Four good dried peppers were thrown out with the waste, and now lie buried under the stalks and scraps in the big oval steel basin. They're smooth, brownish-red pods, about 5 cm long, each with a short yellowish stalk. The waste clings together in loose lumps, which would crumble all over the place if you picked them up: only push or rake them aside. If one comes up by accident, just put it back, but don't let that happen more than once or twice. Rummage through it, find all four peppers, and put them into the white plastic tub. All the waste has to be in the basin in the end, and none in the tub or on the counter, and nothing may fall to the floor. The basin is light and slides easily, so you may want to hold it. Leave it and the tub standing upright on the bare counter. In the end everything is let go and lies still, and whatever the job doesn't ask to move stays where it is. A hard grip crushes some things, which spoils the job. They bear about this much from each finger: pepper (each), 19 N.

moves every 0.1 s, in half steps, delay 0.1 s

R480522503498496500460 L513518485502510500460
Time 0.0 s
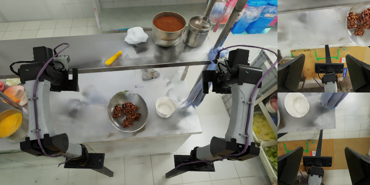C558 R587660349501588547600499501087 L416662355502589546600498500087

R460546506496494500460 L526536472506520502460
R446560509498492500460 L538544460508530502469
R441552512504492498460 L548532461518536503492
R445540513512496495460 L552526471524540501495
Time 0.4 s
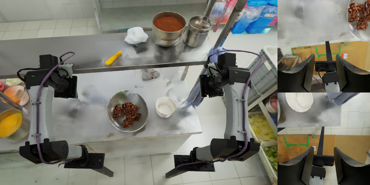C558 R579672348496592539600501508023 L419671348505590543600499491040

R445536515512498495478 L555532477522540501500
R445538515512500497500 L557536486520540499500
R443540518510502497500 L562538492520540499500
R443542516510502497500 L562538494520538499500
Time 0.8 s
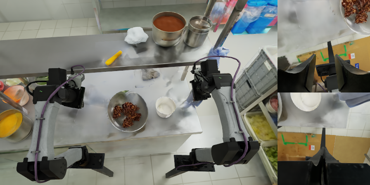C558 R569682349495592538599500514000 L427680342512588545596501473040

R441540514510502499500 L564540498522538497500
R443540514512502499500 L566540502522538497500
R441540514512502499500 L568540506522536497500
R439540514512502499500 L571540508522536497500
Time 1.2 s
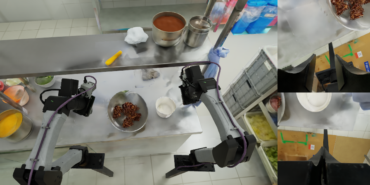C558 R559692349494593536598499518000 L437690339521587546589502455040

R439542516510502499500 L569540508522536497500
R439546518508502500500 L565540510522534497500
R437552520506502500500 L565540510522532497500
R435558520504502498500 L567540510522532497500
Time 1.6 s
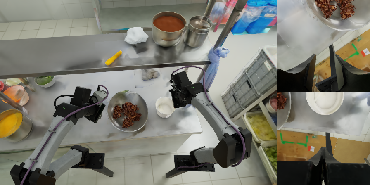C558 R548700349492593537598499522000 L448701338530585544579504439040

R435556518504500498500 L565538510524532497500
R433552522504500500500 L567534510524532497500
R431550526504500500500 L569532510524532497500
R430550528 L571530508524532497500
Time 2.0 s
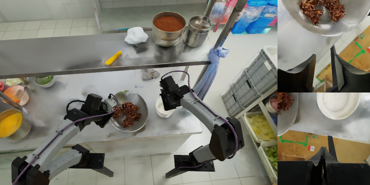C558 R538710350492593535597499526000 L458710335538583541567506426040

R426548533504500500500 L574532503524532497500
R424540537504500500500 L576536501522530497500
R422532543506500502500 L578534499520530497500
R417524549508500502500 L580530499520530497500
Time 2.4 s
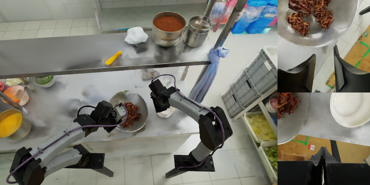C558 R527720352492595530596499529000 L468719331544582537552511415040

R415522549508500504500 L582528497520530495500
R421522547508500502500 L578526497520528495500
R442514536506500502500 L560514504518520493500
R452510531506500502500 L553508507518516493500
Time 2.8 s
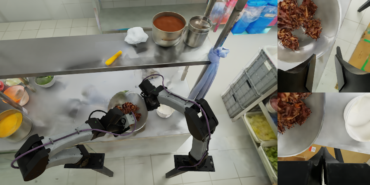C558 R516726357491595530595499532000 L479726328549581533538515408040

R456506527506500502500 L549504507516514493500
R454508527506500500500 L546508501514516493500
R457508523 L540510502512514495500
R465506518 L534506502512512495500
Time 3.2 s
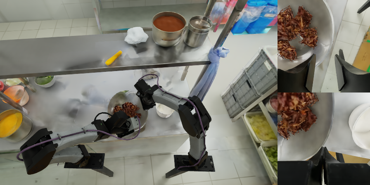C558 R511729360490595530594500533000 L484729327552579532531517407040

R471504518 L530502502510510495500
R475502518506502500500 L526500502510508495500
R473502518 L524502503510508495500
R475502518 L524504501508508498500
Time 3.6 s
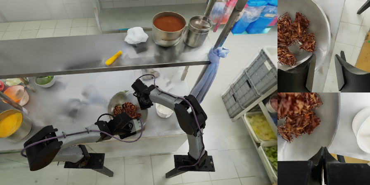C558 R508730361490595530594500534000 L488730327554578532528519406040

R473502518 L522504501508508498500
R479500515 L518500503508506498500
R483496513 L514496505508506498500
R487494511 L510494505506504498500
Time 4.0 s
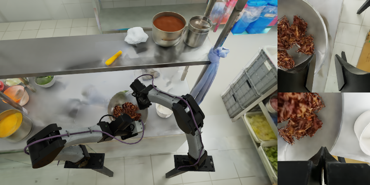C558 R506731361489595530594500534000 L489731326555578531525520405040

R487494511 L508496504506504498500
R489496511 L508494504506502498500
R489496511 L508496504
R491496509 L506496504
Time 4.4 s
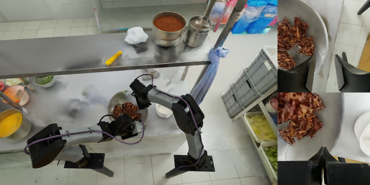C558 R505731362489594531594499534000 L490731326556577532525521405040

R496498504
hold
hold
hold
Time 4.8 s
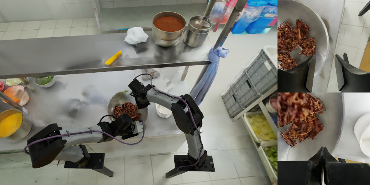C558 R505730363490594533595498533000 L491730327556576533524522406040

hold
L500526504
L500546508
L501556512
L505530514
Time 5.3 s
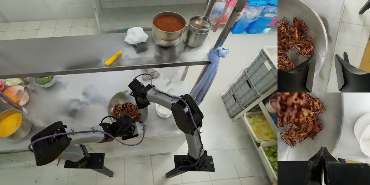C558 R505730363490594533595498533000 L489738326553579531523522405040

L513512519504500492500
L515508521503498490500
L507518518502498492500
L503520512
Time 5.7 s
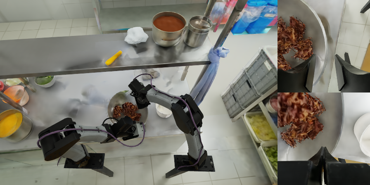C558 R505730363490594533595498533000 L490742328554578532523523406040

L503514512
L509508511500500494500
L507510512
L504512508
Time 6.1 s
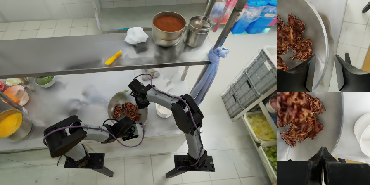C558 R505730363490594533595498533000 L490744329554577533524524406040

L502510508
L504504504
L504500504498502494500
L504498502496502494500
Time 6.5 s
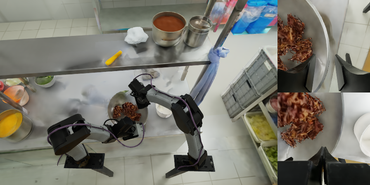C558 R505730363490594533595498533000 L490746330555577534524524406040

hold
hold
hold
hold
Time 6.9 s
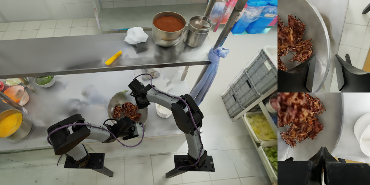C558 R505730363490594533595498533000 L490746330555576533524523406040

hold
hold
hold
hold
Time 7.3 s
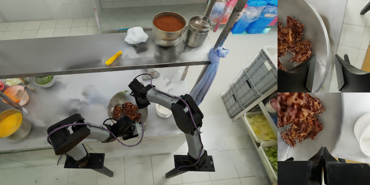C558 R505730363490594533595498533000 L490746330556576532524522405040

hold
hold
R472512496496496502500 L500500502502498500460
R443522491494492504500 L500500502502500502460
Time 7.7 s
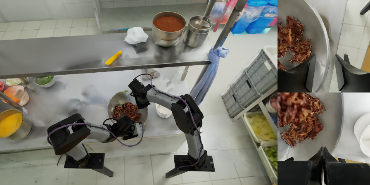C558 R504731363490594533594498533000 L490746330556576532524522405020

R419528489494490506500 L500500500502500502480
R429516488494492508500
R429512488497494510500
R426510495497496510500
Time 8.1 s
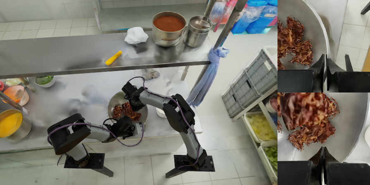C558 R494737361488595529592500539000 L490746330557576532523523405003

R413518493495496512500
R429516490495496510500
R435522484493496508500
R433526488493496508500
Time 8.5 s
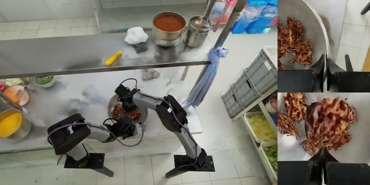C558 R483741360483595527590504543000 L490746330557576532523523405003

R421534491493496510500
R443526487493496508500
R465542486494498506500
R480556493496502504500
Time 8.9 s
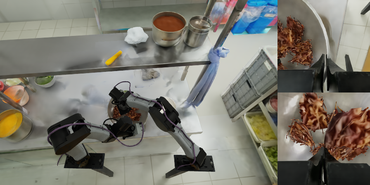C558 R474747358480595524589507546000 L490746330556576532523523405003

R480562501498504506500
R482574501498502506500
R484572503500502506500
R484552505502502508500
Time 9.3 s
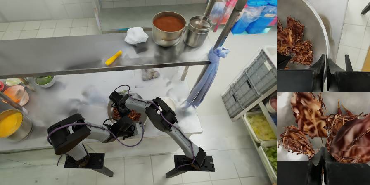C558 R474756358481595524589507545000 L490746330556576533524523406003

R488544503500502508500
R506542502498504494500
R522540503497508480500
R540540504494512464500
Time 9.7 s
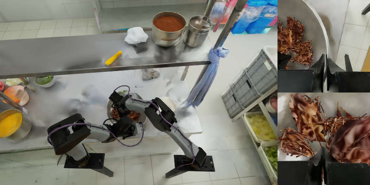C558 R473757360483595525589505544000 L490746330556576533525523406003

R558536502493514452500
R578534491497514454500
R595530478502514460500
R600528470502512464500
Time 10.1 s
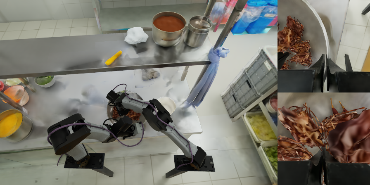C558 R475759362494596527591494540000 L490746330556576533525523406003

R603522474502510468500
R590518497509508475500
R583516515511506483500
R578516537521504491500
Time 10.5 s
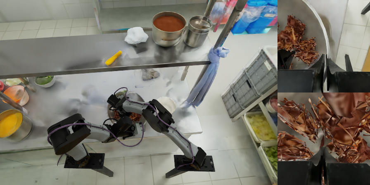C558 R478759358495595530592493539000 L490746330556576532523523405003

R576518560530502498500
R567518574532500506500
R561520586531500508500
R547524583513496511500
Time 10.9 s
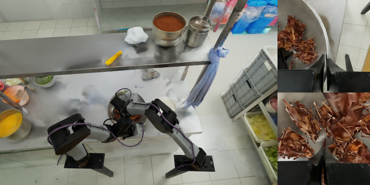C558 R476758361480589541591501542000 L490746330556576532523523405003

R535530574495490512500
R539534556486490505500
R540542536484490497500
R548548503479496481500
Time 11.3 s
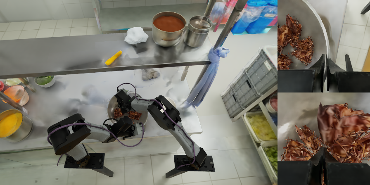C558 R473756371466585540588514546000 L490746330556576532523523405003

R553546483476502469500
R560542470469506458500
R564540460467510450500
R564532460471510456500
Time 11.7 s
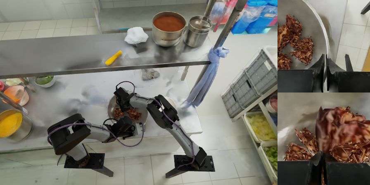C558 R472757371472590532588511546000 L490746330556576532523523405003

R568524464480510463500
R566490468486508471500
R561460476493508476500
R557430481495508478500
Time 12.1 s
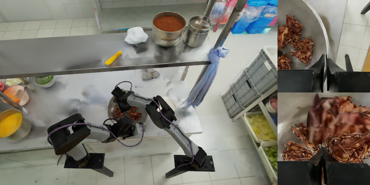C558 R474758368479594527589507545000 L490746330556576532523523405003

R553426487499506482500
R562412492503506488500
R570404498508506494500
R574396499508506498500
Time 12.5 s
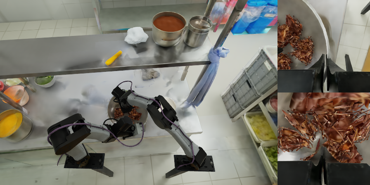C558 R481752363487596524590501544000 L490746330556576532523523405003

R555408513510504501500
R553426519512504501500
R557450513510502499500
R560462506508502500500
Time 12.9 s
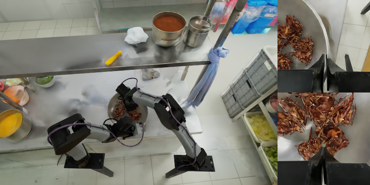C558 R489744362488596525591500542000 L490746330556576532523523405003

R551462515510502501500
R541462522512502503500
R533464522512502503500
R529466520512500503500
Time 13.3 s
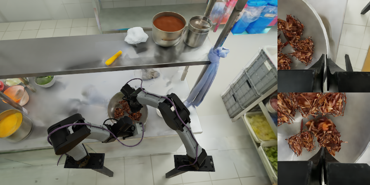C558 R495743361489596526591499542000 L490746330556576532523523405003

R527466520512500505500
R527466520512502505500
R525464521512502505500
R519464523510502505500
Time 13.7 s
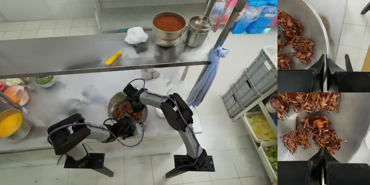C558 R499743361489596526591499542000 L490746330556576532523523405003

R511464521510502505500
R505464522512502505500
R503464520510502507500
R503464520510502507500
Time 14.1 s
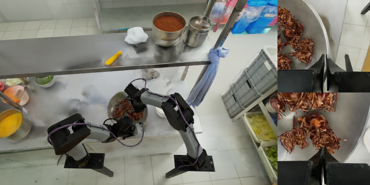C558 R500743361490596526591498542000 L490746330556576532523523405003

R503464520510502505500
R503466520510502505500
R501476516508500504500
R500488508
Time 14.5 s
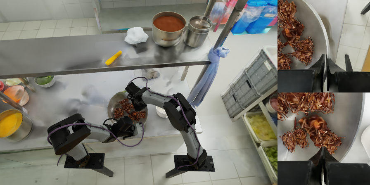C558 R500738363487594530591499542000 L490746330556576532524523405003

hold
R504506498
R502506498
R502504498
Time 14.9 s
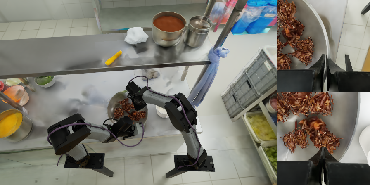C558 R500738364487594531591499542000 L490746330556576532524523405003

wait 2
R472510494496508498525
R443516487492516498525
R421522485488522497519
R408538468482526493500
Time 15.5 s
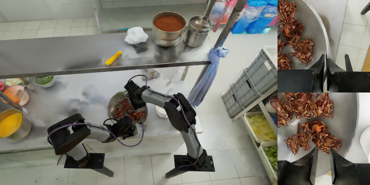C558 R493736367486593534593501538025 L490746330556576532524523405003

R417550453475528489500
R431556448473530486500
R453574453475528483500
R469592456479524483500
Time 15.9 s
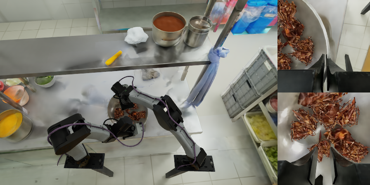C558 R476740365488595530596504528025 L490746330556576532524523405003

R489592459481520483500
R502602464483514485500
R506604472487510489500
R505594478492506493500
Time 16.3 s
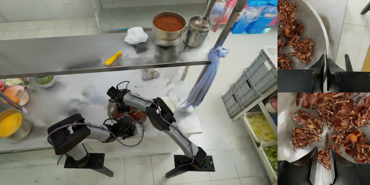C558 R475751361494597525598500522025 L490746330556576532524523405003

R503584480494504492500
R503576480494504494500
R505564480494504494500
R507556480494502494500
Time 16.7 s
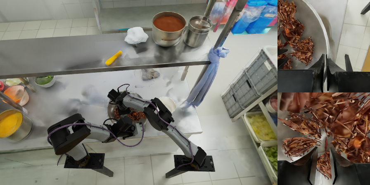C558 R475756361495597524598500521025 L490746330556576532524523405003

R525552476494502494500
R540548473494502494500
R541540475494502494500
R521510485
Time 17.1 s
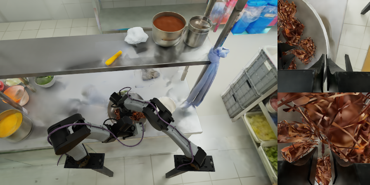C558 R478763359494597525598501520025 L490746330556576532523523405003

R519504487494500494500
R507500490494500492500
R500496492494500492500
R496494494494500494500
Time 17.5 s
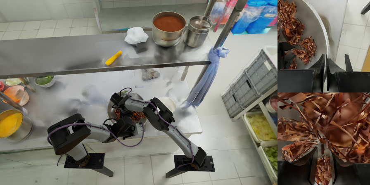C558 R478762360494597525598501520025 L490746330556576532523523405003

R500502492494500492500
R509514485491500491500
R515528481489502491500
R515536481489502491500
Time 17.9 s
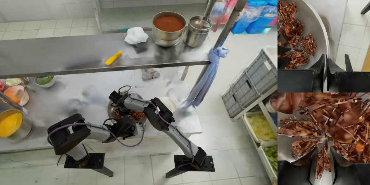C558 R476759361492596526598502520025 L490746330556576532523523405003

R515542481489500491500
R513548481489500491500
R513554481489500491500
R513556481491500491500
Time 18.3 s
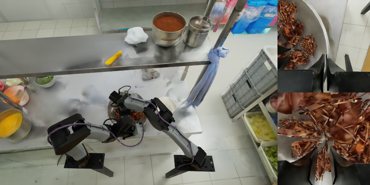C558 R476760361493596526598502520025 L490746330556576532523523405003

R511548481491500491500
R511544481491500491500
R513544483491502491500
R513542483491502491500
R513542483492502493500
R513542485492500493500
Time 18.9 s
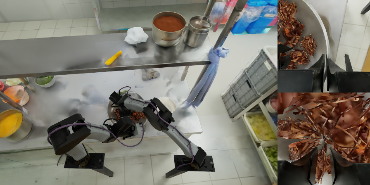C558 R476761361494597525598501520025 L490746330556576532523523405003

R511538485492500493500
R509532485492500494500
R507524486494500496500
R507522486494500496500
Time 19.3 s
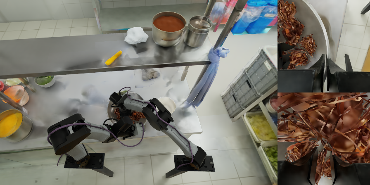C558 R477763361496597524598499520025 L490746330556576532523523405003

R507520486494500496500
R505520488
R503518488
R503516488
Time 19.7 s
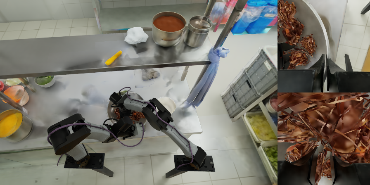C558 R477764361496597524598499520025 L490746330556576532523523405003

R503516488
R503516490
R503516490
R503516490
R503516490
R503516488
R503516488
R503516488
R503516488
R503516488
R504498496498488500500
R504480504498476500500
R512468503500470500500
R518456505500466500500
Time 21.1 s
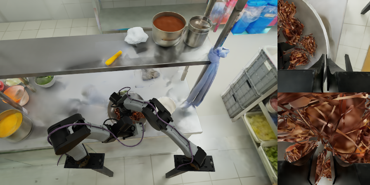C558 R477764360496597523597498526025 L490746330556576532523523405003

R532454492500474502500
R547452483500482502500
R540454471500490500500
R530458468498494496500
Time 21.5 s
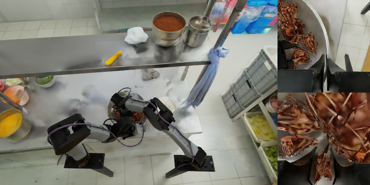C558 R479763357489597522594503535025 L491746329556576532523523405003

R508466473494494496500
R488472473486494497500
R478474473482494499500
R468480474480494501500
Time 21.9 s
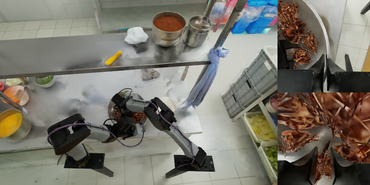C558 R478763357489598519593504535025 L491746329556576532523523405003

R479480477486494501500
R489476481494494500500
R502478492504496498500
R510482501512498495500
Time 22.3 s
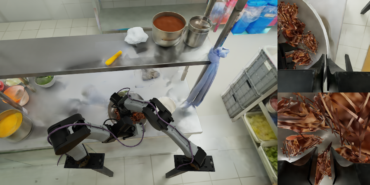C558 R477764356490598516593504536025 L491746329556576532523523405003

R514484505516498495500
R512482505516498495500
R504474506514498497500
R504474506510498497500
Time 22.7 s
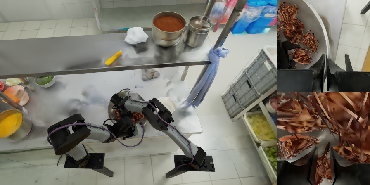C558 R478765356492598519593501536025 L491746329556576532523523405003

R504480506508498500500
R504486506508498500500
R506490506508498500500
R506496504508498498500
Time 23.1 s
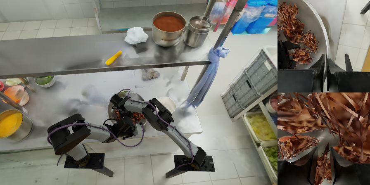C558 R478765356492598520593500536025 L491746329556576532523523405003

R506500504506498498500
R506502504506498498500
R508500504506498498500
R508500502506498498500
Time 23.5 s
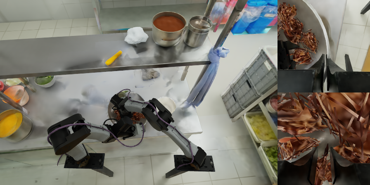C558 R478766357492598520593501536025 L491746329556576532523523405003

R508500502506498498500
R508500502506498498500
R508500502506498498500
R508500502506498498500
R508500502
R508500502506498498500
R508500502
R508500502
R508500502506498498500
R508500502506498498500
R508500502
R508500502506498498495
R508500502506498498495
R508500502504498498490
R506500500504498498490
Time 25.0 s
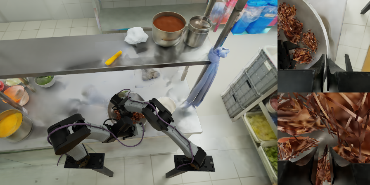C558 R478766357492597521593500536021 L490746329556576532523523405003

R506500500504498498490
R506500498504498498491
R502496506502498500495
R501494512502498500495
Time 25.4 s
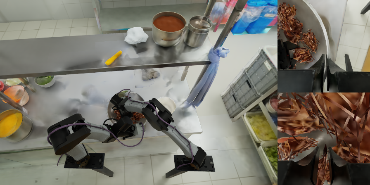C558 R478766357493597521593499536018 L490746330556576532523523405003

R499492516502498500495
R497490520502498500505
R493488524
R492486527
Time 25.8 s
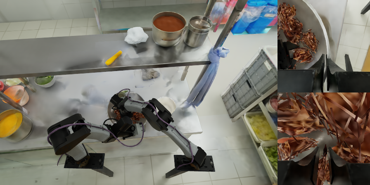C558 R478766357493598521593499536018 L490746330556576532523523405003

R492484529
R494484526
R495484524
R495484524506502504500
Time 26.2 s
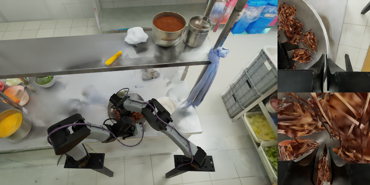C558 R478766358494598520593498537018 L490746330556576532523523405003

R495484524506502504500
R497484522
R497484518
R495486512
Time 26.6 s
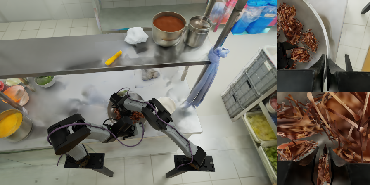C558 R478766360493598521593499536017 L490746330556576532523523405003

R496486508
R496486506
R496488504
R496488504
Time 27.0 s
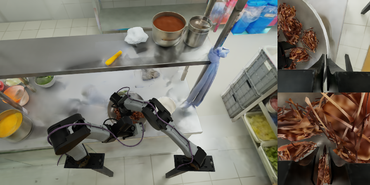C558 R478765361493597522593499537017 L490746330556576532523523405003

R496488502
R496488502
R496490502
R496490502
R496490502
R496490500
R496490500
R496492500
R496492500
R496492500
R496492500
R496492500
R496492500
R496492500
R496494500
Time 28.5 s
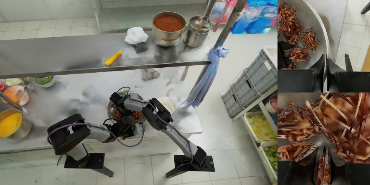C558 R477765361493597523593498536017 L490746330556576532523523405003

R498496500
hold
hold
hold
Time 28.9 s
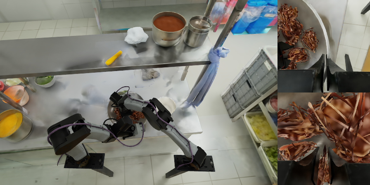C558 R477764361493597523593498536017 L490746330556576532523523405003

R500508494498498500514
R500514492498500500511
R500510496498500498507
R506506500
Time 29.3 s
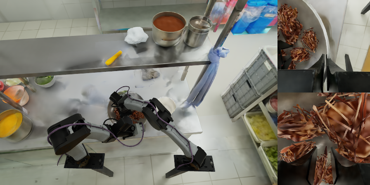C558 R476764362491597524593500536028 L490746330556576532523523405003

R511492513
R517486523
R521494517496500494500
R526510504494500492500
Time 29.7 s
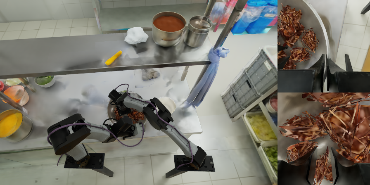C558 R474759366488596527593501537028 L490746330556576532524523405003

R527524490491500491500
R523526483489498491500
R521526483492500493500
R519524483492500493500
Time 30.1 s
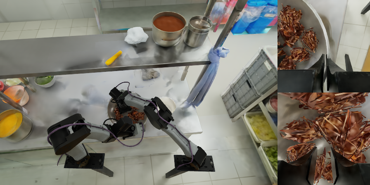C558 R475759367489596526593500537028 L490746330556576532524523405003

R519524485492500493500
R517524485492500493500
R515524487494500494500
R511522491494500496500
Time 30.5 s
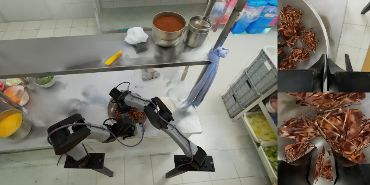C558 R476759366491596525593500537028 L490746330556576532524523405003

R509522491494500496500
R509520491496500496500
R508520494
R508518496
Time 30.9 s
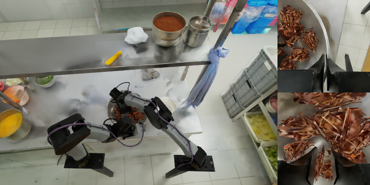C558 R477759366491597524593500537028 L490746330556576532524523405003

R508516496
R506512498
R506508500
R504508500
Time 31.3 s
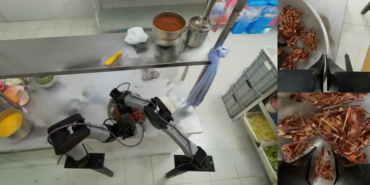C558 R477760365491597523593500537027 L490746330556576532524523405003

R504506500
R504506500
R504506500
R502504500
R504504502
R504504500
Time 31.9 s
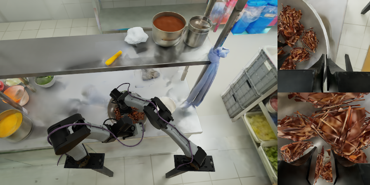C558 R477761365491597523593500537027 L490746330556576532524523405003

R502504500
R502502500
R504502502
R504502500
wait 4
R502502500500500498494
R502502500500500500494
R502500500498500500488
R498498498498500502488
R498498498498500502490
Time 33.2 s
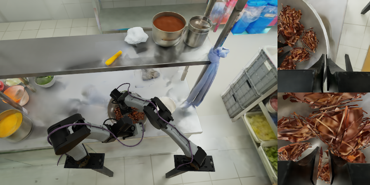C558 R478762365493597523593498537012 L490746330556576532524523405003

R494496498498500502493
R492494498498500502495
R490492501
R488488503
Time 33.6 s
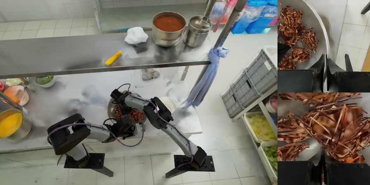C558 R479763365494597523593497537000 L490746330556576532524523405003

R488488503
R488488503
R506480498500504506500
R524470493500510504500
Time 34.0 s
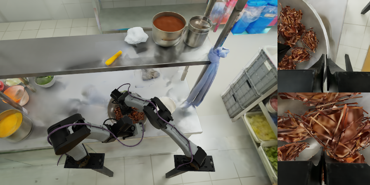C558 R479762365494597522593497537000 L490746330556576532524523405003

R535470476498514504500
R542468463496518500500
R539474450494518496500
R535480442492516494500 L498500504
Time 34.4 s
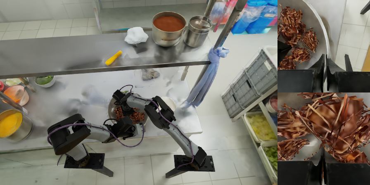C558 R481761362491597522595502530000 L491746329557576532523522405003

R531484448492512493500 L496500504
R531486456491508489500 L496500504
R519490455491500489500 L496500504
R509492451491494487500 L496500504
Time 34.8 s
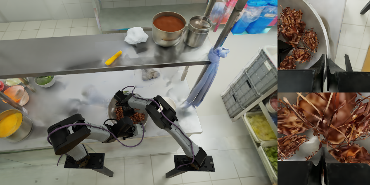C558 R482761361491597523597503525000 L491746329557576532523522405003

R489494447490488493500 L496500504
R469494444488482499500 L496500504
R449496445484476507500 L498500504
R431500448483472517500
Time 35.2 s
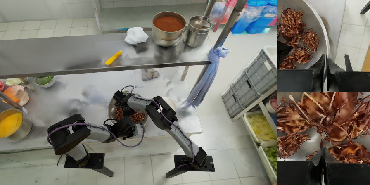C558 R480760361491597523596502527000 L491746329556576532523522405003

R431502446481474521500
R432502442481476521500
R440500442481480519500
R446502443483482517500
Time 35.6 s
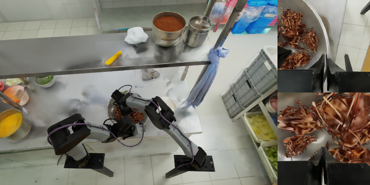C558 R476760361486597521594507533000 L490746329556576532523522405003

R467506452488490507500
R481510459492494500500
R492512466496498496500
R492512464
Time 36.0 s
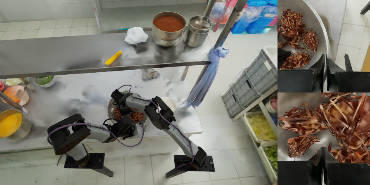C558 R476760361485597521594507534000 L490746329556576532523522405003

R496512468498500494500
R500512472500502492500
R504512474500504492500
R505512476499504490500
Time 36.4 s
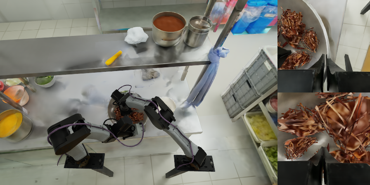C558 R477761362487597522594505533000 L490746329556576532523522405003

R507512478501504490500
R509510481501504490500
R505506482502504492500
R499504482502502494500
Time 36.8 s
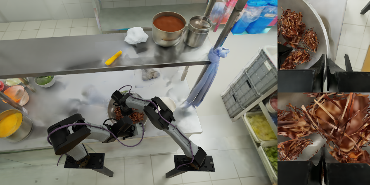C558 R479762362492597523595501530000 L490746329556576532523522405003

R495502482
R493500482
R491498481
R491498483
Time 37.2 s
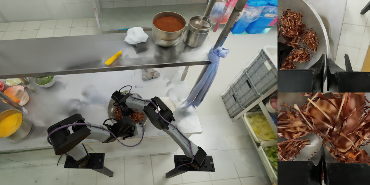C558 R480762362494597523596499530000 L490746329556576532523522405003

R491498483
R491498483
R493500484
R495500486
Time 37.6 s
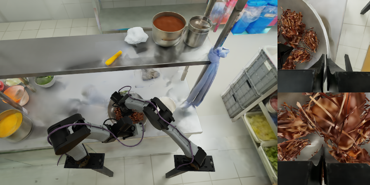C558 R479762362495597526596497529000 L490746329556576532523522405003

R495500486
R495500486
R495500488
R495498488
R495498488
R495498490
R495498490
R495496490
R495496488
R495496490
R494474494
R494448498494498500500
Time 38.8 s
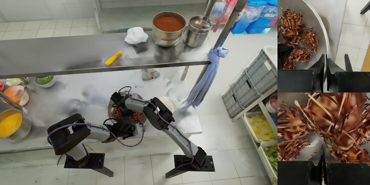C558 R480763362496597526596497529000 L491746329556576532523522405003

R494430500494498500500
R494412504494498502500
R502424498494502502500
R509436491496504504500
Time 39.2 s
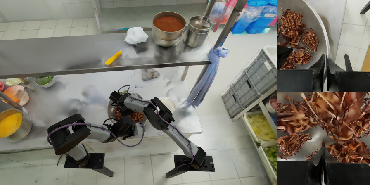C558 R480759359498598520595496530000 L491746330556576532523522405003

R521446483500510504500
R531450482504516506500
R520452503510516507500
R498452534517514513500
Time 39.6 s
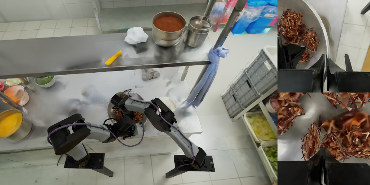C558 R486757345503599510596494528000 L491746330556576532523522405003

R483464557521512515500
R484482561521512515500
R482504563523512515500
R484526563523514513500
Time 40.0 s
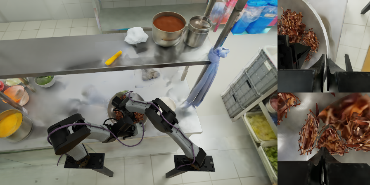C558 R485758344501600509597497525000 L490746330556576532523523405003

R490526565523512509500
R496524564520510507500
R498520562518508505500
R496518560516504505500
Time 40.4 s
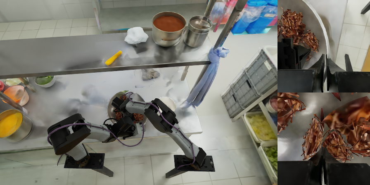C558 R483760345497599512597500523000 L490746330556576532523523405003

R473514558509492509500
R449512555501480516500
R429510556495470522500
R423502549492464527500
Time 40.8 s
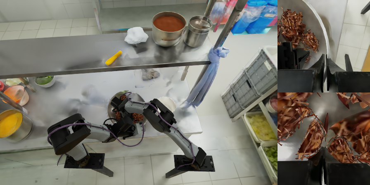C558 R479762347494599508595503530000 L490746330556577532524523406003

R443494544495474522500
R445494543500482526500
R445496543502488528500 L504500496
R461496548512496527500 L502500496
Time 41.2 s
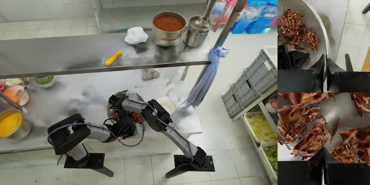C558 R477762347494600501591505540000 L490746330555577533524523406002

R475498552520502525500 L502500496
R481498553524506525500 L502500496
R481492557527508522500 L502500496
R480476569531510520500 L502500496
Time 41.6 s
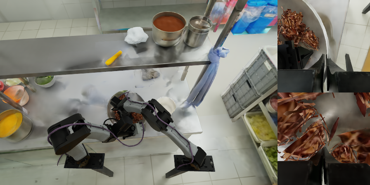C558 R479766345491600501591507540000 L490746330555577533524523406002

R484470573533510518500 L502500496
R489470575533512514500 L502500496
R495470574533512512500 L502500496
R499470576533512510500 L502500496
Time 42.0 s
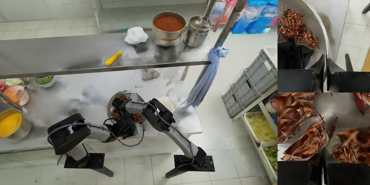C558 R480766345488599505592509539000 L490746330555577533524523406002

R503470576533512508500 L502500496
R503470576533512508500 L502500496
R499470574528510506500 L502500496
R497468574526510506500
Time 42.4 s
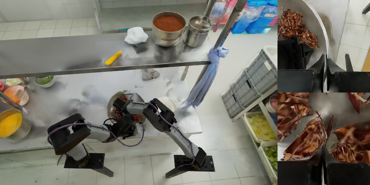C558 R481766345487599509592509537000 L490746330555577533524523406002

R495468574526508506500
R495468574526508506500
R495468574526508506500 L502500496
R496468568524508505500 L502500496
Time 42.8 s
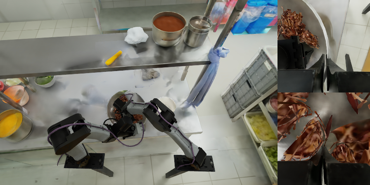C558 R481766346487599510592508537000 L490746330555576533525523406002

R494470559520506505500
R493474545514504505500
R492480529508502506500
R489488515504500504500
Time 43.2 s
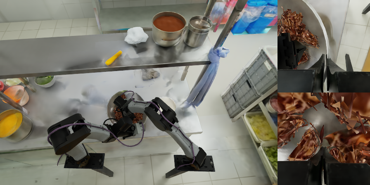C558 R482763353487597519594506535000 L490746330555576533525523406002

R488492505
R492496500
R496500496
R500502494
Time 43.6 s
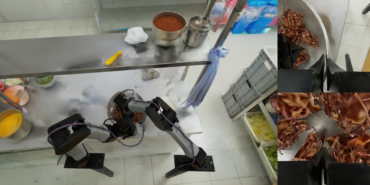C558 R480762354486597520594507535000 L490746330555576533524523406002

R500502496
R500502496
R500502496
R502502496
R504504496
R502504496
R502504496
R502504496
R502504496498500500528
R502504496498500500528
R502504496498500500519
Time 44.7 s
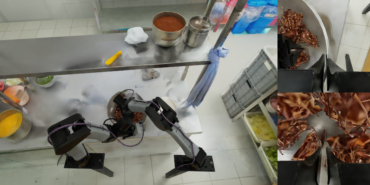C558 R480762355485597521593507535026 L490746330555576533524523406002

R502504496
R502504494
R502504494
R504504496
R500504498500512494500
R496504500503522488500
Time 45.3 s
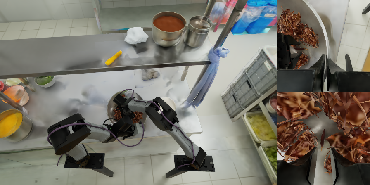C558 R480762355485597521594507535027 L490746330555576533524523406002

R494506500501522490500
R496516498503516490500
R507538490499510488500
R507546490499506490500
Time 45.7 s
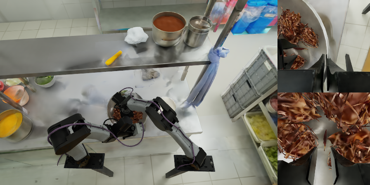C558 R478759356487597523596506527027 L490746330555576533524523406002

R506550492499504490500
R506550494502504492500
R506548492500502492500
R504544492500502492500
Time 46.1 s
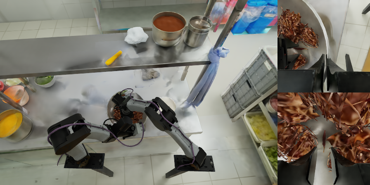C558 R479761356489597522596505526028 L490746330555576533524523406002

R504542494502502492500
R502538494502502494500
R502534494502502494500
R502534494502502494500
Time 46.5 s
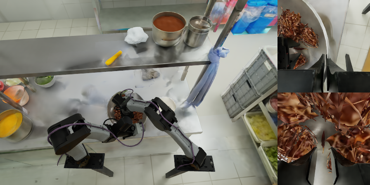C558 R479762355490597522597504526028 L490746330555576533524523406002

R502532496
R500528496
R500524494
R500520494
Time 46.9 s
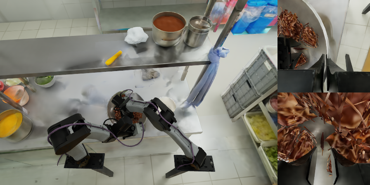C558 R480763356493597523597501525028 L490746330555576533524523406002

R496518494
R496518494
R496518494
R496518494
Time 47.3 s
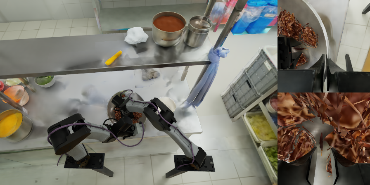C558 R480764356493597523597501525028 L490746330555576533524523406002

R496518494
R496516494
R496516494
R496518494
R496518494
R496516494
R494518496498500502494
R490518501498500502494
R490518501498500502491
R492514500500500502495
R494514500
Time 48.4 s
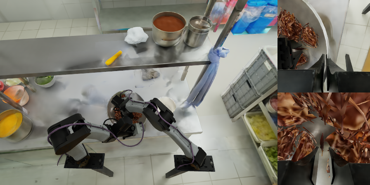C558 R480765355494597522597500526017 L490746330555576533524523406002

R494510500
R494506500
R494506500
R498506500
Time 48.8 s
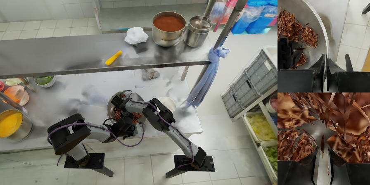C558 R479766356493597523597501525017 L490746330555576533524523406002

R500502498
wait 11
R500502498498500500495
R500502498498500500495
R500502498498500500492
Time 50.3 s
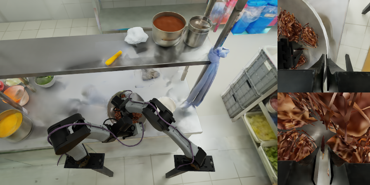C558 R479766356494597523597500525014 L490746330555576533524523406003

R498502496498500502494
R496502496
R494502496
R494502496
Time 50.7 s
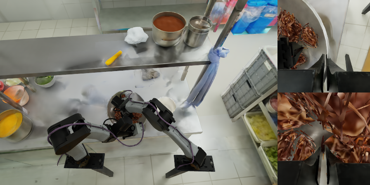C558 R480766356495597524597499525008 L490746330556576533524523406003

R494502496
R494502496
R494502496
R496458500500500504500
R496412504504500504500
R505370510506500502500
R511330513510500501500
R513340515510500501500
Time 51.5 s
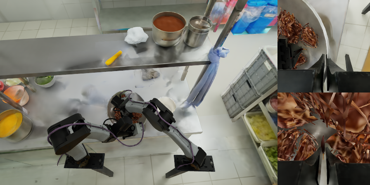C558 R479761356492597524597501525007 L490746330556576533524523406003

R542358524510500499500
R572390526510500495500
R598410526507502490500
R586422529507502490500
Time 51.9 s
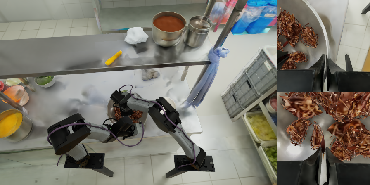C558 R482749356490596527597503525007 L490746330556576533524523406002

R574424538510500493500
R566428532512498495500
R564432528512498495500
R556430533512498497500
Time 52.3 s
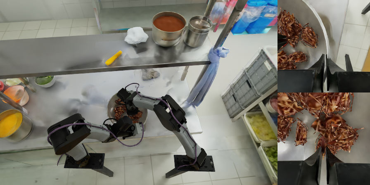C558 R491747358493596526597500525007 L490746330556576533524523406003

R546430537514498499500
R542430535514498499500
R538432530512498499500
R538434530512498497500
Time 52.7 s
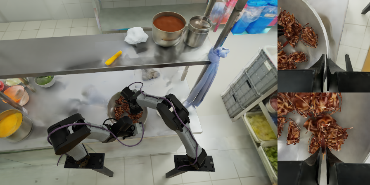C558 R494746360493596528597500525007 L490746330556576533524523406002

R538434528512500497500
R540434528512500497500
R536436526512500499500
R530436526512500499500
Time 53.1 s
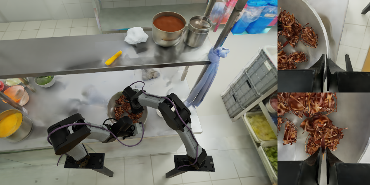C558 R497746360493596528597500525007 L490746330556576533524523406003

R526436524510500499500
R521438523510500497500
R521438523510500497500
R521438523510500497500
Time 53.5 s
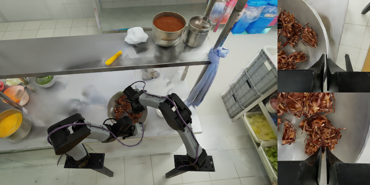C558 R497746361492595529597500525007 L490746330556576533524523406003

R521440521510500497500
R515452515508500498500
R510472505
R504492498
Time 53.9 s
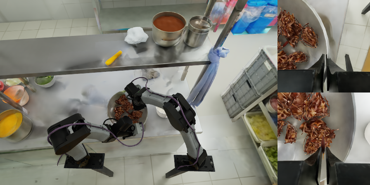C558 R499738364492594534597499525007 L490746330556576533524523406003

R502502496
hold
R496502500
R496504500
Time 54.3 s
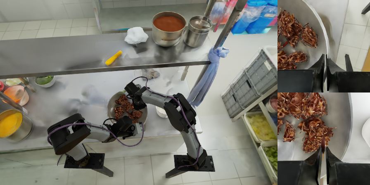C558 R500737364493594533597498525007 L490746330556576533524523406002

R496504500
R498506498
R498506500
R498504500
R500504500
R500504500
R528500506
R557494511502500500500
R583488513
R567484512
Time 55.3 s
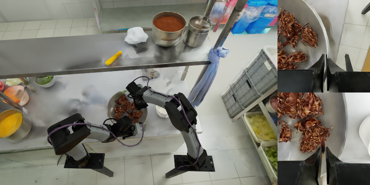C558 R507739364496595532597496524007 L490746330556576533524523406003

R557476521508496506500
R555478521510494507500
R571484516508494506500
R551486515508494507500
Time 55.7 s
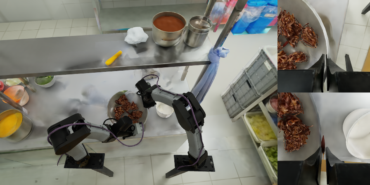C558 R519736367498594533597494523007 L490746330556576533524523406003

R551488519508494507500
R553490519510492507500
R567494518508492507500
R551492517508494507500
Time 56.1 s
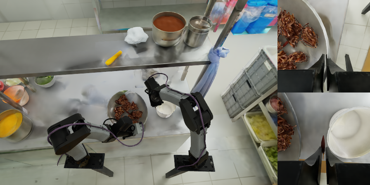C558 R530736369498594535597493523007 L490746330556576533524523406003

R549500521510494507500
R549510521510492507500
R559520518508492507500
R547542519502492508500
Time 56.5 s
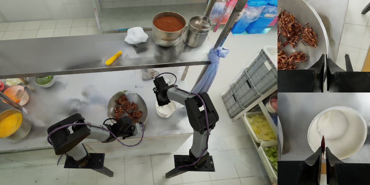C558 R541738371499593536597493522007 L490746330556576533524523406003

R527560518498492508500
R505576514493490508500
R494578500489492509500
R492574496489492509500
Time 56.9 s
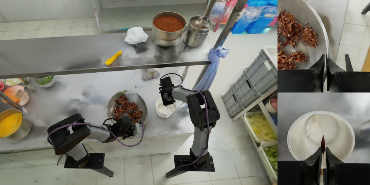C558 R547746373498595533597494523007 L490746330556576533524523406002

R490556505494496508500
R489552511496496508500
R489550509496496508500
R489542511496496508500
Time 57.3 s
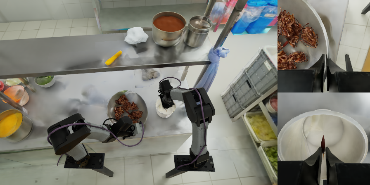C558 R547753372498596528597495524007 L490746330556576533524523406002

R489534511498498508500
R491532511498498508500
R491532509498498508500
R492532506498498508500
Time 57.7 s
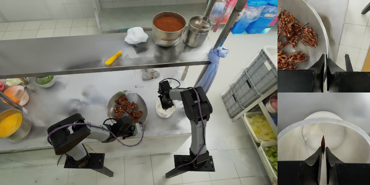C558 R547757373497596527597496524007 L490746330556576533524523406002

R490534507498498506500
R490528507498498506500
R490522507498498508500
R490516505500498508500
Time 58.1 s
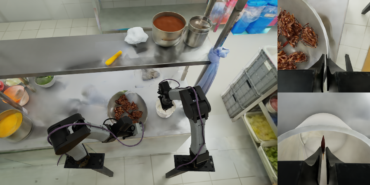C558 R547759373497596526597496524007 L490746330556576533524523406002

R490514503500498508500
R492516502500498506500
R492516500500498506500
R494514500
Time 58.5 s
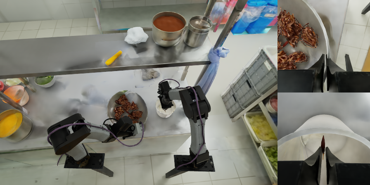C558 R546759374496596527597497524007 L490746330556576533524523406002

R498512498
R500508496
R500504496
R502504494
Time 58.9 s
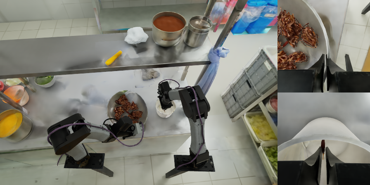C558 R545760375494596527597499525007 L490746330556576533524523406003

R502504492
R502504492
R504504492
R502504492
R502502494
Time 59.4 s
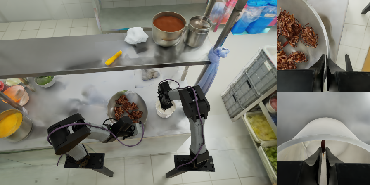C558 R545761374494596527597499525007 L490746330556576533524523406003

hold
hold
hold
R500500498498500500513
R500500498498500500513
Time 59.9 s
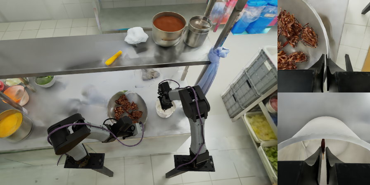C558 R546761374494596527597499525011 L490746330556576533524523406003

R500500500498500500510
hold
hold
hold
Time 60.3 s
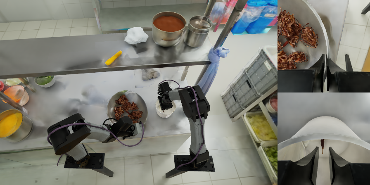C558 R546761374494596526597499525020 L490746330556576533524523406003

hold
R500496502
R498448504510494499500
R498400504518486501500
R490356501528480500500
R482324501536478500500
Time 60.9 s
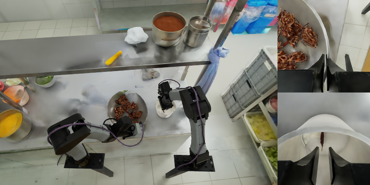C558 R546754373493595530596498529020 L490746330556576533524523406003

R454362495526472500500
R431416478512468499500
R422462467498466496500
R418476469494468496500
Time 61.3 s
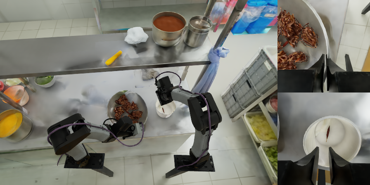C558 R537738372487592537590496542020 L490746330556576533524523406003

R411476481498470498500
R407484484498470500500
R431496480496478498500
R433498478494478498500
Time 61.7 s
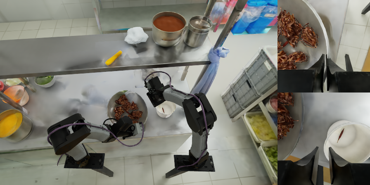C558 R524735370482592534583496556020 L490746330556576533524523406003

R427494480494478500500
R413492481496474500500
R425492481496478502500
R437494480496480500500
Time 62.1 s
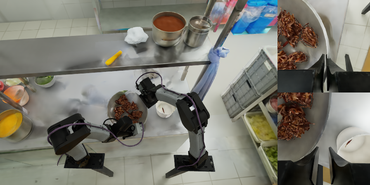C558 R513735368479593529576497565020 L490746330556576533524523406003

R449494483496484500500
R451494485496484500500
R453494485496484500500
R459494484498486500500
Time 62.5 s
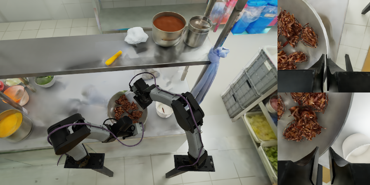C558 R506735366477594526571498570020 L490746330556576533524523406003

R467494488498490500500
R471496488498490500500
R471494490498492502500
R471494490498490502500
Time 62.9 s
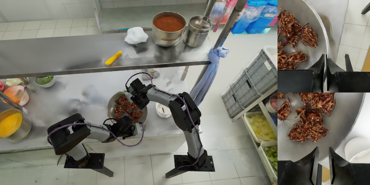C558 R503736365476594524569499573020 L490746330556576533524523406003

R469494490498490502500
R473494492500492502500
R479494491
R486494493
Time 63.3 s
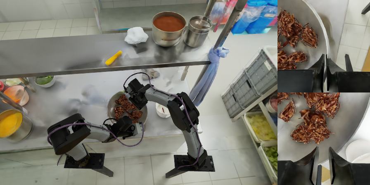C558 R501735365476594523567499574020 L490746330556576533524523406003

R488494495
R488494495
R488494495
R488494495
R492496496
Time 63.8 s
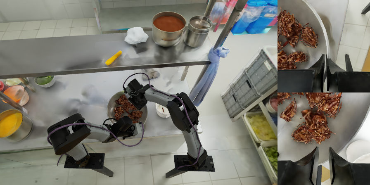C558 R500735364475594522566499575020 L490746330556576533524523406003

R496498500
hold
hold
hold
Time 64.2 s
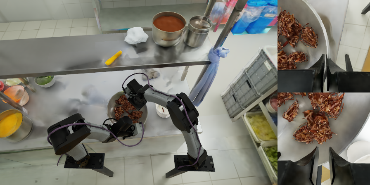C558 R499735364475594522565500576020 L490746330556576533524523406003

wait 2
R484512507502486498494
R467522516504472496494
R453532521506462494490
R449538517506454492492
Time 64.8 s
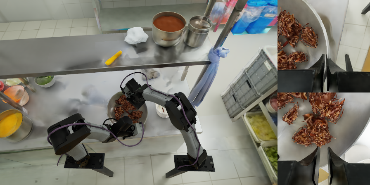C558 R495737367473594522558497581012 L490746330556576533524523406003

R455538513506452492493
R461536512506452492495
R471552510500452492500
R478566507496452492500
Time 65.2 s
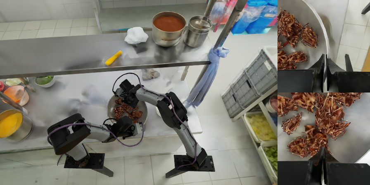C558 R487743371471594518538493592000 L490746330556576533524523406003

R488554501494464494500
R500554492494472494500
R504546492494478496504
R500542498496482498500
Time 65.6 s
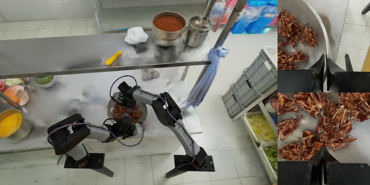C558 R486752371472595511522496597000 L490746330556576533524523406003

R500538500496488500500
R502536502498492500500
R502536502
R502536506
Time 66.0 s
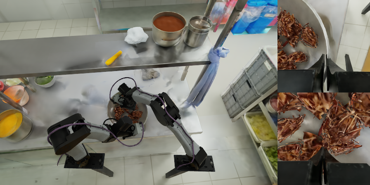C558 R486756369472596506516498599000 L490746330556576533524523406003

R502536508
R500532508
R502534508
R502536506
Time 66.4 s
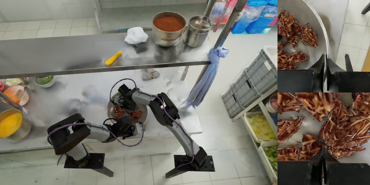C558 R486759370472596506516498599000 L490746330556576533524523406003

R504532504
R504530504
R504528504
R504526504
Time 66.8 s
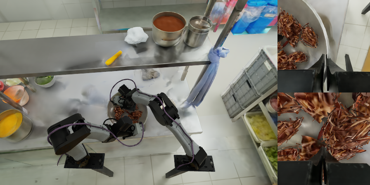C558 R485760370472596507516498599000 L490746330556576533524523406003

R506526504
R504526504
R506524504
R506522502
R506520500
R504518498
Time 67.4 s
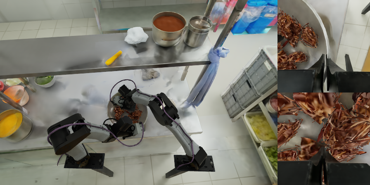C558 R485761370471595507516497599000 L490746330556576533524523406003

R506516496
R506516496
R506514496
R506514496
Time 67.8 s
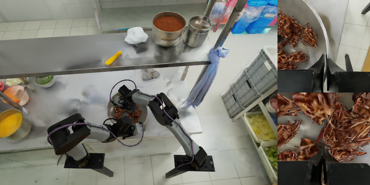C558 R485761370471595508516497599000 L490746330556576533524523406003

R508514496
R508514496
R508514496
R506514496
R506514496
R508514496
R508512496
R506512496498500496540
R506510496498500496540
R508510500500502496540
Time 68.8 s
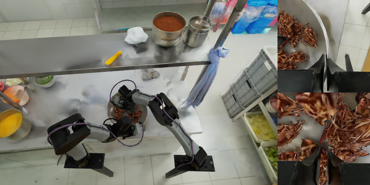C558 R484761367469595503513501599037 L490746331555576534525523406003

R515508519506506496529 L502500498
R515508523508506496524 L504500496
R518508531512508495512 L504500496
R518508539514508495500 L506500494
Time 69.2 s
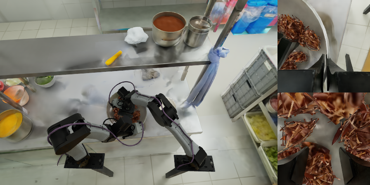C558 R483762364469595499512505599064 L489746331555576534526524406003

R518508539514508495500 L506500494
R519506541514508495500 L506500494
R519506541514508495500 L506500494
R519506541514508495500 L506500494
R519506541514508495500 L506500494
R517506541514508495500 L506500496
R517506541514508495500 L504500496
R519506541514508495500 L504500496
R517506541514508495500 L504500496
R519506541514508495500 L504500496
R500500500500500500500 L504500496
L504500496
L504500496
R502500504 L504500496
R501500512510514499494 L504500496
R497500522516528499494 L504500496
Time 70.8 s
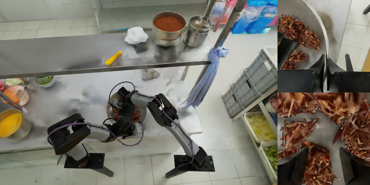C558 R483762364469595499513505599063 L489746331555576534526524406002

R494498532524538501488 L504500496
R497488542530546496488 L504500496
R499480548534546494488
R497470550532546496488
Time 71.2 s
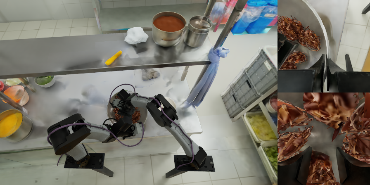C558 R482766365470595510528499596047 L490746330555576533524523406003

R499470544528536498488
R497470544526526500488
R499476544524518501488
R499482546524514501488
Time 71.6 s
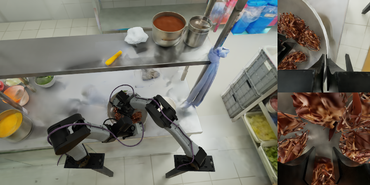C558 R482765365473595515538496593030 L490746330555576533524523406002

R499488542522512501491
R501492542524514499500
R501498544524512499500
R500500540522510499500
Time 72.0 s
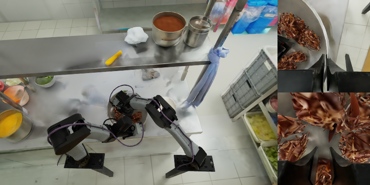C558 R481765365472595516539496592023 L490746330555576533524523406002

R502500540522510499500
R502500538520510499500
R502500538520510499500
R502500538520508499500
R502500536520508499500
R502500536520508499500
R502500536520508499500
R502502536520508499500
R502502536520508499500
R502500536520508499500
R502500536520508499500
R502502536520508499500
R502500536520508499500
R501496542532518498500
R501492548546526497500
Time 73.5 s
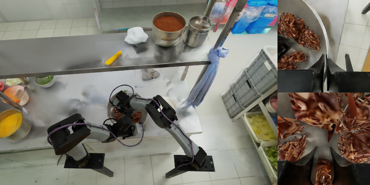C558 R481765366472594518540495592023 L490746330555576533524523406003

R501490552550528497500
R503490556548528499500
R498492558536522504500
R491496555527516510500
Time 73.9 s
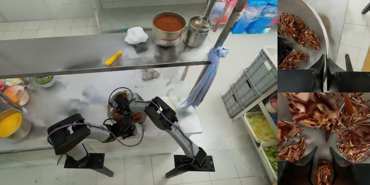C558 R480765368475591534545480587022 L490746330556576533524523406003

R491498551519512513500
R494500540509508511500
R494502538507506514500
R500500500500500500500
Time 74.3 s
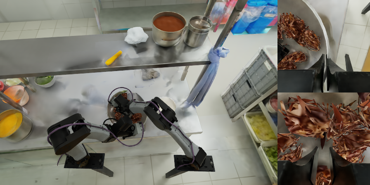C558 R478765370472588538546477586022 L490746330556576533524523406003

R500500500
R510498493
R512498495
R506502496
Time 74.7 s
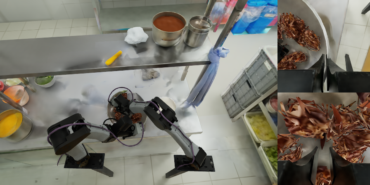C558 R478765370471588538546478586022 L490746330556576533524523406003

R502502498
R498504500
R494506504
R494506504
R496506504
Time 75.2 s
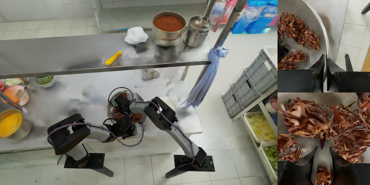C558 R478765371471588538546478586022 L490746330556576533524523406003

R498506502
R498506502
R498506502
R498506502
R498506502
R498506502
R498506502
R498506502
R498506502
R498506502
R498506502
R502496500494500498500
R506488498486498499500
R500490500486498505500
R492490498487498511500
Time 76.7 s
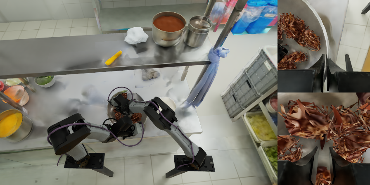C558 R478765371471589536546480586021 L490746330556576533524523406003

R490490499491498511500
R490490499493498508500
R490488499494498506500
R490494499496500506500
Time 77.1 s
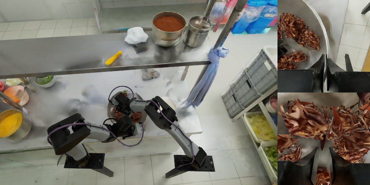C558 R478765371469589534546483587021 L490746330556576533524523406003

R490500499496500506500
R490506499496500504500
R490506499496500504500
R490504499496500506500
R490504499496500504500
R490504499496500504500
R490504499496500504500
R490504499496500506500
R490504499496500506500
R490506499496500504500
R490504499496500504500
R490504499496500504500
R490504499496500504500
R490504499496500504500
R490504499496500504500
R500490496496500502500
R508476496494502500500
R510472493494502498500
R512470493494504498500
R506474496494504498500
R498476498494504498500
R496478498494504498500
R492480500494504498500
R492482500496504498500
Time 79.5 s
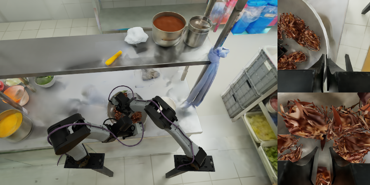C558 R478765371470590533546484587021 L490746330556576533524523406003

R494484502
R494490502
R496496504
R496502504
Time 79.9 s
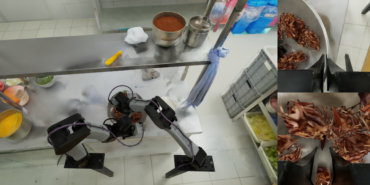C558 R478765371470590532546484588021 L490746330556576533524523406003

R496504504
R494504502
R494504502
R494502504
R496504504
R496504504
R494502504
R494502502
R494502504
R496504504
R496502504
R496502504
R494502502
R494504502
R488492507498504502494
R481482511498504502494
R483484511
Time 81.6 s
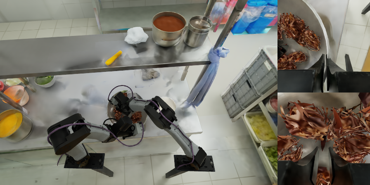C558 R476765371470590532545485588016 L490746330556576533524523406003

R490484505
R496490502
R496496502
R494502502
R494506502
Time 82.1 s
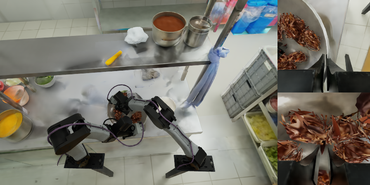C558 R475765372469590532545485588016 L490746330556576533524523406003

R494506502
R496506500
R496506500
R498506500
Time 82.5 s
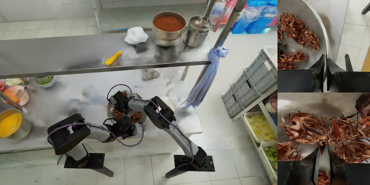C558 R475765372469590532546485588016 L490746330556576533524523406002

R498506500
R498506500
R496506500
R498506500
R496506500
R498506500
R498506500
R498506500
R498506500
R498506500498506500495
R498506500498506500495
R498506500498504500493
R498506500498504498495
R500504502
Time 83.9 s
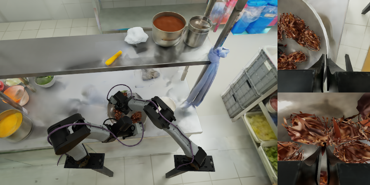C558 R474765372468590531546486588008 L490746330556576533524523406003

R502504500
R504504498
R504504498
R504506498
R504504498
R523488489
R541472479
R547438475494514498500
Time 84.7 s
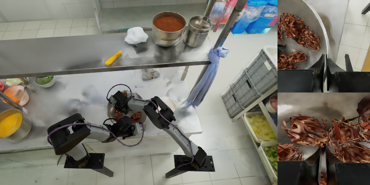C558 R474765372467589532546486588007 L490746330556576533524523406003

R546402471488524497500
R541368477484536497500
R537334486484546501500
R522344501492538504500
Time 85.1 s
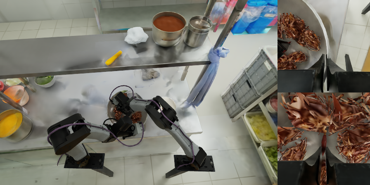C558 R481761366474593526555492583007 L490746330556576533524523406003

R539352508496540506500
R554372505496538506500
R566390498494536504500
R570406494494534502500
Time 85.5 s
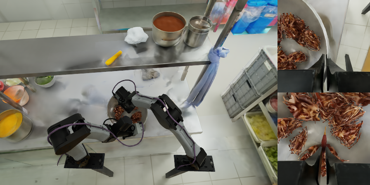C558 R485750366476593526568497573007 L490746330556576533524523406003

R560418492496528502500
R552424491498522502500
R542424493500518504500
R536422496500516504500
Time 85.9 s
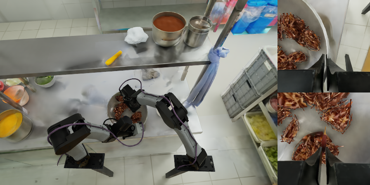C558 R493749365480595525575499566007 L490746330556576533524523406003

R530422498502516504500
R528422498502514504500
R528424496502512504500
R528426496502512504500
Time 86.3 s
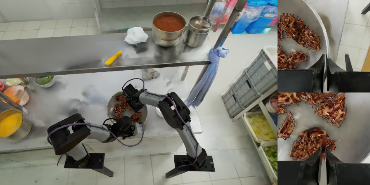C558 R496747365481595525578500563007 L490746330556576533524523406003

R526426498502512506500
R520428499502510506500
R514428499504508506500
R508428498504506504500
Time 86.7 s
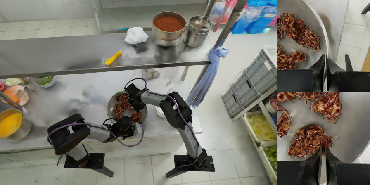C558 R498747365481595524580500560007 L490746330556576533524523406003

R506430496504504504500
R506430498504504504500
R506428498504504506500
R504432500504504506500
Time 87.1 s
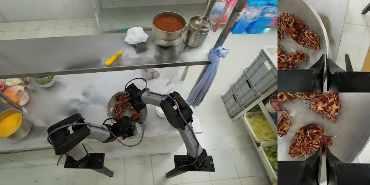C558 R499745364481595525580500560007 L490746330556576533524523406003

R502446502504502504500
R502468502
R504488500
R502496502
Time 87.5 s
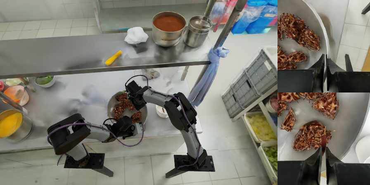C558 R499739364480595526581501559007 L490746330556576533524523406003

R498496504
R496496506
R496494506
R496494506
R496496506
R496496504
R496496504
R498496504
R498496502
R526488506502504500500
R555480513504508500500
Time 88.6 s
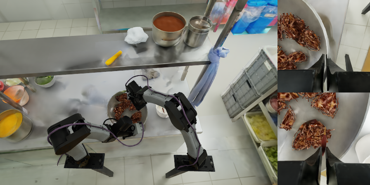C558 R499738364480595526581501559007 L490746330556576533524523406003

R581476513504512498500
R595486510502512494500
R595500508502510492500
R592510504502506492500
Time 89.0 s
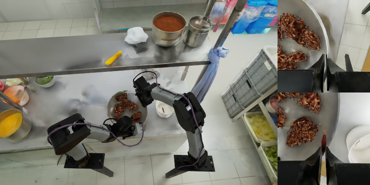C558 R512732368482594530586500550007 L490746330556576533524523406003

R594516502502506492500
R591514510504506494500
R585512517508506496500
R581522519508506496500
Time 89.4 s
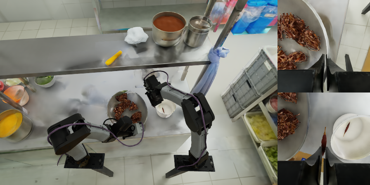C558 R528732369487595530590498544007 L490746330556576533524523406003

R581532517508506496500
R575538519508506496500
R555560515500502496500
R533578514494498498500
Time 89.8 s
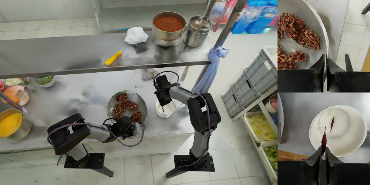C558 R541735370491595531593497537007 L490746330556576533524523406003

R515592511490494499500
R506594502486492499507
R500590496486492501500
R494574500490494503500
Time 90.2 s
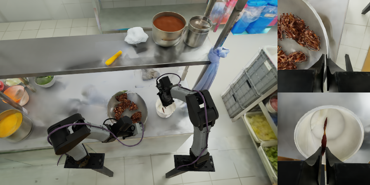C558 R544744371493596527593496537007 L490746330556576533524523406003

R490570505492494504500
R492568502492494502500
R492562504492494504500
R490554505494494504500
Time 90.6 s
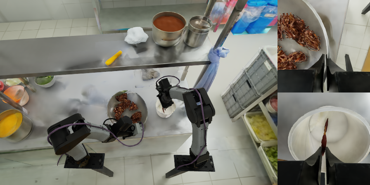C558 R544750371493597524593498538007 L490746330556576533524523406003

R490552505494494504500
R492552502494494502500
R492554500494496502500
R494554498492496502500
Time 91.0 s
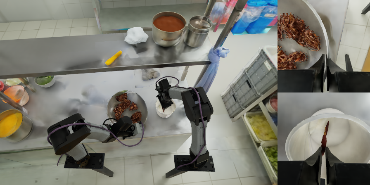C558 R544752372492597523593498538007 L490746330556576533524523406003

R494548498494496502500
R494540498494496502500
R494536496496496502500
R494536496496496502500
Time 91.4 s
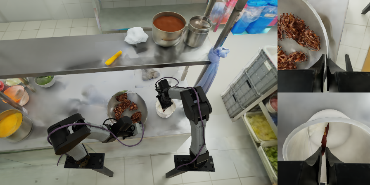C558 R544754372492597522593499538007 L490746330556576533524523406003

R494536496496496502500
R496536494494496502500
R496532494494496502500
R496520496
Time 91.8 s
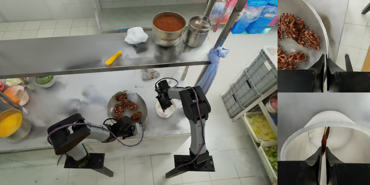C558 R544758371492598520592500539007 L490746330556576533524523406003

R496506502
R498500504
hold
hold
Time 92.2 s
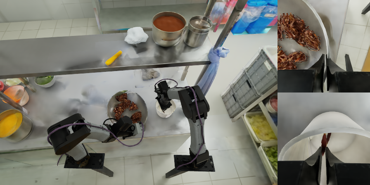C558 R543758371490598520592501540007 L490746330556576533524523406003

hold
hold
R502500498500500500514
R502500498500500500514
R500500498500500500510
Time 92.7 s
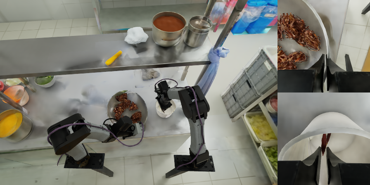C558 R543758372490598520592501540019 L490746330556576533524523406003

hold
R500456498508502500500
R502410498518506499500
R494370496528508500500
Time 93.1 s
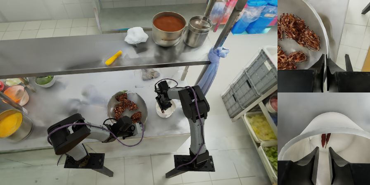C558 R543757371490597521592501540020 L490746330556576533524523406002

R488340497534512500500
R461374490524516499500
R440424472508518498500
R433468458494520494500
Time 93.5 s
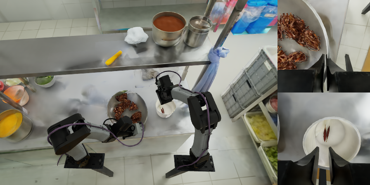C558 R537736374487591539593498536020 L490746330556576533524523406002

R430480462492522494500
R426484474494524496500
R426496476492524496500
R428506470490524495500
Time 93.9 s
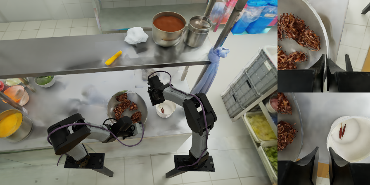C558 R523733371488592537595500531020 L490746330556576533524523406002

R428506468490524495500
R432502470492524494500
R456500477494520492500
R469502478496520492500
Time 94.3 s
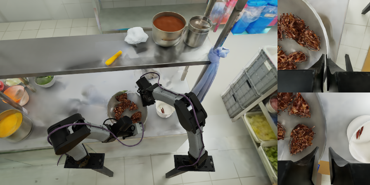C558 R509733369489593535597502525020 L490746330556576533524523406002

R477502479495518490500
R475504479495516490500
R475502481496512492500
R483502481496512492500
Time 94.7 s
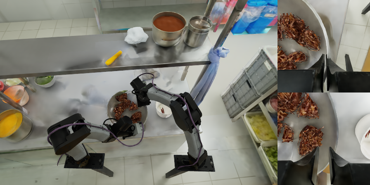C558 R503733368490593534598503520020 L490746330556576533524523406002

R489502483498510492500
R491504485497510490500
R491504485497508490500
R489504485497508490500
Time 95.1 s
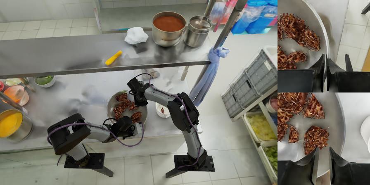C558 R500733367490594534598504518020 L490746330556576533524523406002

R493502484497508490500
R499502484497508490500
R503502486497506490500
R507504488499506490500
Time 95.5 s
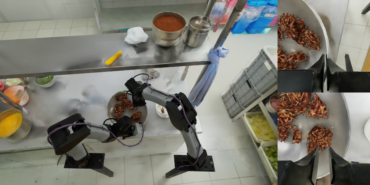C558 R498733367491594533599504516020 L490746330556576533524523406002

R507504488499504490500
R507504488499504490500
R507504488499504490500
R507504490500504492500
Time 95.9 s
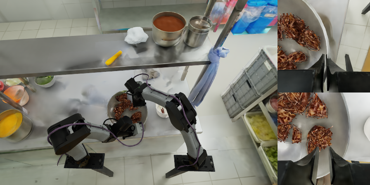C558 R498733366493594533599502515020 L490746330556576533524523406002

R506502494
R506500500
hold
hold
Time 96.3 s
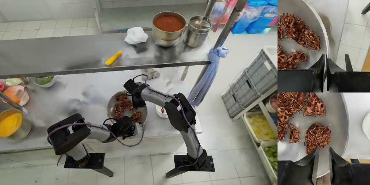C558 R499733365496594533599499514020 L490746330556576533524523406002

hold
hold
R473512510502512500494
R447524517504524500494
R435530520506528500490
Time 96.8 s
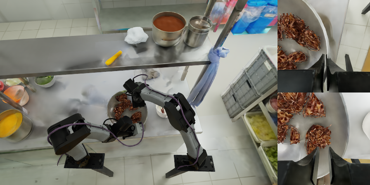C558 R496734368497594535600499510015 L490746330556576533524523406002

R435536512506534498492
R439536512504540498493
R449532515506540498495
R465550510504534498500
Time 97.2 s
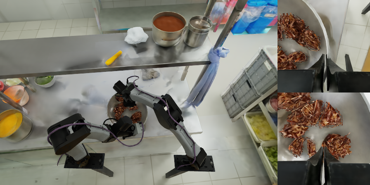C558 R482741371502592538600501494000 L490746330556576533524523406002

R480568503502528494500
R490566501500520494500
R498574500500514496500
R504578496500508496504
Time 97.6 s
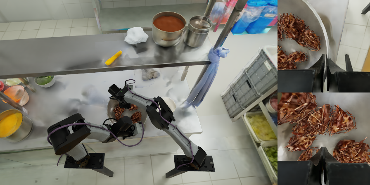C558 R479751372508592538599498483000 L490746330556576533524523406002

R502574500
R500562500
R500548500
R505530514504502502500
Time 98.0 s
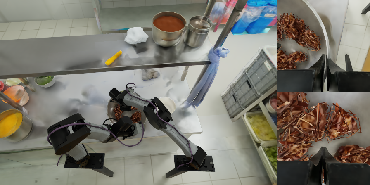C558 R480759371511592537598496481000 L490746330556576533524523406002

R510520527508506502500
R519518543510510499500
R527518554512514497500
R523514549510512497500
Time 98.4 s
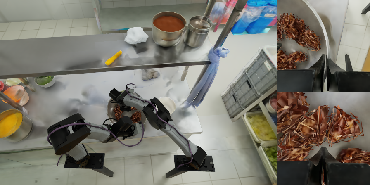C558 R480761374511592539598497479000 L490746330556576533524523406002

R519506541508510500500
R524498531506500498500
R532494526504490494500
R545496519499478488500
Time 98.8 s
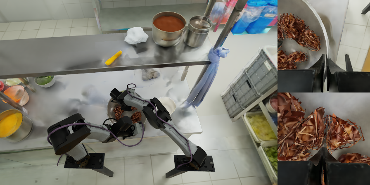C558 R481763374513592538598495479000 L490746330556576533524523406002

R553494515495472486500
R553486515495472486500
R551474513493474490500
R551474511493476490500
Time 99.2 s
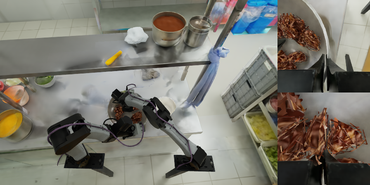C558 R484765373512592537599490492000 L490746330556576532522523405003

R551474509494478492500 L496500504
R551474507496480492500 L496500504500494500498
R552476505495482490500 L494500504500494500498
R555476507495482490500 L494500504498494500498
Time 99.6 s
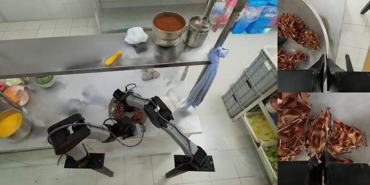C558 R486765372509593534599490502000 L491746329557576531522523405003

R553476511495486490500 L494500504498494500498
R551476513497492490500 L496502502498494500498
R547476517500496492500 L496502502
R547476517502498492500 L496502502
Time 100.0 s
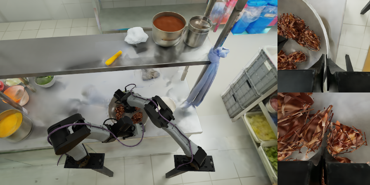C558 R487765371507594533599489508000 L491745330557576531522523405003

R547476517502500492500 L496502502
R547476519502500492500 L496502500
R543478521502502492500 L494502500
R535484520504502492500 L490506499
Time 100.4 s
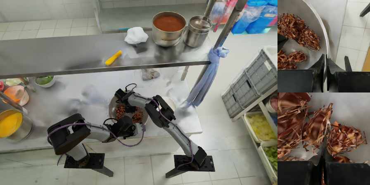C558 R489763371507595532599490510000 L493744330559574532524522405003

R529488514504502492500 L486510497498498508498
R522492507504502492500 L480512497501498510498
R516494505504502492500 L480512497501498510498
R512496505504502492500 L478514497501498510498
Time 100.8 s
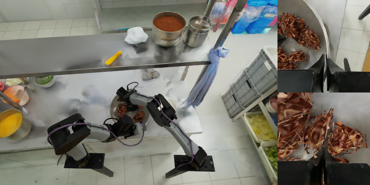C558 R491762372507594532599489509000 L494744330561573531524521405003

R512496505504502494500 L478514497501498510498
R510496505504502494500 L480512497501498510498
R510498503502502494500 L480512497501498510498
R508498504 L480512497501498510498
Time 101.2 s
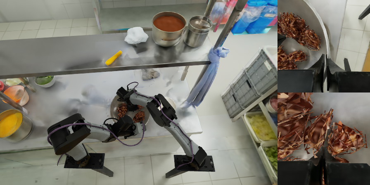C558 R491762372508594532599488509000 L494744330561573531523521405003

R508496504 L480512497501496510498
R506496504 L480512499500496508498
R506498504 L482510499498496508498
R506498506 L484510501498496506498
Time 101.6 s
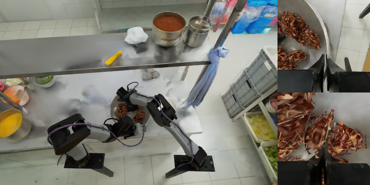C558 R491762372509594532599488509000 L493744330560574531522522405003

R506498504 L484508501498496506497
R504498504 L486508499498496504497
R504498504 L488508499
R504498504 L488508499
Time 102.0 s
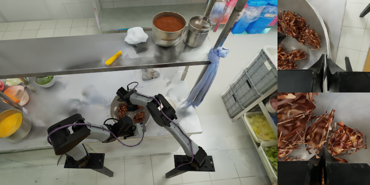C558 R492762372509594532599488509000 L493744330559574532522523405003

R504498504 L490506501
R504498504 L490506501
R504498504 L490506501
R504498504 L490506499
R504498504 L492506498
R504498504 L492506500
R504498504 L492506500
R504498504 L492506500
R504498504 L492506500
R504498504 L492506500
R507496520509502511500 L492506500
R510496535514504527500 L492506500
R511496543518504535500 L492506500
R503496556518504539500 L492506498
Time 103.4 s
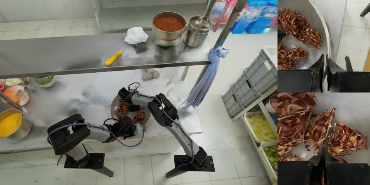C558 R494762372503594535600494508000 L492745330558575532522524405005

R491498555518502531500 L494504498496498500495
R484500541513500521500 L496504496496498500494
R468504528509490515500 L498504496496498500494
R456502527507484514500 L498504496
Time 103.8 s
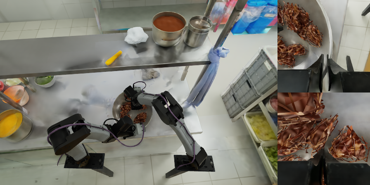C558 R495761376496592538600501507000 L492745330558575533522524406006

R455502525505484514500 L498504496
R445502523505482516500 L498504496
R441508522503482516500 L500502496
R441512516501482514500 L504502494494500496494
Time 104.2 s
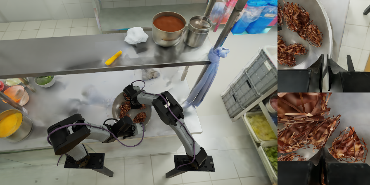C558 R493759377493592539599502514000 L490745331556576535523526406006

R443518514501484514500 L506502492494502496494
R450526505499486514500 L507500492494502494494
R454532501499486512500 L509500489494504496494
R458532497497480510500 L509500489494504496494
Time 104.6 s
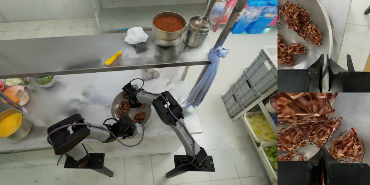C558 R492758378491592539598502518000 L490745331555576535525525406006

R463532492496472508500 L509500489494504496494
R467532490496466506500 L509500489494504496494
R467532490496468506500 L509500491496504496494
R467532490496476508500 L509500491496504496494
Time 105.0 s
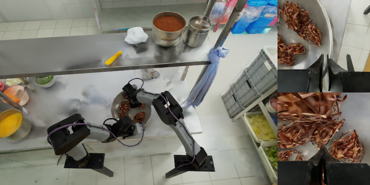C558 R492758378489592537596499529000 L490745331555576534524525406006

R467532492497484510500 L508500494
R468532494497488512500 L508498496
R468532494497490512500 L508498496
R467532492497492512500 L508498498
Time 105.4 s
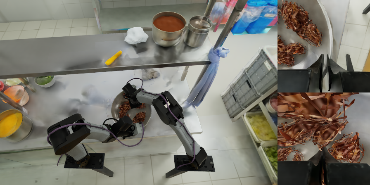C558 R492758378489592537594499533000 L490745330555576533524524406006

R470532494497494512500 L508498498
R472528494497496512500 L508496500
R474522494497496510500 L508498500
R476516495497498510500 L508498500
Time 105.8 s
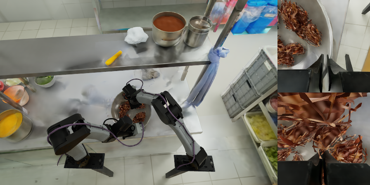C558 R492760377487592536594500535000 L490746330555576533525523406006

R478512495498498508500 L508496500
R482510495498500506500 L506498500
R486506497 L506498500
R488504497 L506496500
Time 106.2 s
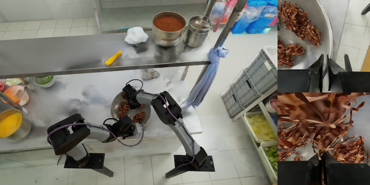C558 R490761377484592535593503536000 L490746330555576533525522406006

R490502499 L506496500
R492502498 L506498500
R492502498 L506496500
R492500498 L506496500
R492500498 L506496500
R492500498 L506498500
R492500498 L506498500
R492500498 L506498500
R492500498 L506496500
R492500498 L506496500
R492500498 L508496500
R494500498 L508498500
R497472482 L506496500
R500444466 L506498500
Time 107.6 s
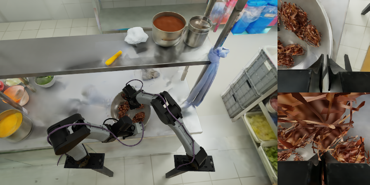C558 R490762377484592535593503535000 L490746330555576533526522406006

R500408462504502498500 L506496500
R500366462506502496500 L508496500
R522342465506502494500 L506496502
R522362471504502496500 L506496504
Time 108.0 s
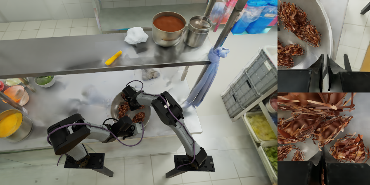C558 R491755374485592536594502534000 L490746330556577532525522406006

R544374459500502492500 L506496504
R551410457495502490500 L506496504
R555428453492500493500 L506496504
R544432461494500496500 L506496504
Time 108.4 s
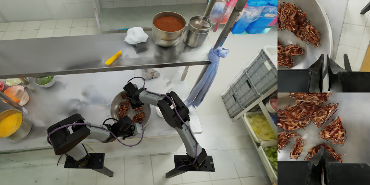C558 R497747370489593535594499533000 L490746330556577532525521406006

R534432474 L506496504
R525430476498498502500 L506496504
R517430477 L506496504
R513430477 L506496504
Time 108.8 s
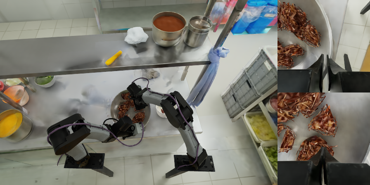C558 R502746368491594533595498531000 L490746330556577532525522406006

R513432477498494502500 L504496504
R513432477498494502500 L502496504
R509434479498496504500 L502498504
R505434480498496504500 L504498504
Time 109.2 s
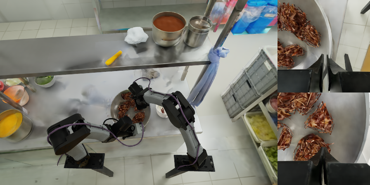C558 R504745368492594533595497531000 L490746330556577532524522405006

R501436478498494504500 L504496504
R499438478500494504500 L504498504
R497436480500494506500 L502498504
R497436480500494506500 L502496504
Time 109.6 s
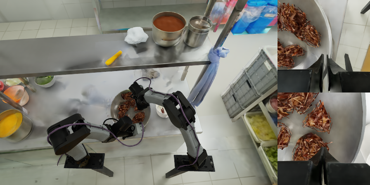C558 R505745367493594532595497531000 L490746330556577532524522405005

R493440484500496506500 L502498504
R493456488 L502498502
R497476490 L502498502
R498490494 L502498502
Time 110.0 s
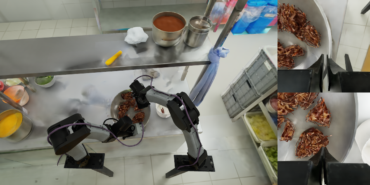C558 R505738366490594533595499532000 L490746330556577532524522405005

R496496496 L502498504
R496496500
R494496502
R494496504
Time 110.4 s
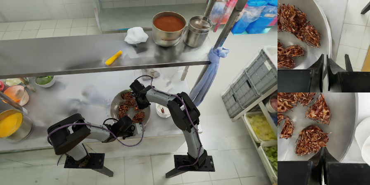C558 R506738366490595531595499532000 L490746330556576532524523405005

R494496504
R494496504
R494496504
R494496502
R496496502
R496496502
R498496502
R498498502
R498498502
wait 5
R498504504498484496500
R500508504495470490500
R500516504493456486500
R506532498489450483500
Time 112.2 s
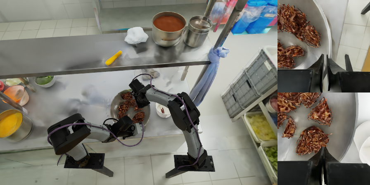C558 R503734368487593533591498541000 L490746330556576532524523406005

R511550491483448477500
R517566485480446473500
R519574483478446473500
R521572481478444473500
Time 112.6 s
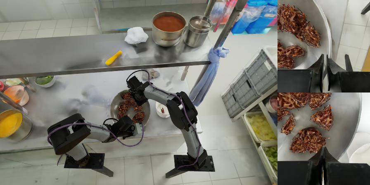C558 R503735370486595529578493562000 L490746330556576532524523406005

R519576485478444473500
R517580485478444475500
R517604481478446475500
R519624477478448475500
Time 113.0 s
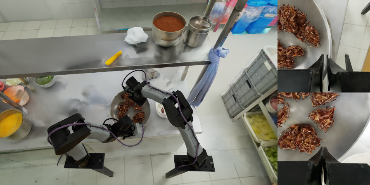C558 R503740371488597522559489580000 L490746330556576532524523406005

R517616477481460479500
R513616479483462481500
R507610486487462485500
R503590488489470489500
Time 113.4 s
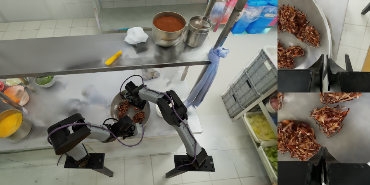C558 R505751369494599514542490590000 L490746330556576532524523406005

R505574488489480491500
R499558484486492503500
R491552479483500511500
R484554465475508522500
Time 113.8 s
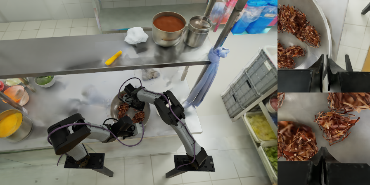C558 R504755368493599511535492593000 L490746330556576533524523406005

R479556457468514530500
R475554449476522534500
R475550443486530535500
R479542445492530533500
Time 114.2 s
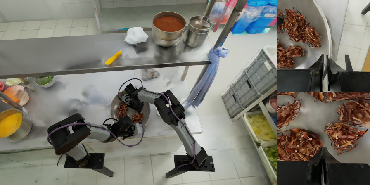C558 R500758366479597509541500591000 L490746330556576532523523405005

R471532448492528531500
R469512456489524523500
R471494458487522517500
R473452458487528509500
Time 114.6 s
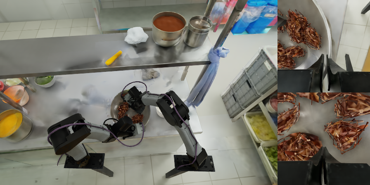C558 R498757365471594516553502585000 L490746330556576532523523405005

R480412465490536505500
R509402485496546498500
R535406508502554496500
R551446517502550492500
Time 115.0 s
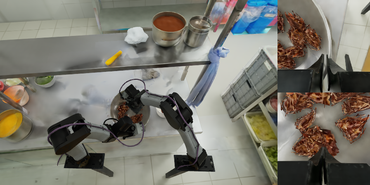C558 R493741362469593521565505576000 L490746330556576532524523406005

R559484512497542490500
R557510509495534488500
R557518509495528488500
R551516507497524490500
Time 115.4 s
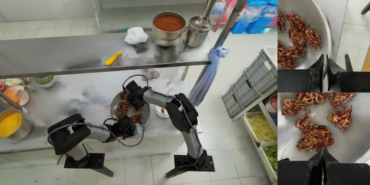C558 R497736364474593525575503566000 L490746330556576532524523406005

R548514505498520492500
R548514503498520492500
R548514503498520492500
R544516501498516492500
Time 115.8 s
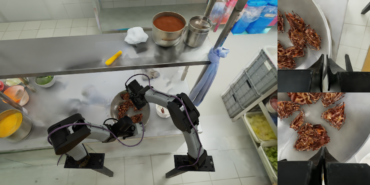C558 R500735365477593528579502561000 L490746330556576532524523406005

R538518500496514492500
R532520498496510492500
R530520496496510492500
R530520496496510494500
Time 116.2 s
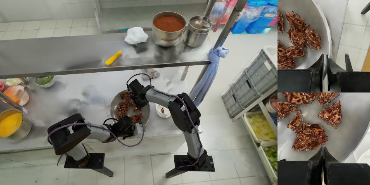C558 R501735365477593528580501560000 L490746330556576532524523406005

R530520498496510494500
R526518496496508494500
R516512499498504496500
R506508498
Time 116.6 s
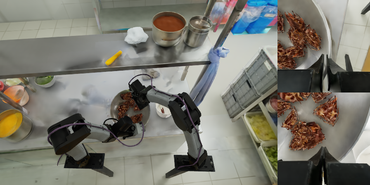C558 R504737365481594528582500557000 L490746330556576532524523406005

R502506496
R502504498
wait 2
R499504524509500487500
R499504548521500475500
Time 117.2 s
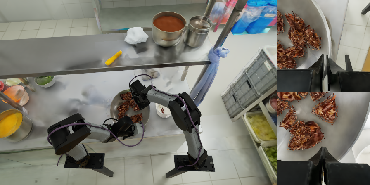C558 R505737365482594528583499556000 L491746330556576533524523406005

R496506570530500464500
R493514583534498458500
R496530568529496452500
R500540560527496450500
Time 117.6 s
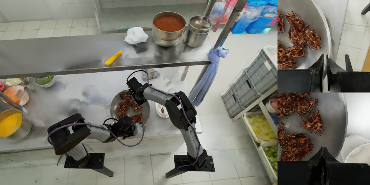C558 R504736377496590544583478552000 L491746330556576533524523406005

R505564542508496461500
R506584530490494475500
R505592518479494483500
R504594508479494489500
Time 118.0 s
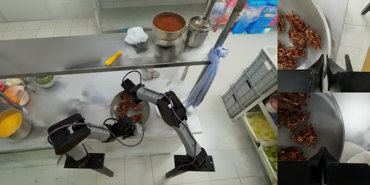C558 R503745383508589546578466552000 L491745330556576533524523406005

R506594502480496493500
R504576496484496497500
R496558496490494499500
R492538498492494500500
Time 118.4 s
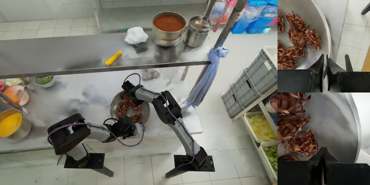C558 R505754383511591540578467554000 L491745330556576533524523406005

R492530500494494500500
R486536493494492504500
R479542487494492508500
R470550474491490515500
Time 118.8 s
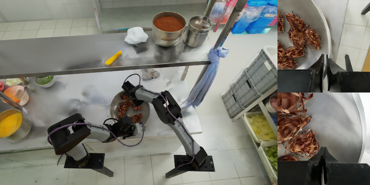C558 R504755382510592539578469555000 L491745330556576533524523406005

R462552466491490521500
R450540467489492525500
R434522470492494527500
R426514464488496529500
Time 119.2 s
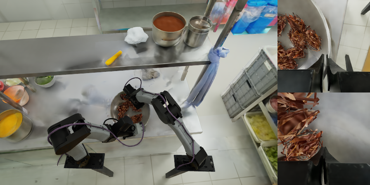C558 R503761378504594534579476557000 L491745330557576532523523405004

R423510457488496529500
R427510458488496527500
R432508462487498525500 L496502498
R442506467489498521500 L496502498
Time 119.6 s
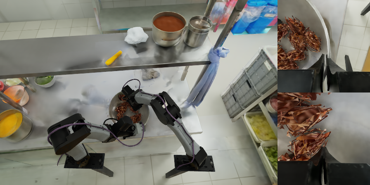C558 R497761374497595530581485557000 L491745330557576532524522405003

R450504475493496516500 L496502498
R456458477499496516500 L496502498
R456414477503496518500 L496502498
R474374472505496520500 L496502498
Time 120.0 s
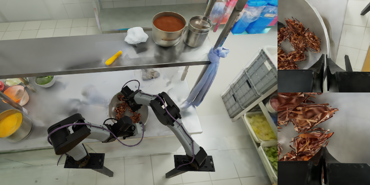C558 R495760371493596528582489557000 L491745330557576532524522405003

R490348475507498522500 L496502498
R514384473501500518500
R526438474497500512500
R530486474490498507500
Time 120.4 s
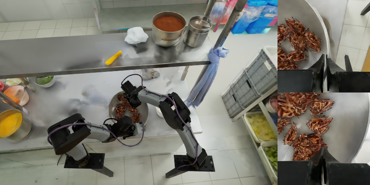C558 R495738369484592535582493556000 L491745330557576532524522405003

R533508478488498503500
R523502485490498505500
R511486491494496508500
R504476494499494510500
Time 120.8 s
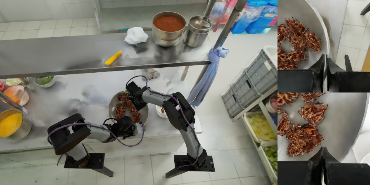C558 R502741366487595529584495555000 L491745330557576532524522405003

R504478496499494510500
R504482496499494510500
R504484498499494510500
R498486500500494508500
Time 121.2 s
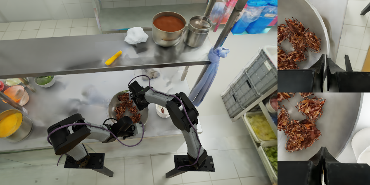C558 R505739364486595527584497554000 L491745330557576532524522405003

R490486503502492508500
R484486505502492508500
R484488505502492508500
R484488505502494508500
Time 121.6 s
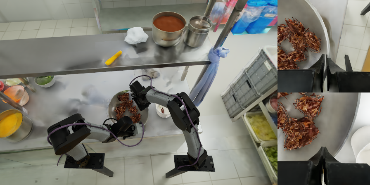C558 R506739364486595527584497554000 L491745330557576532524522405003

R484488505502494508500
R484488505502494508500
R486490507502496506500
R490494507502498506500
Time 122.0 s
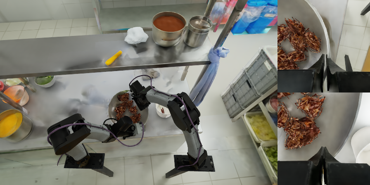C558 R505738364484595527583499556000 L491745330557576532524523405003

R492496506
R494496506
R498498504
R500498504
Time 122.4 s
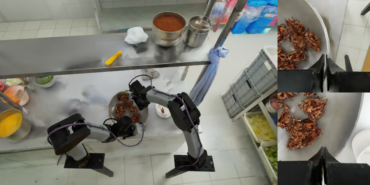C558 R504738364482594527583500556000 L491745330557576532524523405003

hold
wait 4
R477504509504516500500
R455508519506532502500
R434514528508548502500
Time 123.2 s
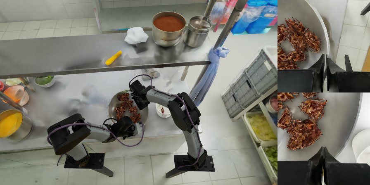C558 R502736367481593530585501552000 L491745330557576532524523405003

R425532527508556498500
R433558514502560492500
R448570505497564488500
R458568507497566488500
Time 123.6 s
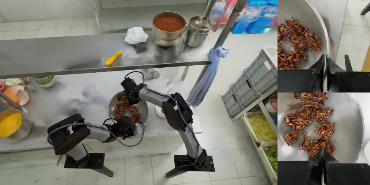C558 R486735374484590541595503530000 L491745330557576532524523405003

R462564508499566488500
R470582506499560486500
R480602499497552484500
R501602488493538480500
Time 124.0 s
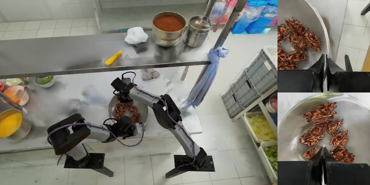C558 R475738379492587548600507504000 L491745330557576532524523405003

R519606481491526479500
R527600482493516480500
R525596486495510482500
R521594489495506484500
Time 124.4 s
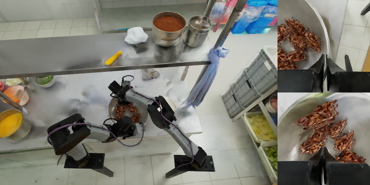C558 R475746379498589546600504496000 L491745330557576532524523405003

R519590489497506484500
R519590491497506484500
R521586491497506484500
R522584493497506486500
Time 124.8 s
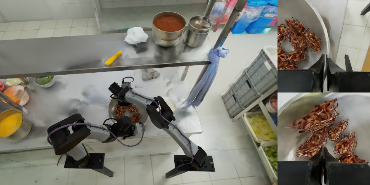C558 R475750379499589546600504495000 L491745330557576532524523405003

R520582495497504486500
R520580495497504486500
R522584495497504486500
R520578493497504486500
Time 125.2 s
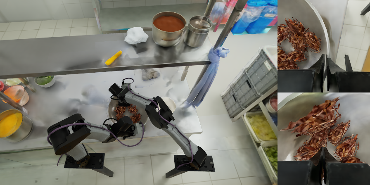C558 R475753379499589546600503495000 L491745330557576532524523405003

R518568493497504486500
R517562491497504486500
R518558493497504486500
R520556493497504488500
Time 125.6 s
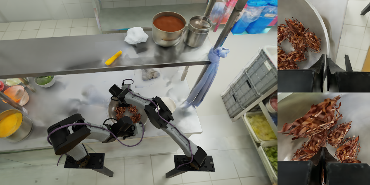C558 R475755379499589545600503495000 L491745330557576532524523405003

R520554493497504488500
R519550491497504488500
R515538491497504490500
R508518496
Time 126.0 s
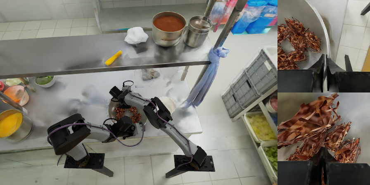C558 R477761379504590544600499494000 L491745330557576532524523405003

R506504500
R506504498
R506504498
R506504498
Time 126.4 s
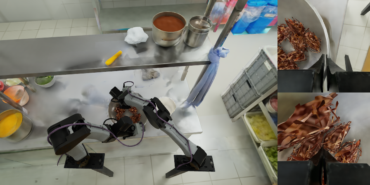C558 R477761379504589545600499493000 L491745330557576532524523405003

R506502498
R504502498
R504502498
R504502498
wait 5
R502502498
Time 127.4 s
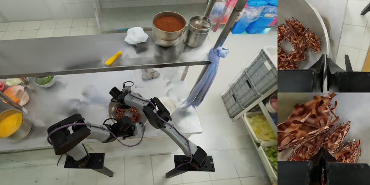C558 R477761379505589545600498493000 L491745330557576532524523405003

hold
R508504502500504496540
R514504505500508492540
R512504507500508494540
R509506521502512496524
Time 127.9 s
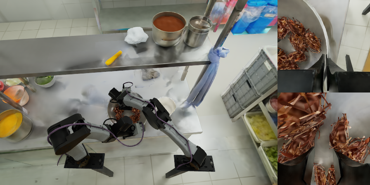C558 R479761376510590543599493492043 L490745331556576534525524406002

R514504525504514496517
R506504528504512500507 L504500498
R508506530506510502500 L504500498
R510506533506508504500 L504500496
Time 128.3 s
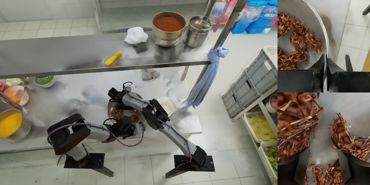C558 R480761376514590541599489489059 L490745331556576534525524406002

R510506535508508504500 L504500496
R510506535508508504500 L504500496
R512506535508508504500 L504500498
R510506535508508504500 L504500498
R510506535508508504500 L504500498
R510506535508508504500 L504500496
R510506535508508504500 L504500496
R510504535506506504500 L504500498
R510504533506506504500
R510504533508506504500
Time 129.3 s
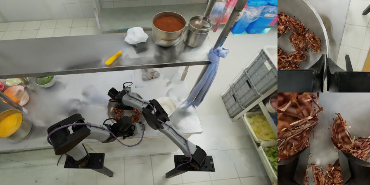C558 R480761376514590541599489489059 L490745331556576534525524406002

R510504533508506504500 L504500496
R510504533508506504500 L504500496
R510504533508506504500 L504500498
R510504533508506504500
R510504533508506504500
R510504533508506504500
R508504532508506504500
R508504532508506504500
R508504532508506504500
R508504532508506504500
R508504532508506504500
R508504532508506504500
R508504532508506504500
R508504532508506504500
R510488529506508498500
R512474527506512492500
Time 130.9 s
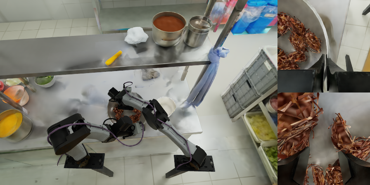C558 R480761377515590541599489489059 L490745331556576534525524406002

R512470527506512492500
R514470525510512493500
R522472525512508493500
R530474524509502491500
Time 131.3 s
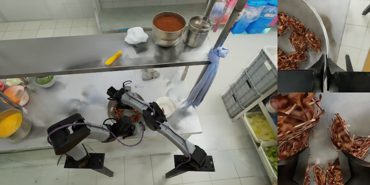C558 R480760377519590539598485486060 L490745331556576534525524406002

R541476522507496486500
R551474521507490484500
R545470523507490486500
R540468524507492488500
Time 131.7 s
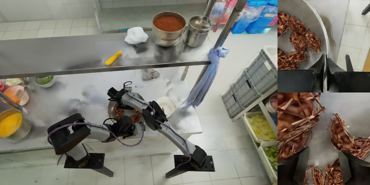C558 R482762377521589540598483487060 L491745330557576532523523405003

R532462524507490490500 L496500502
R529456520509488491500 L496500500
R525444513512480495500 L496500500
R520430505514472499500 L496500502
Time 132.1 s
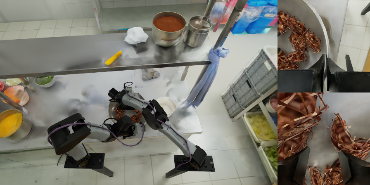C558 R483762376519589542598484489060 L491745330557576531522523405003

R514418501514466501500 L494500504500494500498
R502406498514462505500 L491500509502492502498
R498392496504454508500 L489500511502490502497
R499384490494446506500 L489500511502490502497
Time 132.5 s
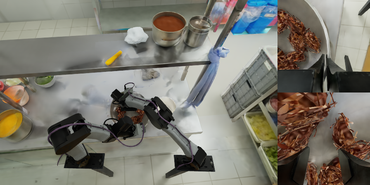C558 R485758374511588547599487502060 L492745329559575529520521404003

R509386483486440507500 L489500511502490502497
R521394477480440507500 L491500509502492502497
R530412468480436507500 L491500509502492502497
R522422459481432511500 L492500506
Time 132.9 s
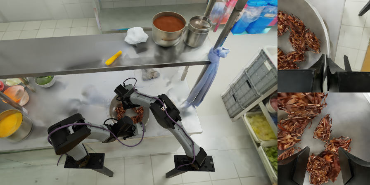C558 R492748375502591542596486524060 L492745329558576531524521405003

R509430447483430513500 L494500504
R493432456487434519500 L496500502
R482432467493442524500 L496500502
R468436476497456524500 L496500502
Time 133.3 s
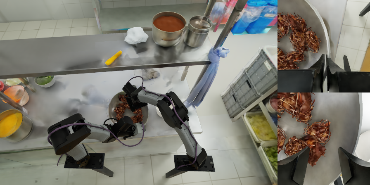C558 R501746369496595531587488548060 L491745330557576532525521405003

R471438482497462524500 L496500502
R469438484499466524500
R475440478497466524500
R475438479499468522500
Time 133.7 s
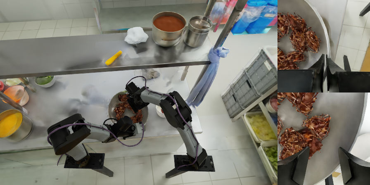C558 R503746367491596527581491557060 L491745330557576532525521405003

R475438481499470522500
R479440481499470520500
R481442481499472520500
R479444481499478518500
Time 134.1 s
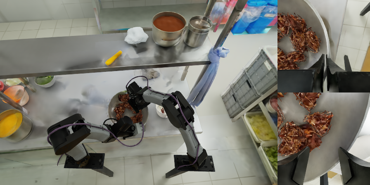C558 R504744367485596525576495564060 L491745330557576532524522405003

R479446483501482516500
R479448485501486516500
R479448485501488516500
R479448485501488516500
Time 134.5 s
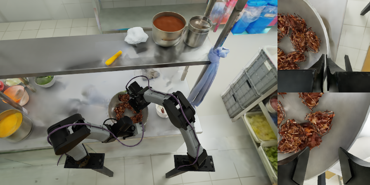C558 R504744366484596525575495566060 L491745330557576532523522405003

R479448485501488516500
R477452487501490514500
R477462491501492512500
R483478491498494508500
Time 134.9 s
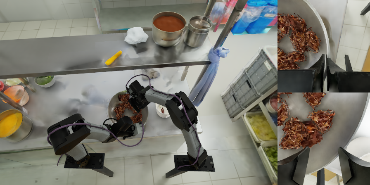C558 R503738366479594526573498569060 L491745330557576532523522405003

R491494491
R496500492
R498500494
hold
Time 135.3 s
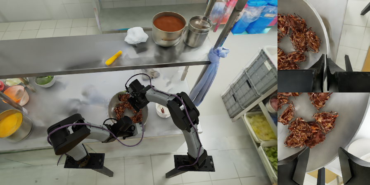C558 R502738365476594524572500570060 L491745330557576532523523405003

hold
hold
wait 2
R481506525508488496494
R463512548517474491494
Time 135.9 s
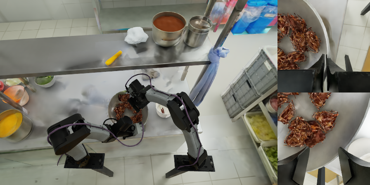C558 R502737365477594524571500570059 L491745330557576532523523405003

R463514546515476491488
R457534553517468485488
R461552554519464479488
R471550546515472481488
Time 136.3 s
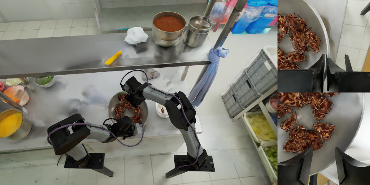C558 R494736374473592529560492580042 L491745330557576532523523405003

R471550548519468481488
R467550554523464479488
R462568564527460478488
R466590562527458478488
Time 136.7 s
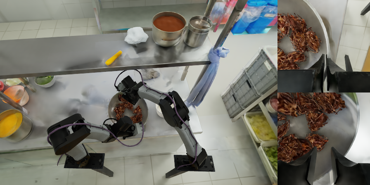C558 R489739381474591533545481587025 L491745330557576532523523405003

R479588547523466483488
R483594545521472487489
R481594547523476491491
R482584541522482493493
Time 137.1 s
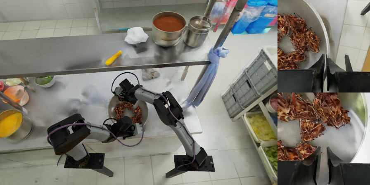C558 R488750385475590534529473592007 L491745330557576532523523405003

R486580535516488495495
R486570529512494497500
R488556527510496499500
R487544523510498499500
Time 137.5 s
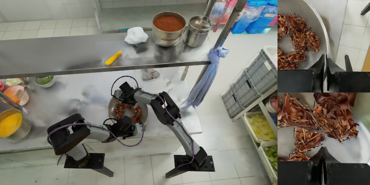C558 R487758387475590535523470593000 L491745330557576532523523405003

R489534519506498500500
R487530515502498502500
R484534497488494503500
R484544475472488504500
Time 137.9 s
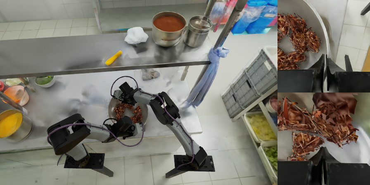C558 R486757388473589537523469592000 L491745330557576532523523405003

R489550455460488502500
R496554440452488501500
R500554430450490501500
R502552428448494501500
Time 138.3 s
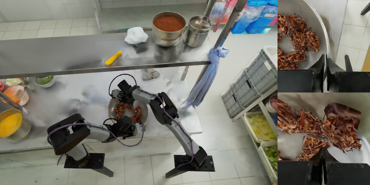C558 R481756383467592521518485597000 L491745330557576532523523405003

R506550434454496501500
R509548443458498499500
R513550455468500498500
R514550469476502495500
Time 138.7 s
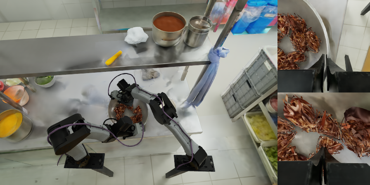C558 R479756377464593506514499599000 L491745330557576532523523405003

R517536475486510495500
R515520479492516496500
R515484479502528498500
R515442479514540497500
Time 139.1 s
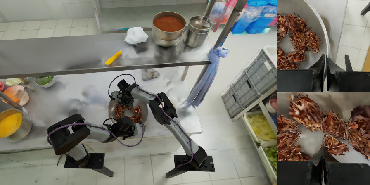C558 R481757374465594503518504598000 L491745330557576532523523405003

R519414487524548499500
R504392502536550506500
R516408505527550508500
R534440506512550507500
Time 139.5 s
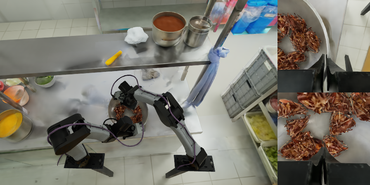C558 R487742367470594516537496593000 L491745330557576532523523405003

R545474507502546506500
R548496501496538502500
R546500505498534502500
R539494510500528504500
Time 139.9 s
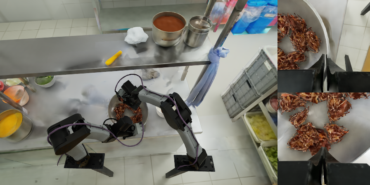C558 R494740364473595518552499585000 L491745330557576532523522405003

R529490512502524504500
R519490515504520506500
R517492515504518506500
R517496513504516504500
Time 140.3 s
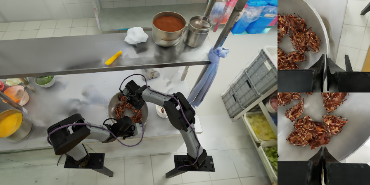C558 R498738363474595518559500581000 L491745330557576532524522405003

R517496513504516504500
R515494513504514504500
R513496515504512504500
R507496518506510504500
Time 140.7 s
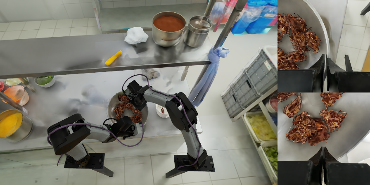C558 R500738362475595518562501579000 L491745330557576532524522405003

R503498518506510504500
R501498516506508504500
R501498516506508504500
R501498516506506504500
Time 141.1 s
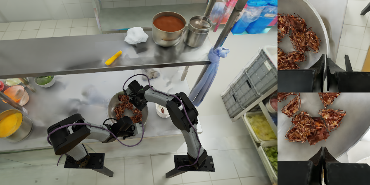C558 R501738362475595518563502578000 L491745330557576532524522405003

R501498516506506504500
R499498514504504502500
R499498510
R498500504
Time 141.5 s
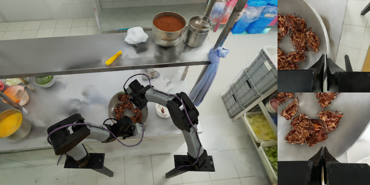C558 R501738364474594521565501576000 L491745330557576532524522405003

hold
hold
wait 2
R488506529510514497500
R475514556518526495500
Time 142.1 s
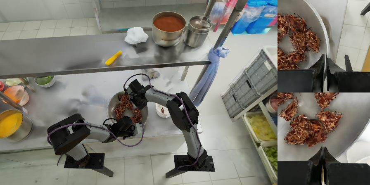C558 R501737365475594522566500575000 L491745330557576532524522405003

R463522580524538495500
R461542589526544492500
R468568572521544489500
R473578558519544487500
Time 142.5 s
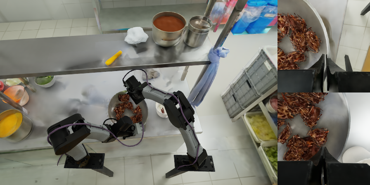C558 R496737379482590540580490560000 L491745330557576532524522405003

R478594539513530489500
R485604525508518494500
R493608514504508494500
R492606506
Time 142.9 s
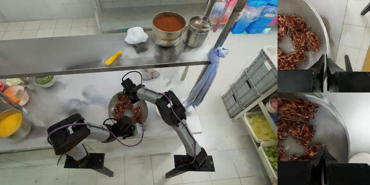C558 R494749385490588547586484549000 L491745330557576532524522405003

R494600502
R494580498
R496566496
R500554492
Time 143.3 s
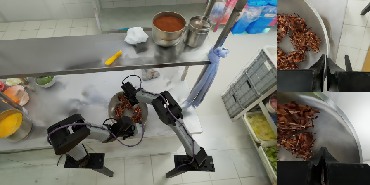C558 R493756386490587548586483548000 L491745330557576532524522405003

R501550490
R499554482492496498500
R494558474488494503500
R492560470486492503500
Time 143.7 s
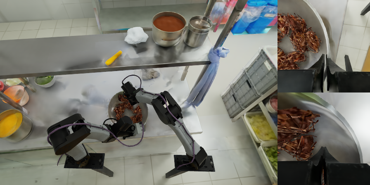C558 R492756387488586549586484548000 L491745330557576532524522405003

R492560468482490505500
R487562459475480512500
R481562451467472518500
R475562445465466520500
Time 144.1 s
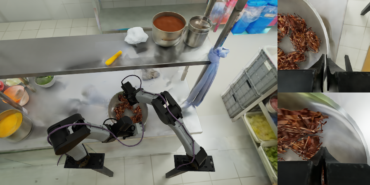C558 R488757385479588544585494553000 L491745330557576532524522405003

R475558445465466520500
R473556444469470514500
R470556440472474508500
R468552440474476504500
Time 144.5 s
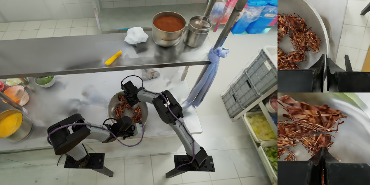C558 R485757382467588533579506561000 L491745330557576532524522405003

R468550438474478504500
R474552437474480502500
R482552439478482497500
R486552441480484495500
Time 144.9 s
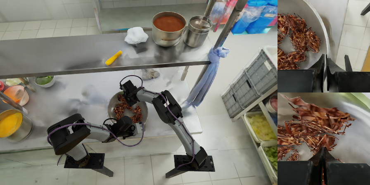C558 R482757381463588529577511563000 L491745330557576533524522406003

R489552445480484495500
R491546448480486495500
R495540452482486495500
R508514459484488495500
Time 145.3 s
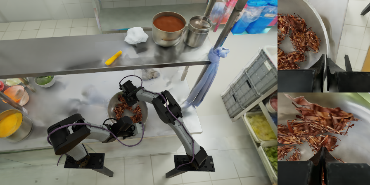C558 R482757380463589528576512564000 L491745330557576533524522406003

R520488469486488493500
R526444460497496486500
R527400454509504481500
R537390452511518481500
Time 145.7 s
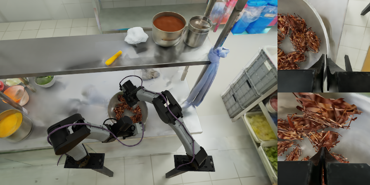C558 R485752378467590527576509564000 L491745330557576533524522406003

R541406449507530482500
R557456444495538482500
R571504442485540479500
R573524443481536479500
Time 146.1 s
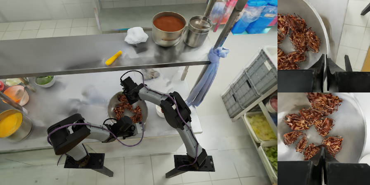C558 R489736374474589537585503552000 L491745330557576533524522406003

R553520455485526485500
R544506461487520489500
R538496468491518491500
R536496470491518491500
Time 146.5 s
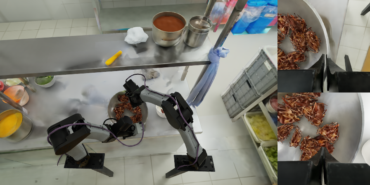C558 R494738370482592535591502541000 L491745330557576533524522406003

R536500468489516491500
R536506468489514491500
R538506466489512489500
R538506468489512489500
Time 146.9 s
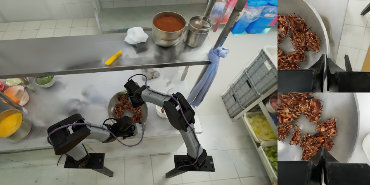C558 R496737368485592535594502535000 L491745330557576533524522406003

R534504470491512491500
R530504474491508491500
R527506476491506491500
R523506479494502492500
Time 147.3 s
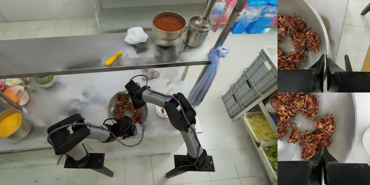C558 R498737367487593535595501531000 L491745330557576533524523406003

R523506481494502492500
R521506481494502492500
R517504485494502492500
R513502489496500494500
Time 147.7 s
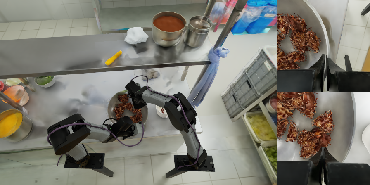C558 R499737366489594534595500530000 L491745330557576533524523406003

R510502493
R504500496
hold
hold
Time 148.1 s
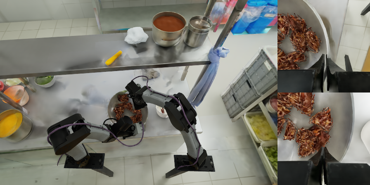C558 R500737365491594532595499530000 L491745330557576533524523406003

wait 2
R487506523506488496500
R477512545513476491500
R464518566519464487500
R455532577521458483500
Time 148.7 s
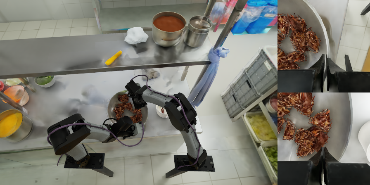C558 R499735369490593536593496536000 L491745330557576533524523406003

R456550575519454479500
R458556575519454479500
R458564573517458483500
R454574573515462487500
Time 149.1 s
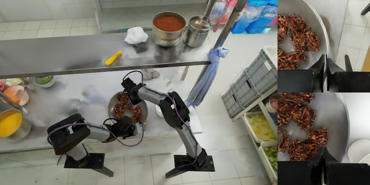C558 R495740378492591541583484553000 L491745330557576533524523406003

R461586558509472491500
R472590542504482496500
R480586529500488500500
R478574525500492502500
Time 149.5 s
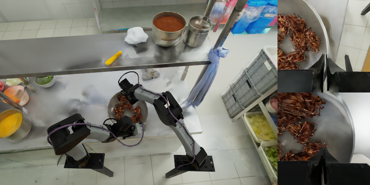C558 R493750383492591540577480561000 L491745330557576533524523406003

R476560528502494506500
R475556524502494506500
R477554519502494506500
R477554517502494506500
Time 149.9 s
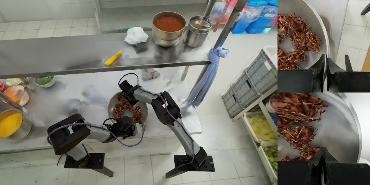C558 R493754384492591541576479561000 L491745330557576533524523406003

R479556515502496506500
R479556515502496506500
R479556513500496506500
R481556511500496506500
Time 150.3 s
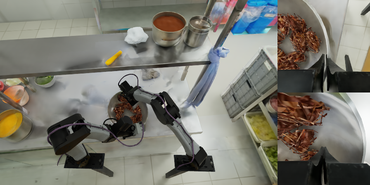C558 R492756385492591541576479561000 L491745330557576533524523406003

R483550511500496506500
R481544511500496506500
R483542511500496506500
R483542509500496506500
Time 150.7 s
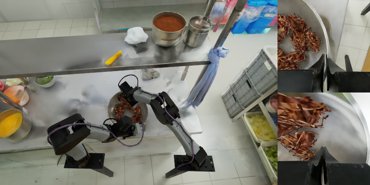C558 R492757385492591541576479561000 L491745330557576533524523406003

R483542509500496506500
R485542509500496504500
R486538505
R490524505
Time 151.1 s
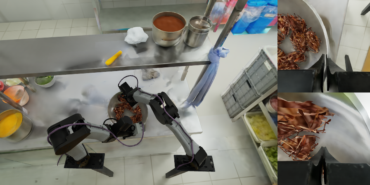C558 R491762385491591541576480562000 L491745330557576533524523406003

R490506505
R490492507
R494494504
hold
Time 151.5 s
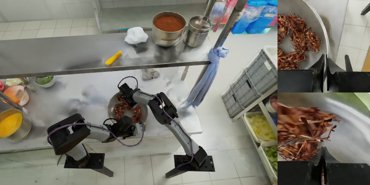C558 R490763386489590541576480562000 L491745330557576533524523406003

hold
hold
R489500491487494509500
R479502481475488518500
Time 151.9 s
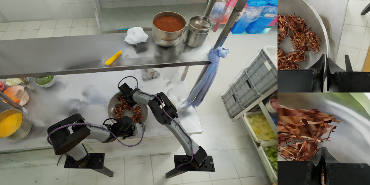C558 R489762386488590541575482563000 L491745330557576533524523406003

R474504466465482522500
R482514443455480523500
R490522427455482515500
R493524420459484511500
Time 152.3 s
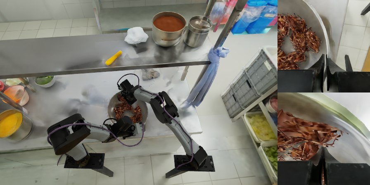C558 R485760385473592529572500569000 L491745330557576533524523406003

R495522422464486506500
R502518438472490502500
R506518441476494497500
R509518443480496495500
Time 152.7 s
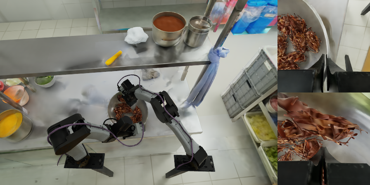C558 R483761381467592520569509572000 L491745330557576533524523406003

R508516441482498493500
R508516439481498491500
R506516436483498491500
R502512436483498491500
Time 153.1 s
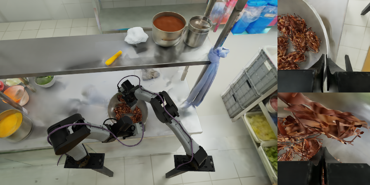C558 R483762379467593518569510572000 L491745330557576533524523406003

R504512438483498491500
R503506444486498493500
R505506448486500493500
R505506450486500493500
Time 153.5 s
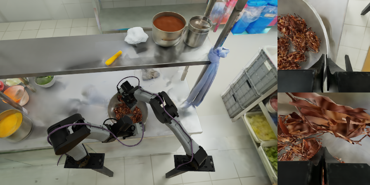C558 R483763378468593517568510572000 L491745330557576533524523406003

R505504452486500493500
R505504452486500493500
R505502458488500495500
R504500462490500495500
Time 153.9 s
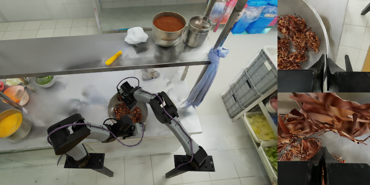C558 R483764376469594515569511572000 L491745330557576533524523406003

R502494472492500496500
R499490480494498498500
R497488490
R500486508
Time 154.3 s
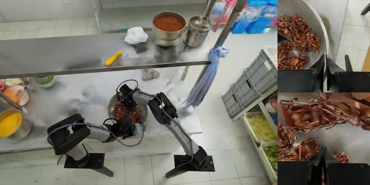C558 R483765369472596509568513572000 L491745330557576533524523406003

R504484526506502504500
R502484530508504506500
R500486528508502506500
R499490524508502504500
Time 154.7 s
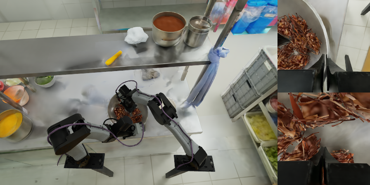C558 R483764368472596508568514572000 L491745330557576533524523406003

R499496520506502504500
R499500514
R497502510
R495500510
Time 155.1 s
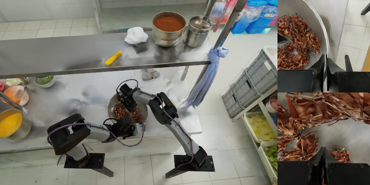C558 R483763370471595509569514571000 L491745330557576533524523406003

R496502508
R498502506
R498502504
hold
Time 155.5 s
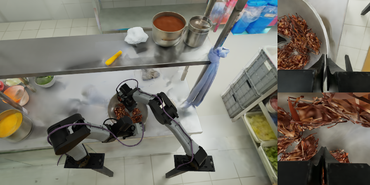C558 R483763371470595510568514572000 L491745330557576533524523406003

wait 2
R509470513
R516438527502502498500
R532428532512508501500
R540426530520512505500
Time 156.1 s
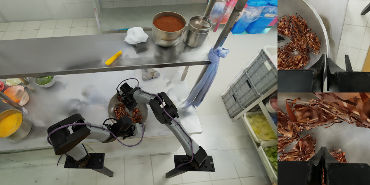C558 R484759374470595512569513571000 L491745330557576533524523406003

R545442517524512505500
R523470517520508503500
R513488521520508505500
R511494521518508503500
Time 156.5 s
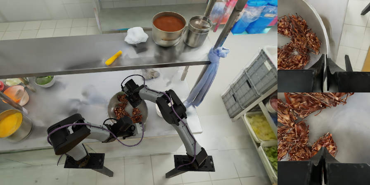C558 R490751375468592522572508569000 L491745330557576533524523406003

R519490517518510503500
R513480523520510505500
R510476525520510507500
R508476526518510507500
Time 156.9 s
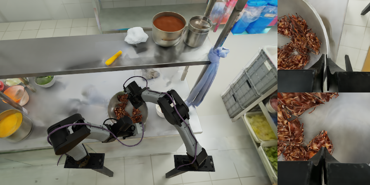C558 R494751374469591528574504568000 L491745330557576533524523406003

R507480524516510507500
R507484522514510505500
R505488518510508503500
R499490516508506504500
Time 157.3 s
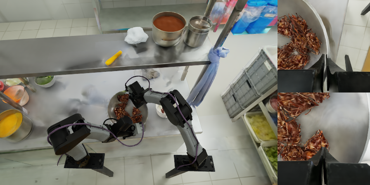C558 R496750376468589533575502566000 L491745330557576533524523406003

R499492512506506502500
R499494510504506502500
R500494508504506502500
R498494508504506502500
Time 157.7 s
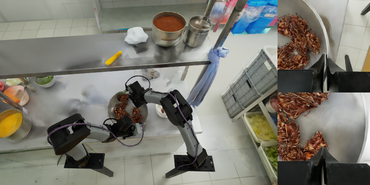C558 R495750377468588535575502566000 L491745330557576533524523406003

R498494506504504502500
R498494506
R500496502
hold
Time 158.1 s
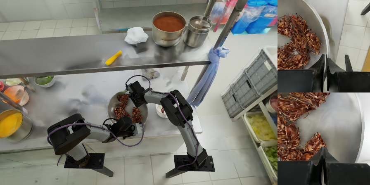C558 R495749378467587537577501564000 L491745330557576533524523406003

hold
hold
hold
R496502502504484498516
R492504506508470494516
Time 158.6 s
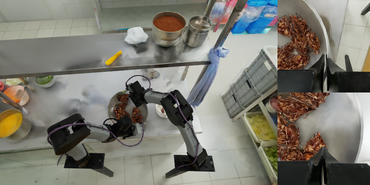C558 R495749378467587537576501564004 L491745330557576533524523406003

R489504509513456491512
R483506511513446491500
R479508511515442491500
R477510511516438493500
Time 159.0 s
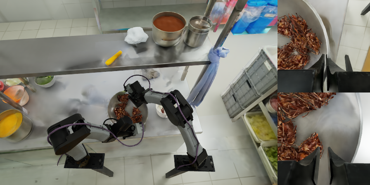C558 R496748379465586537563493577016 L491745330557576533524523406003

R473512514516438493500
R471514516516436493500
R471516516514436493500
R473522516513436491500
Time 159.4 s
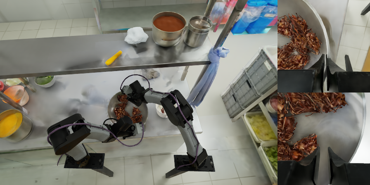C558 R493746381459584534540483590016 L491745330557576533524523406003

R477534509511436489500
R480544503509436487500
R482550499507436486500
R484548497507436486500
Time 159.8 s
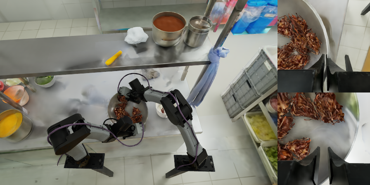C558 R490745385453582531515472595016 L491745330557576533524523406003

R486548495505436484500
R487548491503436484500
R487550489503436484500
R489554487503438484500
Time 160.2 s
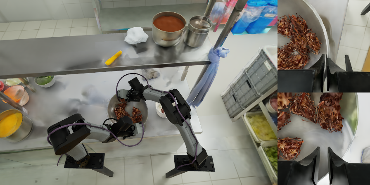C558 R488745388450582526488463592016 L491745330557576533524523406003

R491558485501436482500
R491558483501436482500
R487564483499444484500
R485570481497452486500
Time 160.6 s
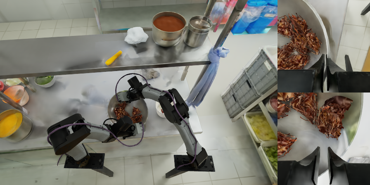C558 R486746390449583520463457582016 L491745330557576533524523406003

R481582479491466489500
R480588475487476491500
R482586473486482493500
R488574471484486495500
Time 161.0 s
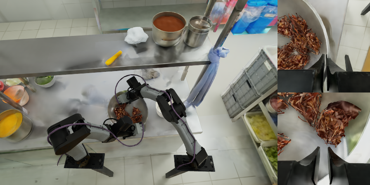C558 R484751392450585518454457578016 L491745330557576533524523406003

R484566471486488495500
R482560473486488497500
R480562471486488497500
R480568469486490497500
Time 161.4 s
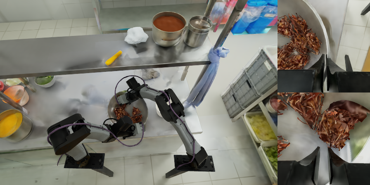C558 R484753393450585518454456577016 L491745330557576533524523406003

R480572465486488497500
R478576465486488495500
R478574465486488495500
R480570463486488497500
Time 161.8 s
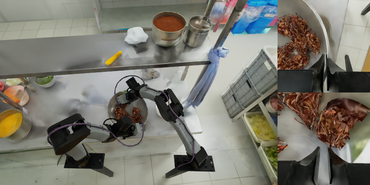C558 R483755394450585517454457577016 L491745330556576533524523406003

R484564461486490495500
R488560463486490497500
R488560463486490497500
R488560463486490497500
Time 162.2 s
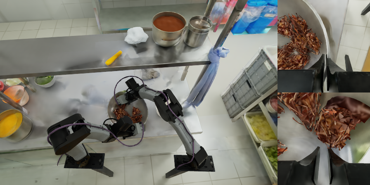C558 R482755393450585517453457577016 L491745330556576533524523406003

R488556465486490497500
R494552466488492495500
R500546470488494495500
R506542472490496495500
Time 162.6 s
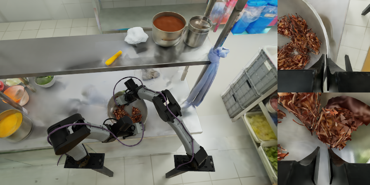C558 R480757393448584515452457577016 L490745330556576533525523406003

R508538471490496493500
R510538473490496493500
R510536473490498493500
R511532477492498494500
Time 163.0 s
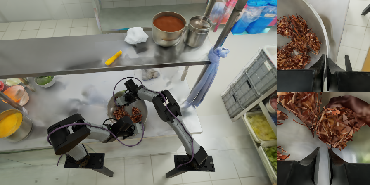C558 R479759392448584513451458576016 L490745330556576533525523406003

R511528479492498494500
R511524481494500494500
R509522483494500494500
R509518485494500494500
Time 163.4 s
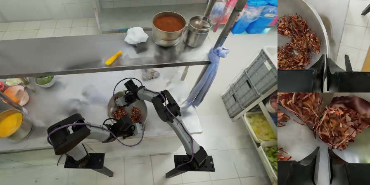C558 R479760391448585512451459576016 L490745330556576533525523406003

R509518485496500494500
R509514487496500494500
R510504493
R512492505
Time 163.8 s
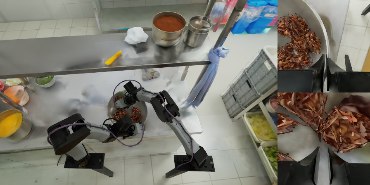C558 R478764387450586508447463576016 L490745330556576533525523406003

R515482519504506500500
R515480523504506502500
R515480523504506502500
R509480517504506502500
R505480514504506502500
R501480510504506502500
R496482508504506502500
R492482504504506502500
R488484501504506500500
R490484499504506500500
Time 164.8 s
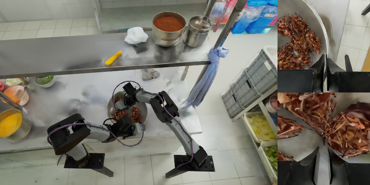C558 R478765386451587508447463576016 L490745330556576533525523406003

R490484501502506502500
R490484501500506504500
R490484499500506504500
R490484501500506504500
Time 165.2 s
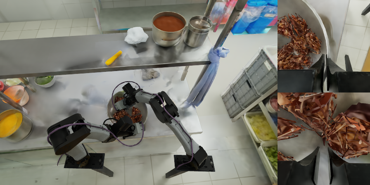C558 R478765386452587509447463576016 L490745330556576533525523406003

R490484501500504504500
R490484501500504504500
R490484501500504506500
R488482501500504506500
R490484501500504506500
R490484499500504504500
R490484499500504504500
R490484499500504504500
R490484499500504504500
R498480506500504504500
R505476510500504506500
R507472514500504506500
R507472516500504506500
R507470516500504506500
R507472516500504506500
R507470516500504506500
R503472512500504506500
R498472508500504506500
R498472508500504506500
R492472504500504506500
R488474501500504506500
R488474499500504506500
R490474501500504506500
R488474501500504506500
R488474501500504506500
R490474501500504506500
R488474501500504506500
R488474501500504506500
R488474501500504506500
R488474501500504506500
R488474501500504506500
R488474501500504506500
R488474501500504506500
R490474501500504506500
R488474501500504506500
R494464502500504506500
R498456502500504506500
R500456504500504506500
R500454504500504506500
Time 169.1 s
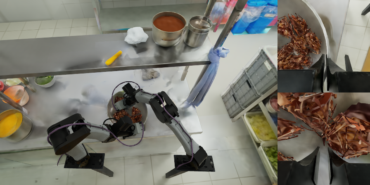C558 R478765386452587509447463576016 L490745330556576533525523406003

R500454504
R500454504
R500454504
R500454506
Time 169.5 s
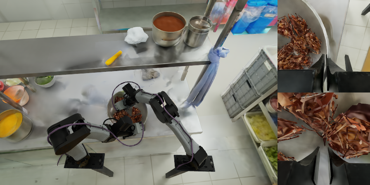C558 R478765386452587509447463576016 L490745330556576533525523406003

R500454506
R499454510
R495454516504502504500
R491456525508502506500
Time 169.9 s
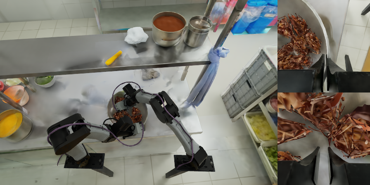C558 R480764383453588505448468579016 L490745330556576533524523406003

R488458529510500507500
R488466529510500507500
R489476525510500505500
R491486521508500504500
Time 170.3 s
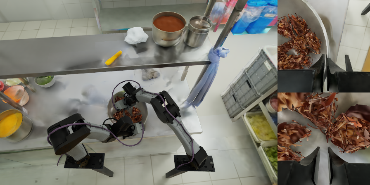C558 R479761384452588507448466578016 L490745330556576533524523406003

R493490518506500504500
R495492516506500504500
R497496512
R498500506
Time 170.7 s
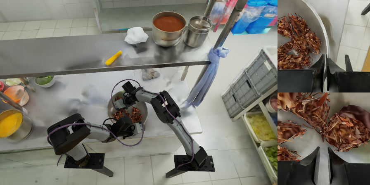C558 R478759385451587508449464578016 L490745330556576533524523406003

R498502504
R498502504
hold
hold
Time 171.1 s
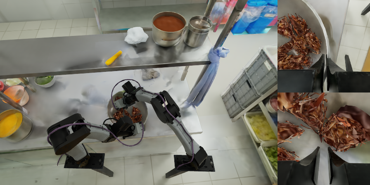C558 R478759386450586509449463577016 L490745330556576533524523406003

R502504500
R502504500
R502504498
R502504498
R502504500
R504512500
R504522500
R504528498
R504536498
R506536498
R506536498
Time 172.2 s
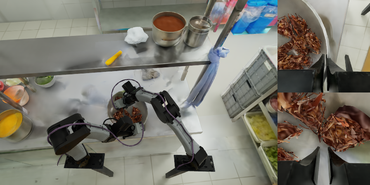C558 R477759386450586510449462577016 L490745330556576533524523406003

R502540494
R499542490
R495544488
R495546488
R491548487
R489550483
R489552483
R489550483
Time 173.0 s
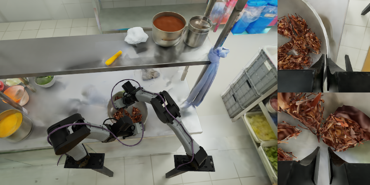C558 R477759386450586511449461577016 L490745330556576533524523406003

R491550483
R491550483
R489550483
R491550483
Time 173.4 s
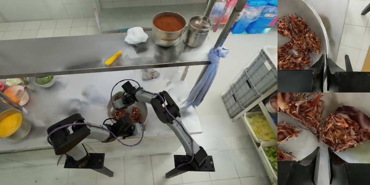C558 R477759386450586511450461577016 L490745330556576533524523406003

R491546483
R493540480
R493528480
R495506486
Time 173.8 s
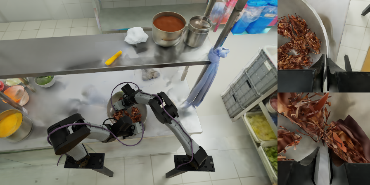C558 R476765386451586512449461577016 L490745331556576534526522406003

R500500500500500500500
R500500500
hold
hold
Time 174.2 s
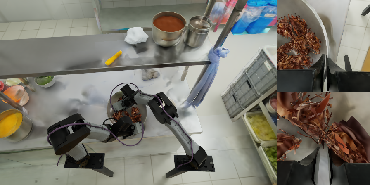C558 R475765386450586512449460576016 L490745331556576534526522406003

R504500500
R506500500
R506500500
R506498498
R506494498
R506494496
R504494494
R499496490
R495496486
R493496482
R489498481
R489498481
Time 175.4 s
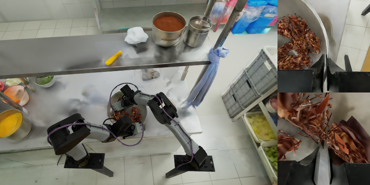C558 R475765386451586513450460576016 L490745331556576533526522406003

R491496481
R491496481
R491496483
R493496482
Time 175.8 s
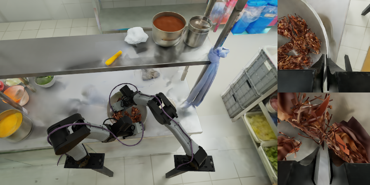C558 R474765385451586514450460577016 L490745331556576533526523406003

R495496484
R497496486
R501498490
R506498496
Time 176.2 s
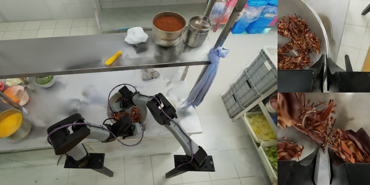C558 R472765383451586512449460576016 L490745331556576533525523406003

R508498500
R508498500
R508498500
R508498500
R508498500
R508498498
R508498498
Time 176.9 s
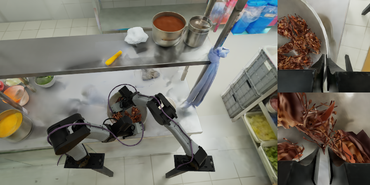C558 R472765383450586512449459576016 L490745331556576533525523406003

R508498500
R506496502
R506498502
R506498502
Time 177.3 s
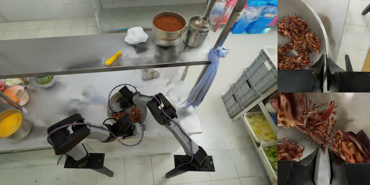C558 R472765383449585512449459576016 L490745331556576533525523406003

R504498502
R500498496500500498496
R498500492
R498500494
R496500496
R496498498
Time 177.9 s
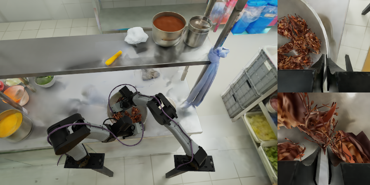C558 R473765383450586512449460576012 L490745331556576533524523406003

R496498498
R496498498
R496498498
R496498498
R496498498
R496498498
R496498498
R496500498
R496500498
R496498498
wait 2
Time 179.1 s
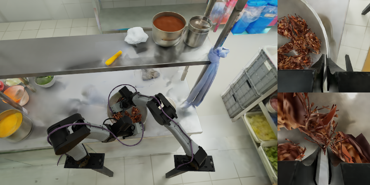C558 R473765382451586512449460576012 L490745331556576533524523406003

hold
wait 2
R498498502500500502495
R498498502500500502495
R498498504
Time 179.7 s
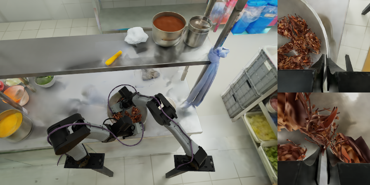C558 R473765382451586512449461577007 L490745331556576533524523406003

R498498504
R498498504
R498498504
R500498502500500502505
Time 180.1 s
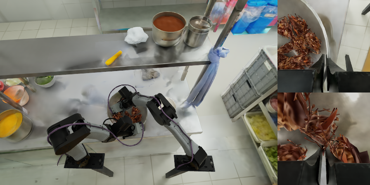C558 R473765382451586511449461577006 L490745331556576533524523406003

hold
R510496507
R521496511
R535490512496502500500
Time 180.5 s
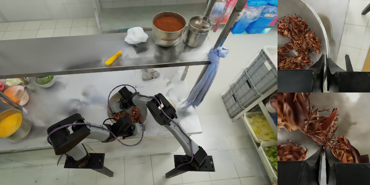C558 R473765381451586511449461577006 L490745331556576533524523406003

R543486513492504498500
R553476517486508495500
R561466518482512493500
R553442509485526491500
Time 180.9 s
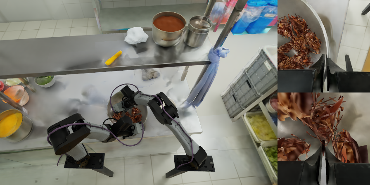C558 R478765381452587506450467580006 L490745330556576533524523406003

R540418504491540491500
R524398499500548492500
R520392495503554490500
R519400489505558486500
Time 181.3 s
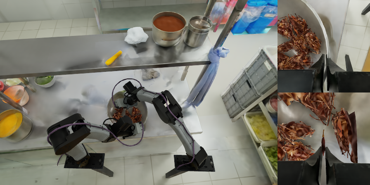C558 R483753380456589510466473590006 L490745330556576533524523406003

R523412487503560484500
R528444492501546486500
R528468504503532488500
R525482515505520490500
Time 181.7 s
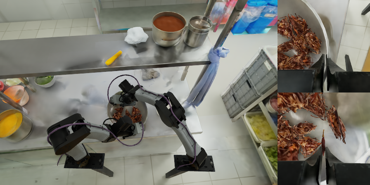C558 R483743375463591516483477596006 L490745330556576533524523406003

R519484519507512492500
R513484519508508496500
R509482521510508495500
R507482520508506498500
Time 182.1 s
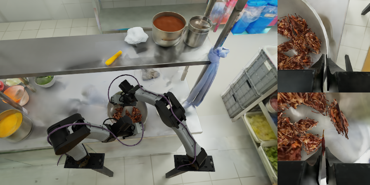C558 R485744375466593517487477596006 L490745330556576533524523406003

R503482518508504500500
R499482514506502502500
R495482512
R495484510
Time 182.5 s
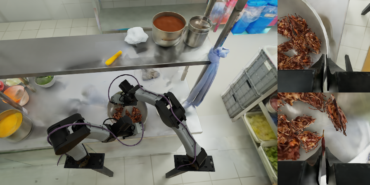C558 R486743377468593520488475596006 L490745330556576533524523406003

R494490506
hold
hold
hold
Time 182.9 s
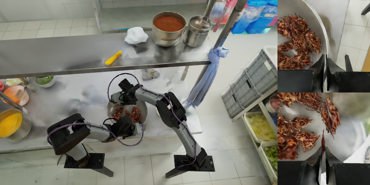C558 R486741377467592521488474596006 L490745330556576533524523406003

hold
hold
R500504500
hold
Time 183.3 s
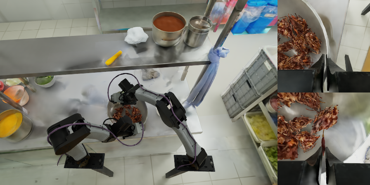C558 R486741377467592521488474596006 L490745330556576533524523406003

hold
R498504498
hold
R528494498500510502500
R558486496500522502500
R576478493500530504500
R584472503502536506500
R585472509506538506500
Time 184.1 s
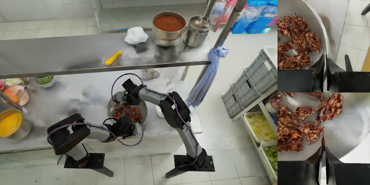C558 R495738375469592522498476597006 L490745330556576533524523406003

R580480505506538506500
R584490503502538506500
R586496503500540506500
R580500503500536506500
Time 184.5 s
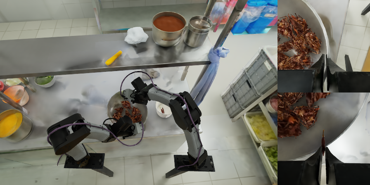C558 R508734375471592528517476596006 L490745330556576533524523406003

R582504503498538508500
R584504499498538508500
R578506499498536508500
R580506497498536508500
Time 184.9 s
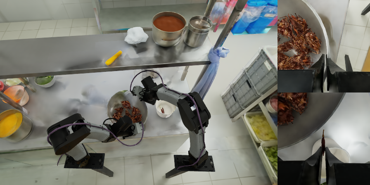C558 R522733374475592531536479591006 L490745330556576533525523406003

R582506497499536510500
R576508495496534508500
R578518495497538510500
R574530496497542512500
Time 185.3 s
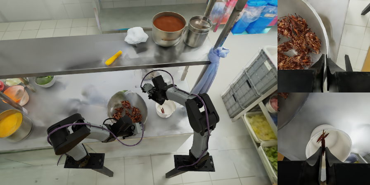C558 R535733375478591535553481583006 L490745330556576533525523406003

R554530491496532508500
R536550496488520507500
R518568501484508505500
R514590497478502505500
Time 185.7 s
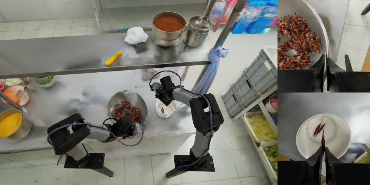C558 R543736374481592534564485575006 L490745330556576533525523406003

R512588495478500503500
R506580496482498503500
R496566502486496505500
R492564504488496505500
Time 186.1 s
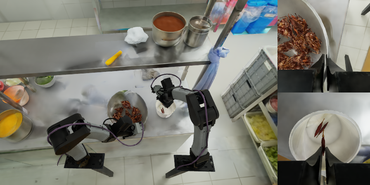C558 R545746373481595526566493575006 L490745330556576533525523406003

R494564500488496505500
R498560496488496503500
R498552496490496503500
R498548498490496503500
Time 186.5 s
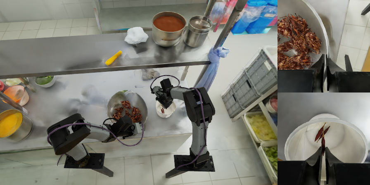C558 R544752374481596522566496575006 L490745330556576533525523406003

R500548496490496503500
R500550494490496503500
R501552490488496503500
R499546490490496501500
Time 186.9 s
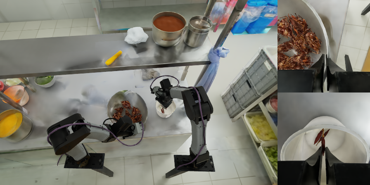C558 R544754374480596520566498575006 L490745330556576533525523406003

R499538490492496500500
R499534490492496500500
R501532488494496502500
R501532488494496502500
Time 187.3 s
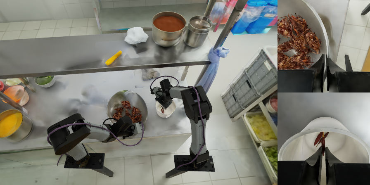C558 R544755375480596520566498575006 L490745330556576533525523406003

R501534486492496500500
R503532486492496500500
R503524488494498500500
R502508496
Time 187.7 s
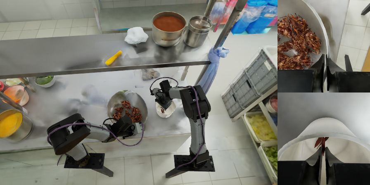C558 R544759373480597516565501576006 L490745330556576533525523406003

hold
hold
R500500496
R502500496
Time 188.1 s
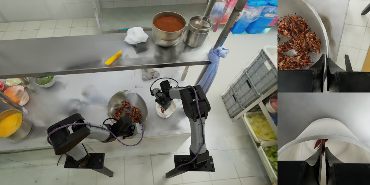C558 R544759374479596517565501576006 L490745330556576533525523406003

R502500496
R502500494
R502500494
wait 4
R498496502500500500514
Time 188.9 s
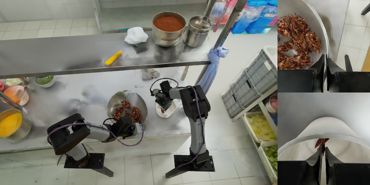C558 R545759373479596516565501576006 L490745330556576533525523406003

R498496502500500500512
R500496502500500500508
hold
hold
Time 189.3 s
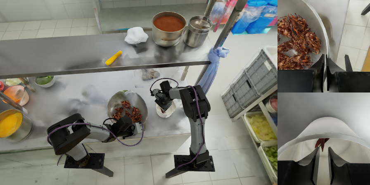C558 R545759373479596516565501576018 L490745330556576533525523406003

hold
hold
hold
R498450500510504501500
R498404500518508505500
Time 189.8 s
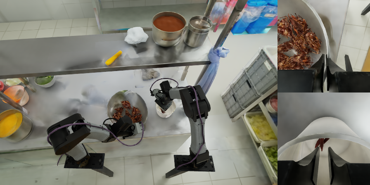C558 R545759373479596516565501576018 L490745330556576533525523406003

R490364497529512508500
R480344497533516508500
R457392487517520509500
R432446472498522508500
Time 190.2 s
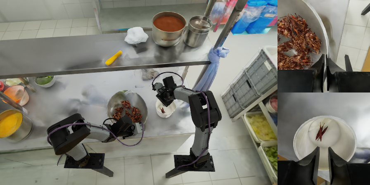C558 R542735375473590535569492572018 L490745330556576533525523406003

R421488461484522507500
R446498473486520505500
R443498485488522505500
R437504488488524505500
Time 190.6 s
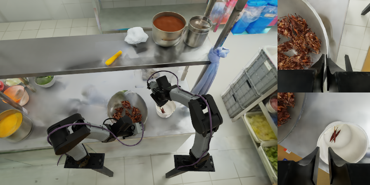C558 R531733370471590532574500567018 L490745330556576533525523406003

R417508483486524507500
R433514484488518505500
R437516488488520503500
R433518492486524505500
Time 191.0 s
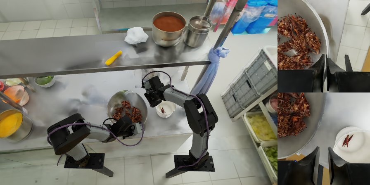C558 R520732368469590529578507562018 L490745330556576533525523406003

R415516493486524507500
R433516492490520505500
R434520496492520502500
R430524504494520502500
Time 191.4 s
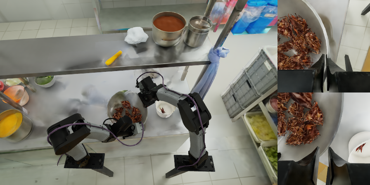C558 R508733367467590527582513556018 L490745330556576533525523406003

R415526513498522502500
R434524508498516500500
R435524512500518502500
R431526520500520502500
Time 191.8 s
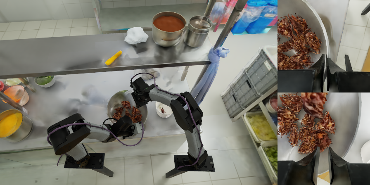C558 R497735368466590528584517551018 L490745330556576533525523406003

R417530527502522504500
R435528518502516502500
R435530514500516500500
R429528520502518502500
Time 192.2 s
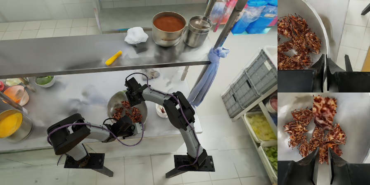C558 R486737371465589530587519546018 L490745330556576533525523406003

R414532527502520504500
R437532512500516500500
R445546513500516498500
R447556523500516496500
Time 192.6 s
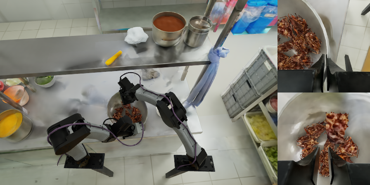C558 R474739375463587533588522541018 L490745330556576533525523406003

R444562531500516498500
R458570527500512496500
R475570518498508494500
R485566515498506492500
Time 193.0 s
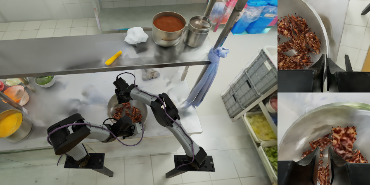C558 R467746380463586535590524537018 L490745330556576533525523406003

R489558515500506494500
R494548508500506494500
R498546504500506494500
R498544504502506494500
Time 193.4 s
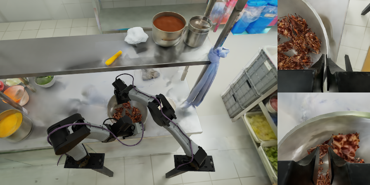C558 R465750382463587534590523537018 L490745330556576533525523406003

R500544504502506494500
R500546504502506496500
R498546506502504496500
R498548506502504496500
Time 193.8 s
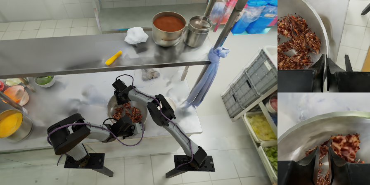C558 R466753381464587534590523537018 L490745330556576533525523406003

R496544508504504498500
R494534508504504498500
R493524510506504500500
R493524510506504500500
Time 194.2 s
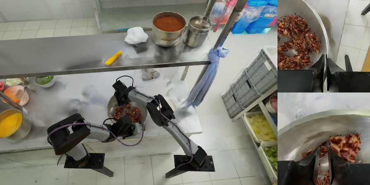C558 R466755381465588533590522536018 L490745330556576533525523406003

R493524510506504500500
R493524510506504500500
R495522510506504500500
R496518508504504498500
R498510506
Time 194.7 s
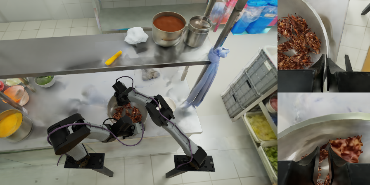C558 R465757382465587534591522536018 L490745330556576533525523406003

R502506504
R506502502
R506500500
R506500500
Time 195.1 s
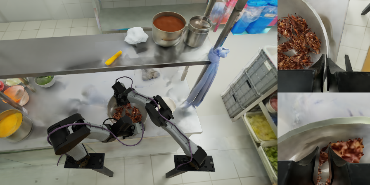C558 R465758382466587536591521535018 L490745330556576533525523406003

R504500500
R504500500
R504500500
R504500500
R504500498
R504500498
hold
R506510496498516498500
R508520494498530496500
R511528491498542494500
R513538487496548492500
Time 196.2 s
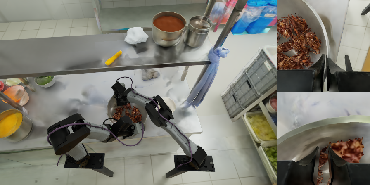C558 R465758383470587540594520526017 L490745330556576533525523406003

R513538483494538492500
R509532481494526494500
R507522476494518494500
R506518470492514496500
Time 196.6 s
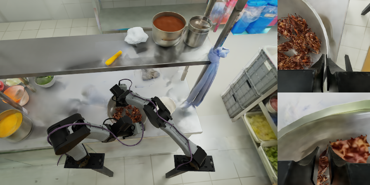C558 R465761384478587545598519511017 L490745330556576533525523406003

R506520460490514495500
R503520450490512495500
R503520444488512495500
R500518442488510497500
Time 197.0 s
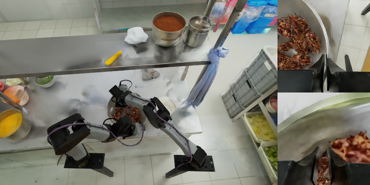C558 R465762381483587547598518503017 L490745330556576533525523406003

R501508450488508499500
R499500458490506499500
R500496462490502499500
R500496462490500499500
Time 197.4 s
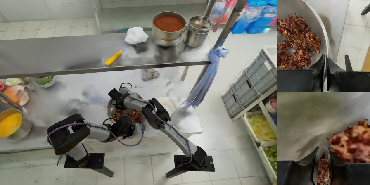C558 R466764380485587547598518498017 L490745330556576533525523406003

R498496464490498499500
R498500470490498499500
R498502474490496499500
R499504476490496499500
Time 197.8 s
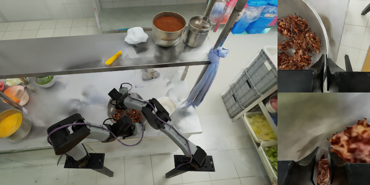C558 R466764380485587547598518497017 L490745330556576533525523406003

R499504476490496499500
R499504476490496499500
R499502476490496499500
R499504476490496499500
R499504476492496498500
R497504478492496500500
R497504480492496500500
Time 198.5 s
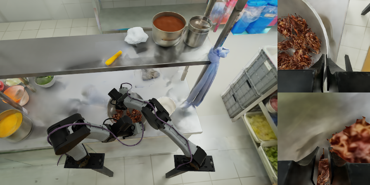C558 R466764379486588546598517497017 L490745330556576533525523406003

R497504482494498500500
R497502486
R499502488
R500500492
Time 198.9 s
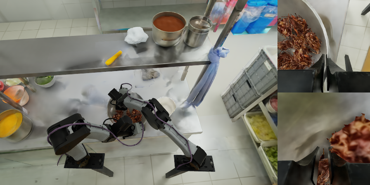C558 R466764378486588544598517497017 L490745330556576533525523406003

R500500494
R500500496
hold
hold
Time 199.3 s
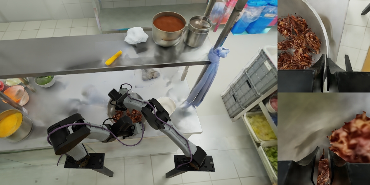C558 R466764377486589544599517497017 L490745330556576533525523406003

hold
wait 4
R500496500494510504495
R500498496488522507495
R500498494481532509500
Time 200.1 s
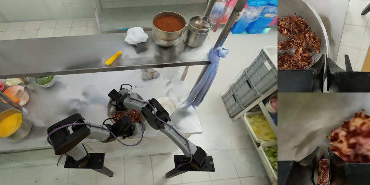C558 R466765377487589543598518494013 L490745330556576533525523406003

R500498494477538509500
R498502498479538511500
R502512504483536509500
R506518504488528505500
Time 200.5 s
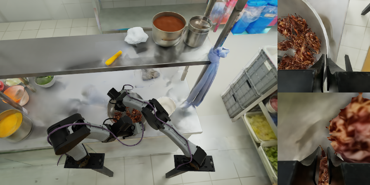C558 R465763373488593534595520477013 L490745330556576533525523406003

R505518510492524504500
R503514516496516504500
R503514518498512502500
R503514520500508502500
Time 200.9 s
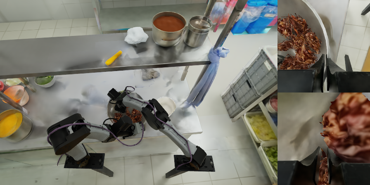C558 R465763372490594531593520469013 L490745330556576533525523406003

R503514522502506502500
R503514522502506502500
R503512522
R503510516
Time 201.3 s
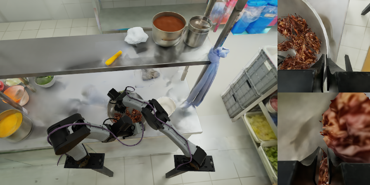C558 R464764372489594531592521468013 L490745330556576533525523406003

R505510512
R509508509
R509508509
R508508507
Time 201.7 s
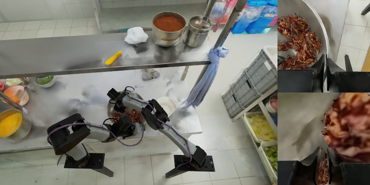C558 R464764372489594531592522468013 L490745330556576533525523406003

R508508507
R508508506
R508506506
R508506506
R508506506
R506504504
R506504504
R506504504
R506504504
R506504504
R506504504
R506504504
R506504504
R504504504
R504504504
R504502504
R504502504
R504502504
R504502504
R504502504
R504496500502494500500
R502490494500488500500
R499486490500484502500
R499478488500480504500
R497474482500476504500
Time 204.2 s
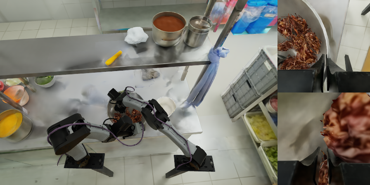C558 R464765372488594531593522471013 L490745330556576533525523406003

R495470476498474506500
R492470472498472506500
R492470468496472506500
R490470467496474504500
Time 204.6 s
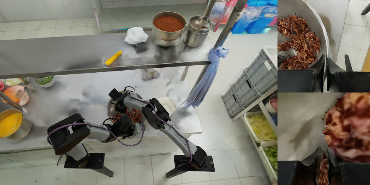C558 R464765371483594530595524479012 L490745330556576533525523406003

R490470463494474504500
R489468459494474504500
R489468453492474504500
R489468455492478502500
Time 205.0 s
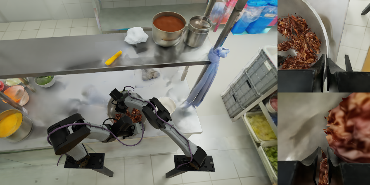C558 R464764371479593530595526485012 L490745330556576533525523406003

R491470456492482500500
R491470456490484501500
R491470456490484501500
R491470456490486501500
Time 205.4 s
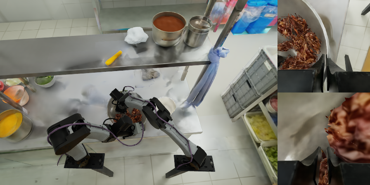C558 R464764370478593529596527487012 L490745330556576533525523406003

R491470456492486500500
R492472460492488500500
R494474470492490500500
R488476475494494500500
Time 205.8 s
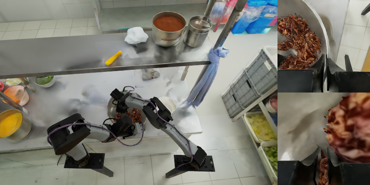C558 R466764368478594527596525490012 L490745330556576533525523406003

R487476481
R483476489
R476474497502498508500
R472472506505498510500
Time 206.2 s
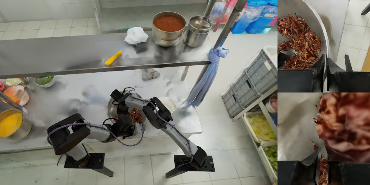C558 R468764365482596522597521490012 L490745330556576533525523406003

R473472510507500512500
R475476510507500512500
R477480509507500510500
R483490509504500508500
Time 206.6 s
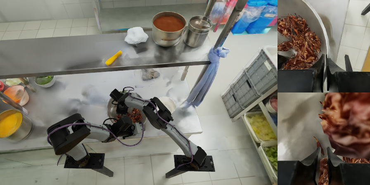C558 R465761364479595522597524492012 L490745330556576533525523406003

R495504512
R505510524504506500500
R505510524504506500500
R505510524506506500500
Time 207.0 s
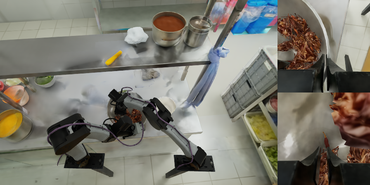C558 R464760363477595521597525493012 L490745330556576533525523406003

R503510520504504500500
R501510514
R505510512
R507512510
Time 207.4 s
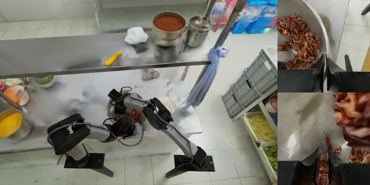C558 R463759364475594523596527493012 L490745330556576533525523406003

R508516506
R508516504
R506516500
R508516498
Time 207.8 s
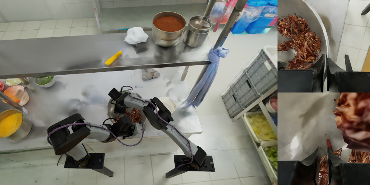C558 R463759365476594523596527493012 L490745330556576533525523406003

R506512498
R504506498
hold
hold
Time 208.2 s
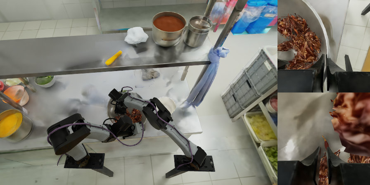C558 R464761365477594523596525492012 L490745330556576533525523406003

hold
R502506496502496498506
R502512496502490494506
R502518496502488494500
R502522494502488494500
R504522492502490494500
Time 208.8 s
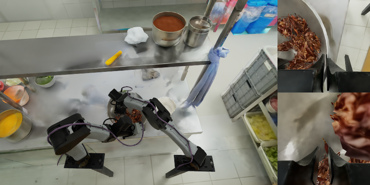C558 R464763365478595524597524494018 L490745330556576533525523406003

R504520492502492494500
R502512496502492496500
R500508496502494498500
R498502496502494500500
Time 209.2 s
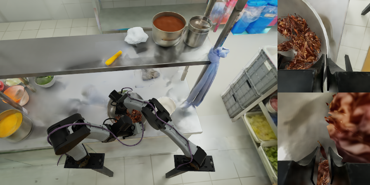C558 R465765365479595523597522495018 L490745330556576533525523406003

R496500498502494500500
R496500498502494500500
R496500498502494500500
R496500498
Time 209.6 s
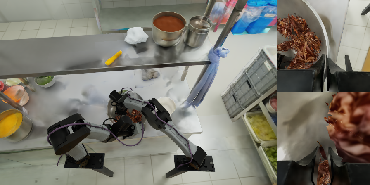C558 R465765365479595523597522496018 L490745330556576533525523406003

R496500498
R496500496
R498500496
R498500496
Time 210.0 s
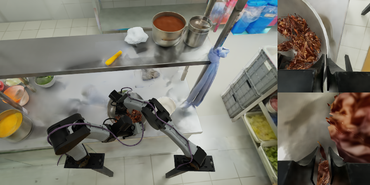C558 R465765365479595524597522497018 L490745330556576533525523406003

R498500496
R498500496
R496500492498500500495
R495502488498500500495
R497502490498500500492
R500502494498500500493
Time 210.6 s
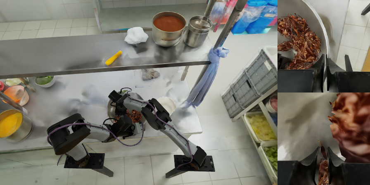C558 R464765364479595524597522498011 L490745330556576533525523406003

R500502496
R500502496
R503494510504502500500
R503488524508502498500
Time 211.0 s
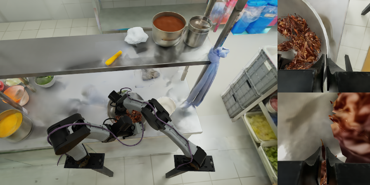C558 R464765365479595524598522498007 L490745330556576533525523406003

R508462534516502495500
R513438541520500493500
R524396529519496489500
R527350516519494487500
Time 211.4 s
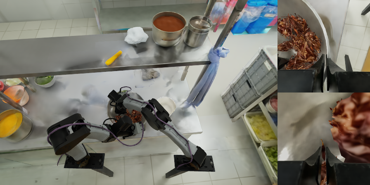C558 R465764368482594530598519500007 L490745330556576533525523406003

R519352513515496491507
R544342505513492491500
R574352492509486485500
R595388480503486482500
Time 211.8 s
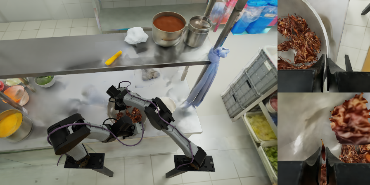C558 R468747369484592536599515506007 L490745330556576533525523406003

R593420480499488480500
R581450485495492484500
R576466491495496484500
R568466492495498488500
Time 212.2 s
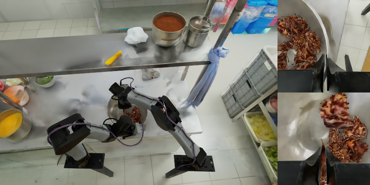C558 R477741366488593534599508512007 L490745330556576533525523406003

R556456495498498492500
R548448495500498494500
R544448497
R546452495500498496500
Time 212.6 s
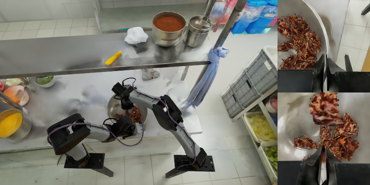C558 R481740366490594533599505515007 L490745330556576533525523406003

R548456495
R544458497500500496500
R534458500
R528458500
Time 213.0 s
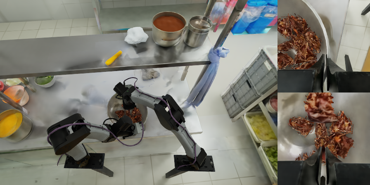C558 R484740365491594532599504516007 L490745330556576533525523406003

R526458498
R526458498
R526458498
R522462501
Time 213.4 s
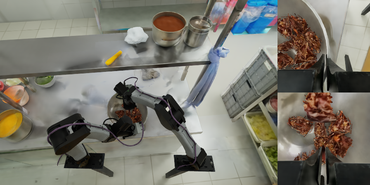C558 R485738365492594532599503516007 L490745330556576533525523406003

R514474501
R508492498
R506506494
R504508494
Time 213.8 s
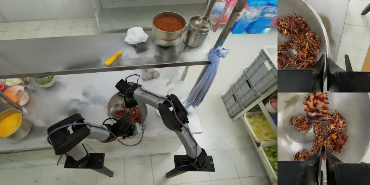C558 R486734365491594533599504515007 L490745330556576533525523406003

R502506498
R498504500
R498504500
R498504500
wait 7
R530502504500500498500 L500500500500500500538
R559502508502500496500 L500498500500500500538
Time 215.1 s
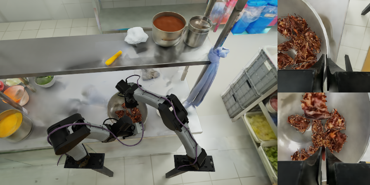C558 R488735365493595532599502515007 L490746330556577532524522405012

R581496515 L502494504502498498527
R580474533512500505500 L513482513508498494500
R569462544519498509500 L515480515509498491500
R563462544519496511500 L515480517509498491500
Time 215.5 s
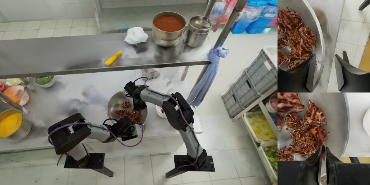C558 R505738364499596528599497513007 L488748328554579529523520405039

R561470542519494509500 L515466513508498494500
R566476538516494507500 L515452511508498494500
R566478536516494507500 L514440505508498494500
R564476538516494507500 L512434501506498496500
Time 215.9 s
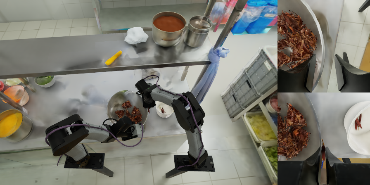C558 R519737366500595531599495514007 L489744328556577530523520405039

R565474540517494509500 L510434499
R565476540517494509500 L508432500
R562486536515492509500 L504432500502494504500
R560496534515492509500 L500432498502494504500
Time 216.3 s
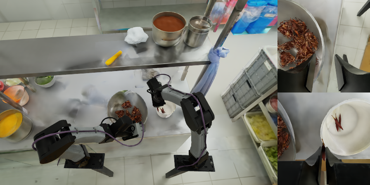C558 R534737369502594534599493513007 L492734326558575530522521405039

R554502535515490509500 L498436496502494504500
R534524534509490509500 L496454500500494504500
R512542535503492512500 L494472504500496506500
R496556532497492512500 L494484508502496504500
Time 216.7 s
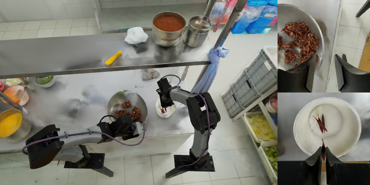C558 R545740371502594535599493513007 L492728324558576530523520405039

R489558523495492510500 L499484510504496502500
R487558519493494510500 L503480514504496500500
R481542525499496512500 L503480514506496500500
R480540527499498512500 L505480512506496498500
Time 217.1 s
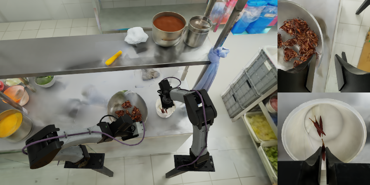C558 R546749370501596529599494516007 L491728324556577530523520405039

R480536529501498510500 L505484510
R480530531501498510500 L502490506
R480524529503498510500 L502494504
R480522529503498512500
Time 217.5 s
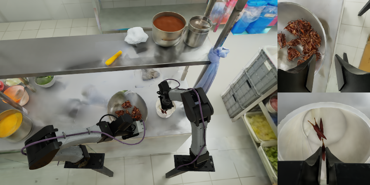C558 R546754370501597526599494516007 L491727326556576533524522406039

R482522527503498512500
R482524527503498510500
R482522527503498510500
R482516527503498510500
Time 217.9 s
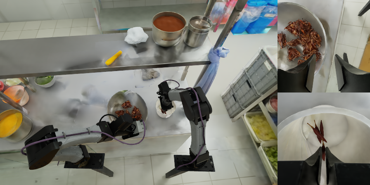C558 R546757370501597525599495516007 L491726326556576533524523406039

R481510525503500510500
R481508525503500510500
R481506523503500510500
R483508521503500510500
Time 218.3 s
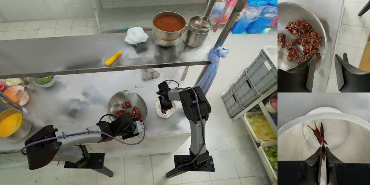C558 R546757371500597525599495516007 L491726326556576533524523406039

R483508519503500510500
R487506517502500508500
R489502515502500506500
R493500510
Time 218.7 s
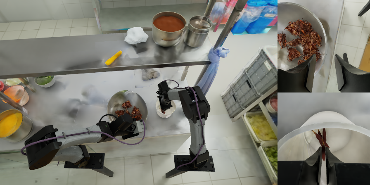C558 R544758372497597525599498517007 L491726326556576533524523406039

R496500506
hold
hold
hold
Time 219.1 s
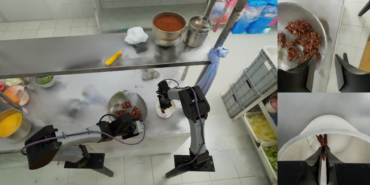C558 R544758374497596526599499517007 L491726326556576533524523406039

R502502498500500500522
R502500498500500500522
R502500498500500500515
hold
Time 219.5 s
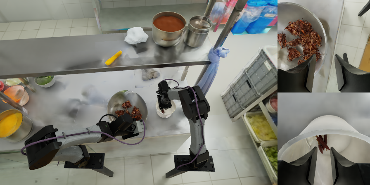C558 R544758374497596526599499517028 L491726326556576533524523406039

hold
hold
hold
hold
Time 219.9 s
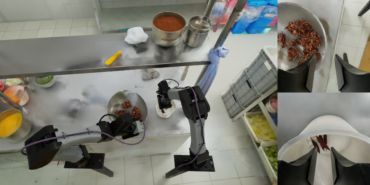C558 R544758374497596526599499516028 L491726326556576533524523406039

R500468494506500500500
R500434492512500499500
R500402492518500499500
R496370502524500501500
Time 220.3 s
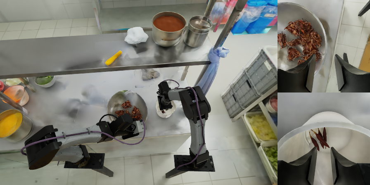C558 R544755372496596528599499516028 L491726326556576533524523406039

R498364502524500499500
R501374488520500495500
R504422474507500492500
R506460470499500490500
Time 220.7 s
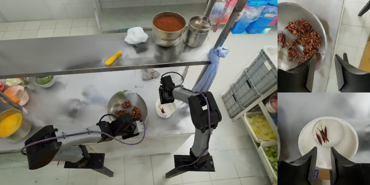C558 R543735376493590542599500517028 L491726326556576533524523406039

R508488471495502490500
R509492475496502492500
R507492480498502492500
R505490482498502494500
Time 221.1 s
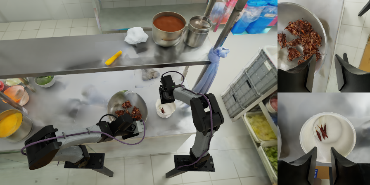C558 R544735374495591541599498517028 L491726326556576533524523406039

R503488486
R502486492
R500488498
R500494500
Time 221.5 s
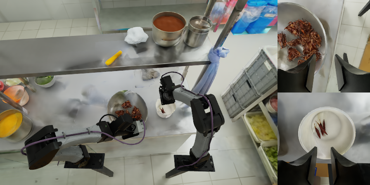C558 R544734372497592540599496516028 L491726326556576533524523406039

hold
hold
hold
hold
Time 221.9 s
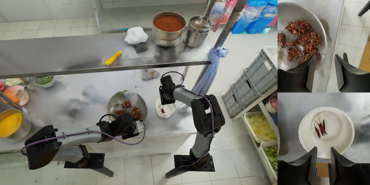C558 R544733372497591540599496516028 L491726326556576533524523406039

hold
hold
hold
hold
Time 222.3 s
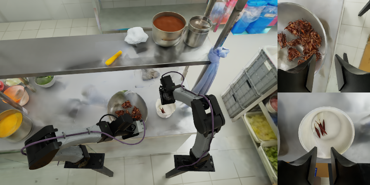C558 R544733372497591540599496516028 L491726326556576533524523406039

hold
hold
hold
hold
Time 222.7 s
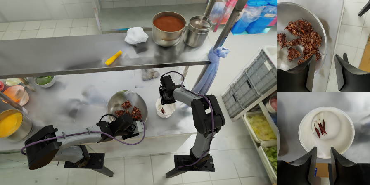C558 R544733372497591540599496516028 L491726326556576533524523406039

hold
hold
hold
hold
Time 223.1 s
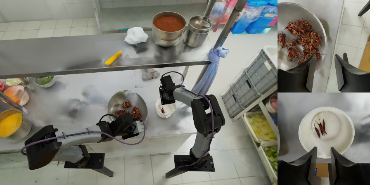C558 R544733372497591540599496516028 L491726326556576533524523406039

done
